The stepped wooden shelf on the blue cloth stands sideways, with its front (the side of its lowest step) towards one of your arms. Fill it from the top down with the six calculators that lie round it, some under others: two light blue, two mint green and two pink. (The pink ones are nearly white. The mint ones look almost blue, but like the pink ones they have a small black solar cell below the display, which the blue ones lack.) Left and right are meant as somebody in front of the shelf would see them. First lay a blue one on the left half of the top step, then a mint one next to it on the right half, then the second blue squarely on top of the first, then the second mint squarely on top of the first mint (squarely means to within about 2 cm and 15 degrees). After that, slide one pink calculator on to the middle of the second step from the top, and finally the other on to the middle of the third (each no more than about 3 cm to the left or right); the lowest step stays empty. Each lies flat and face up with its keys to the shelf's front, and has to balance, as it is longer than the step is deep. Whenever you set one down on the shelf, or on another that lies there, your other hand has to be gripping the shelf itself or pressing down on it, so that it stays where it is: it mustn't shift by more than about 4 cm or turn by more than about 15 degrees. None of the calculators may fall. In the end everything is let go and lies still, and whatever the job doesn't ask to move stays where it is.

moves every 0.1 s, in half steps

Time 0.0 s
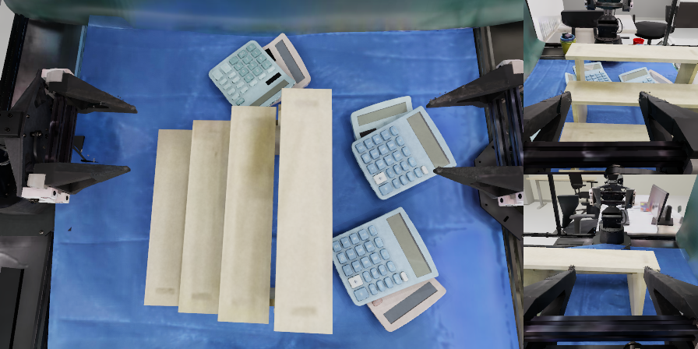C576 R549595287400501499499497600070 L464601288599511500500499400069

R500510512498504492474 L501516494499502510460
R499518522493510485474 L504534491497504518460
R504538545486518469486 L504570479496506540460
R509550565477526455500 L503598470494508555464
R521564576469530442500 L496620463496508570476
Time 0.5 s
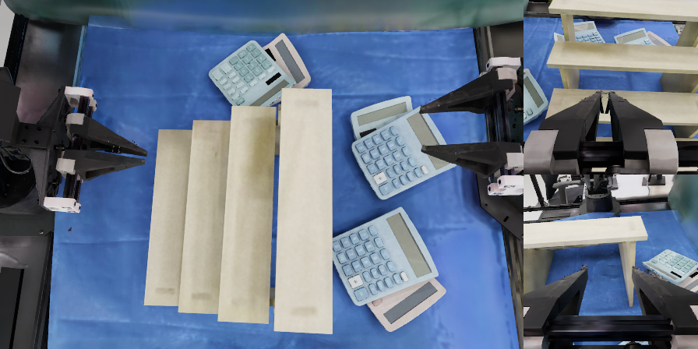C576 R550605295404525508510505599045 L463616286592538496498496400003

R532576574462530434500 L489628460499508578494
R545580569452528433500 L484632458504508582500
R552582562448524434500 L482630459506506583500
R562580558444520438500 L487610463509502572500
R566576554438518444500 L495592465511502559500
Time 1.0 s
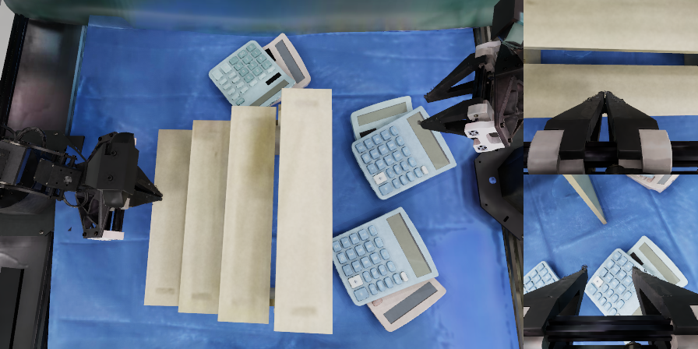C576 R560625308430571507534524591045 L459644278556583495498496400000

R572572549431514456500 L502560473510504539500
R577572545426512463500 L506536480507504524500
R574572537420512481500 L509510488504502510500
R569572528419514494500 L509498492
R554564519427518507500 L509492495
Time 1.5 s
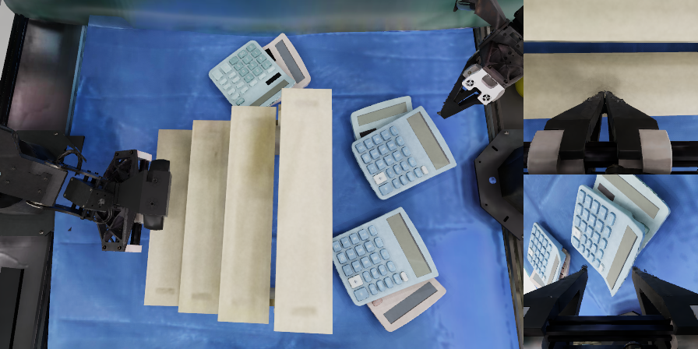C576 R579647317450578462552562559045 L458654275537593500497501400000

R540554511437520515500 L509490495
R523538503457516517500 L509490495
R511524498470512516500 L509490495
R504510495485506509500 L507492496
R501500494491504505500 L504494495
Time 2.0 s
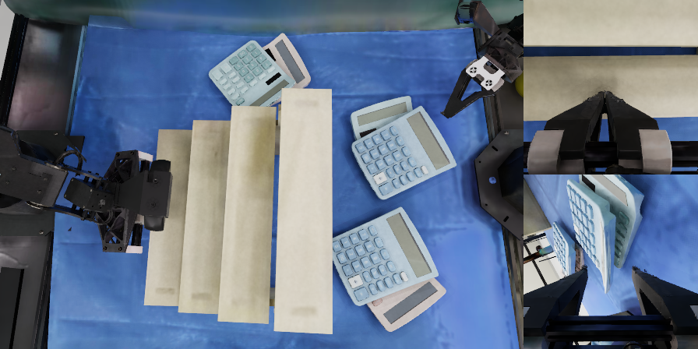C576 R583655318441562448551579535045 L459653275538592499496501400000

R500494496 L503496498
R501494494 L502496499
R500494496
R500492496
R501494497
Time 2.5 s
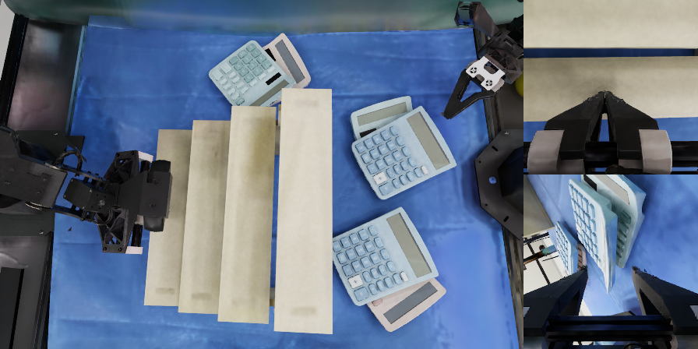C576 R583655318440560447550580534045 L459653275538592499496501400000

R502496499
hold
hold
hold
hold
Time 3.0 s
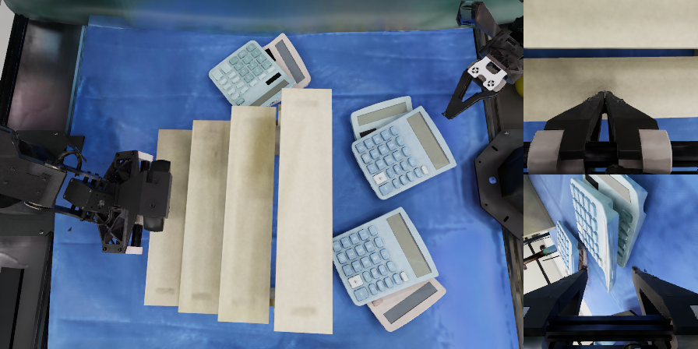C576 R583655318440560447550580534045 L459653274539592499496501400000

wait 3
L500504500
hold
L500506500
L500510500
L497514502
L497516502
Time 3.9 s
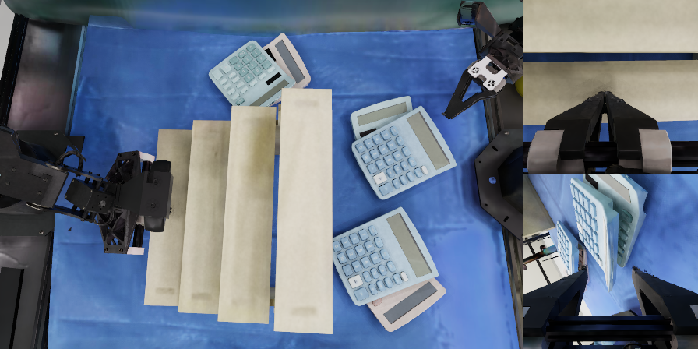C576 R583655318440560447550580534045 L460653274540592499496500400000

L494520501
L492522502
L490524504
L489524505
L489524505
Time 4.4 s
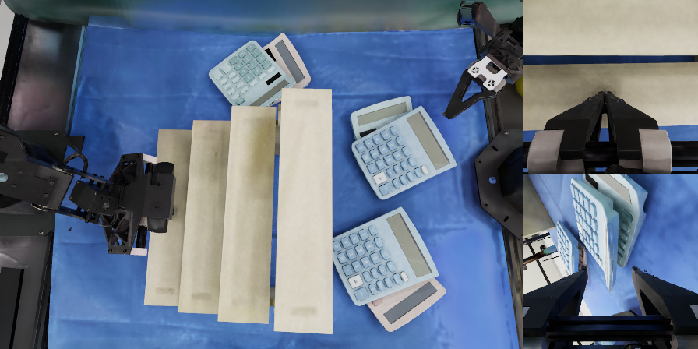C576 R583655318440560447550580534045 L461655274541591498496500400000

L489526505
L487524506
L484522505501498506500
L483522506502498508500
L483522506502500508500
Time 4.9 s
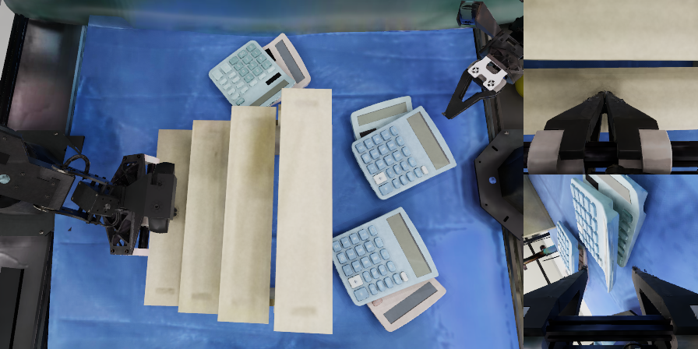C576 R583655318440560447550580534045 L462655274542591498497500400000

L483522506502500508500
R494504494 L483522506502500508500
R488510488 L481524507502500508500
R478518479501502502500 L483522506502500508500
R470524469 L483522506502500508500
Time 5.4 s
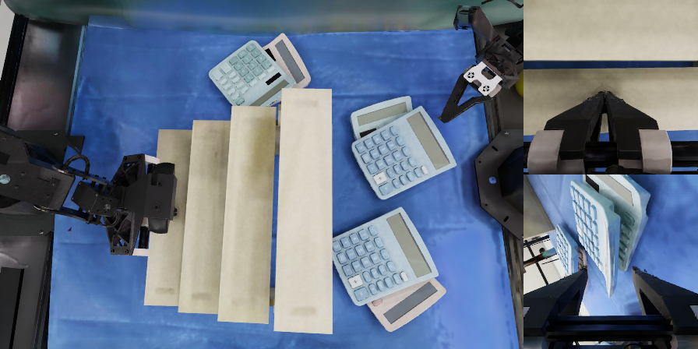C576 R581656316439560449550580534045 L462655274542591498496500400000

R465528465 L481522507502500508500
R465528465 L481524507502500508500
R473524472 L483522506502500508500
R482518478 L483522506502500508500
R490512487 L481522507502500508500
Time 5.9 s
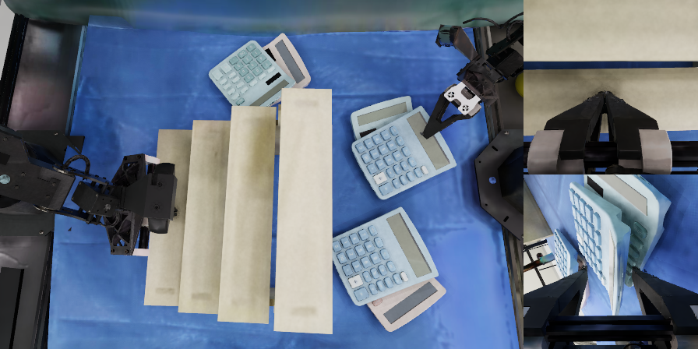C576 R575660311438560449549580535045 L462655274543590498496500400000

R495508491 L481522507502500508500
R499506494 L483522506502500508500
R500506493 L481522507502500508500
R500504493 L481522507502500508500
R500504493 L481522507502498508500
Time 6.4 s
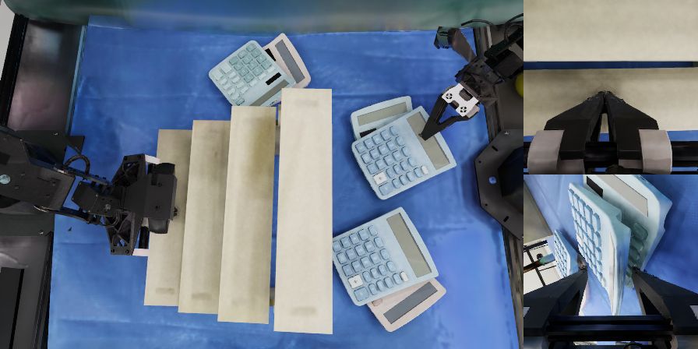C576 R575661310438560449550580534045 L462655274543590498496500400000

R500504496 L483522506502498508500
R500502496 L481522507502500508500
L481522507502500508500
L483520506501500509500
L483520506502500508500
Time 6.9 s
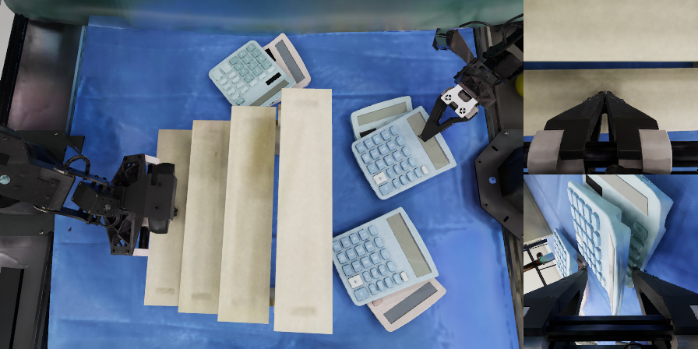C576 R575661310439560448550580534045 L462655274543590498496500400000

R500500500498502501460 L481522507502500508500
R500500500498502501460 L481522507501500509500
R500500500500500500470 L481522507501500509500
R501500502500500500484 L480522505502500508500
R501500502500500500484 L480522505502500508500
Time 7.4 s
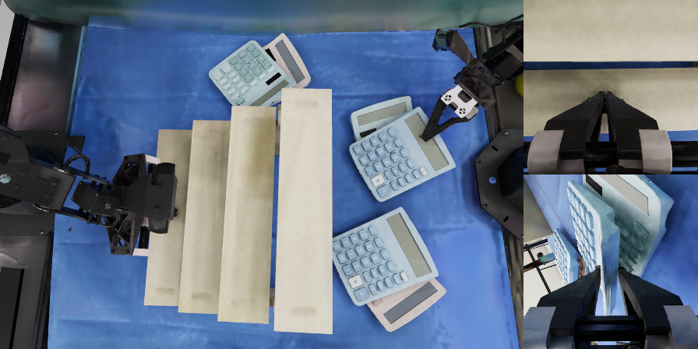C576 R575661309439560448550580533016 L462655274543590498496500400000

R501500502500500500484 L481522507502498508500
L483520506502500508500
L481520507502500508500
L480522505501500509500
L481522507502500508500
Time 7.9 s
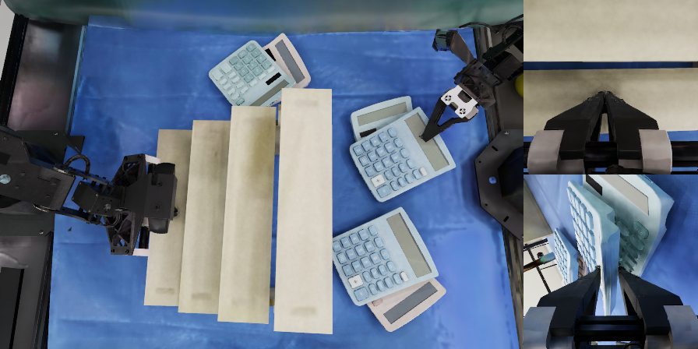C576 R575661309439559448550580533016 L462655274543590498496500400000

R501494502 L481522507502500508500
R499488503 L483520506502500508500
R498468504 L481522507502500508500
R494448506501504502490 L481522507502498508500
R489414509497506507490 L482520504502498508500
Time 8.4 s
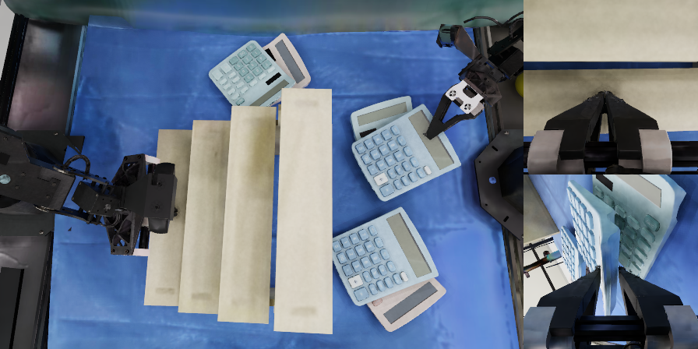C576 R575656309438559447551581531016 L462655274543590498497500400000

R485392514495510508490 L481522507502500508500
R482366516493514511490 L481522507502500508500
R477350516492518514490 L481520507501500509500
R471340513493520516490 L481522507501500509500
R466336509497520518490 L479522508502498508500
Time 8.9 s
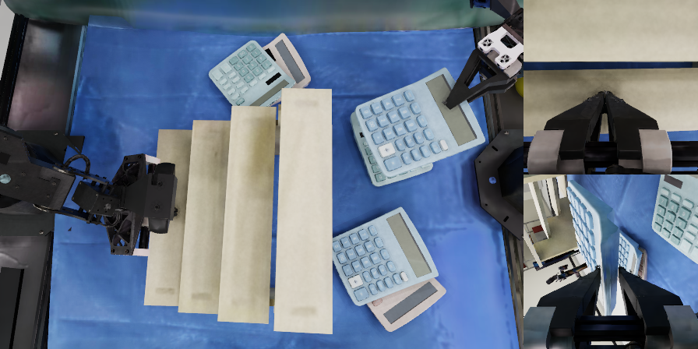C576 R571627311428550451549586517016 L462655274543590498496499400000

R451346497499520514490 L481522507502500508500
R435354486502518511490 L481520507502500508500
R408380469503518505490 L481522507502500508500
R392398461502520503490 L483520506502500508500
R378430450503522501490 L481522507504500510500
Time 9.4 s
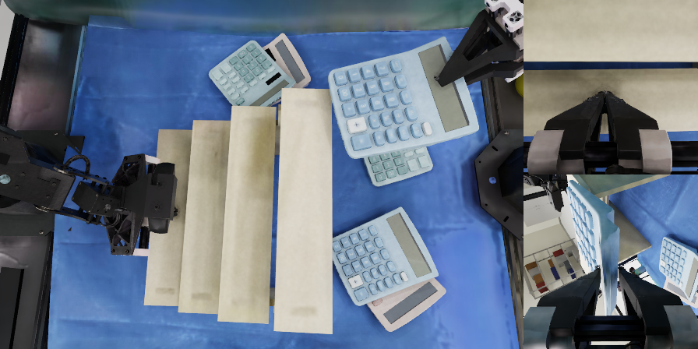C576 R554603305422549462551586506016 L462655274543590498496499400000

R372452445503522501490 L481522507502500508500
R380474442506522501490 L479522508502500508500
R391490445506522501490 L480522505502500508500
R419496460505518504490 L481522507502500508500
R441492473506512506490 L481522507502500508500
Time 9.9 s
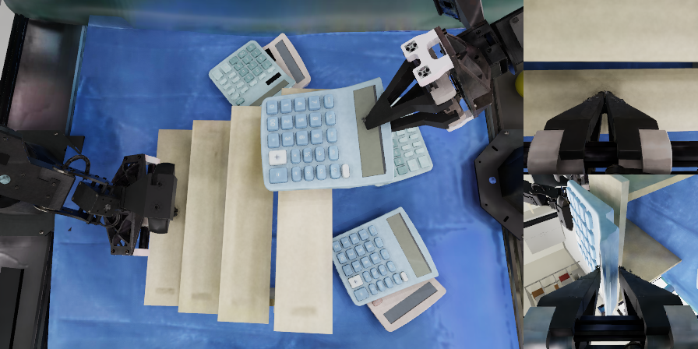C576 R533603292420553474555583499016 L462655274543590498496500400000

R465486493504508507490 L481522507502500508500
R481482500504504507490 L481522507502500508500
R488480503502504508490 L481522507502500508500
R489480502501502506490 L481522507502500508500
R491482501 L481522507502500508500
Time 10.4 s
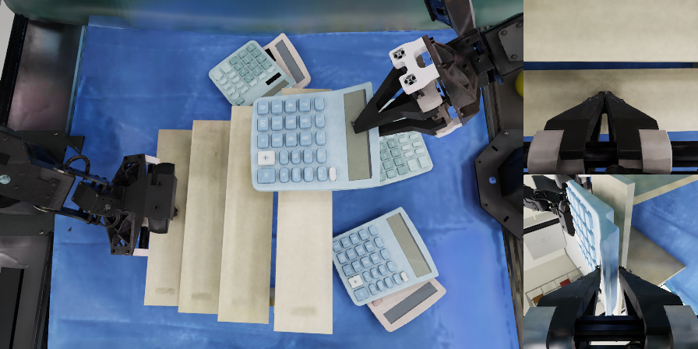C576 R531603292418553476555584499016 L462655274543590498496500400000

R491480501 L481520507501500509500
R491484501 L481522507502500511500
R496490500 L483520506502498508500
R497492499 L479522508502498508500
L481522507502498508500
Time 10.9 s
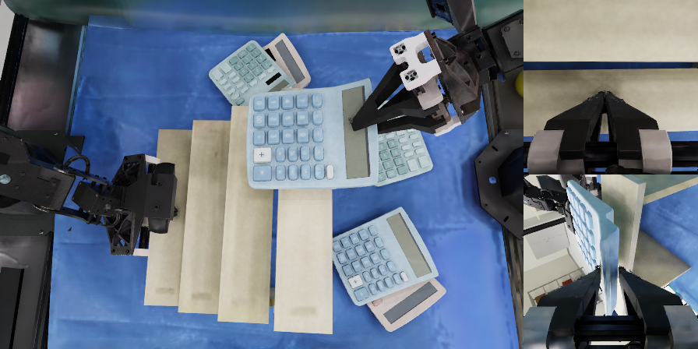C576 R530601292417551477553585499016 L462655274543590498496499400000

L481522507502500508500
L481522507502500508500
L481520507502500508500
L481520507502500508500
L481520507502500508500
L481520507502500508500
L481522507502500508500
L483520506502500508500
R501506502502502499490 L483520506502500508500
R504512502 L481522507502500508500
R505520504503504498490 L479522508504500510500
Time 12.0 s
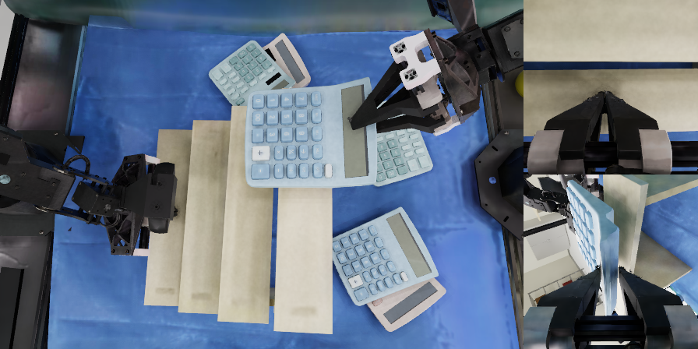C576 R529601292417551478553585499016 L462655274543590498497499400000

R507528503503504498490 L479522508504500510500
R508532502 L481522507502500508500
R508532502 L479522508502500508500
R507524500 L480522505502500508500
R507520500 L481520507502500508500
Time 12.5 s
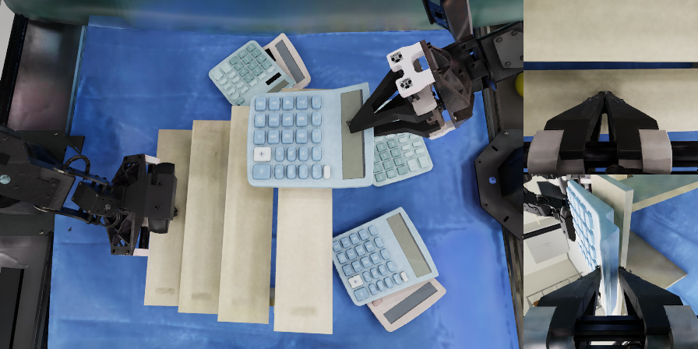C576 R530605292417552480553585499016 L462655274543590498497499400000

R504518500 L481520507502500508500
R506514501 L481522507502500511500
R504512500 L481522507502500508500
R504514500 L481522507502498508500
R506512499 L480522505502500508500
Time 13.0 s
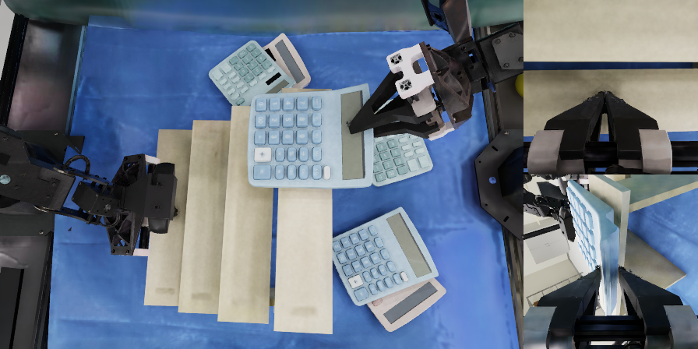C576 R530606292417552480553585499016 L462655274543590498497500400000

R504510500 L480522505501500509500
R503506501 L481520507501500509500
L481522507504500510500
L481522507504500510500
L479522508504500510500
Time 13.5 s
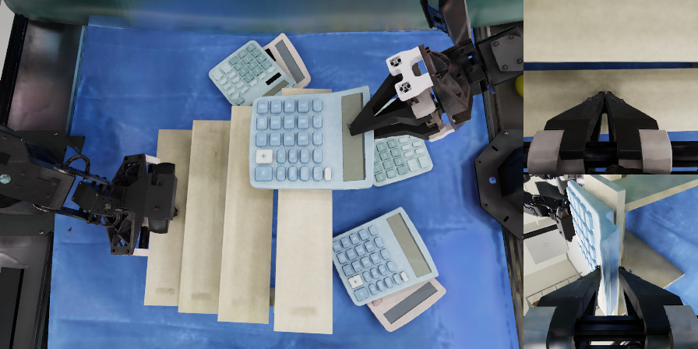C576 R530607292417552480553585499016 L462655274543590498496499400000

L478522506504500510500
R501502502502500499528 L480522505502498508500
R500502500501500497528 L479522508502498508500
R500500500501500497522 L479522508501500509500
R499498498499500498505 L481522507501500509500
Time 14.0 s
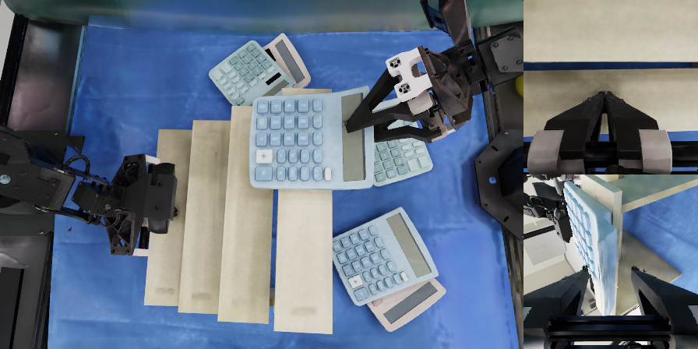C576 R531607292418553480554584500043 L462655273543590498496499400000

R498496501 L482520504502500508500
R497496499 L481522507504500510500
R498496501 L479522508504498510500
R501494502499500503500 L478522506504500510500
R507490503 L479522508502500508500
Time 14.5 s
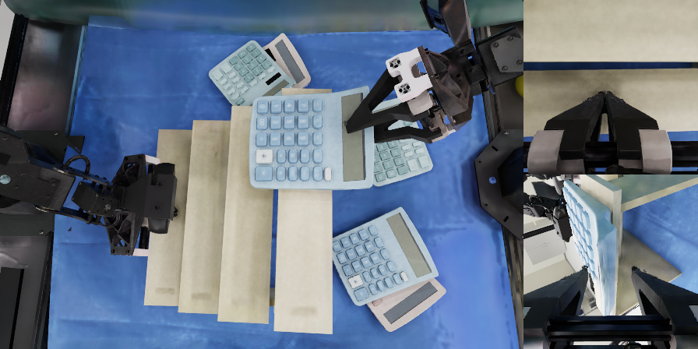C576 R531607292418553480555584499044 L462655273543590498496500400000

R519482505 L479522508502500508500
R532476511 L480522505501500509500
R547470516506496501500 L479522508502498511500
R556470519511490498500 L481520507502498508500
R563480522523470491500 L479522508504498510500
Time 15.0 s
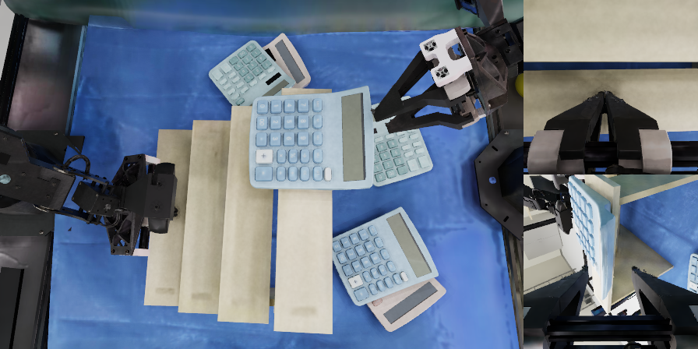C576 R539603295420555477555583506044 L462655273543590498496499400000

R562490525530456484500 L479522508504500510500
R558518537531440478500 L479522508502500508500
R550542544531428474500 L479524508502500511500
R541568555524420474500 L481522507501500509500
R534586559518416475500 L479522508504500510500
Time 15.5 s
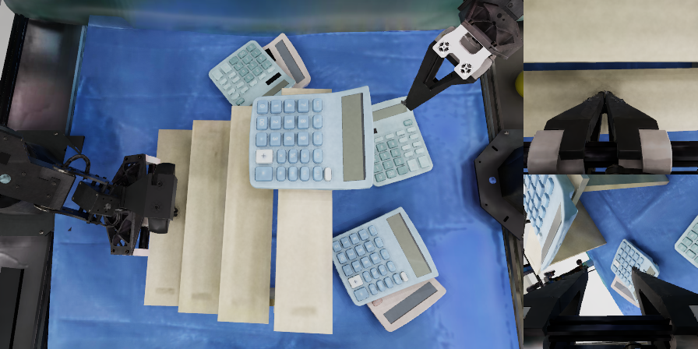C576 R550611305448574457550567555044 L462655273543590498496499400000

R525604564508414479500 L480522505502500508500
R520614570503414482500 L479522508504498510500
R516622568494416487500 L479522508504498510500
R516624568491420489500 L479522508504500510500
R516624561487426494500 L478522506504500510500
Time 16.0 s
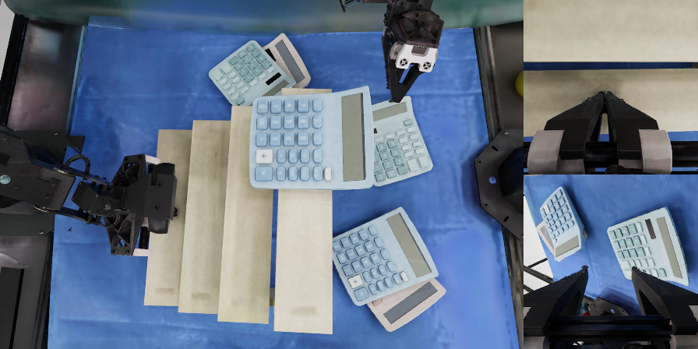C576 R553638320492578438509563577044 L462655273543590498496500400000

R516622553483430496500 L479522508502500511500
R514606543485442498500 L479522508502500508500
R515588533486452499500 L479522508502498508500
R511556519488468500500 L481522507502498508500
R508534509491480501500 L481520507502500508500
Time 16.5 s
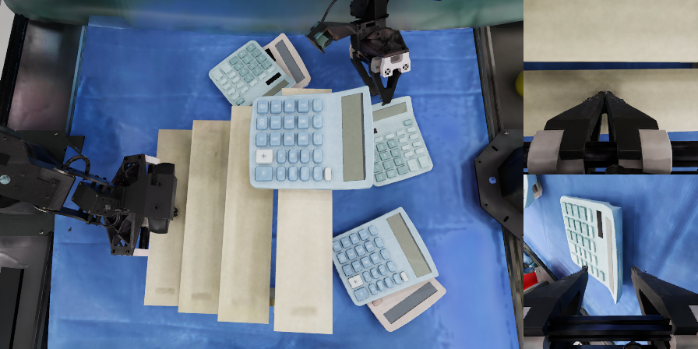C576 R555660328519571432481570569044 L462655273543590498497499400000

R504510502496490500500 L481522507502500508500
R504498500 L481520507501500509500
R502492496 L481520507501500509500
R502490496 L481522507504498510500
R502490496 L481522507504498510500
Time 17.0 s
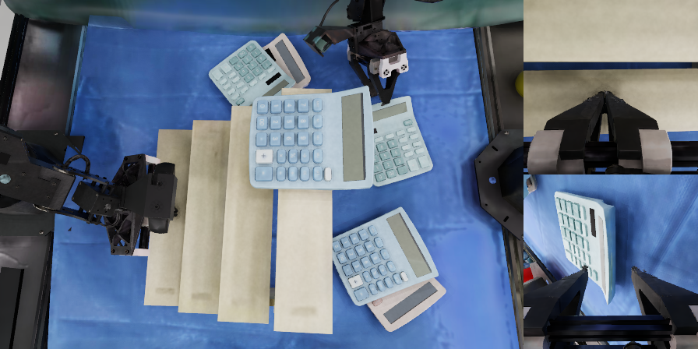C576 R556662329521571432480571568044 L462655273543590498496499400000

R501490497 L479522508504500510500
R501490497 L479522508504500510500
R501492497 L481522507502500508500
R501494497 L479522508504500510500
R499494498 L479522508504500510500
R502494499 L479522508504500510500
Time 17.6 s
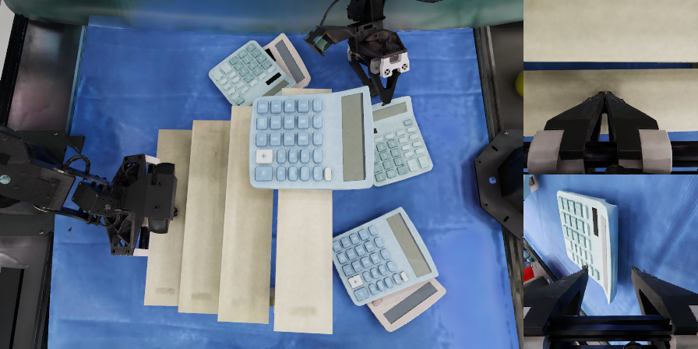C576 R556662329521570432479571567044 L462655273543590498496499400000

R500494500 L479522508504500510500
L479522508502500508500
L479522508504500510500
L479522508504500510500
L479522508502500508500
R503502493 L479524508504500510500
R503504489501502502500 L481522507502500508500
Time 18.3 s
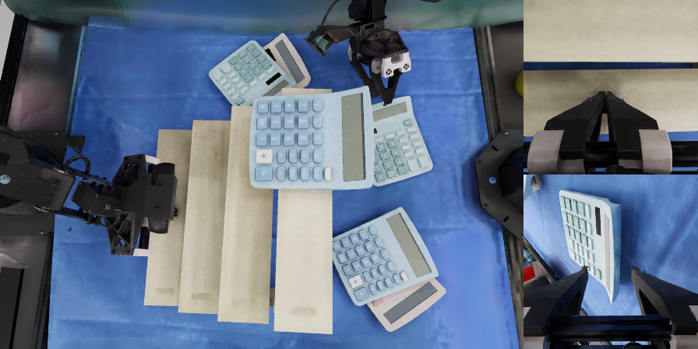C576 R556661328521570432479571567044 L462655273543590498496499400000

R506510480 L481522507502500508500
R506514475 L479522508504500510500
R507520472 L481520507501500509500
R506522471 L481520507502500508500
R504518476 L481522507502498508500
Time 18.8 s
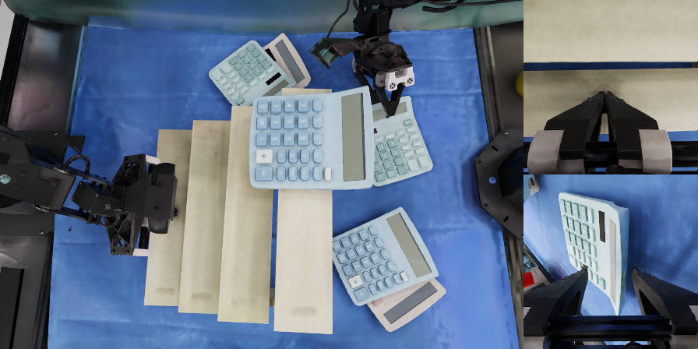C576 R558664323519570432480571567044 L462655273543590498496499400000

R502514485 L481522507502498508500
R501508490 L479522508504500510500
R500506496 L479522508504500510500
R499504498 L481522507502500508500
L479522508502500511500
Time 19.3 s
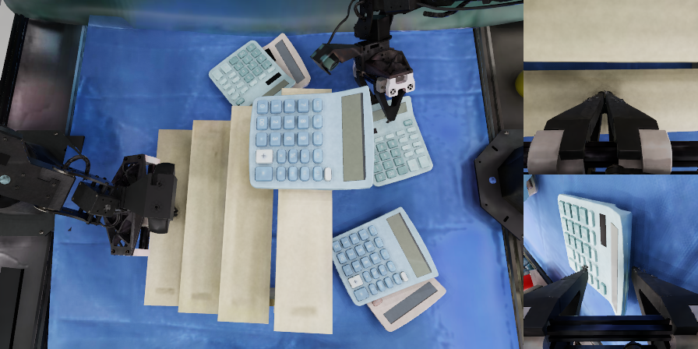C576 R559665322519571432480571568044 L462655273543590498497499400000

L481522507502500508500
L481522507502500508500
L479522508502498508500
L481520507502498508500
L481520507502500508500
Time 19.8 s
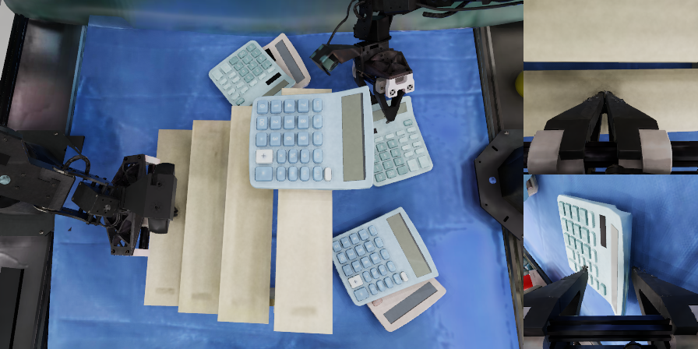C576 R558665322519571432479571568044 L462655273543590498496499400000

L479522508502500511500
L479522508502500511500
R500502500500500500460 L483518506502500508500
R500502500500500500460 L481518507502498508500
R502502499502500499470 L483518506502500508500
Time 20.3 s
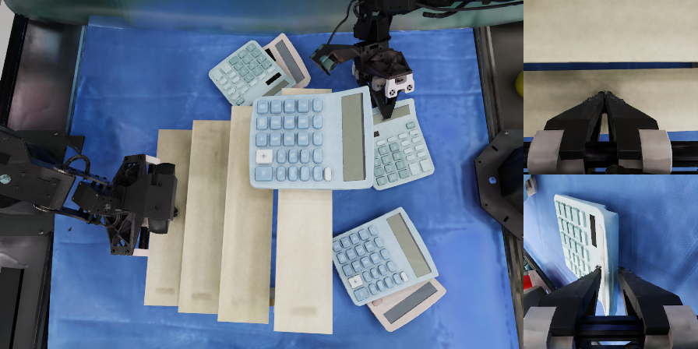C576 R558666322519571432479570568016 L462655273543590498496499400000

R502500499500500500485 L483520506502498508500
R500500500500500500485 L481522507502498508500
R500500500502500499485 L481520507502500508500
L481520507502500508500
L481520507501498509500
L481520507502500508500
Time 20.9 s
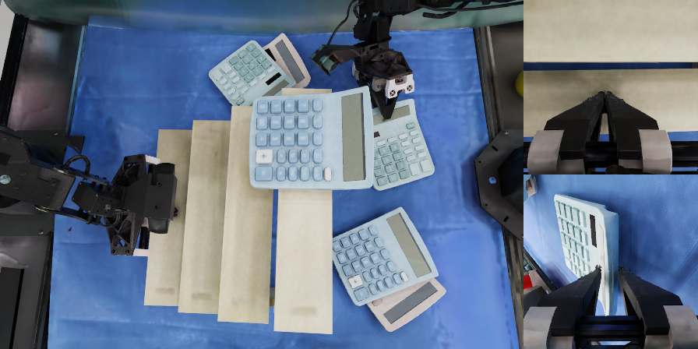C576 R558666321519571432479571568016 L462655273543590498496499400000

L481520507502500508500
R500492500 L483520506502500508500
R500486500 L481520507502500508500
R499468498498502501490 L481520507502500508500
R499450498 L481520507502500508500
R497420488493504507490 L481520507502500508500
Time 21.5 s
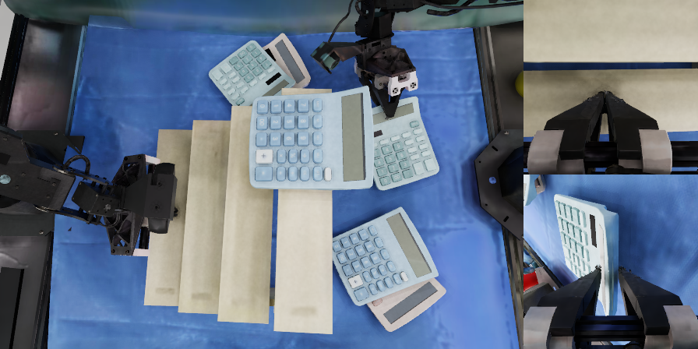C576 R559661321520571432480571568016 L462655273543590498496499400000

R498398478487508510490 L481520507502500508500
R499376461479512515490 L481520507502500508500
R502364450472514519490 L483520506502500508500
R502356442470516523490 L484518508502500508500
R503356440470518523490 L481520507502500508500
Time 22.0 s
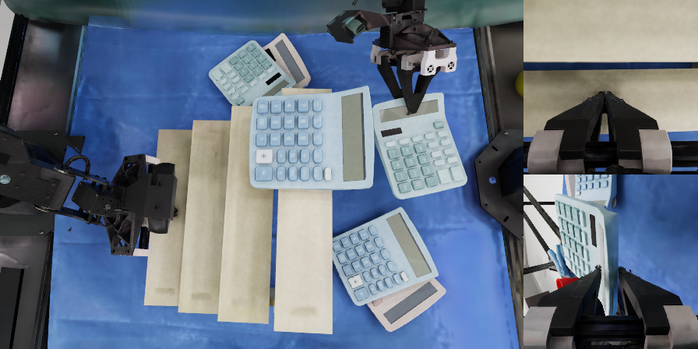C576 R558637311509562422476577559016 L462655273543590498496499400000

R502358435470520523490 L481520507502500508500
R499358433471520525490 L481518507502500508500
R492366425474526523490 L483518506502500508500
R484372421478532521490 L481518507502500508500
R467390408480542517490 L481520507502500508500
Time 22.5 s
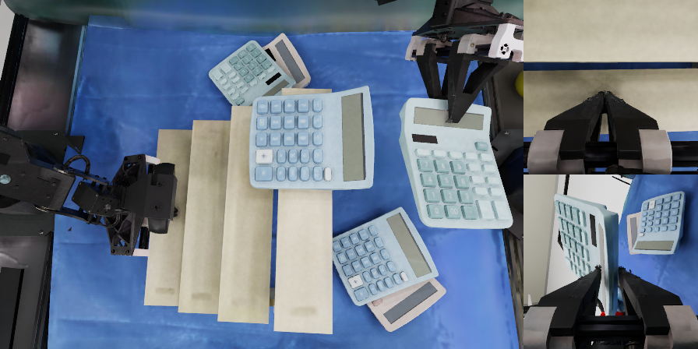C576 R557605293482546413475584549016 L462655273543590498496499400000

R449402398481552511490 L481520507502498508500
R429424396479562508490 L483520506502500508500
R417438399475568508490 L481520507502500508500
R412456413470572509490 L481520507502500508500
R412468425467572508490 L481520507502500508500
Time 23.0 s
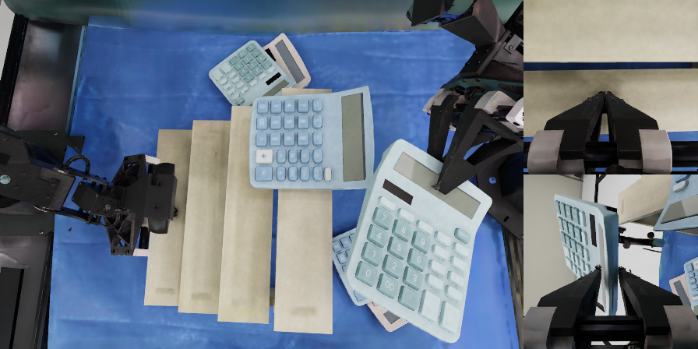C576 R543591270441532426495590543016 L462655273543590498496499400000

R419480444465568508490 L481520507502500508500
R426488456466564506490 L481520507502500508500
R435498470471564502490 L481520507502500508500
R440504476474562495490 L481520507502500508500
R447516483479562485490 L483520506502500508500
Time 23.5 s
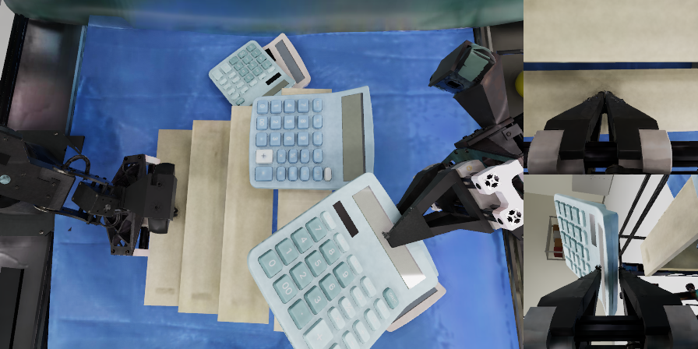C576 R531589258412517456508597521016 L462655273543590498496499400000

R454528486484562474490 L481520507502500508500
R463534492491556466490 L481520507502500508500
R475526494497538469490 L483518506502500508500
R481534488497540460490 L483520506502500508500
R491542485497542450490 L481520507502500508500
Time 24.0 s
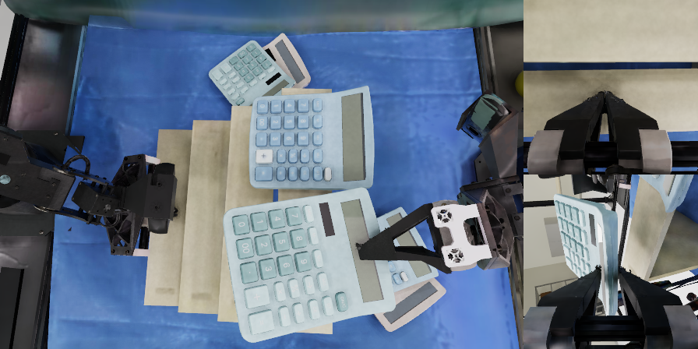C576 R528597256409540489539592507016 L462655273543590498496499400000

R503546475500540443490 L481520507502500508500
R505536478501528452490 L481520507502500508500
R503524486502520466490 L481520507502500508500
R494510494501510483490 L481520507502500508500
R488502496503504493490 L481520507502500508500
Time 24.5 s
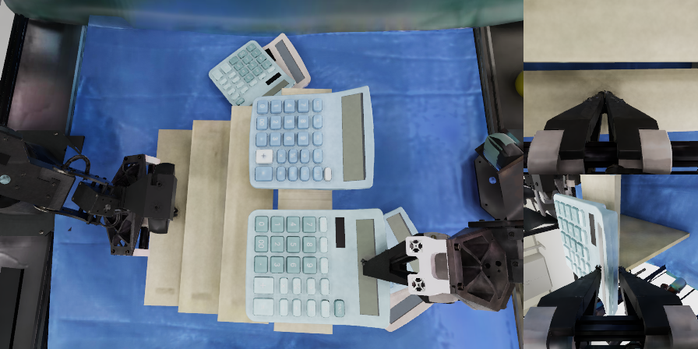C576 R532604252423564503564577498016 L462655273543590498496499400000

R485498498 L483518506502500508500
R483496499 L481520507502500508500
R485496498 L481520507502500508500
R483496499 L481520507502500508500
R488496500 L484520508502500508500
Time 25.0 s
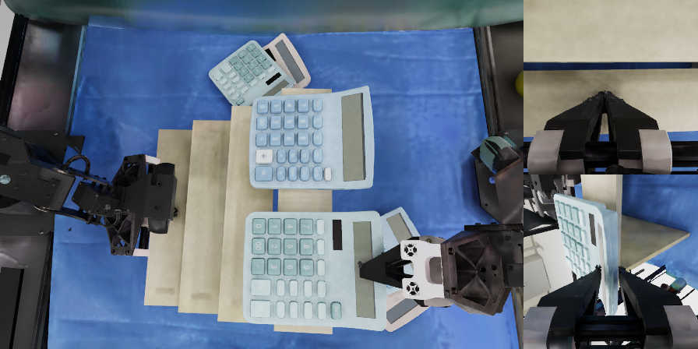C576 R531604251424565503565576498016 L462655273543590498496499400000

R492496502 L483518506502500508500
R496496500 L481520507502500508500
L483520506502500508500
L481520507502500508500
L481520507502500508500
L483520506502500508500
R500504504 L481520507502500508500
R500506507500502500490 L481520507502500508500
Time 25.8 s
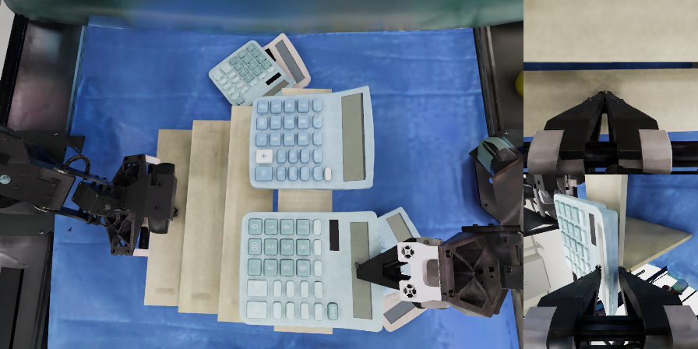C576 R530603251423564504564577499016 L462655273543590498496499400000

R500514507499504498490 L481520507502500508500
R501524509 L481520507502500508500
R502528508 L483520506502500508500
R504530507 L482520509502498508500
R503526505 L481520507502500508500
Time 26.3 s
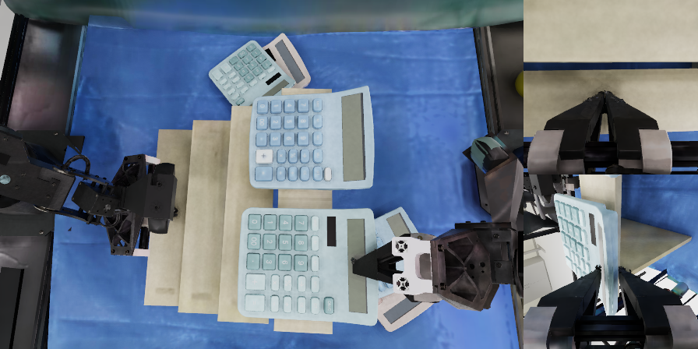C576 R529606252423564505564577498016 L462655273543590498496499400000

R505522504 L481520507502500508500
R504520502 L482520509502498508500
R504516502 L481520507502498508500
R504514502 L483518506502500508500
R504512502 L483518506502500508500
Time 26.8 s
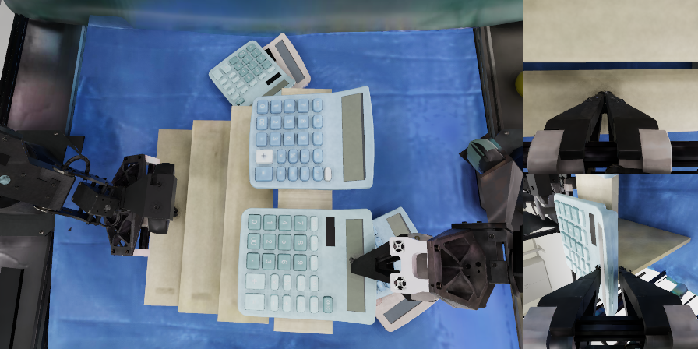C576 R529607253423564505564577498016 L462655273543590498496500400000

R504510502 L483520506502500508500
R503510501 L482520509502500508500
R503504501 L483520506502500508500
R501504502 L481520507501500509500
L481520507502500508500
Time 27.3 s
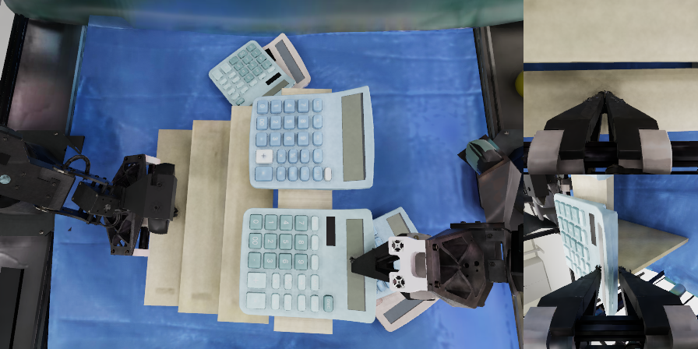C576 R530608253424564505564576498016 L462655273543590498496500400000

L483518506502498508500
L481518507502498508500
L483520506502500508500
L483520506501498509500
R503502501499500498529 L483518506502498508500
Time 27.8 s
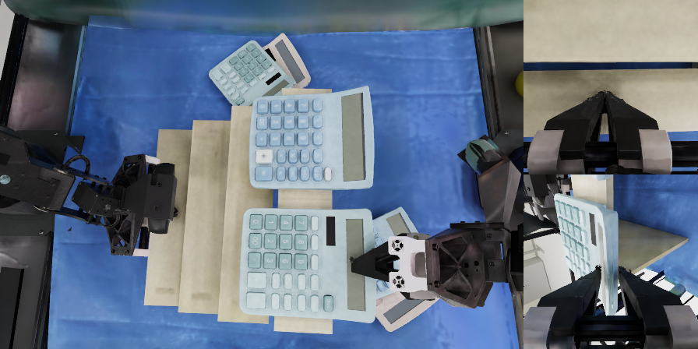C576 R530608253424565505565576498019 L462655273543590498496499400000

R503502501499500498529 L483520506502500508500
R501500502500500500522 L481520507502500508500
L481520507502500508500
R497496499 L482520509504500510500
R499496498 L482520509502500508500
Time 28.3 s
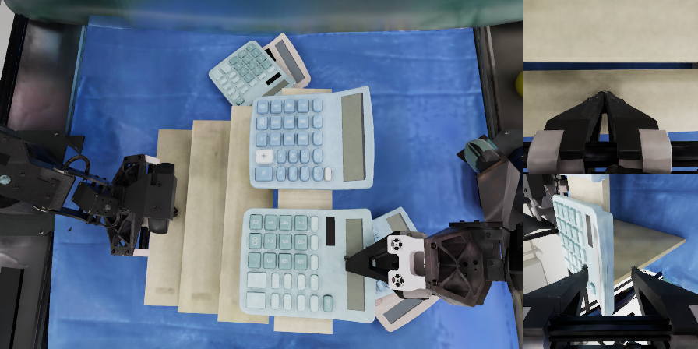C576 R530609253424565505565576497043 L462655273543590498496499400000

R499494498 L483518506502500508500
R503492501 L481520507502500508500
R506488501 L481520507502500508500
R521476499 L484520508502498508500
R533466496 L481520507502500508500
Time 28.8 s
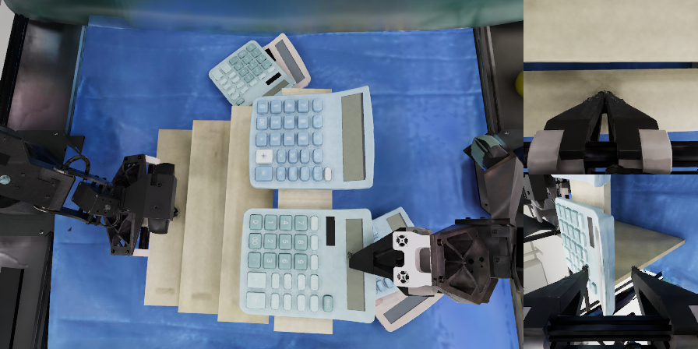C576 R531608254424565506565576497043 L462655273543590498496500400000

R554466493502498503500 L481520507501500509500
R573468488503496505500 L481520507501498509500
R592504493507494507500 L481520507502498508500
R600534502511492510500 L481520507502498508500
R597576509515490509500 L481520507504500510500
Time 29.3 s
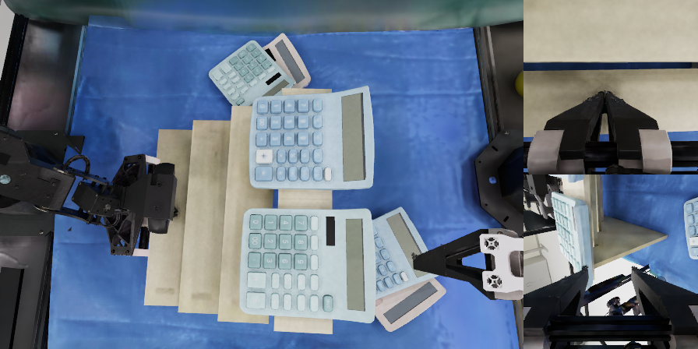C576 R549607254421561506561579501043 L462655273543590498496499400000

R591604510519486507500 L481520507504500510500
R581624514517484504500 L481520507502500508500
R575634515514482503500 L483520506502500508500
R568638515509480499500 L481520507502498508500
R564638512504478495500 L483520506502500508500
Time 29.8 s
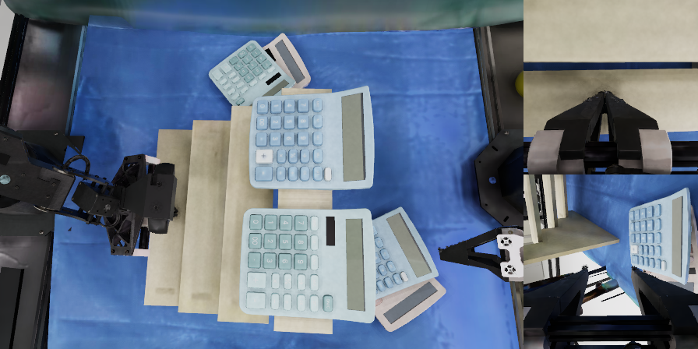C576 R566634257419558501558581511043 L462655273543590498496499400000

R556626510499480491500 L481520507504500510500
R551616511499482487500 L482520509502498508500
R537584510500486488500 L483518506502500508500
R527560509504490491500 L481520507501500509500
R515534509506494494500 L481520507502500508500
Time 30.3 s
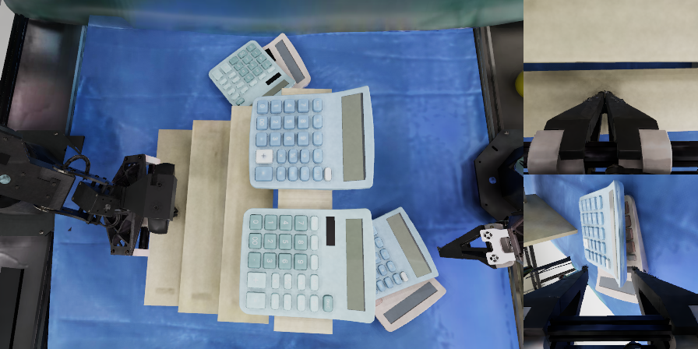C576 R574652258423563491562578513043 L462655273543590498496499400000

R510520508505496497500 L481518507502498508500
R506512506 L481520507504498510500
R504510507 L481520507504498510500
R503508505 L481520507501498509500
R504508507 L481520507501500509500
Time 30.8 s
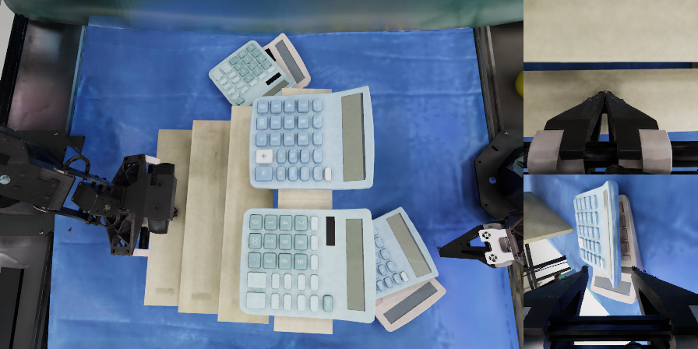C576 R575653259423564490562577514043 L462655273543590498496499400000

R503506505 L481520507502500508500
R502504503 L481520507504498510500
R501502502 L481520507502498508500
R501500502 L481520507504500510500
L481520507504500510500
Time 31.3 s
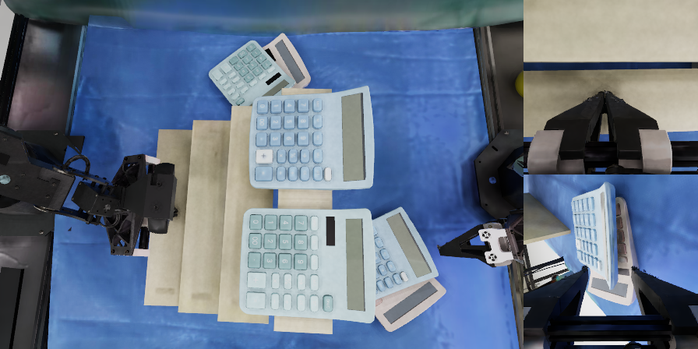C576 R575654259424564491562577515043 L462655273543590498496499400000

L481520507504500510500
L481520507501498509500
R493504500 L481520507501498509500
R484508500 L481520507504498510500
R471518502502500499500 L481520507504500510500
R460524503503498501500 L481520507502500508500
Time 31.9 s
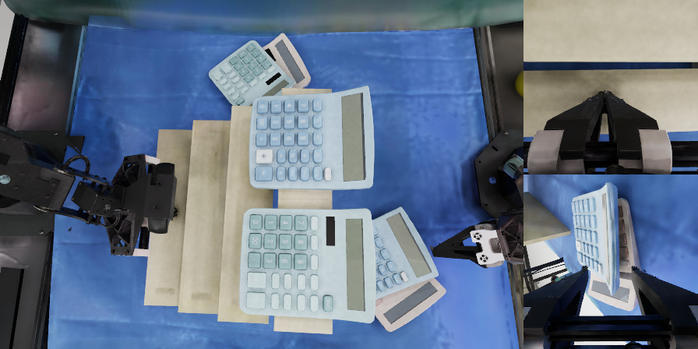C576 R572656259423564491562577516043 L462655273543590498496499400000

R458526500 L481520507502500508500
R458524497 L481520507502500508500
R468518494 L481520507504500510500
R473510491 L481520507504500510500
R483504492 L481520507502500508500
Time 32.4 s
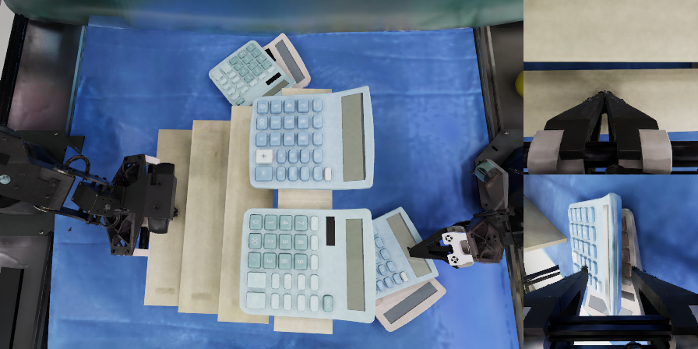C576 R565661259424564491562576518043 L462655273543590498496499400000

R488498496 L481520507502500508500
R492496498 L481520507504500510500
R493496497 L481520507504500510500
R493496500 L482520509502498508500
R494496499 L481520507502500508500
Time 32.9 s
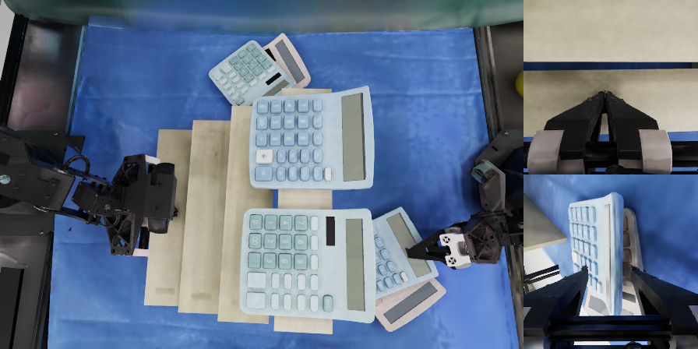C576 R565661259424564490562577519043 L462655273543590498496499400000

R494496499 L481520507504500510500
L479522508502500511500
L483520506502500508500
L481520507504498510500
L481520507504500510500
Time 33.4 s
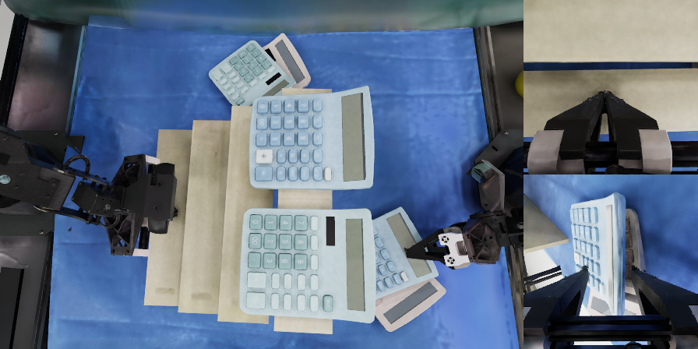C576 R564661259423564491562577518043 L462655273543590498496499400000

L481520507502500508500
L481520507502498508500
R500500500500500500460 L481520507502500508500
R500500500500500500460 L481520507501500509500
R500500500500500500471 L481520507502500508500
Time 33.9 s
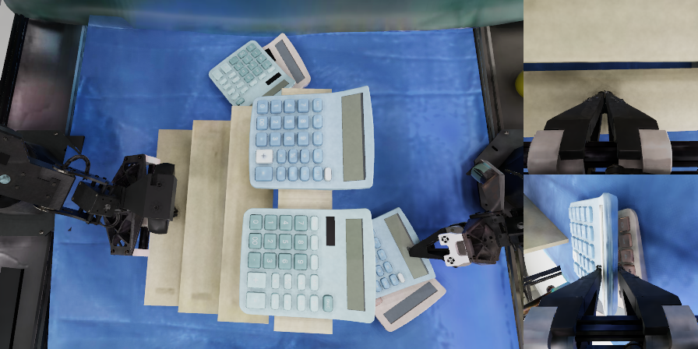C576 R564661259424564491562577517015 L462655273543590498496499400000

R500500500500500500486 L483520506502498508500
R500500500500500500486 L481520507504498510500
R500498500500500500486 L481520507504498510500
L481520507502500508500
L483518506502500508500
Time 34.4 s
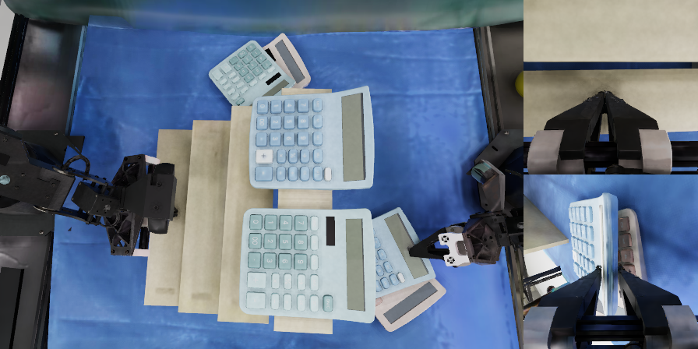C576 R564661259424564491562577517015 L462655273543590498496499400000

L481520507502500511500
L481520507502500508500
R500496500 L482518509502498508500
R500492500 L483520506502498508500
R499474498501498502490 L481520507504498510500
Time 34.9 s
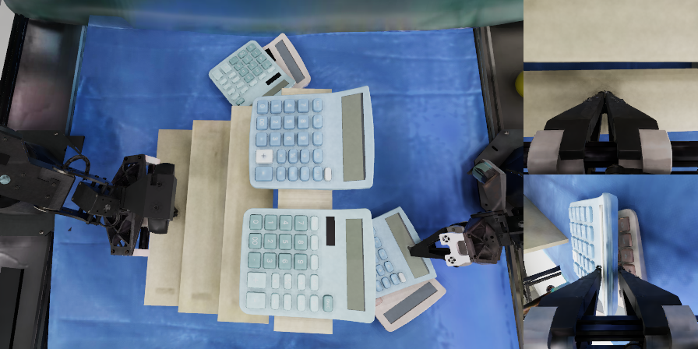C576 R565660259424564491562576518015 L462655273543590498496499400000

R497458499500498504490 L481520507502500508500
R503432486497486511490 L483520506502500508500
R512416474496474517490 L481520507501498509500
R527396456495456531490 L481520507502500508500
R538386444496442540490 L481520507502500508500
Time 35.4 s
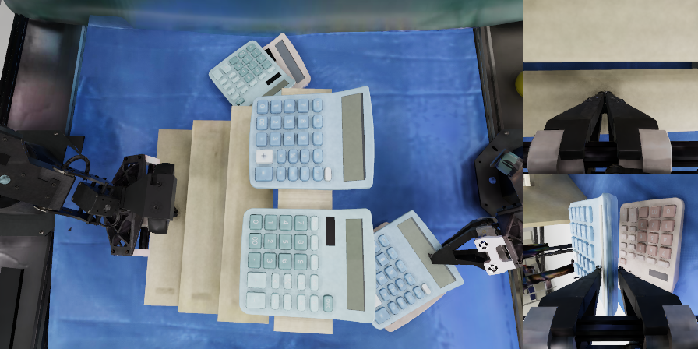C576 R567642254418552475545584530015 L462655273543590498496499400000

R544376442499438548490 L481520507502500508500
R545370447499442552490 L481520507502498511500
R528366466497464544490 L482520509502498508500
R509360480494482536490 L481520507502500508500
R474360507491512515490 L481520507504500510500
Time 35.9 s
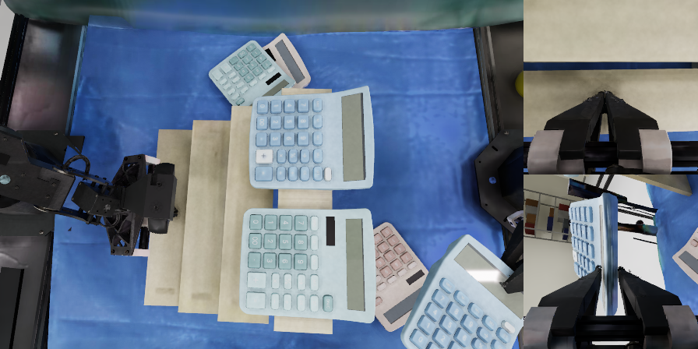C576 R573616247418526450505592539015 L462655273543590498496499400000

R445368529488536500490 L482520509502500508500
R418390557489558481490 L481520507502500508500
R404410568491568470490 L481520507502500508500
R393432582492572465490 L481520507504500510500
R390446584492570465490 L481520507502500508500
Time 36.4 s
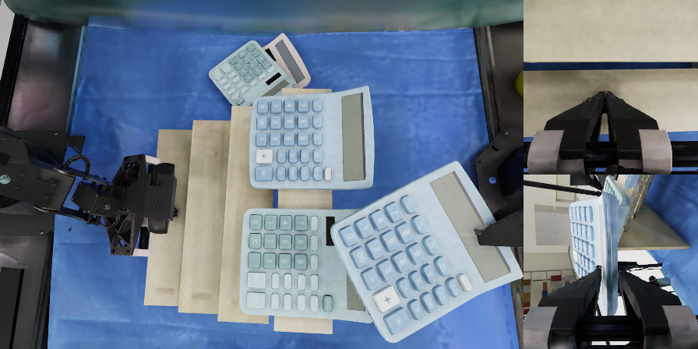C576 R554593262408538491535590524015 L462655273543590498496499400000

R388468590492564465490 L481520507502500508500
R389480594495560465490 L481520507502500508500
R398500590497548469490 L481520507502500508500
R410512583497540472490 L482520509502498508500
R433512560497526480490 L481520507504500510500
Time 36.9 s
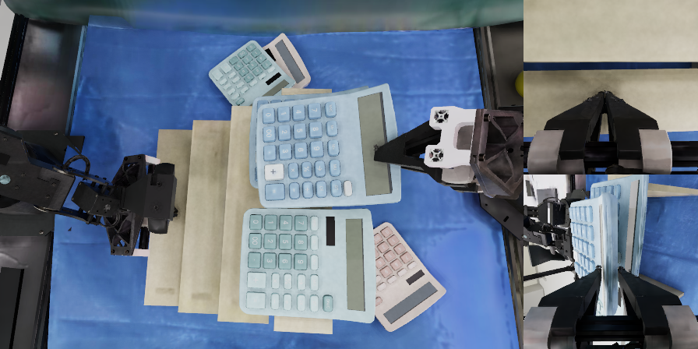C576 R534593281424560524562578504015 L462655273543590498496499400000

R452508541497516488490 L482520509504500510500
R473500517500506496490 L483520506502500508500
R484494505 L481520507502500508500
R490488499 L481520507502500508500
R492486498 L481520507504500510500
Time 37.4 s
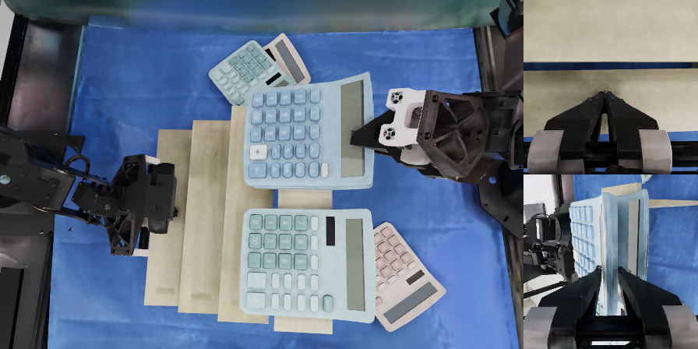C576 R529596286430566529568573498015 L462655273543590498496499400000

R492488498 L482520509502498508500
R491486496 L482520509504498510500
R493490497 L481520507502500508500
R496492498 L481520507502500508500
R497496499 L481520507502500508500
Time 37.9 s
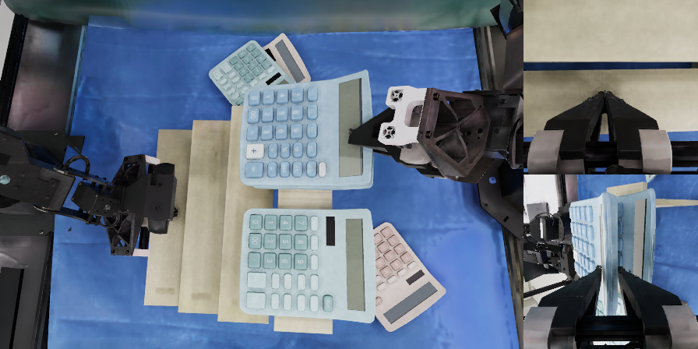C576 R528595286429565528567574498015 L462655273543590498496499400000

L481520507501498509500
L482520509502500508500
L481520507502500508500
L481520507504500510500
R501504502 L481520507504500510500
R505510504 L481520507502500508500
R508518505497500499490 L482520509502498508500
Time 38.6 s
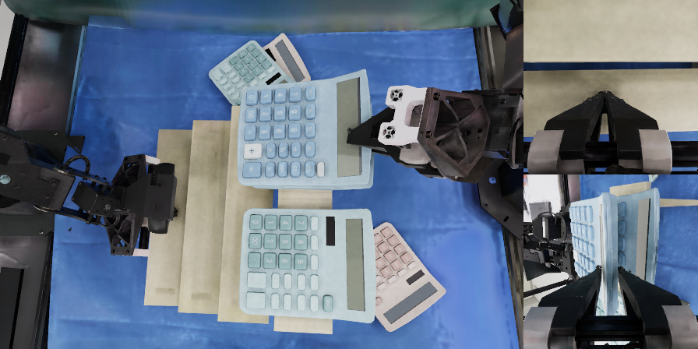C576 R528595286428564528566575499015 L462655273543590498496499400000

R511526507 L481520507502500508500
R511528510 L479520508504500510500
R511526507 L481520507502500508500
R509520504 L481520507502500508500
R509514506 L481520507502500508500
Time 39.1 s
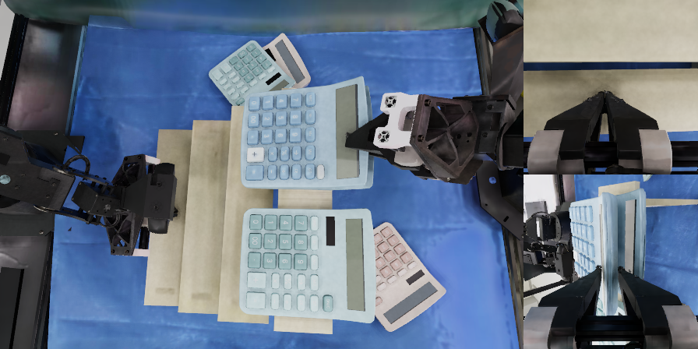C576 R528599287429565527567574498015 L462655273543590498496499400000

R508510505 L481520507504500510500
R508506505 L481518507502498508500
R508504505 L484520508502500508500
R508504505 L482520509502500508500
R507504503 L481520507504500510500
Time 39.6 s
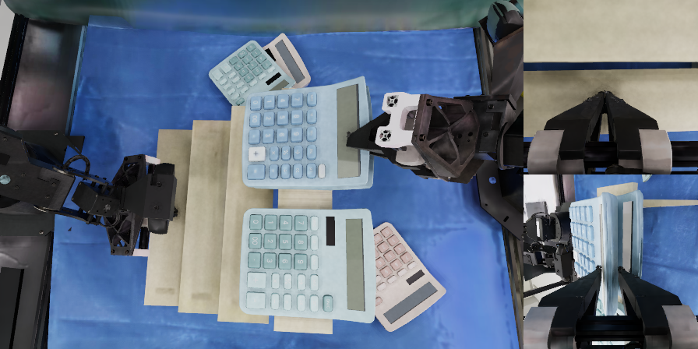C576 R529600287428564527566575498015 L462655273543590498496499400000

R506504501 L481520507502500508500
R504504502 L483518506502500508500
R500504500 L481520507502498508500
L481520507504500510500
R501504502 L482520509502500508500
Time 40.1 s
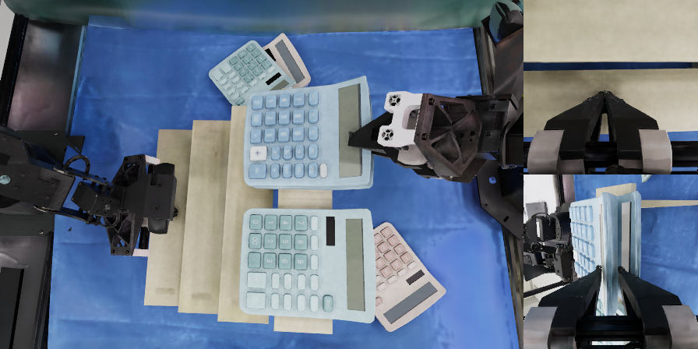C576 R529600287428564527566575498015 L462655273543590498496499400000

L483520506502500508500
R500502500499500498514 L481520507504500510500
R499502503499500498512 L481520507502500508500
R500502500499500498509 L481520507502498511500
L482520509502500508500
L481520507502500508500
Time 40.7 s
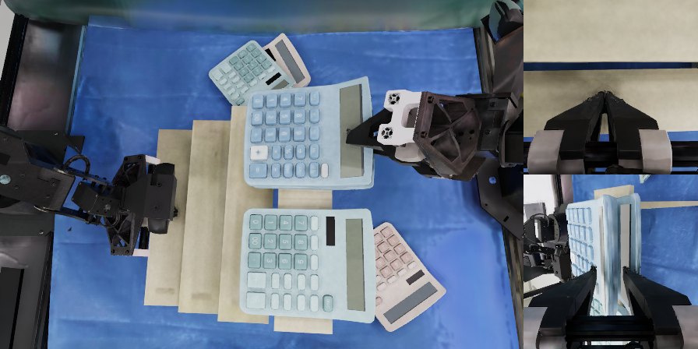C576 R530600288429565528567574497026 L462655273543590498496499400000

L481520507504498510500
R498496497 L481520507502498508500
R497492495501500502500 L481520507502498508500
R505482492 L483518506502500508500
R511476491 L481520507501500509500
R527464486 L479522508502500511500
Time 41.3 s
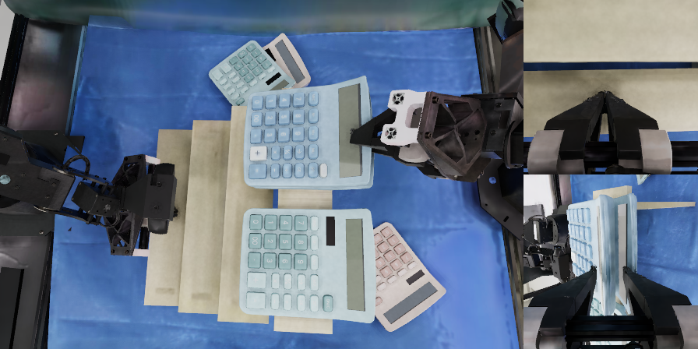C576 R531599287430566529568573497026 L462655273543590498496499400000

R539454488499502506500 L481520507502498508500
R545456512500512512500 L483518506502498508500
R548466541503522517500 L482518509502498508500
R544492583507536524500 L481520507504500510500
R538516612512546528500 L481520507502500508500
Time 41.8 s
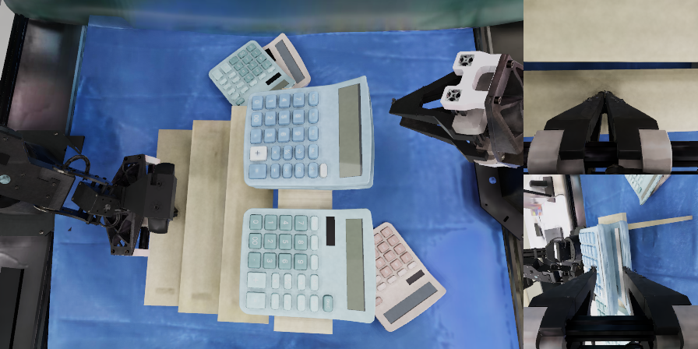C576 R541594296429557541558581487026 L462655273543590498496499400000

R522538627514548534500 L483520506502500508500
R510552628515542536500 L484518508502500508500
R489574608510528531500 L483520506502500508500
R474588591507516526500 L481520507504500510500
R459602567500502516500 L481520507504498510500
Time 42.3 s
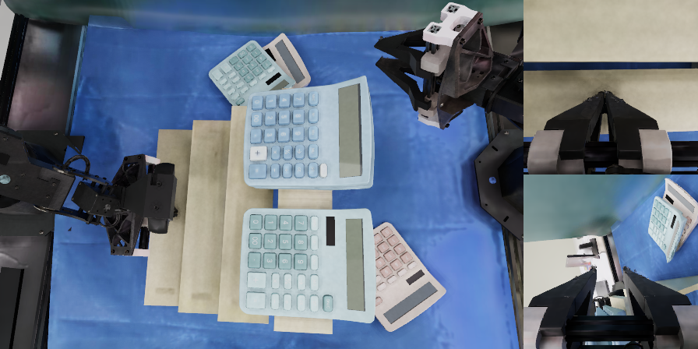C576 R539607321431536563527593475026 L462655273543590498496499400000

R453610550495492508500 L481520507502500508500
R448614534488484500500 L481520507504500510500
R447614525485480495500 L481520507502500508500
R449612517484476489500 L481520507502500508500
R452608513483476484500 L484520508502500508500
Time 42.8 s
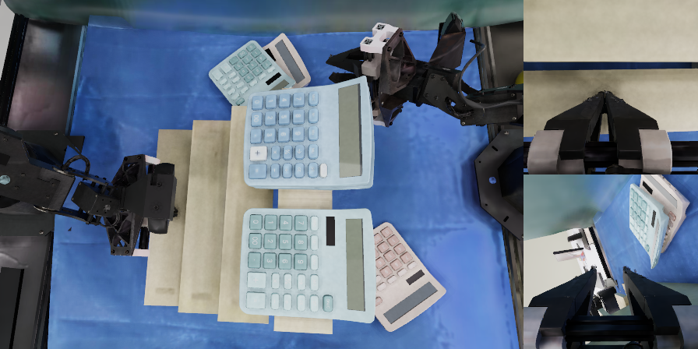C576 R527632328425543550528589465026 L462655273543590498496499400000

R452600510482476483500 L482520509504500510500
R450590510483476484500 L482520509502500508500
R459582509485480483500 L481520507502500508500
R463572509486482485500 L481520507504500510500
R471550506491486489500 L481520507501498509500
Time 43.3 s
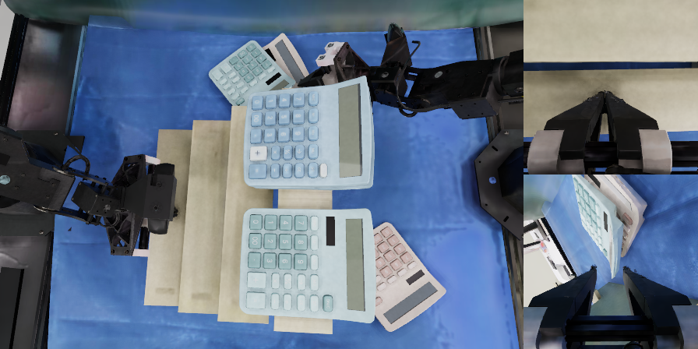C576 R519652330426559531543578456026 L462655273543590498496500400000

R481534507496490493500 L482520509502498508500
R488512503499494498500 L481520507504498510500
R492500502 L481520507502500508500
R494494501 L483518506502500508500
R494490501 L481520507502498511500
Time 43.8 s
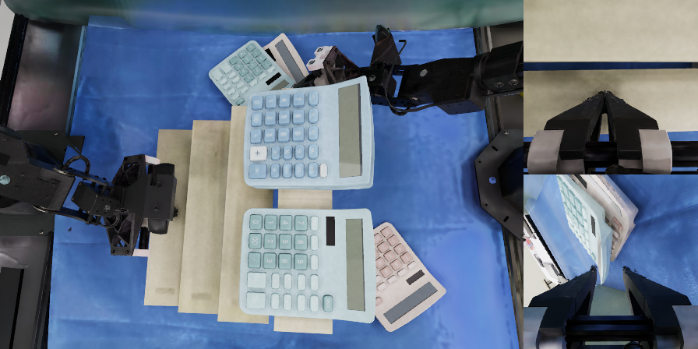C576 R517656330426562528548576457026 L462655273543590498496499400000

R497490502 L481520507502500508500
R495490503 L482520509502500508500
R497490502 L482520509502500508500
R498492501 L481520507502500508500
R498492501 L483518506502498508500
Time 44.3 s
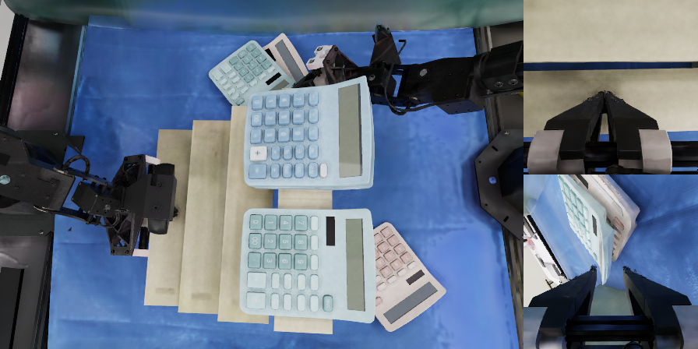C576 R517656330426561528547576456026 L462655273543590498496500400000

R498492501 L481520507504500510500
R498494501 L481520507502498508500
R498494501 L483520506501498509500
R497494499 L481520507501500509500
R498494501 L482520509502500508500
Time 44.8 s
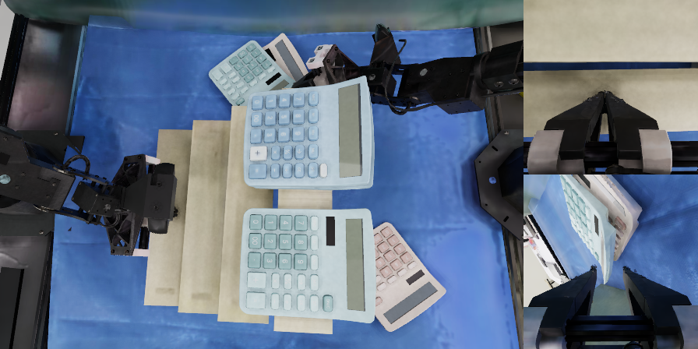C576 R517655330426561528546577456026 L462655273543590498496499400000

R498494501 L481518507504500510500
L481518507504500510500
L481520507502498508500
L481520507502498508500
R493506504501500502518 L482520509504498510500
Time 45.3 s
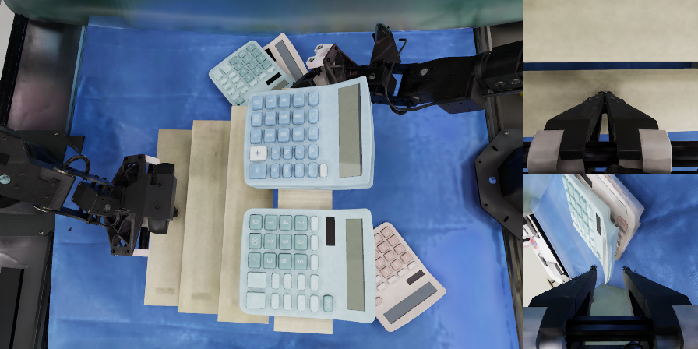C576 R516655330425560528546577456029 L462655273543590498496499400000

R484506508503500505518 L481520507502500508500
R469520514503500505510 L483520506502500508500
R460532520503502505500 L481520507504500510500
R458534519 L479522508504500510500
R458534516 L481520507502498508500
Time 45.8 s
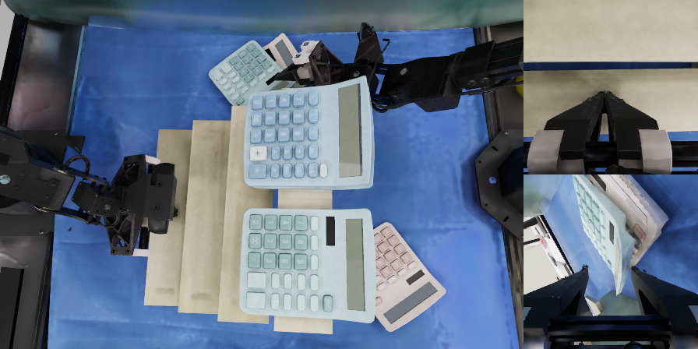C576 R509657334423556530541581458043 L462655273543590498496499400000

R469532510 L481520507502500508500
R476528507 L481520507502500508500
R487520501 L481520507502498508500
R494518499 L482520509502500508500
R498514497 L481520507502500508500
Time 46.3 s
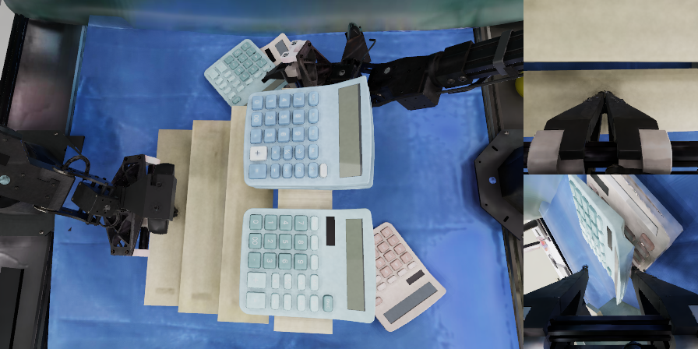C576 R505659336423555531541581457043 L462655273543590498496500400000

R499514494 L482520509504500510500
R501514494 L481520507501500509500
R501512494 L481520507502498508500
R500510493 L483518506502498508500
R500508496 L481520507504498510500
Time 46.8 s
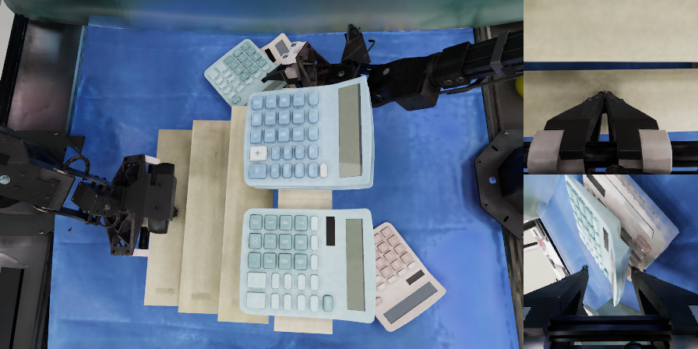C576 R505660336423556531542580457043 L462655273543590498496499400000

R500504496 L481520507502500508500
L481520507502500508500
L482520509504500510500
L481520507502500511500
R499500498500498500460 L482520509502498508500
R499502498500498500460 L481520507504498510500
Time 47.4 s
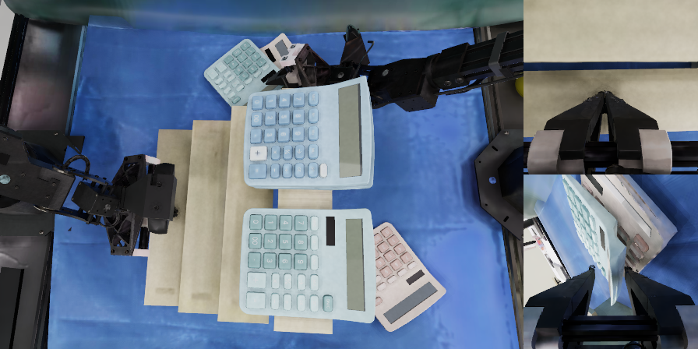C576 R505661335423556530542580458022 L462655273543590498496499400000

R500500500500500500471 L484520508502498508500
R501498502500502500487 L483520506502500508500
R502498503500502500487 L481520507501500509500
R502500503500500500487 L481520507502500511500
L481520507504498510500
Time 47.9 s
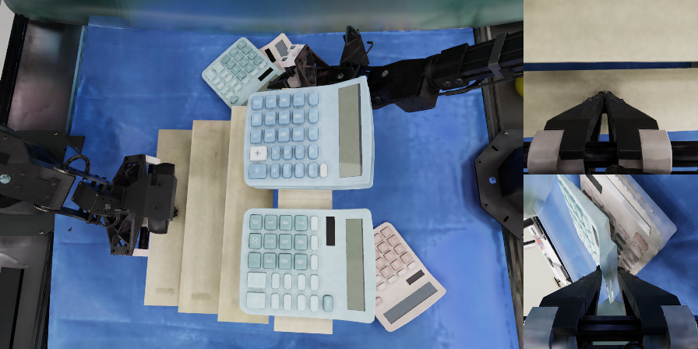C576 R505661335423556530542580458014 L462655273543590497496499400000

L481518507502498508500
L481520507502500508500
L481520507502500508500
R501496502 L484520508502500508500
R501490502 L482520509504500510500
R501472502 L482520509504500510500
R499452503 L481520507504500510500
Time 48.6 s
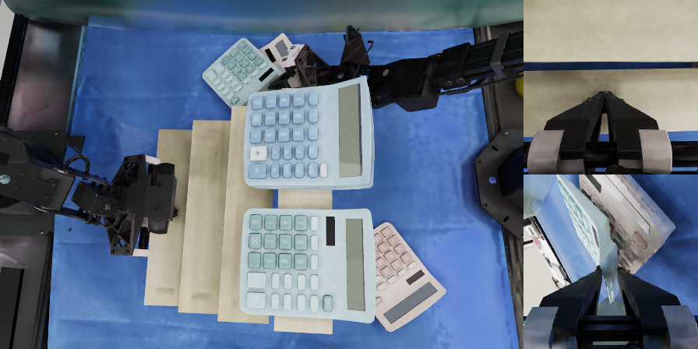C576 R505661335423557529543580458014 L462655273543590498496499400000

R501418509502504503490 L481520507502500508500
R498386515505504504490 L482520509502498508500
R501354521506504506490 L484518508502498508500
R505338520506504506490 L481520507502498508500
R507328512506500506490 L481520507504498510500
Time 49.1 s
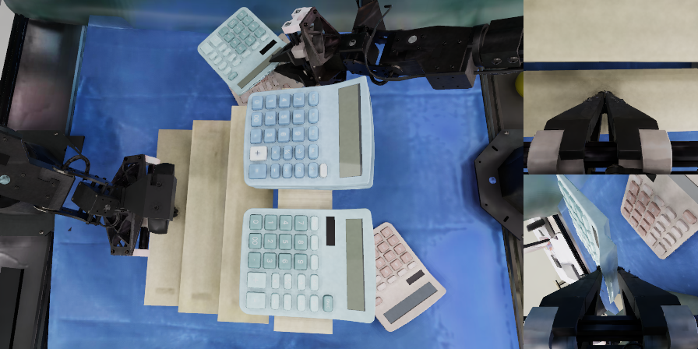C576 R506641337425558532543579457014 L462655273543590498496499400000

R511326503503496505490 L481520507502500508500
R514326489499490506490 L482520509502500508500
R518326475497486507490 L482520509501498509500
R522334456498480508490 L481520507502500511500
R526340439498474508490 L481518507502500508500
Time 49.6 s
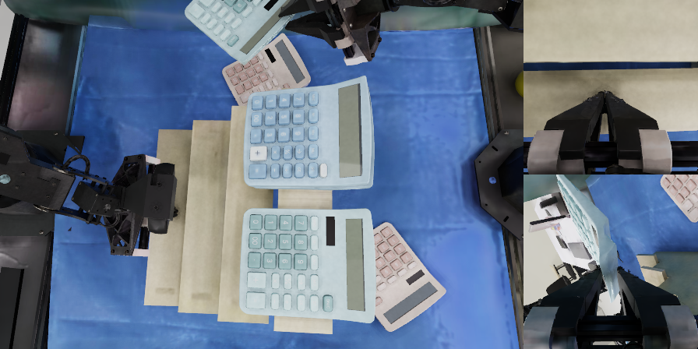C576 R511604332422558523547580463014 L462655273543590497496499400000

R529358414496468509490 L481520507504500510500
R530374395495464510490 L482518509502498508500
R529402372495460510490 L482518509502498508500
R528424354494456509490 L484518508502498508500
R528450342494454509490 L482518509504498510500
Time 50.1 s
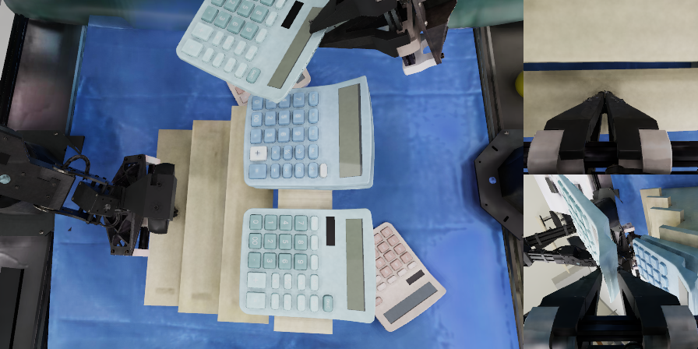C576 R518584308416554498553581474014 L462655273543590498496499400000

R528470340493452507490 L481520507502498508500
R530498339492452502490 L481520507502498508500
R528518342491454501490 L481520507504498510500
R527538350493456500490 L481522507504500510500
R525548361493458500490 L482520509502500508500
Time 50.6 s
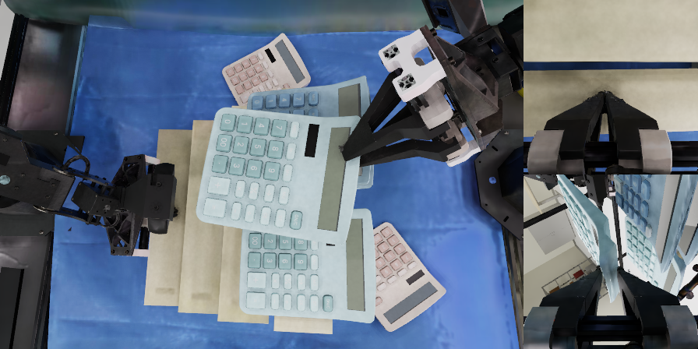C576 R524586274421552467558581489014 L462655273543590498496499400000

R521554384494466499490 L482520509502500508500
R518554402495472496490 L481520507504500510500
R510544433495482496490 L481520507501500509500
R505536455498488497490 L481520507502500508500
R500524477498494497490 L481520507502498508500
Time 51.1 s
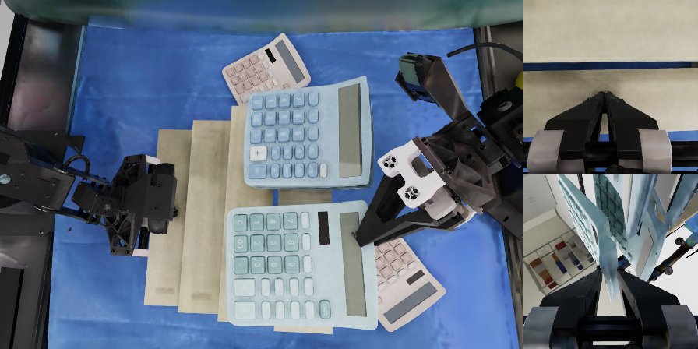C576 R528595258429552453560580497014 L462655273543590498496499400000

R495516489 L483520506502498508500
R496508493 L482520509502498508500
R497508495 L481520507502498508500
R497508495 L481520507502498511500
R497508495 L482520509504500510500
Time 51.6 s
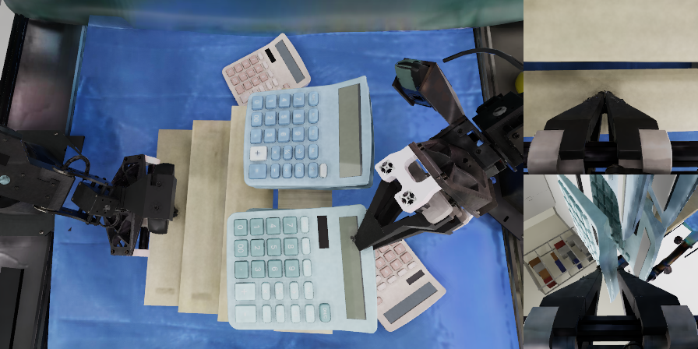C576 R528596258429553453561579497014 L462655273543590498496499400000

R497506495 L481520507502500508500
R500504496 L482520509504500510500
R499502498 L482520509504500510500
L482520509502500508500
L481520507502500508500
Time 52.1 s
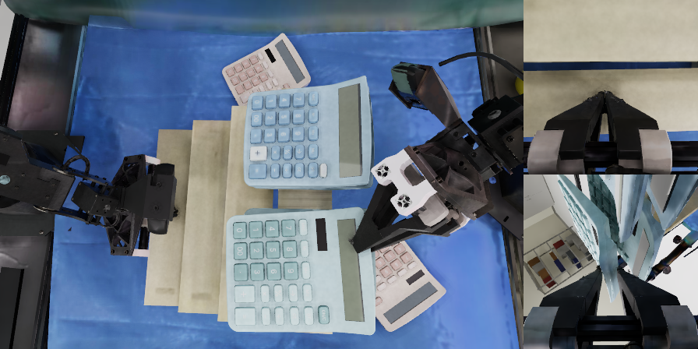C576 R527596257430553452561579498014 L462655273543590498496499400000

L481520507504500510500
L481520507502498511500
R504502502498502501490 L482520509502498508500
R505506504498506501490 L481520507504498510500
R508512505497508499490 L481520507504500510500
R512508504496510500490 L482520509501498509500
R511508503498506501490 L480522510502498511500
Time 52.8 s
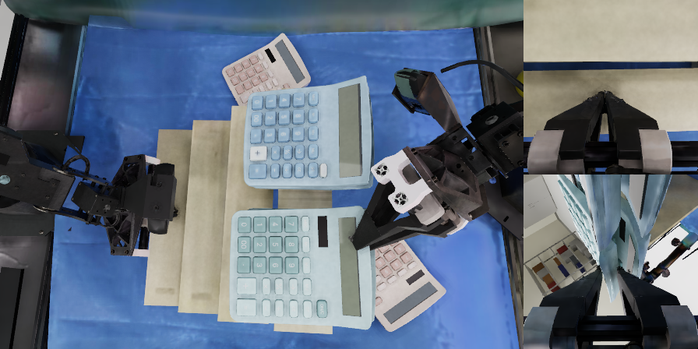C576 R528600258429553454562578494014 L462655273543590498496499400000

R508508502 L481520507502500508500
R506506501 L483518506502500508500
R504500500 L481518507504500510500
R503498498 L481516507502500508500
R504496500 L482516509502498508500
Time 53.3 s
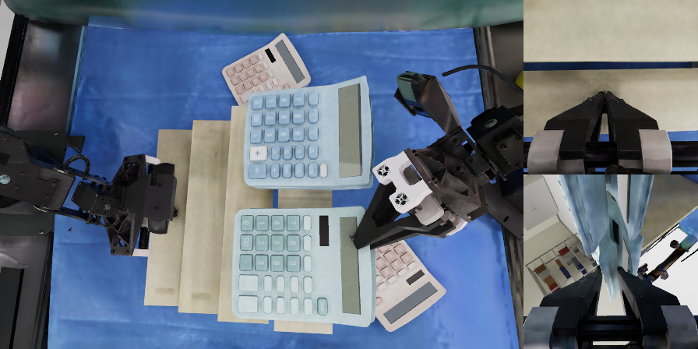C576 R529601258428553455562578493013 L462655273543590498496499400000

R504498500 L482518509502498508500
R503498501 L482520509502498508500
R504496500 L481520507502500508500
R504496500 L482520509504500510500
L482520509504498510500
L481520507502500508500
L481520507504500510500
L481520507504498510500
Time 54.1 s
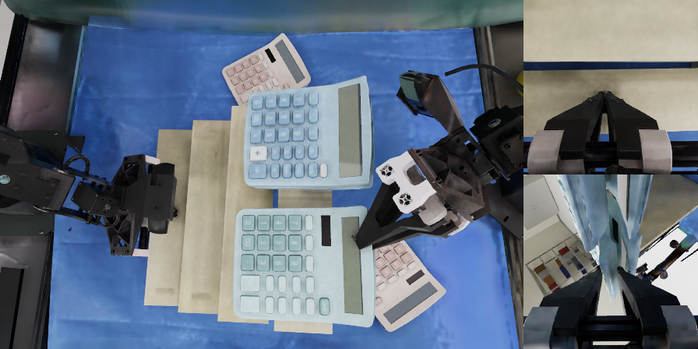C576 R529601258428553455561579493013 L462655273543590498496499400000

L482520509502498508500
R498498501498502501514 L484520508502498508500
R500498500497502499513 L481520507502500508500
R498500501499502498510 L481520507501500509500
R499508498 L481520507501500509500
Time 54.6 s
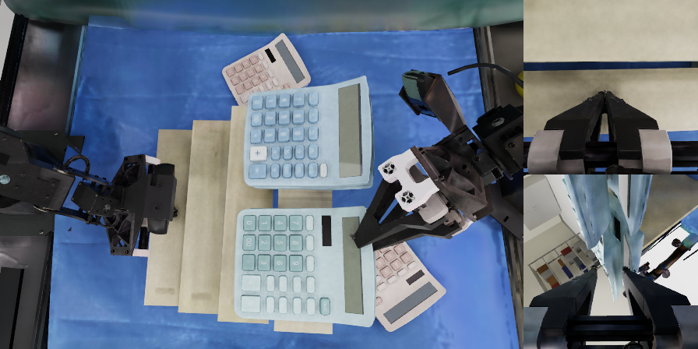C576 R529600258427552455561579492025 L462655273543590498496499400000

R499506498 L481520507502498508500
R497504499 L481520507504498510500
R498500501500498500500 L482520509504498510500
R498498504501498502500 L482520509502498508500
R505490509 L481520507502500508500
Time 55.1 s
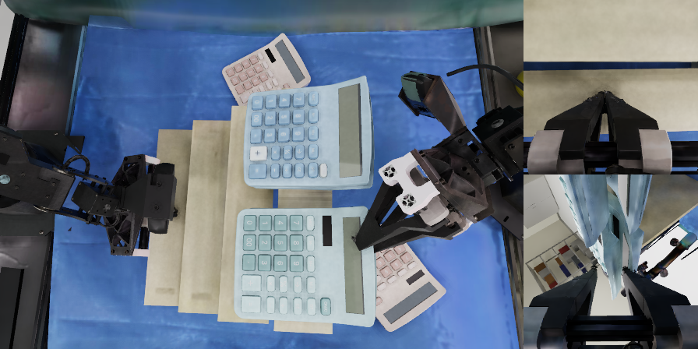C576 R530601258428552454561579493025 L462655273543590498496499400000

R510482517 L481522507504500510500
R525470522 L481520507504498510500
R537462522499502506500 L481520507504500510500
R545466493489502513500 L479522508504500510500
R551478464481502519500 L482522509502498511500
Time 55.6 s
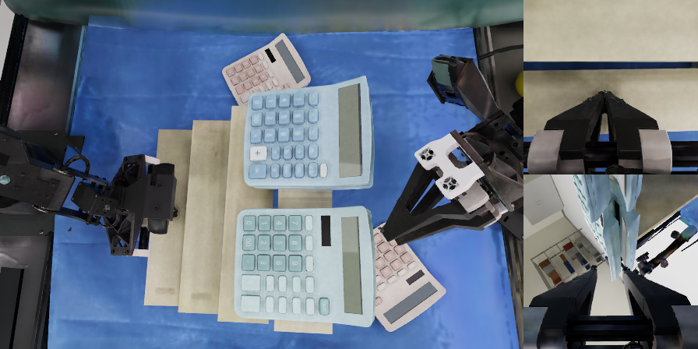C576 R536595259426548453558581490025 L462655273543590498496499400000

R550504429473504521500 L482520509502500508500
R550526406467506523500 L482520509502498508500
R541556409467518508500 L481520507502500508500
R533578424471528494500 L481520507502500508500
R519572444483530487500 L483520506502498508500
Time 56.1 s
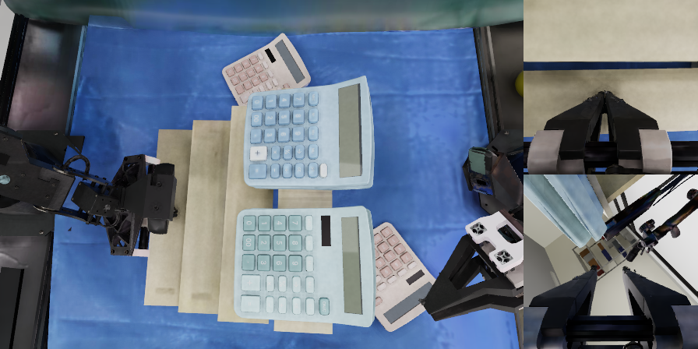C576 R546604239418531452549580467025 L462655273543590498496499400000

R512572469497528480500 L481520507502500508500
R509594473501540467500 L481520507502500508500
R522622470508558455500 L484520508502498508500
R531626462517566452500 L484520508502500508500
R544620468527572456500 L481520507501500509500
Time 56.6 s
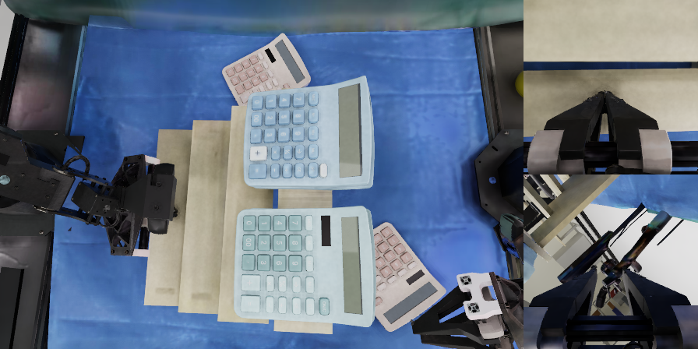C576 R551627231418556487554569452025 L462655273543590498496499400000

R551616476533576459500 L482520509502500508500
R560612482539578464500 L483518506502498508500
R564606486542578469500 L481518507504498510500
R562596495544570476500 L481520507504498510500
R559586497541564482500 L482520509502500508500
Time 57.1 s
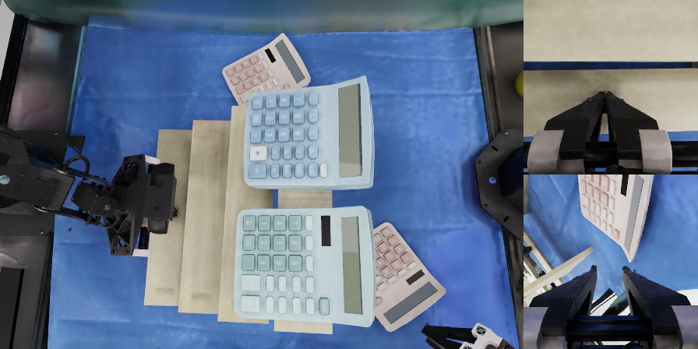C576 R564650228441569543543572445025 L462655273543590498496499400000

R543562502531546490500 L482520509502500508500
R531542505525534494500 L482520509502500508500
R514518503512518497500 L483518506502500508500
R504504502504508500500 L483518506502500508500
R498496501 L481520507504500510500
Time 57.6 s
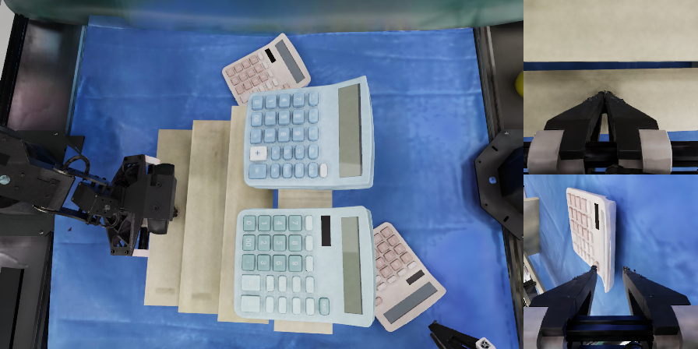C576 R570660228458562566535578449025 L462655273543590498496500400000

R499492503 L481520507502498511500
R498492504 L484520508502498508500
R497494502 L482520509502498508500
R497492502 L482520509502500508500
R497494502 L481520507502500508500
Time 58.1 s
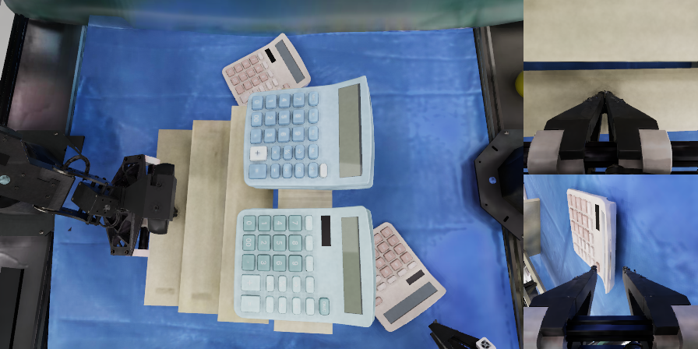C576 R571660228458562566535579449025 L462655273543590498496499400000

R498494501 L484518508502498508500
R498496501 L481520507502500508500
R499496498 L484520508502500508500
R499496498 L481520507504500510500
L481520507502500508500
L481520507502498508500
L482520509502498511500
L482520509502500508500
L482520509502500508500
R494502509500500500519 L481520507502500508500
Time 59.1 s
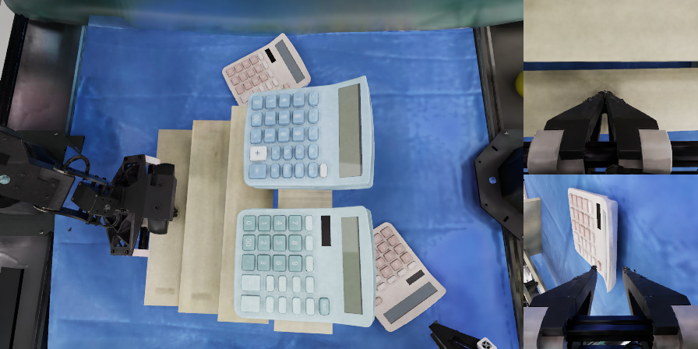C576 R570659228458562566535578448029 L462655273543590498496499400000

R489508516500502500519 L481520507502500508500
R478516530500502500510 L481520507502500508500
R472524543 L481520507504498510500
R472528546 L484518508502498508500
R476528545 L482520509502498508500
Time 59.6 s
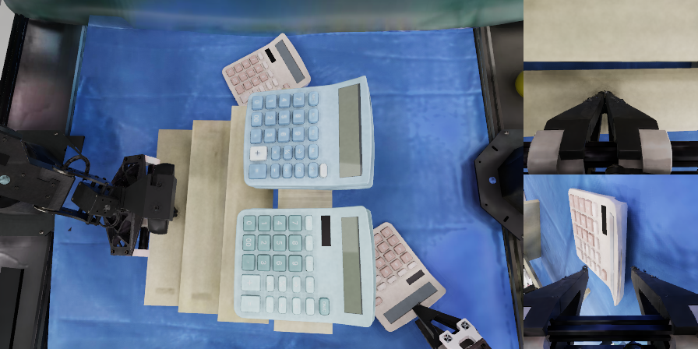C576 R565663234458562566533578448043 L462655273543590498496499400000

R484526535 L482520509502498508500
R488520526 L482520509502500508500
R496514517 L483520506502500508500
R500510512 L482520509504500510500
R502508511 L484520508502500508500
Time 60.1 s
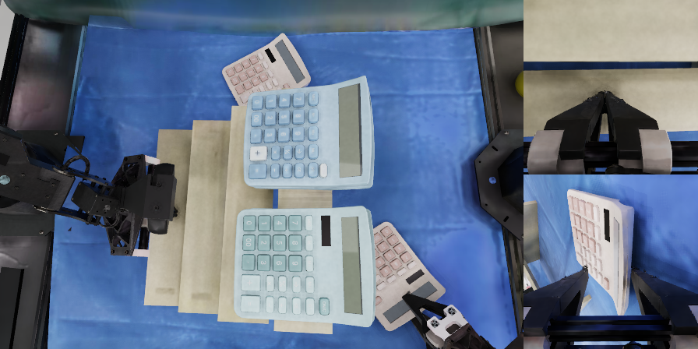C576 R563665237458563566533578447043 L462655273543590498496499400000

R502508508 L482520509502500508500
R502508508 L481520507502500508500
R502508508 L481520507502500508500
R501506506 L481520507502500508500
R500506504 L481520507502500508500
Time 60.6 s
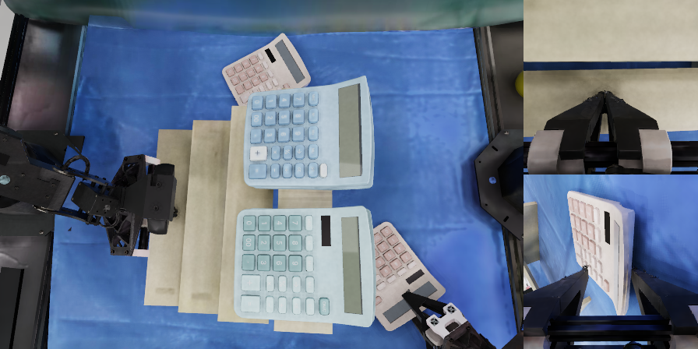C576 R563665238458562566534578447043 L462655273543590498496500400000

R501504502 L482520509502498508500
R502504503 L482520509502498508500
R501504502 L484520508502498508500
R501504502 L481520507502498508500
L482520509502498508500
L481520507502500508500
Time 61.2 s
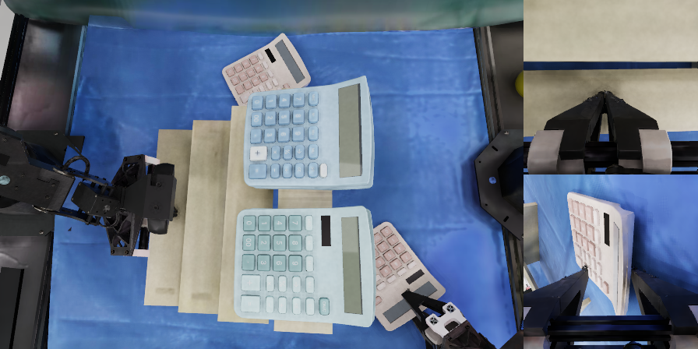C576 R563665238458562566534578448043 L462655273543590498496499400000

L482520509502500511500
R502500499500500500460 L484502505502500508538
R500500500500500500460 L483484506502498508538
R500500500500500500471 L482464513497494511528
R500500500500500500486 L490442518492490510508
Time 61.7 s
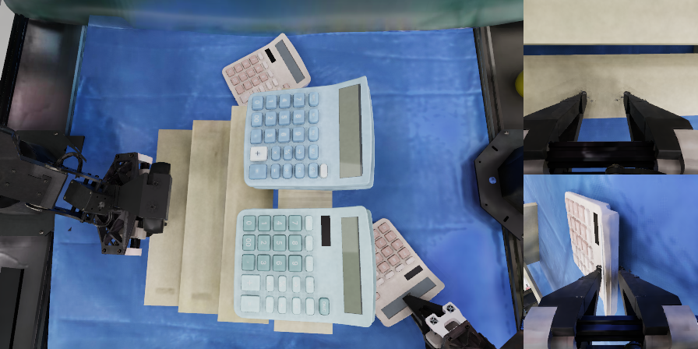C576 R563665238458562566534578448015 L458653274537593498497499400037

R500500500500500500486 L500412519470478509500
R500500500500500500486 L503394517454472509500
R500494500 L520376514434466503500
R500488500 L539360506421464494500
R502472499 L560352510413464481500
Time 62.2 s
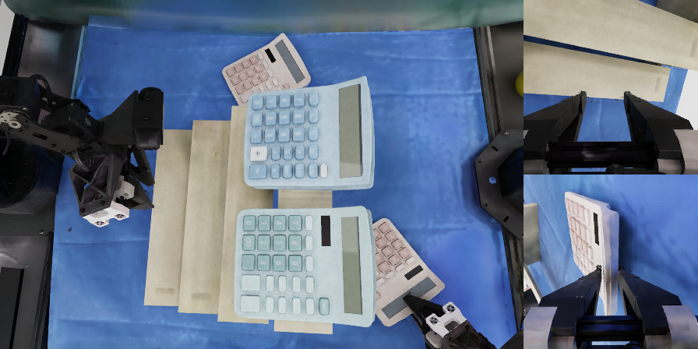C576 R563665238459562567534579448015 L461630277536588467518459410037

R501454497498498501490 L572350514412466472500
R506420491494486499490 L581350521413468464500
R514396489492474495490 L584352526413472462500
R525374487489458493490 L585356532415476461500
R536362485486444492490 L587356536416478458500
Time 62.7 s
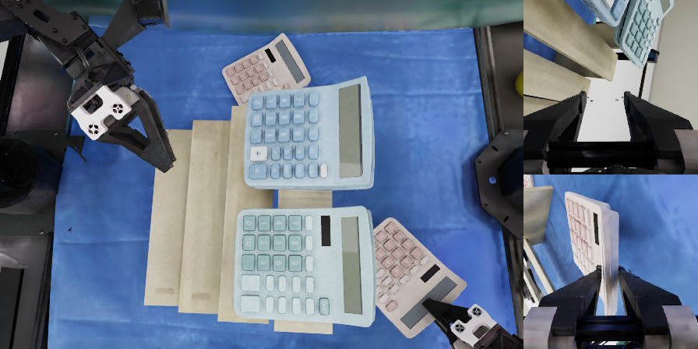C576 R566647238451567557547574453015 L477600281562542434518410460037

R542354488481436493490 L583372536427480461500
R544354492480432494490 L576386536434482465500
R543354497477434493490 L557416528456488473500
R542356500475436494490 L541438522471492480500
R539360509476442496490 L523460511484496486500
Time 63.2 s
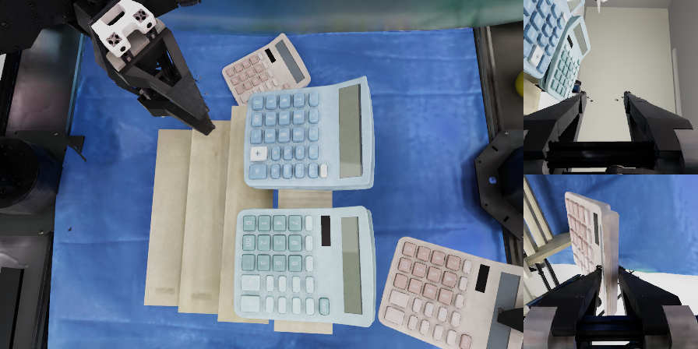C576 R575616238439577517572564473015 L490584287574504432504400498037

R532356513478448499490 L509472504494498490500
R510356520484462508490 L504480502499500491500
R488356526489472513490 L503482501500500493500
R453370534501490521490 L501484502500500493500
R426382536508504525490 L500482500500500493500
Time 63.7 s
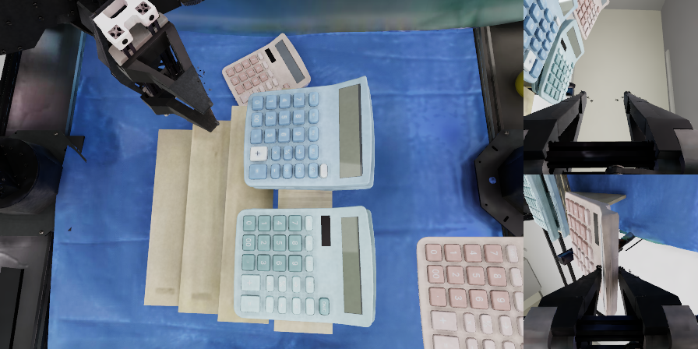C576 R574588245433574498573567488015 L491583287574502433502400500037

R396406538514518527490 L502486499500500493500
R378426538518526526490 L500492500
R362450540518532522490 L499494498
R357466543516534518490
R355482547513532513490
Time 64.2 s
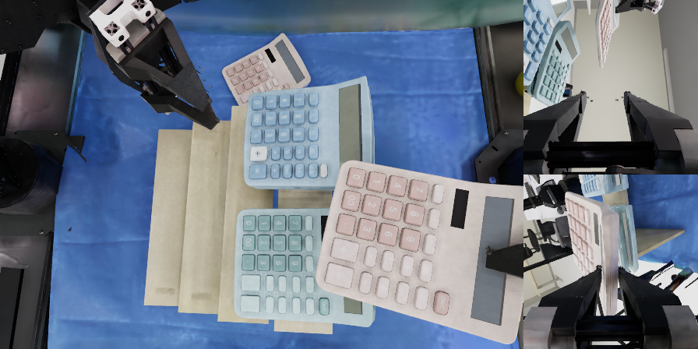C576 R547579255426563523560578482015 L491581287574500433500400500037

R358488547509530511490
R373492542506524510490
R389494537505518511490
R422490526502510511490
R447488516501506509490
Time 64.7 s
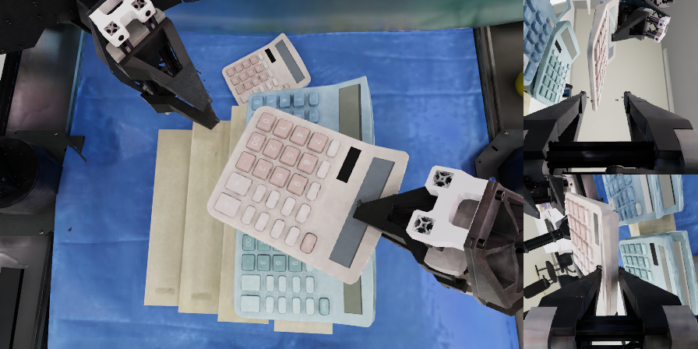C576 R525581264429560538554580475015 L491581287574500433500400500037

R470482504500502507490
R483480499501500506490
R489480497501498506490
R489480497501498506490
R491480496500498507490
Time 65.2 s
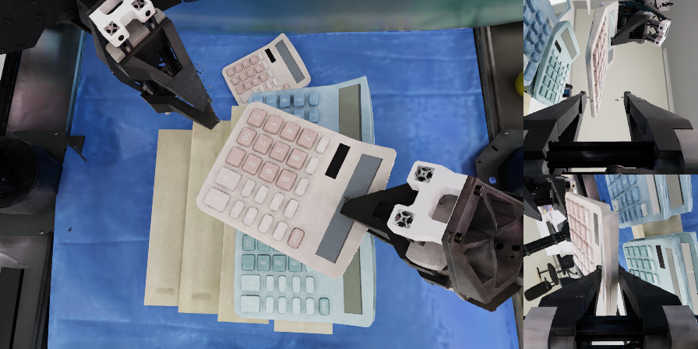C576 R523581265429559538554581475015 L491581287574500433500400500037

R490482495501498506490
R493484497
R496490498
R499496498
hold
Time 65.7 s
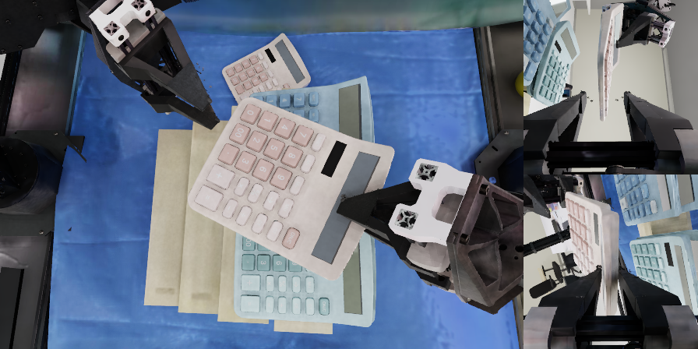C576 R522579264428557538552582475015 L491581287574500433500400500037

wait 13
L504504495
L509504492500500496500
L522506482499500494500
L531510474496500493500
L538510470
L538508470
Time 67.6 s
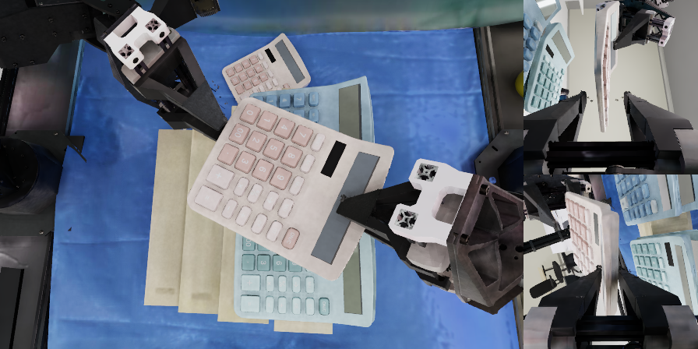C576 R522579264428557538552582475015 L496581282573496432494400500037

L531506478
L527504486
L516504495
L509504499
L507506503
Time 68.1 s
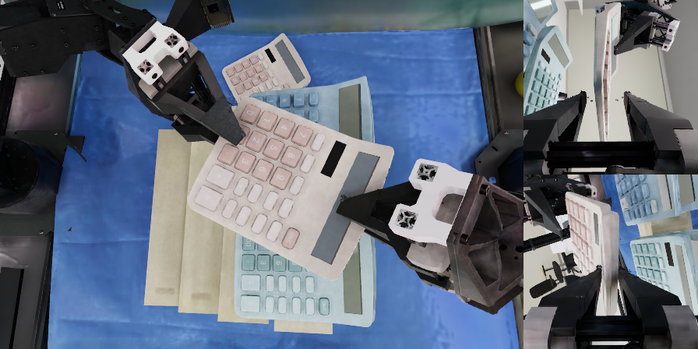C576 R522579264428557538552582475015 L499581279574495432494400501037

L505504504
L504506502
L504506502
L504502502
hold
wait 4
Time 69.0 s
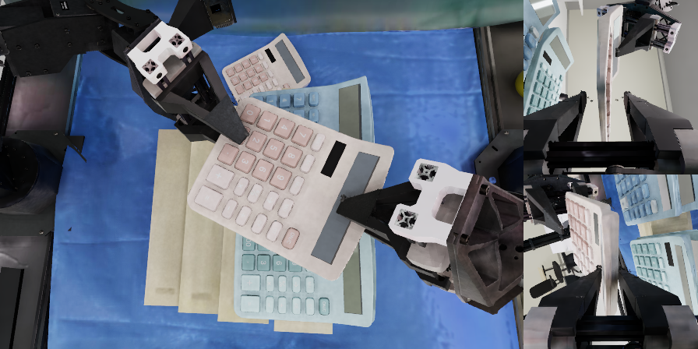C576 R522579264428557538552582475015 L500582279574496433495400501037

L500500500500500500463
L500500500500500500463
L500500500500500500477
L500500500500500500489
L500500500500500500489
L500500500500500500489
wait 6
R500500500500500500536
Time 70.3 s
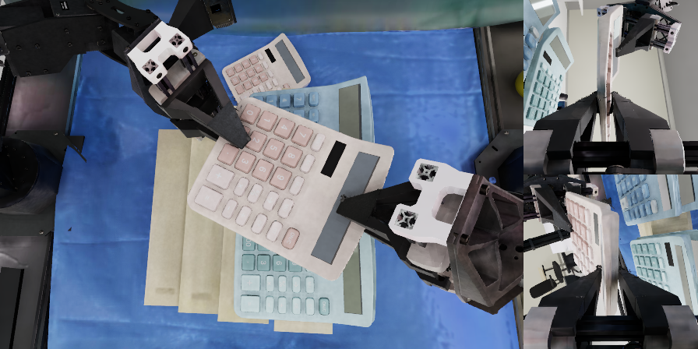C576 R522579264428557538552582475018 L500582279574496433495400501012

R498500501500500500536
R498500501500500500528
R500500500500500500508
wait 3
R502498499
R505494497
R515490493
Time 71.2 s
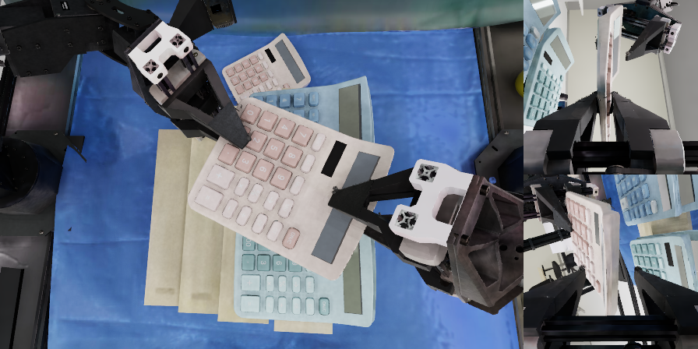C576 R522579264428557539552582476049 L500582279574496433495400501012

R520482487
R530474484497500502500 L485506495501498502490
R534470484 L469512491499496503490
R544484487485502502500 L432520481499490503490
R551498495476506503500 L403532472499486503490
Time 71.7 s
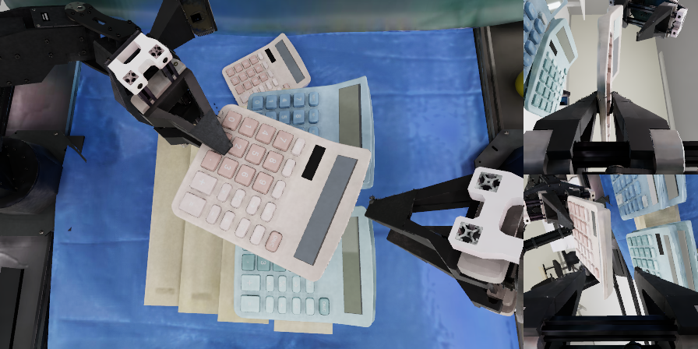C576 R529575262427558536551581471049 L493584278577496436496400501012

R559530508460510503500 L379546466500484500490
R563560515449512501500 L367558462500482500490
R564578524441516503500 L364572466501480497490
R563586530438520503500 L369582470504478495490
R558592533440522502500 L398602487503474501490
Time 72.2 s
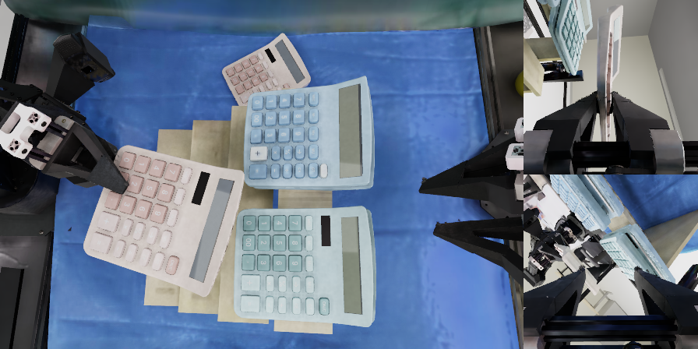C576 R543587266428567519542564435049 L465595271586493449491400497012

R552598536443524502500 L421614501504472507490
R537602538448528504500 L457616517502470518490
R525604541454528505500 L482610528499472524490
R504606545461528505500 L497584525497480525490
R489602551465528508500 L504564521496486524490
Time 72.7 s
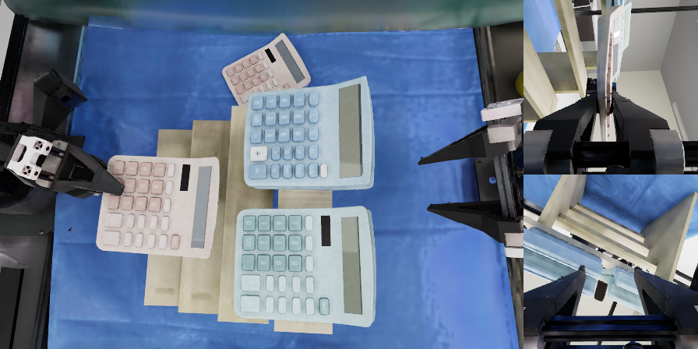C576 R549606275426567509523537410049 L458613275595502468500400495012

R471602553469526507500 L504542510498492515490
R462596556473524510500 L500530500499498510490
R453594557476522510500 L497522495500502507490
R449592559476520510500 L495522496500502507490
R447588558476516510500 L495522496500502507490
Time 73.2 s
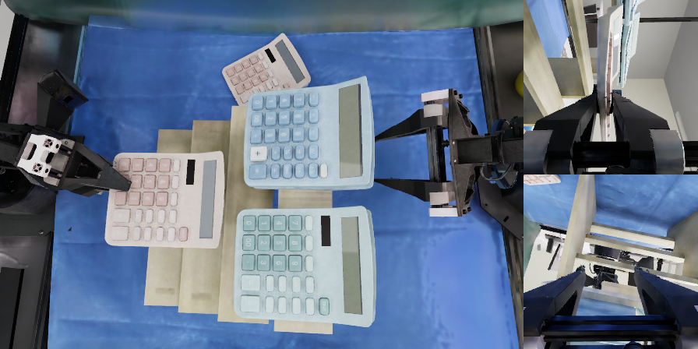C576 R540624288421560510504521402049 L459616277596504471504400496012

R448584560474512511500 L497520495499502506490
R448576560474510511500 L498516497
R449568559472508512500 L497508495
R455560546477504509500 L498502497
R460554538482502509500
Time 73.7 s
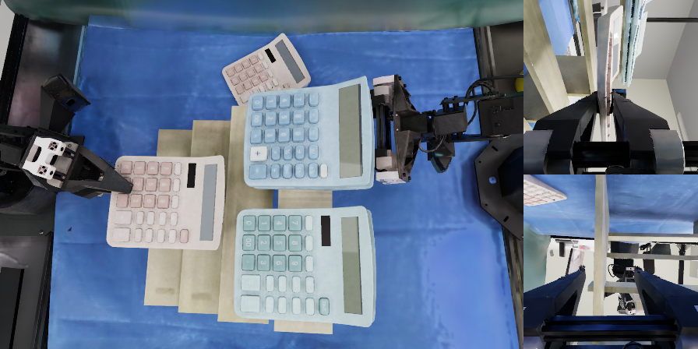C576 R528638300415553505498505400049 L459618276595506470506400497012

R459538525487502506500
R460528520490504504500
R463524513492504502500
R465520508494504501500
R467518508496506500500
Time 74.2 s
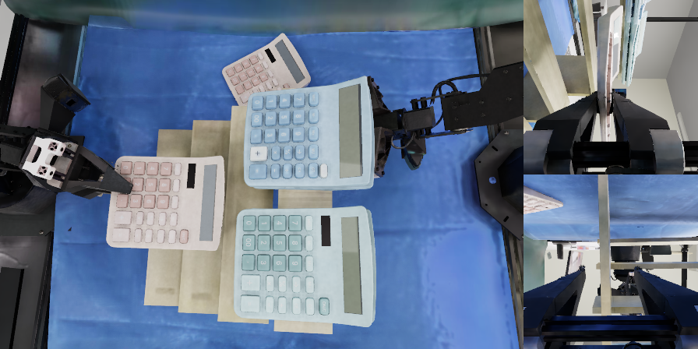C576 R521644303414552503498502400049 L459618276595506470506400497012

R471518506496506500500
R477516500496504500500
R481510500
R488506500
R493504500
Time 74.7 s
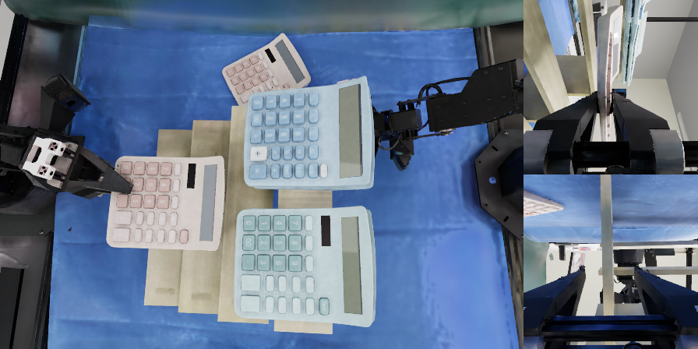C576 R518646304414551504497502400049 L459618276595506470506400497012

R494504499
R496504498
R494502499
R496502498
R497502499
hold
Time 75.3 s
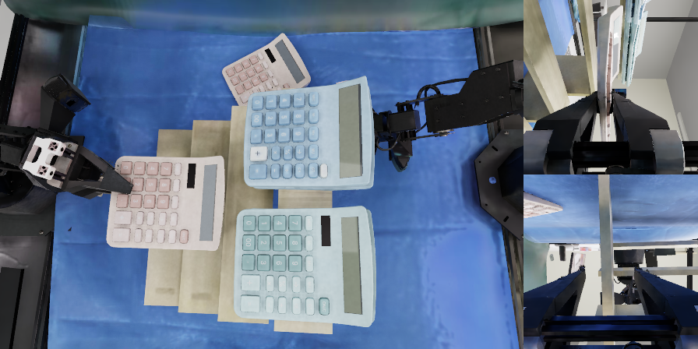C576 R517646304414551504496501400049 L459618276595506470506400497012

hold
hold
hold
R500500500498500501460 L507500500
R499502503498500501460 L513500499
R499502503500500500464 L528502499501502502490
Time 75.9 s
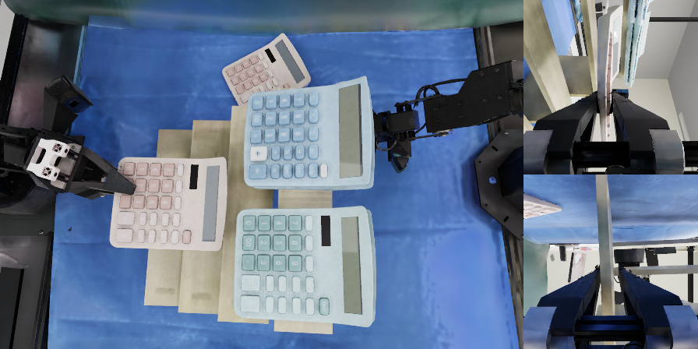C576 R517646304414551504496500400013 L460619276595508470507400496012

R501502506500500500484 L538498500
R501502502499500498491 L547494504
R501502502500500500491 L550494502
R501502502500500500491 L552492501
L552492501
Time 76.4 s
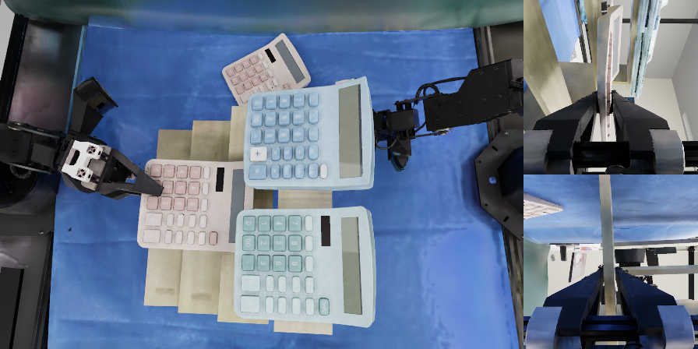C576 R517646304414551503496500400010 L469622276595510469509400496012

L550492502
L548490501
L545492501
L542494500
L539494499
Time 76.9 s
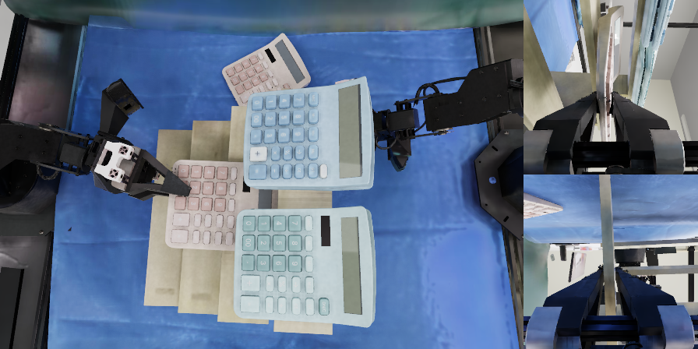C576 R517646304414551503496500400010 L478623276595509469508400497012

L537496499
L534496498
L531496500
L523496500
L517496501
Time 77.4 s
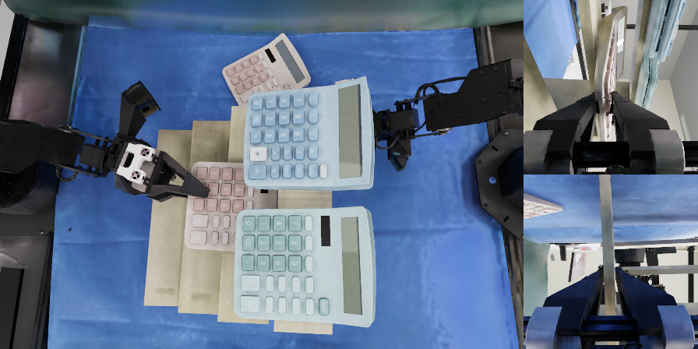C576 R517646304414551503496500400010 L483624276595508469508400497012

L512494500
L507494500
L506492501
L503490501
L504490500
L504490502
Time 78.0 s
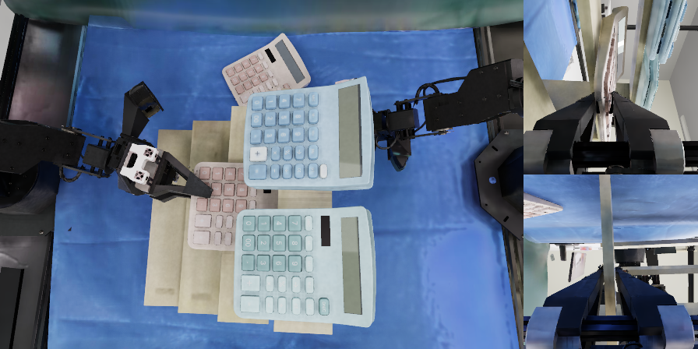C576 R517646304414551503496500400010 L484624276595508469508400497012

L503492501
L503492501
L501492502
L501492502
L500494500
L500494500
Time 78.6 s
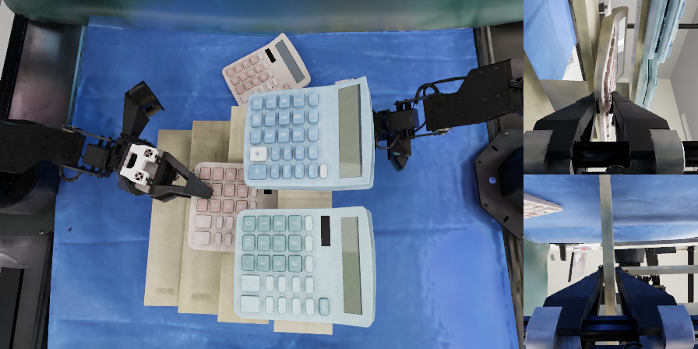C576 R517646304414551503496500400010 L484624275595508469507400496012

L500496500
hold
hold
hold
L500502500501500502527
L500502500501500502527
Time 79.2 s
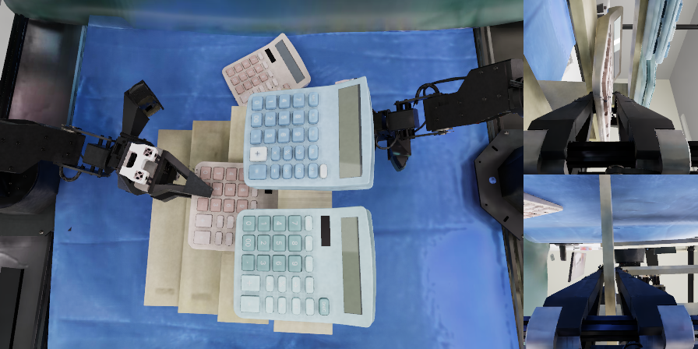C576 R517646304414551503496500400010 L484623276595508469507400496026

L500500500500500500520
hold
hold
L499506498
L500502500
L494502501
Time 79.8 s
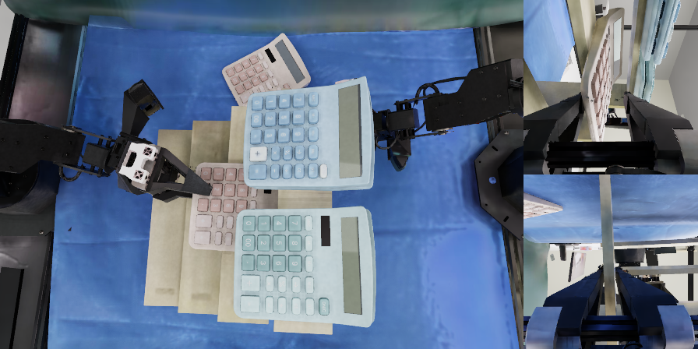C576 R517646304414551503496500400010 L485623276595507470506400496037

L489502502
L475500506
L462500511
L453502519
L449506520
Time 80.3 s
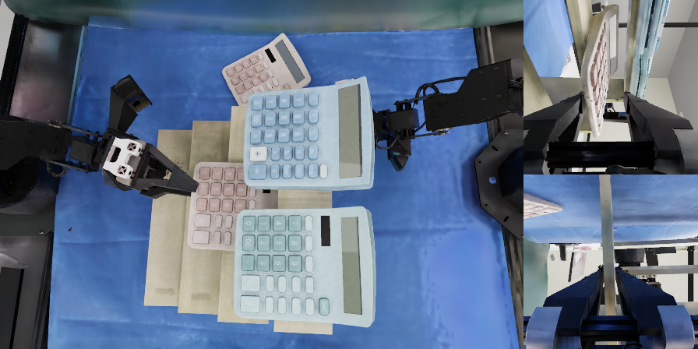C576 R517646304414551503496500400010 L479621277595506469505400496037

L457506514
L466506509
L477510505
L488510503
L491510501
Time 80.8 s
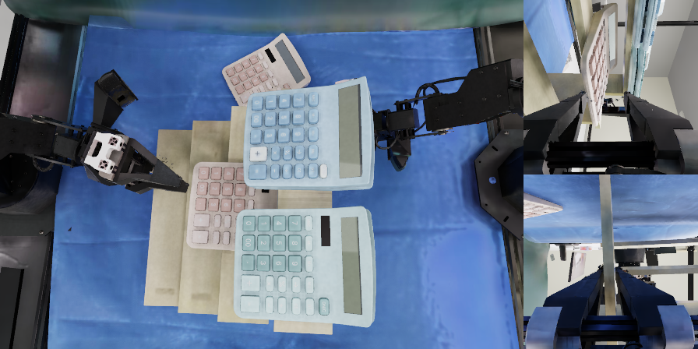C576 R517646304414551503496500400010 L475621278595506469505400496037

L492510502
L493510504
L492512502
L497508502
L497504499
L498504501
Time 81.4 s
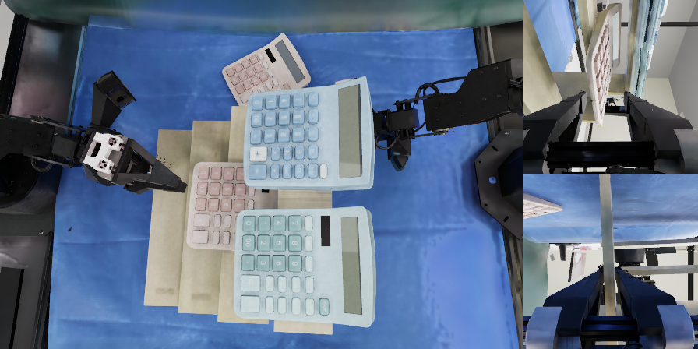C576 R517646304414551503496500400010 L474622279595507469506400496037

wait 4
R501500502502500499535
R500502500499500498535
R499500498500500500527
R497496499501500502507
R497496502
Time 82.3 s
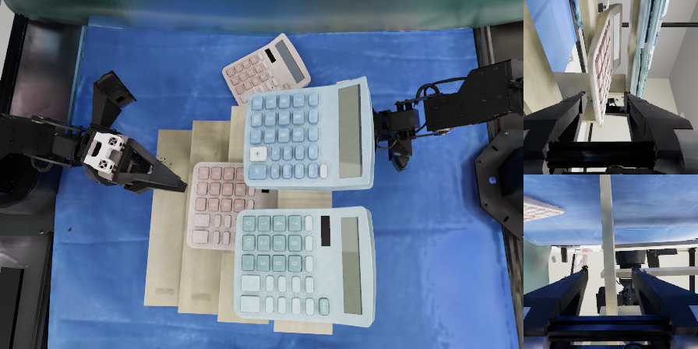C576 R517647304414552504495499400043 L474622279595507469507400496037

R497496499
R498496501
R502494499
R506492501498500501500
R518488498
R528478499
R543476504
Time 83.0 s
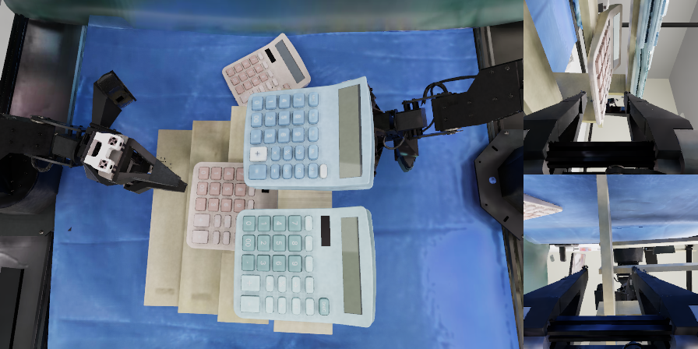C576 R520645303414551502496499400043 L474622279595507469507400496037

R552478508497504499500
R562492521488510496500
R567506529481516493500
R561522550470528490500
R555534563462538488500
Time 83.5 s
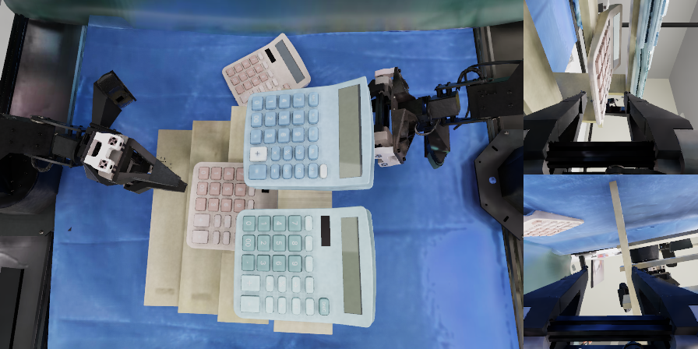C576 R532645310417555506482483403043 L474622279595507469507400496037

R536534579453546489500
R519534585448548492500
R500532592446550493500
R485526594447550497500
R475526593446548500500
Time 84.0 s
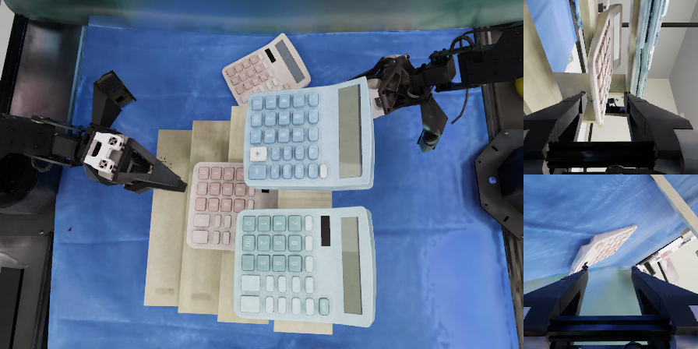C576 R534651329423563512447448433043 L474622279595507469507400496037

R469528592444548501500
R464528583448544504500
R462530572451538504500
R468522550464526506500
R475514536476518503500
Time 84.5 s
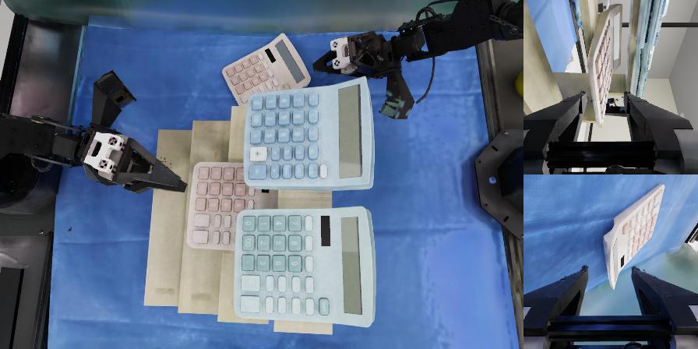C576 R527658343425566510434430473044 L474622279595507469507400496037

R486508520487510501500
R492502510494504501500
R495496508
R496496509
R497496507
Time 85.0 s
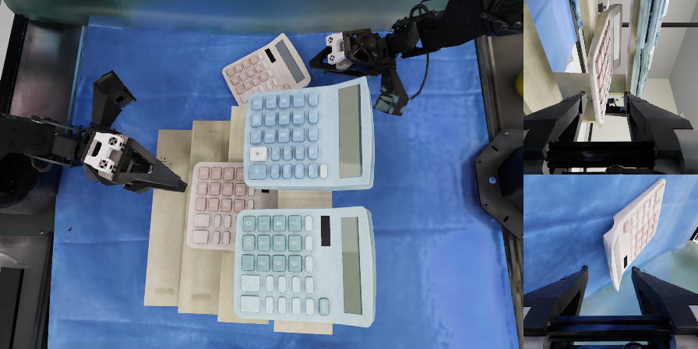C576 R526659345425566509434429477044 L474622279595507469507400496037

R496496505
R499496506
R499496506
hold
hold
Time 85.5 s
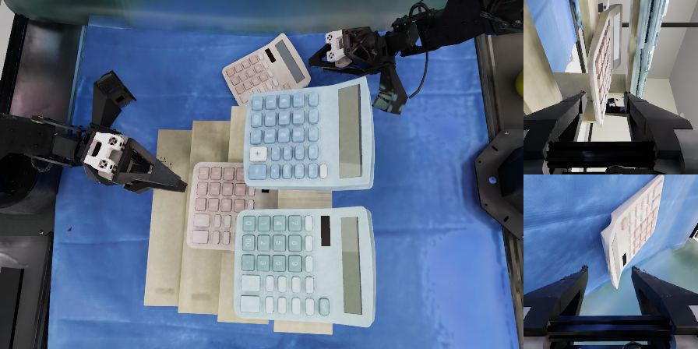C576 R526658345425566509434428478044 L474622279595507469507400496037

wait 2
R492504502
R484508505501500497500
R467516508501500494500
R455520507500498493500
R452524501501496494500
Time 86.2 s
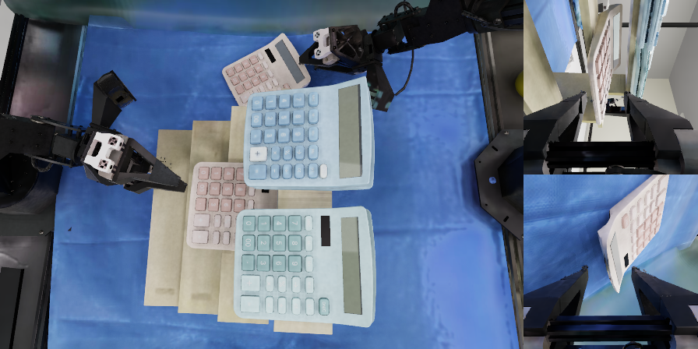C576 R521661348427568510432430480044 L474622279595507469507400496037

R452526499502494496500
R463520497
R472514496
R483506496
R490500495
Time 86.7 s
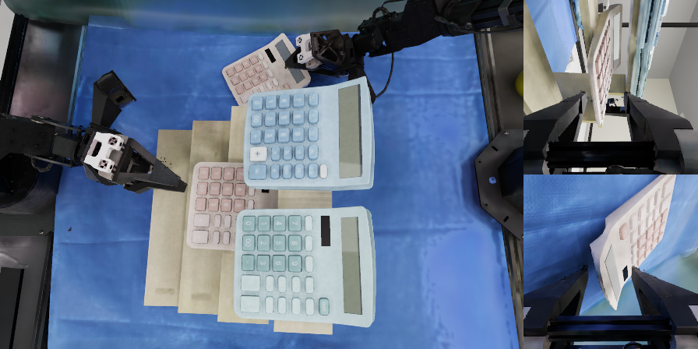C576 R515665349428569509431431479044 L474622279595507469507400496037

R494498494
R496498493
R496498493
R496498493
R495496496
R498496497
R498498497
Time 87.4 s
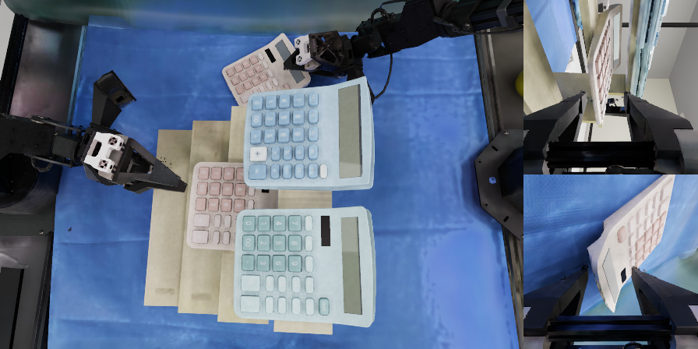C576 R514665348428569509431431478044 L474622279595507469507400496037

R500498500
hold
hold
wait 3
R500498500498500501460 L497500511502498499500
R501498502498502501460 L493500519504496500500
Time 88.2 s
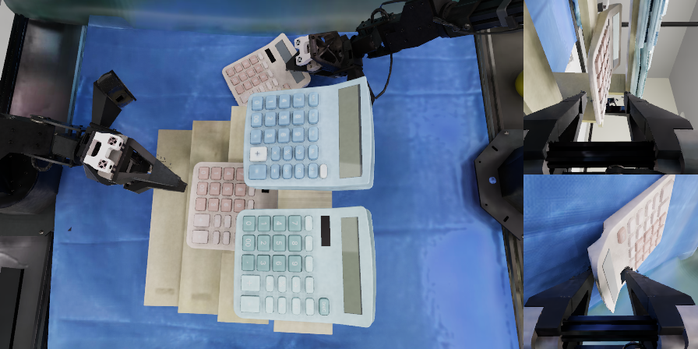C576 R514665348428569509431431478023 L474622279595507469506400496037

R500498500500500500471 L490498548509486495500
R501496502500500500485 L488498576512476493500
R501500502500502500485 L495494604518470491500
R501500502500502500485 L501494621522466494500
R501494502 L522496632521468496500
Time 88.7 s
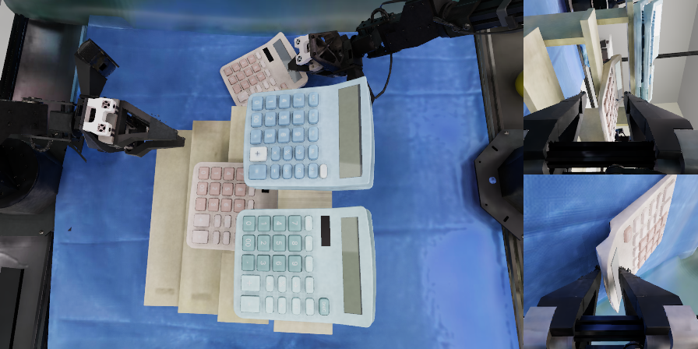C576 R514665348428569509431431479016 L473622299599506489505401486037

R502492499 L543494635521470496500
R502476499503498501490 L564504627514478496500
R504460500 L579510618506484494500
R526440505504496502490 L593524598495492491500
R549430507506494501490 L604534582487496489500
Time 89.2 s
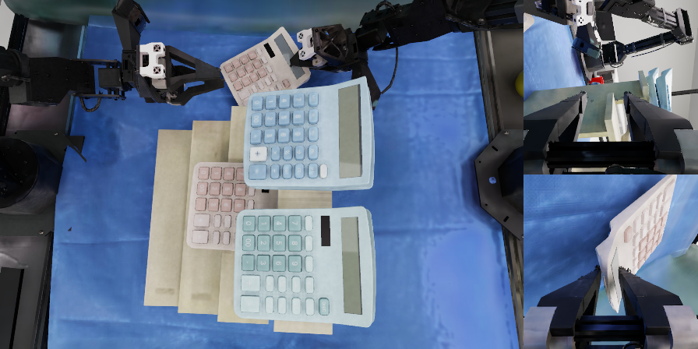C576 R516658347427568508432431476016 L488627324600505503505401484037

R589428511507490503490 L598538557483498487500
R616430513507488503490 L591534538482498485500
R620426504502482508490 L569518517485500488500
R611420493498478513490 L547506508491502489500
R577422476496468512490 L525492506498502492500
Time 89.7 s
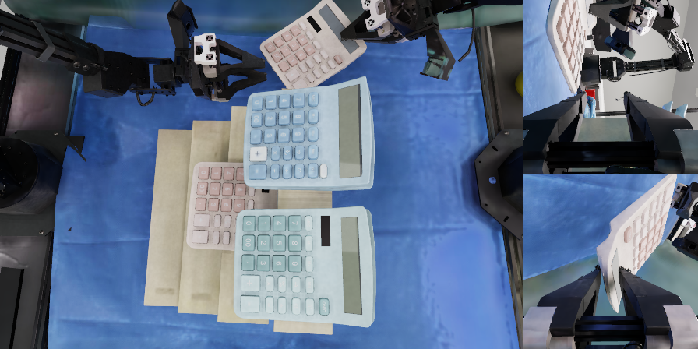C576 R539640349423563500440427466016 L503636331600499504499400496037

R548430464497462511490 L514486503501500494500
R516452462497466507490 L507484503
R497466472498472504490 L507482500
R492482486498484501490 L507484500
R493490497498494501490 L506484501
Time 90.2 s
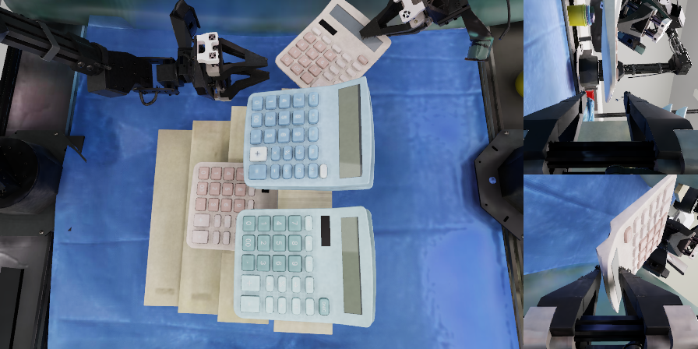C576 R543632343422561483451425456016 L504636331600498504499400497037

R494498501 L504486500
R494498501 L503488501
R494498501 L502488499
R494498501 L502488499
R496500500 L500494500
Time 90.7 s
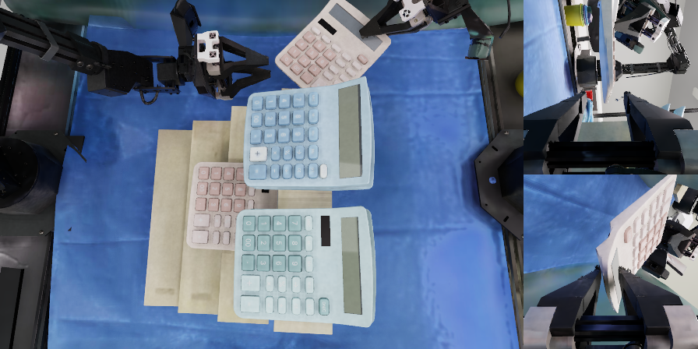C576 R542631343422560483451425455016 L504635331600498504498400496037

hold
R497504499
R499506498
hold
hold
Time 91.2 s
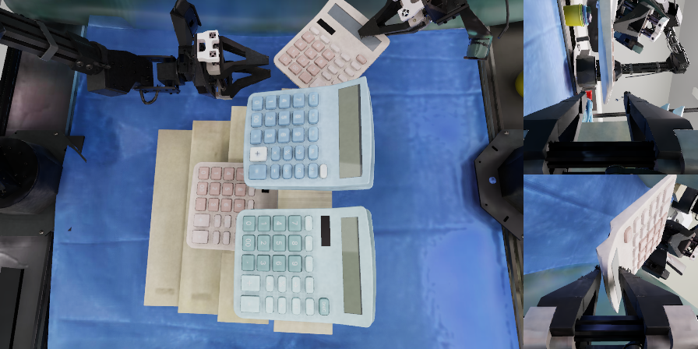C576 R542631343422560483452424456016 L504634331600497504498400496037

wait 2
L504498500499502503500
L511494503500502507500
L525492506500502512500
L535492507500502516500
L543496502500502512500
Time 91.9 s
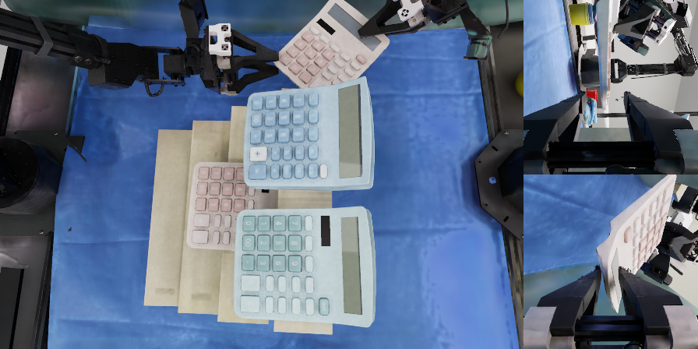C576 R542632343422560483452425456016 L509633332600504503504400496037

L546502502
L538504500
L527512502
L514516503
L507514503
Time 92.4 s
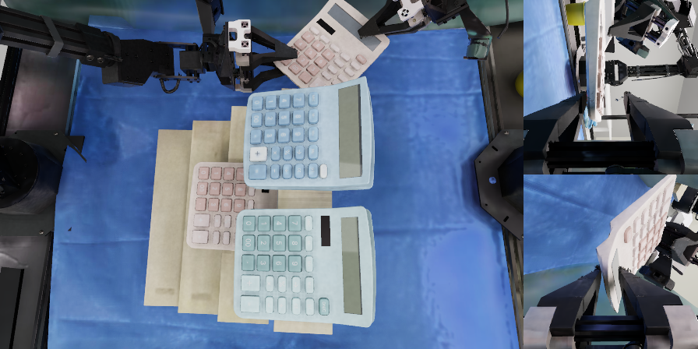C576 R542632343422560483452425456016 L515631331600504502505400495037

L502514503
L500516504
L501518502
L500516504
L500510504
L500506504
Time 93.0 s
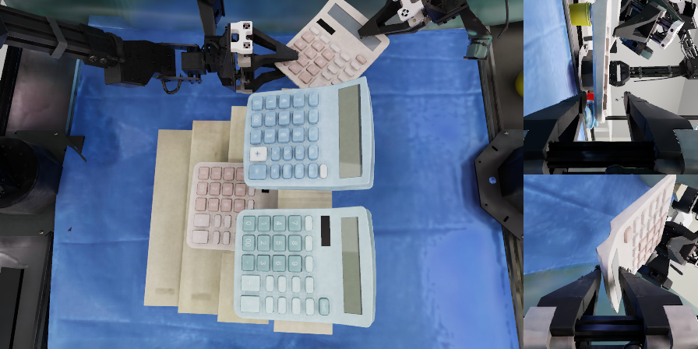C576 R542632343422560483452425456016 L515633332600506502506400496037

hold
hold
hold
hold
L500500500500500500463
L500502500500500500463
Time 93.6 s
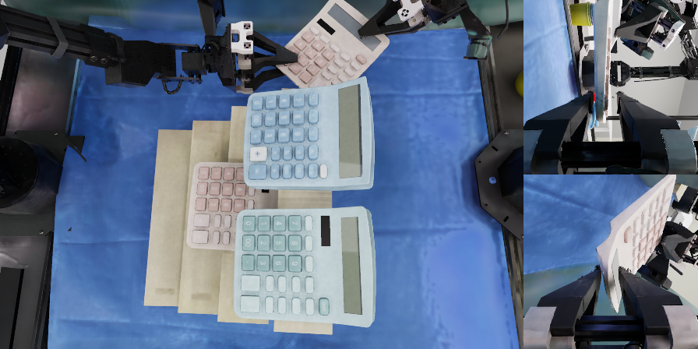C576 R542632343422560483452424456016 L516633332600506502506400496017

L500502500500500500477
L499496498502500499489
L500498500502500499489
L498498501500500500489
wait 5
L500496500
L502496499
hold
R501500502500500500535
R501500502500500500535
R499500503500500500527
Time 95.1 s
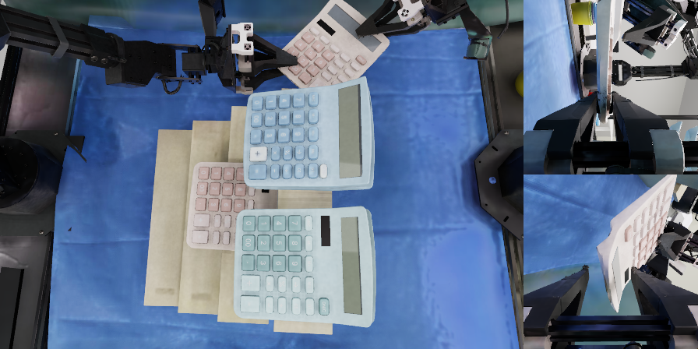C576 R542632343422560483452425456046 L516633331600506502506400496012

R499498503500500500508
hold
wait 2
R504494502
R507492503
R516482507
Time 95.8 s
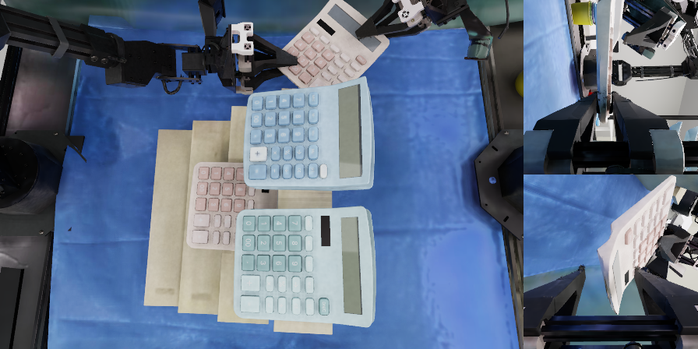C576 R542632342422560482452424456050 L516633332600506502506400496012

R525476510
R531468509508500505500 L493496504
R532464502511498507500 L485490507500500496490
R514478477523490511500 L463480516498502492490
R497494453534484517500 L442472524496502490490
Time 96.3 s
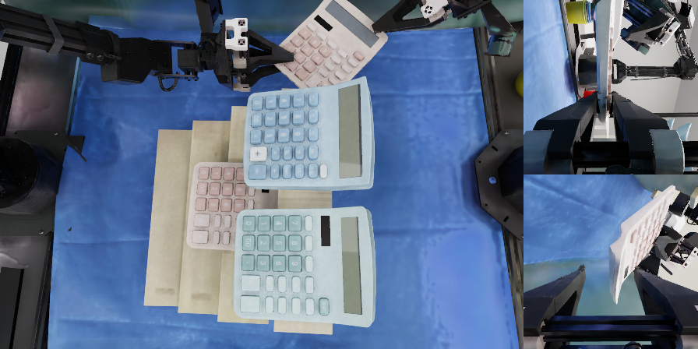C576 R547628341420558484457427447050 L513631333600503500503400497012

R476514426546478521500 L421466527495504489490
R461526406554476523500 L411462524494506487490
R459532399557474521500 L405458514495510484490
R464534400556478519500 L404458500495512484490
R468530409554480516500 L403458487495516484490
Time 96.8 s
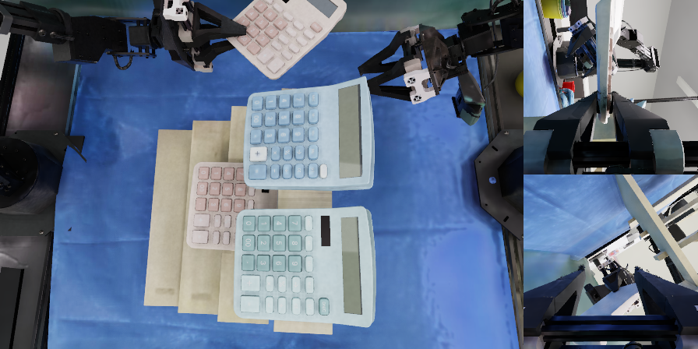C576 R539634321414550490483454413050 L494620337599491494491400500012

R471528415552482513500 L405460476495520484490
R470526424549484507500 L407462463495524484490
R466522437549488503500 L409464455495524484490
R459518452541492498500 L410470445496526486490
R454522463535496495500 L413474438497528488490
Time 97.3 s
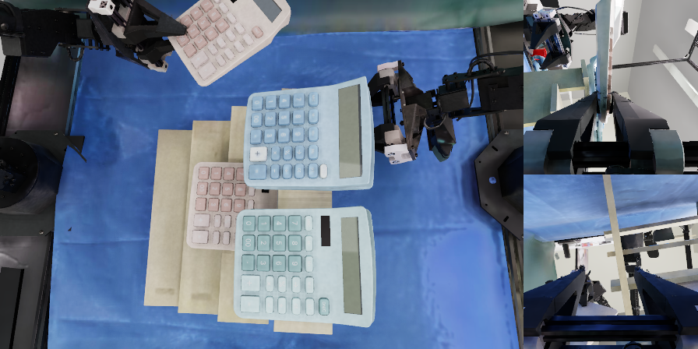C576 R532639307412548498496488401050 L476610330595479479479402503012

R450522479525500494500 L417482429498532492490
R446516488516502495500 L421492424499534494490
R451516497507504496500 L425504419499536498490
R458518500 L429512415501536502490
R463516501 L433524414506534506490
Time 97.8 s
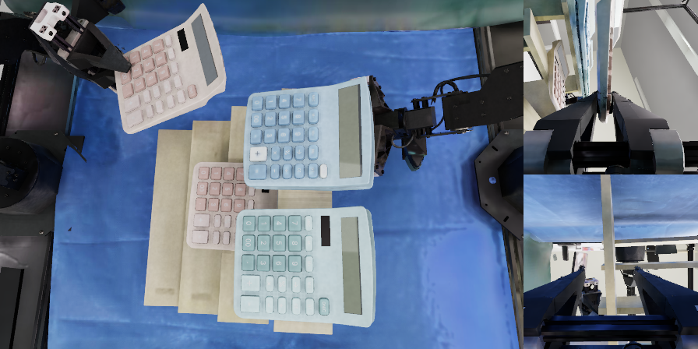C576 R521644304415552504495500400050 L458607312584477451477403506012

R468514501 L436532410505534509490
R474508500 L441542412507532512490
R480506498 L444546412507530515490
R486500497 L450554418508526516490
R491496496 L455560422508522521490
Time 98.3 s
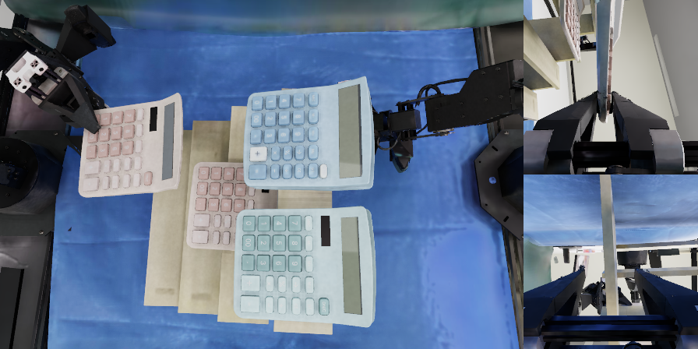C576 R518647304415552505494499400050 L446616294572491431487401499012

R495494496 L465566432510516524490
R496494498 L471568441510510524490
R496496498 L478562453509506523490
R495494496 L482556459506504522490
R496496498 L487542468503502517490
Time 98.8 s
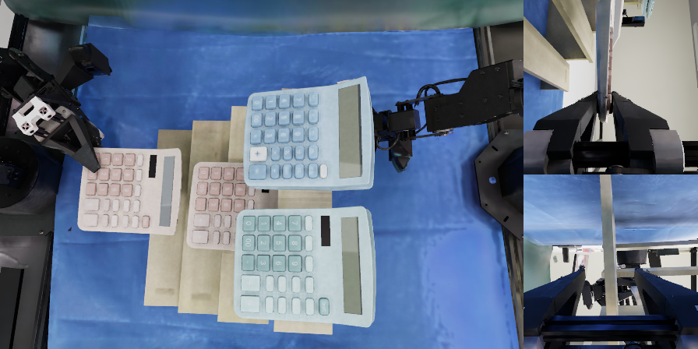C576 R517646304415552504495500400050 L441628285568511427502401487012

R498498497 L490530473498502513490
L492518479495502508490
L495510484493502504490
L496506486492500502490
L497504488492500502490
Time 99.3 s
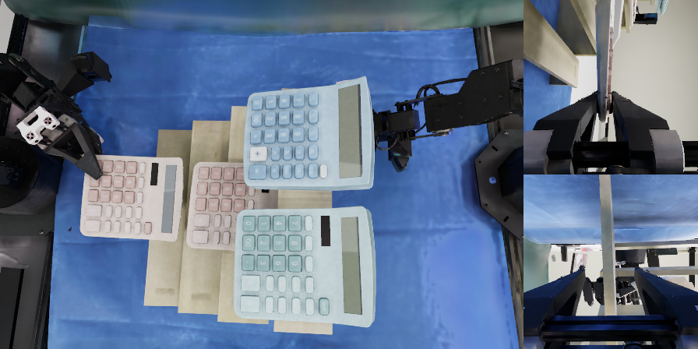C576 R517646304414551504495500400050 L441631284567516427506401484012

L495504489492502502490
L495502489492500502490
L498502492494500501490
L498502492
L500500496
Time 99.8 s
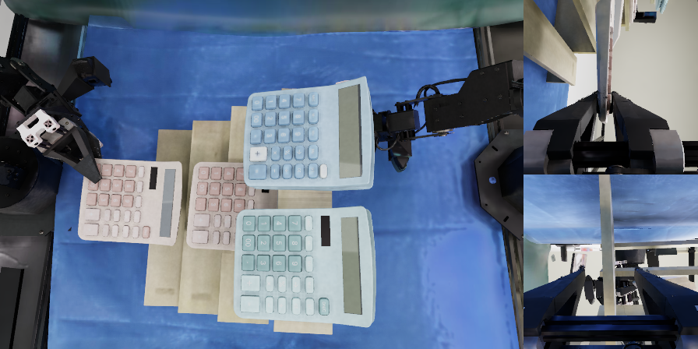C576 R517646304414551504495500400050 L440631282566514427507401487012

hold
hold
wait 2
R501500502500500500460 L506500499
R499498503501500502460 L512502500
R499500503500500500464 L525504499
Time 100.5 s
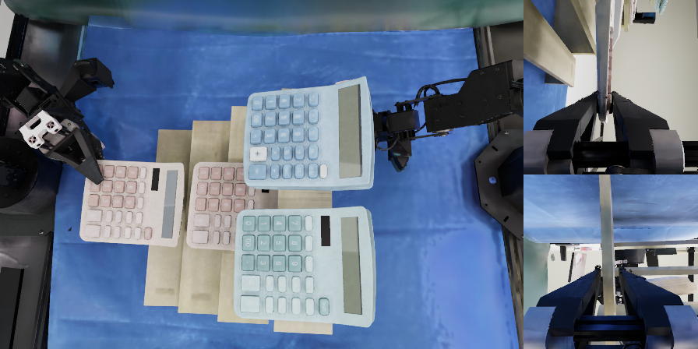C576 R517646304414551504496501400013 L441631282567513427506401488012

R500502504500500500483 L535506500
R499500503500500500491 L542506500
R501502502500500500491 L549504507501500502490
R501502502500500500491 L549504507
L549504507
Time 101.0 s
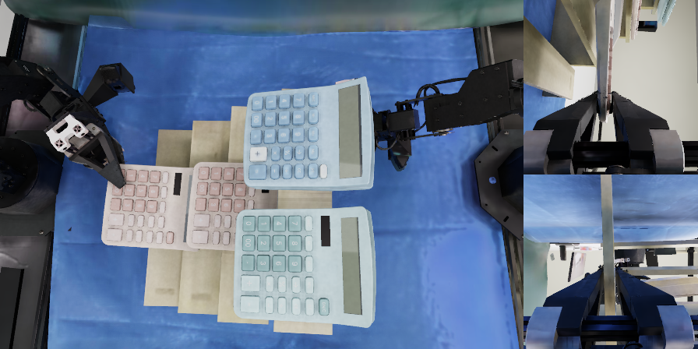C576 R517646304414551504496501400010 L450633281566513426508401489012

L547506508
L547506508
L545504508
L545504508
L539504506
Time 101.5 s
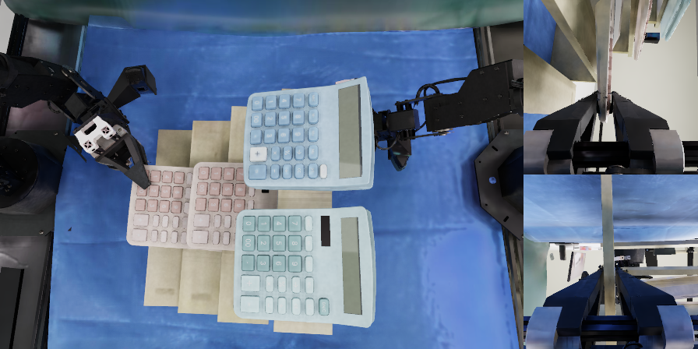C576 R517646304414551504496501400010 L458634281566513426508401489012

L539504506
L535504507
L532504506
L525502506
L521500508
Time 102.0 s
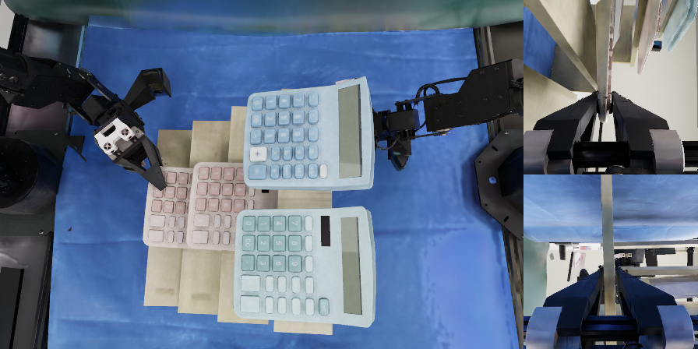C576 R517646304414551504496501400010 L463636280566513426509401490012

L516496507
L511498507
L509496506
L509496506
L509496506
L509496506
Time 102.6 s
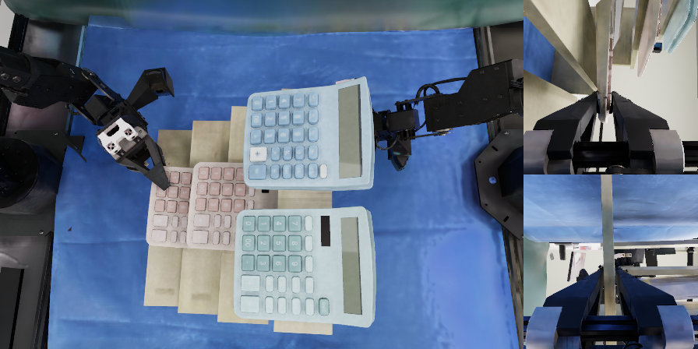C576 R517646304414551504496501400010 L465636281566513426508401490012

L506496506
L503498505
hold
hold
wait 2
L500498500500500500532
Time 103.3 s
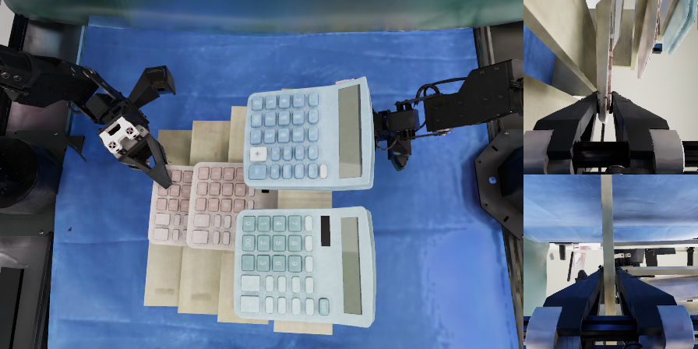C576 R517646304414551504496501400010 L465636281566514426508401488015

L500498500500500500532
L500500500500500500525
L500500500500500500506
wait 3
L498500504
L494500506497500502500
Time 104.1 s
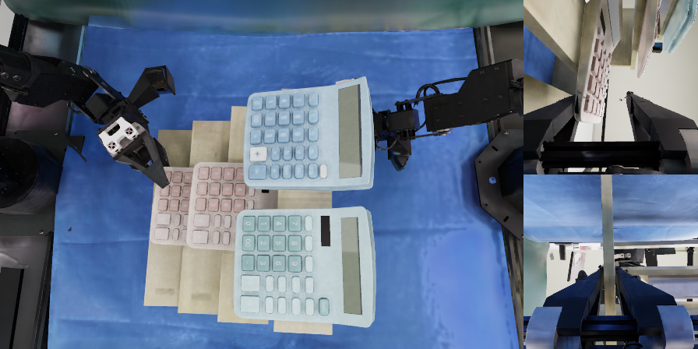C576 R517646304414551504496501400010 L465636281566514426507401488043

L485498518
L478496530
L467494541
L459490548
L457490552
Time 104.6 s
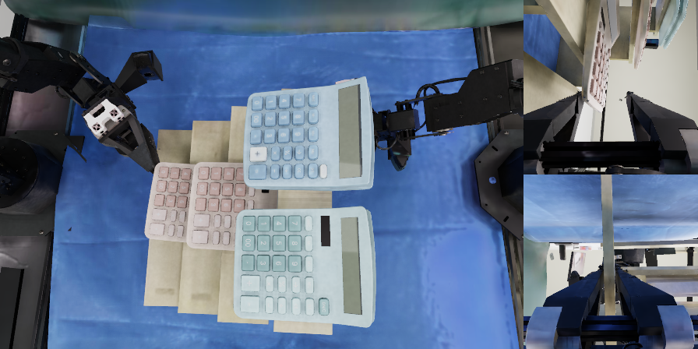C576 R517646304414551504496501400010 L459634288566513426508401489043

L457492548
L466494537
L475496525
L487498513
L494500506
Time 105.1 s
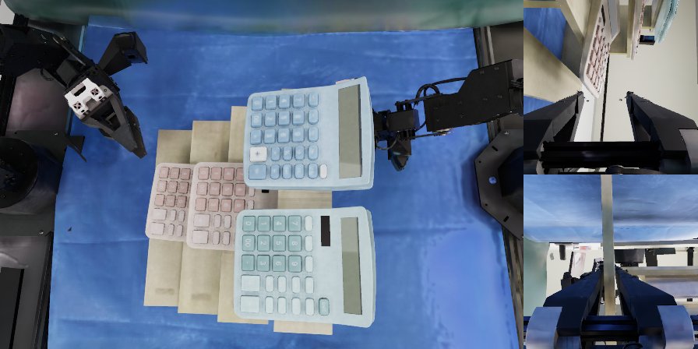C576 R517646304414551504496501400010 L453633294566513426507401489043

hold
hold
hold
R500500500500500500535
R500500500500500500535
R499500498500500500527
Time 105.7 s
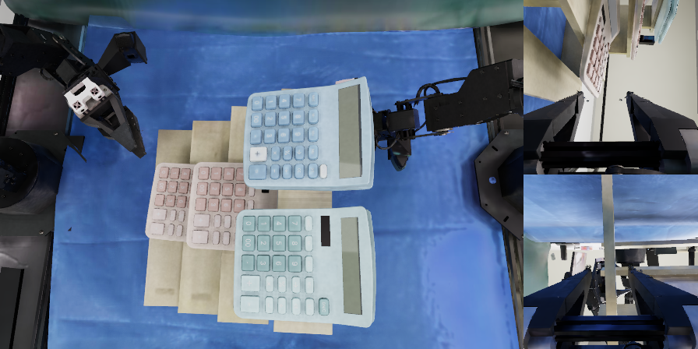C576 R517646304414551504496501400040 L453633295566513426508401489043

R501500497500498500507
hold
hold
hold
R503496501
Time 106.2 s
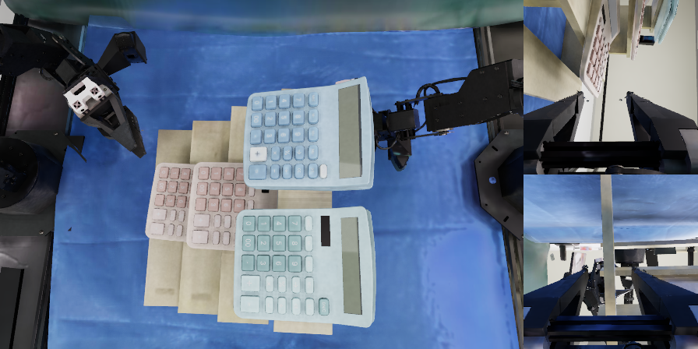C576 R517646304414551504496501400043 L453633295566513426508401489043

R508496502
R522488501
R531476500
R542464500
R553460498
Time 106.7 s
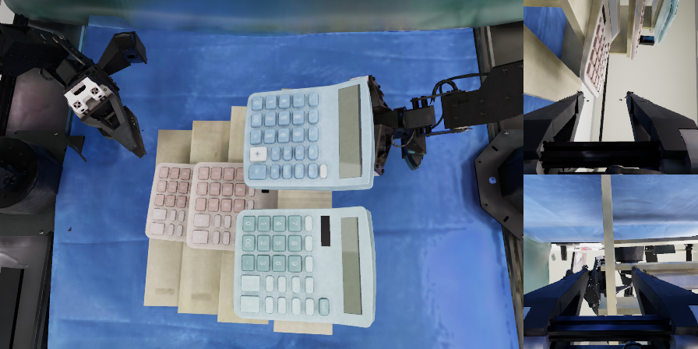C576 R523643304414551503496499400043 L453633295566513426508401489043

R556462499
R556464499
R544476499
R531482500
R514490501
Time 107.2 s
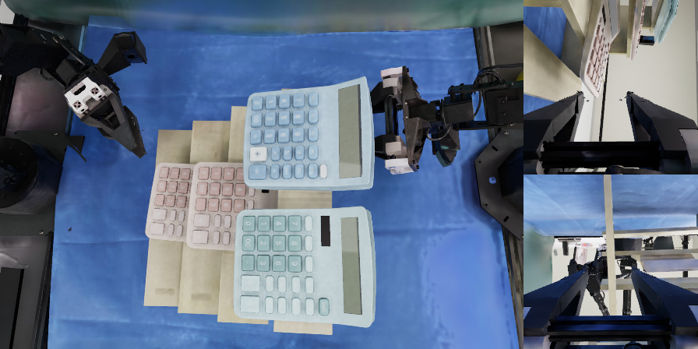C576 R533637304414551503496500400043 L453633295566513426508401489043

R506496501
hold
hold
hold
hold
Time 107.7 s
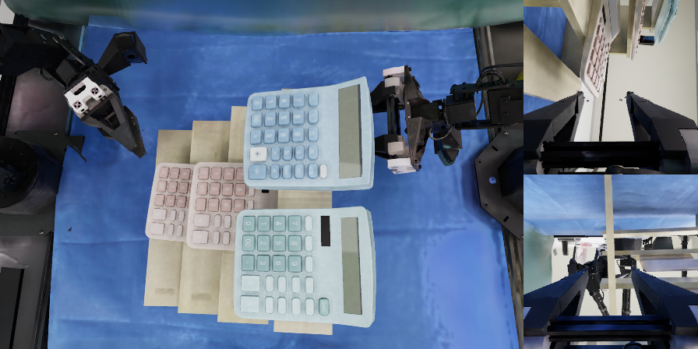C576 R533637304414551503496500400043 L453633295566513426508401490043

hold
hold
hold
hold
hold
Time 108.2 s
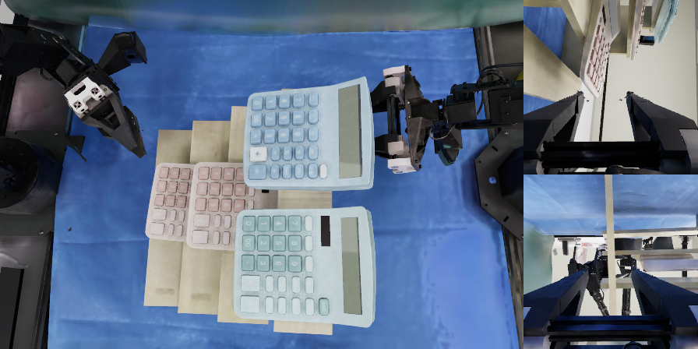C576 R533637304414551504496501400043 L453633295566513426508401490043

hold
hold
hold
hold
hold
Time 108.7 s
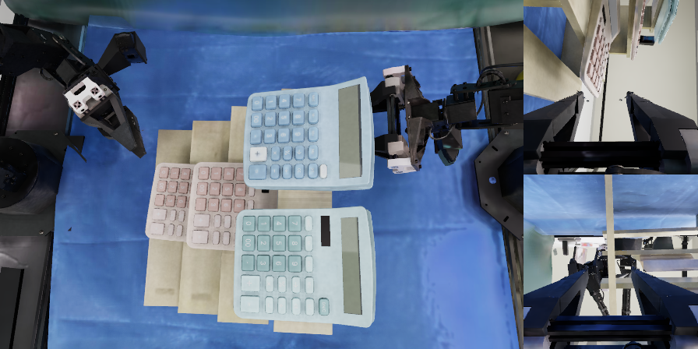C576 R533637304414551504496501400043 L453633295566513426508401489043

done
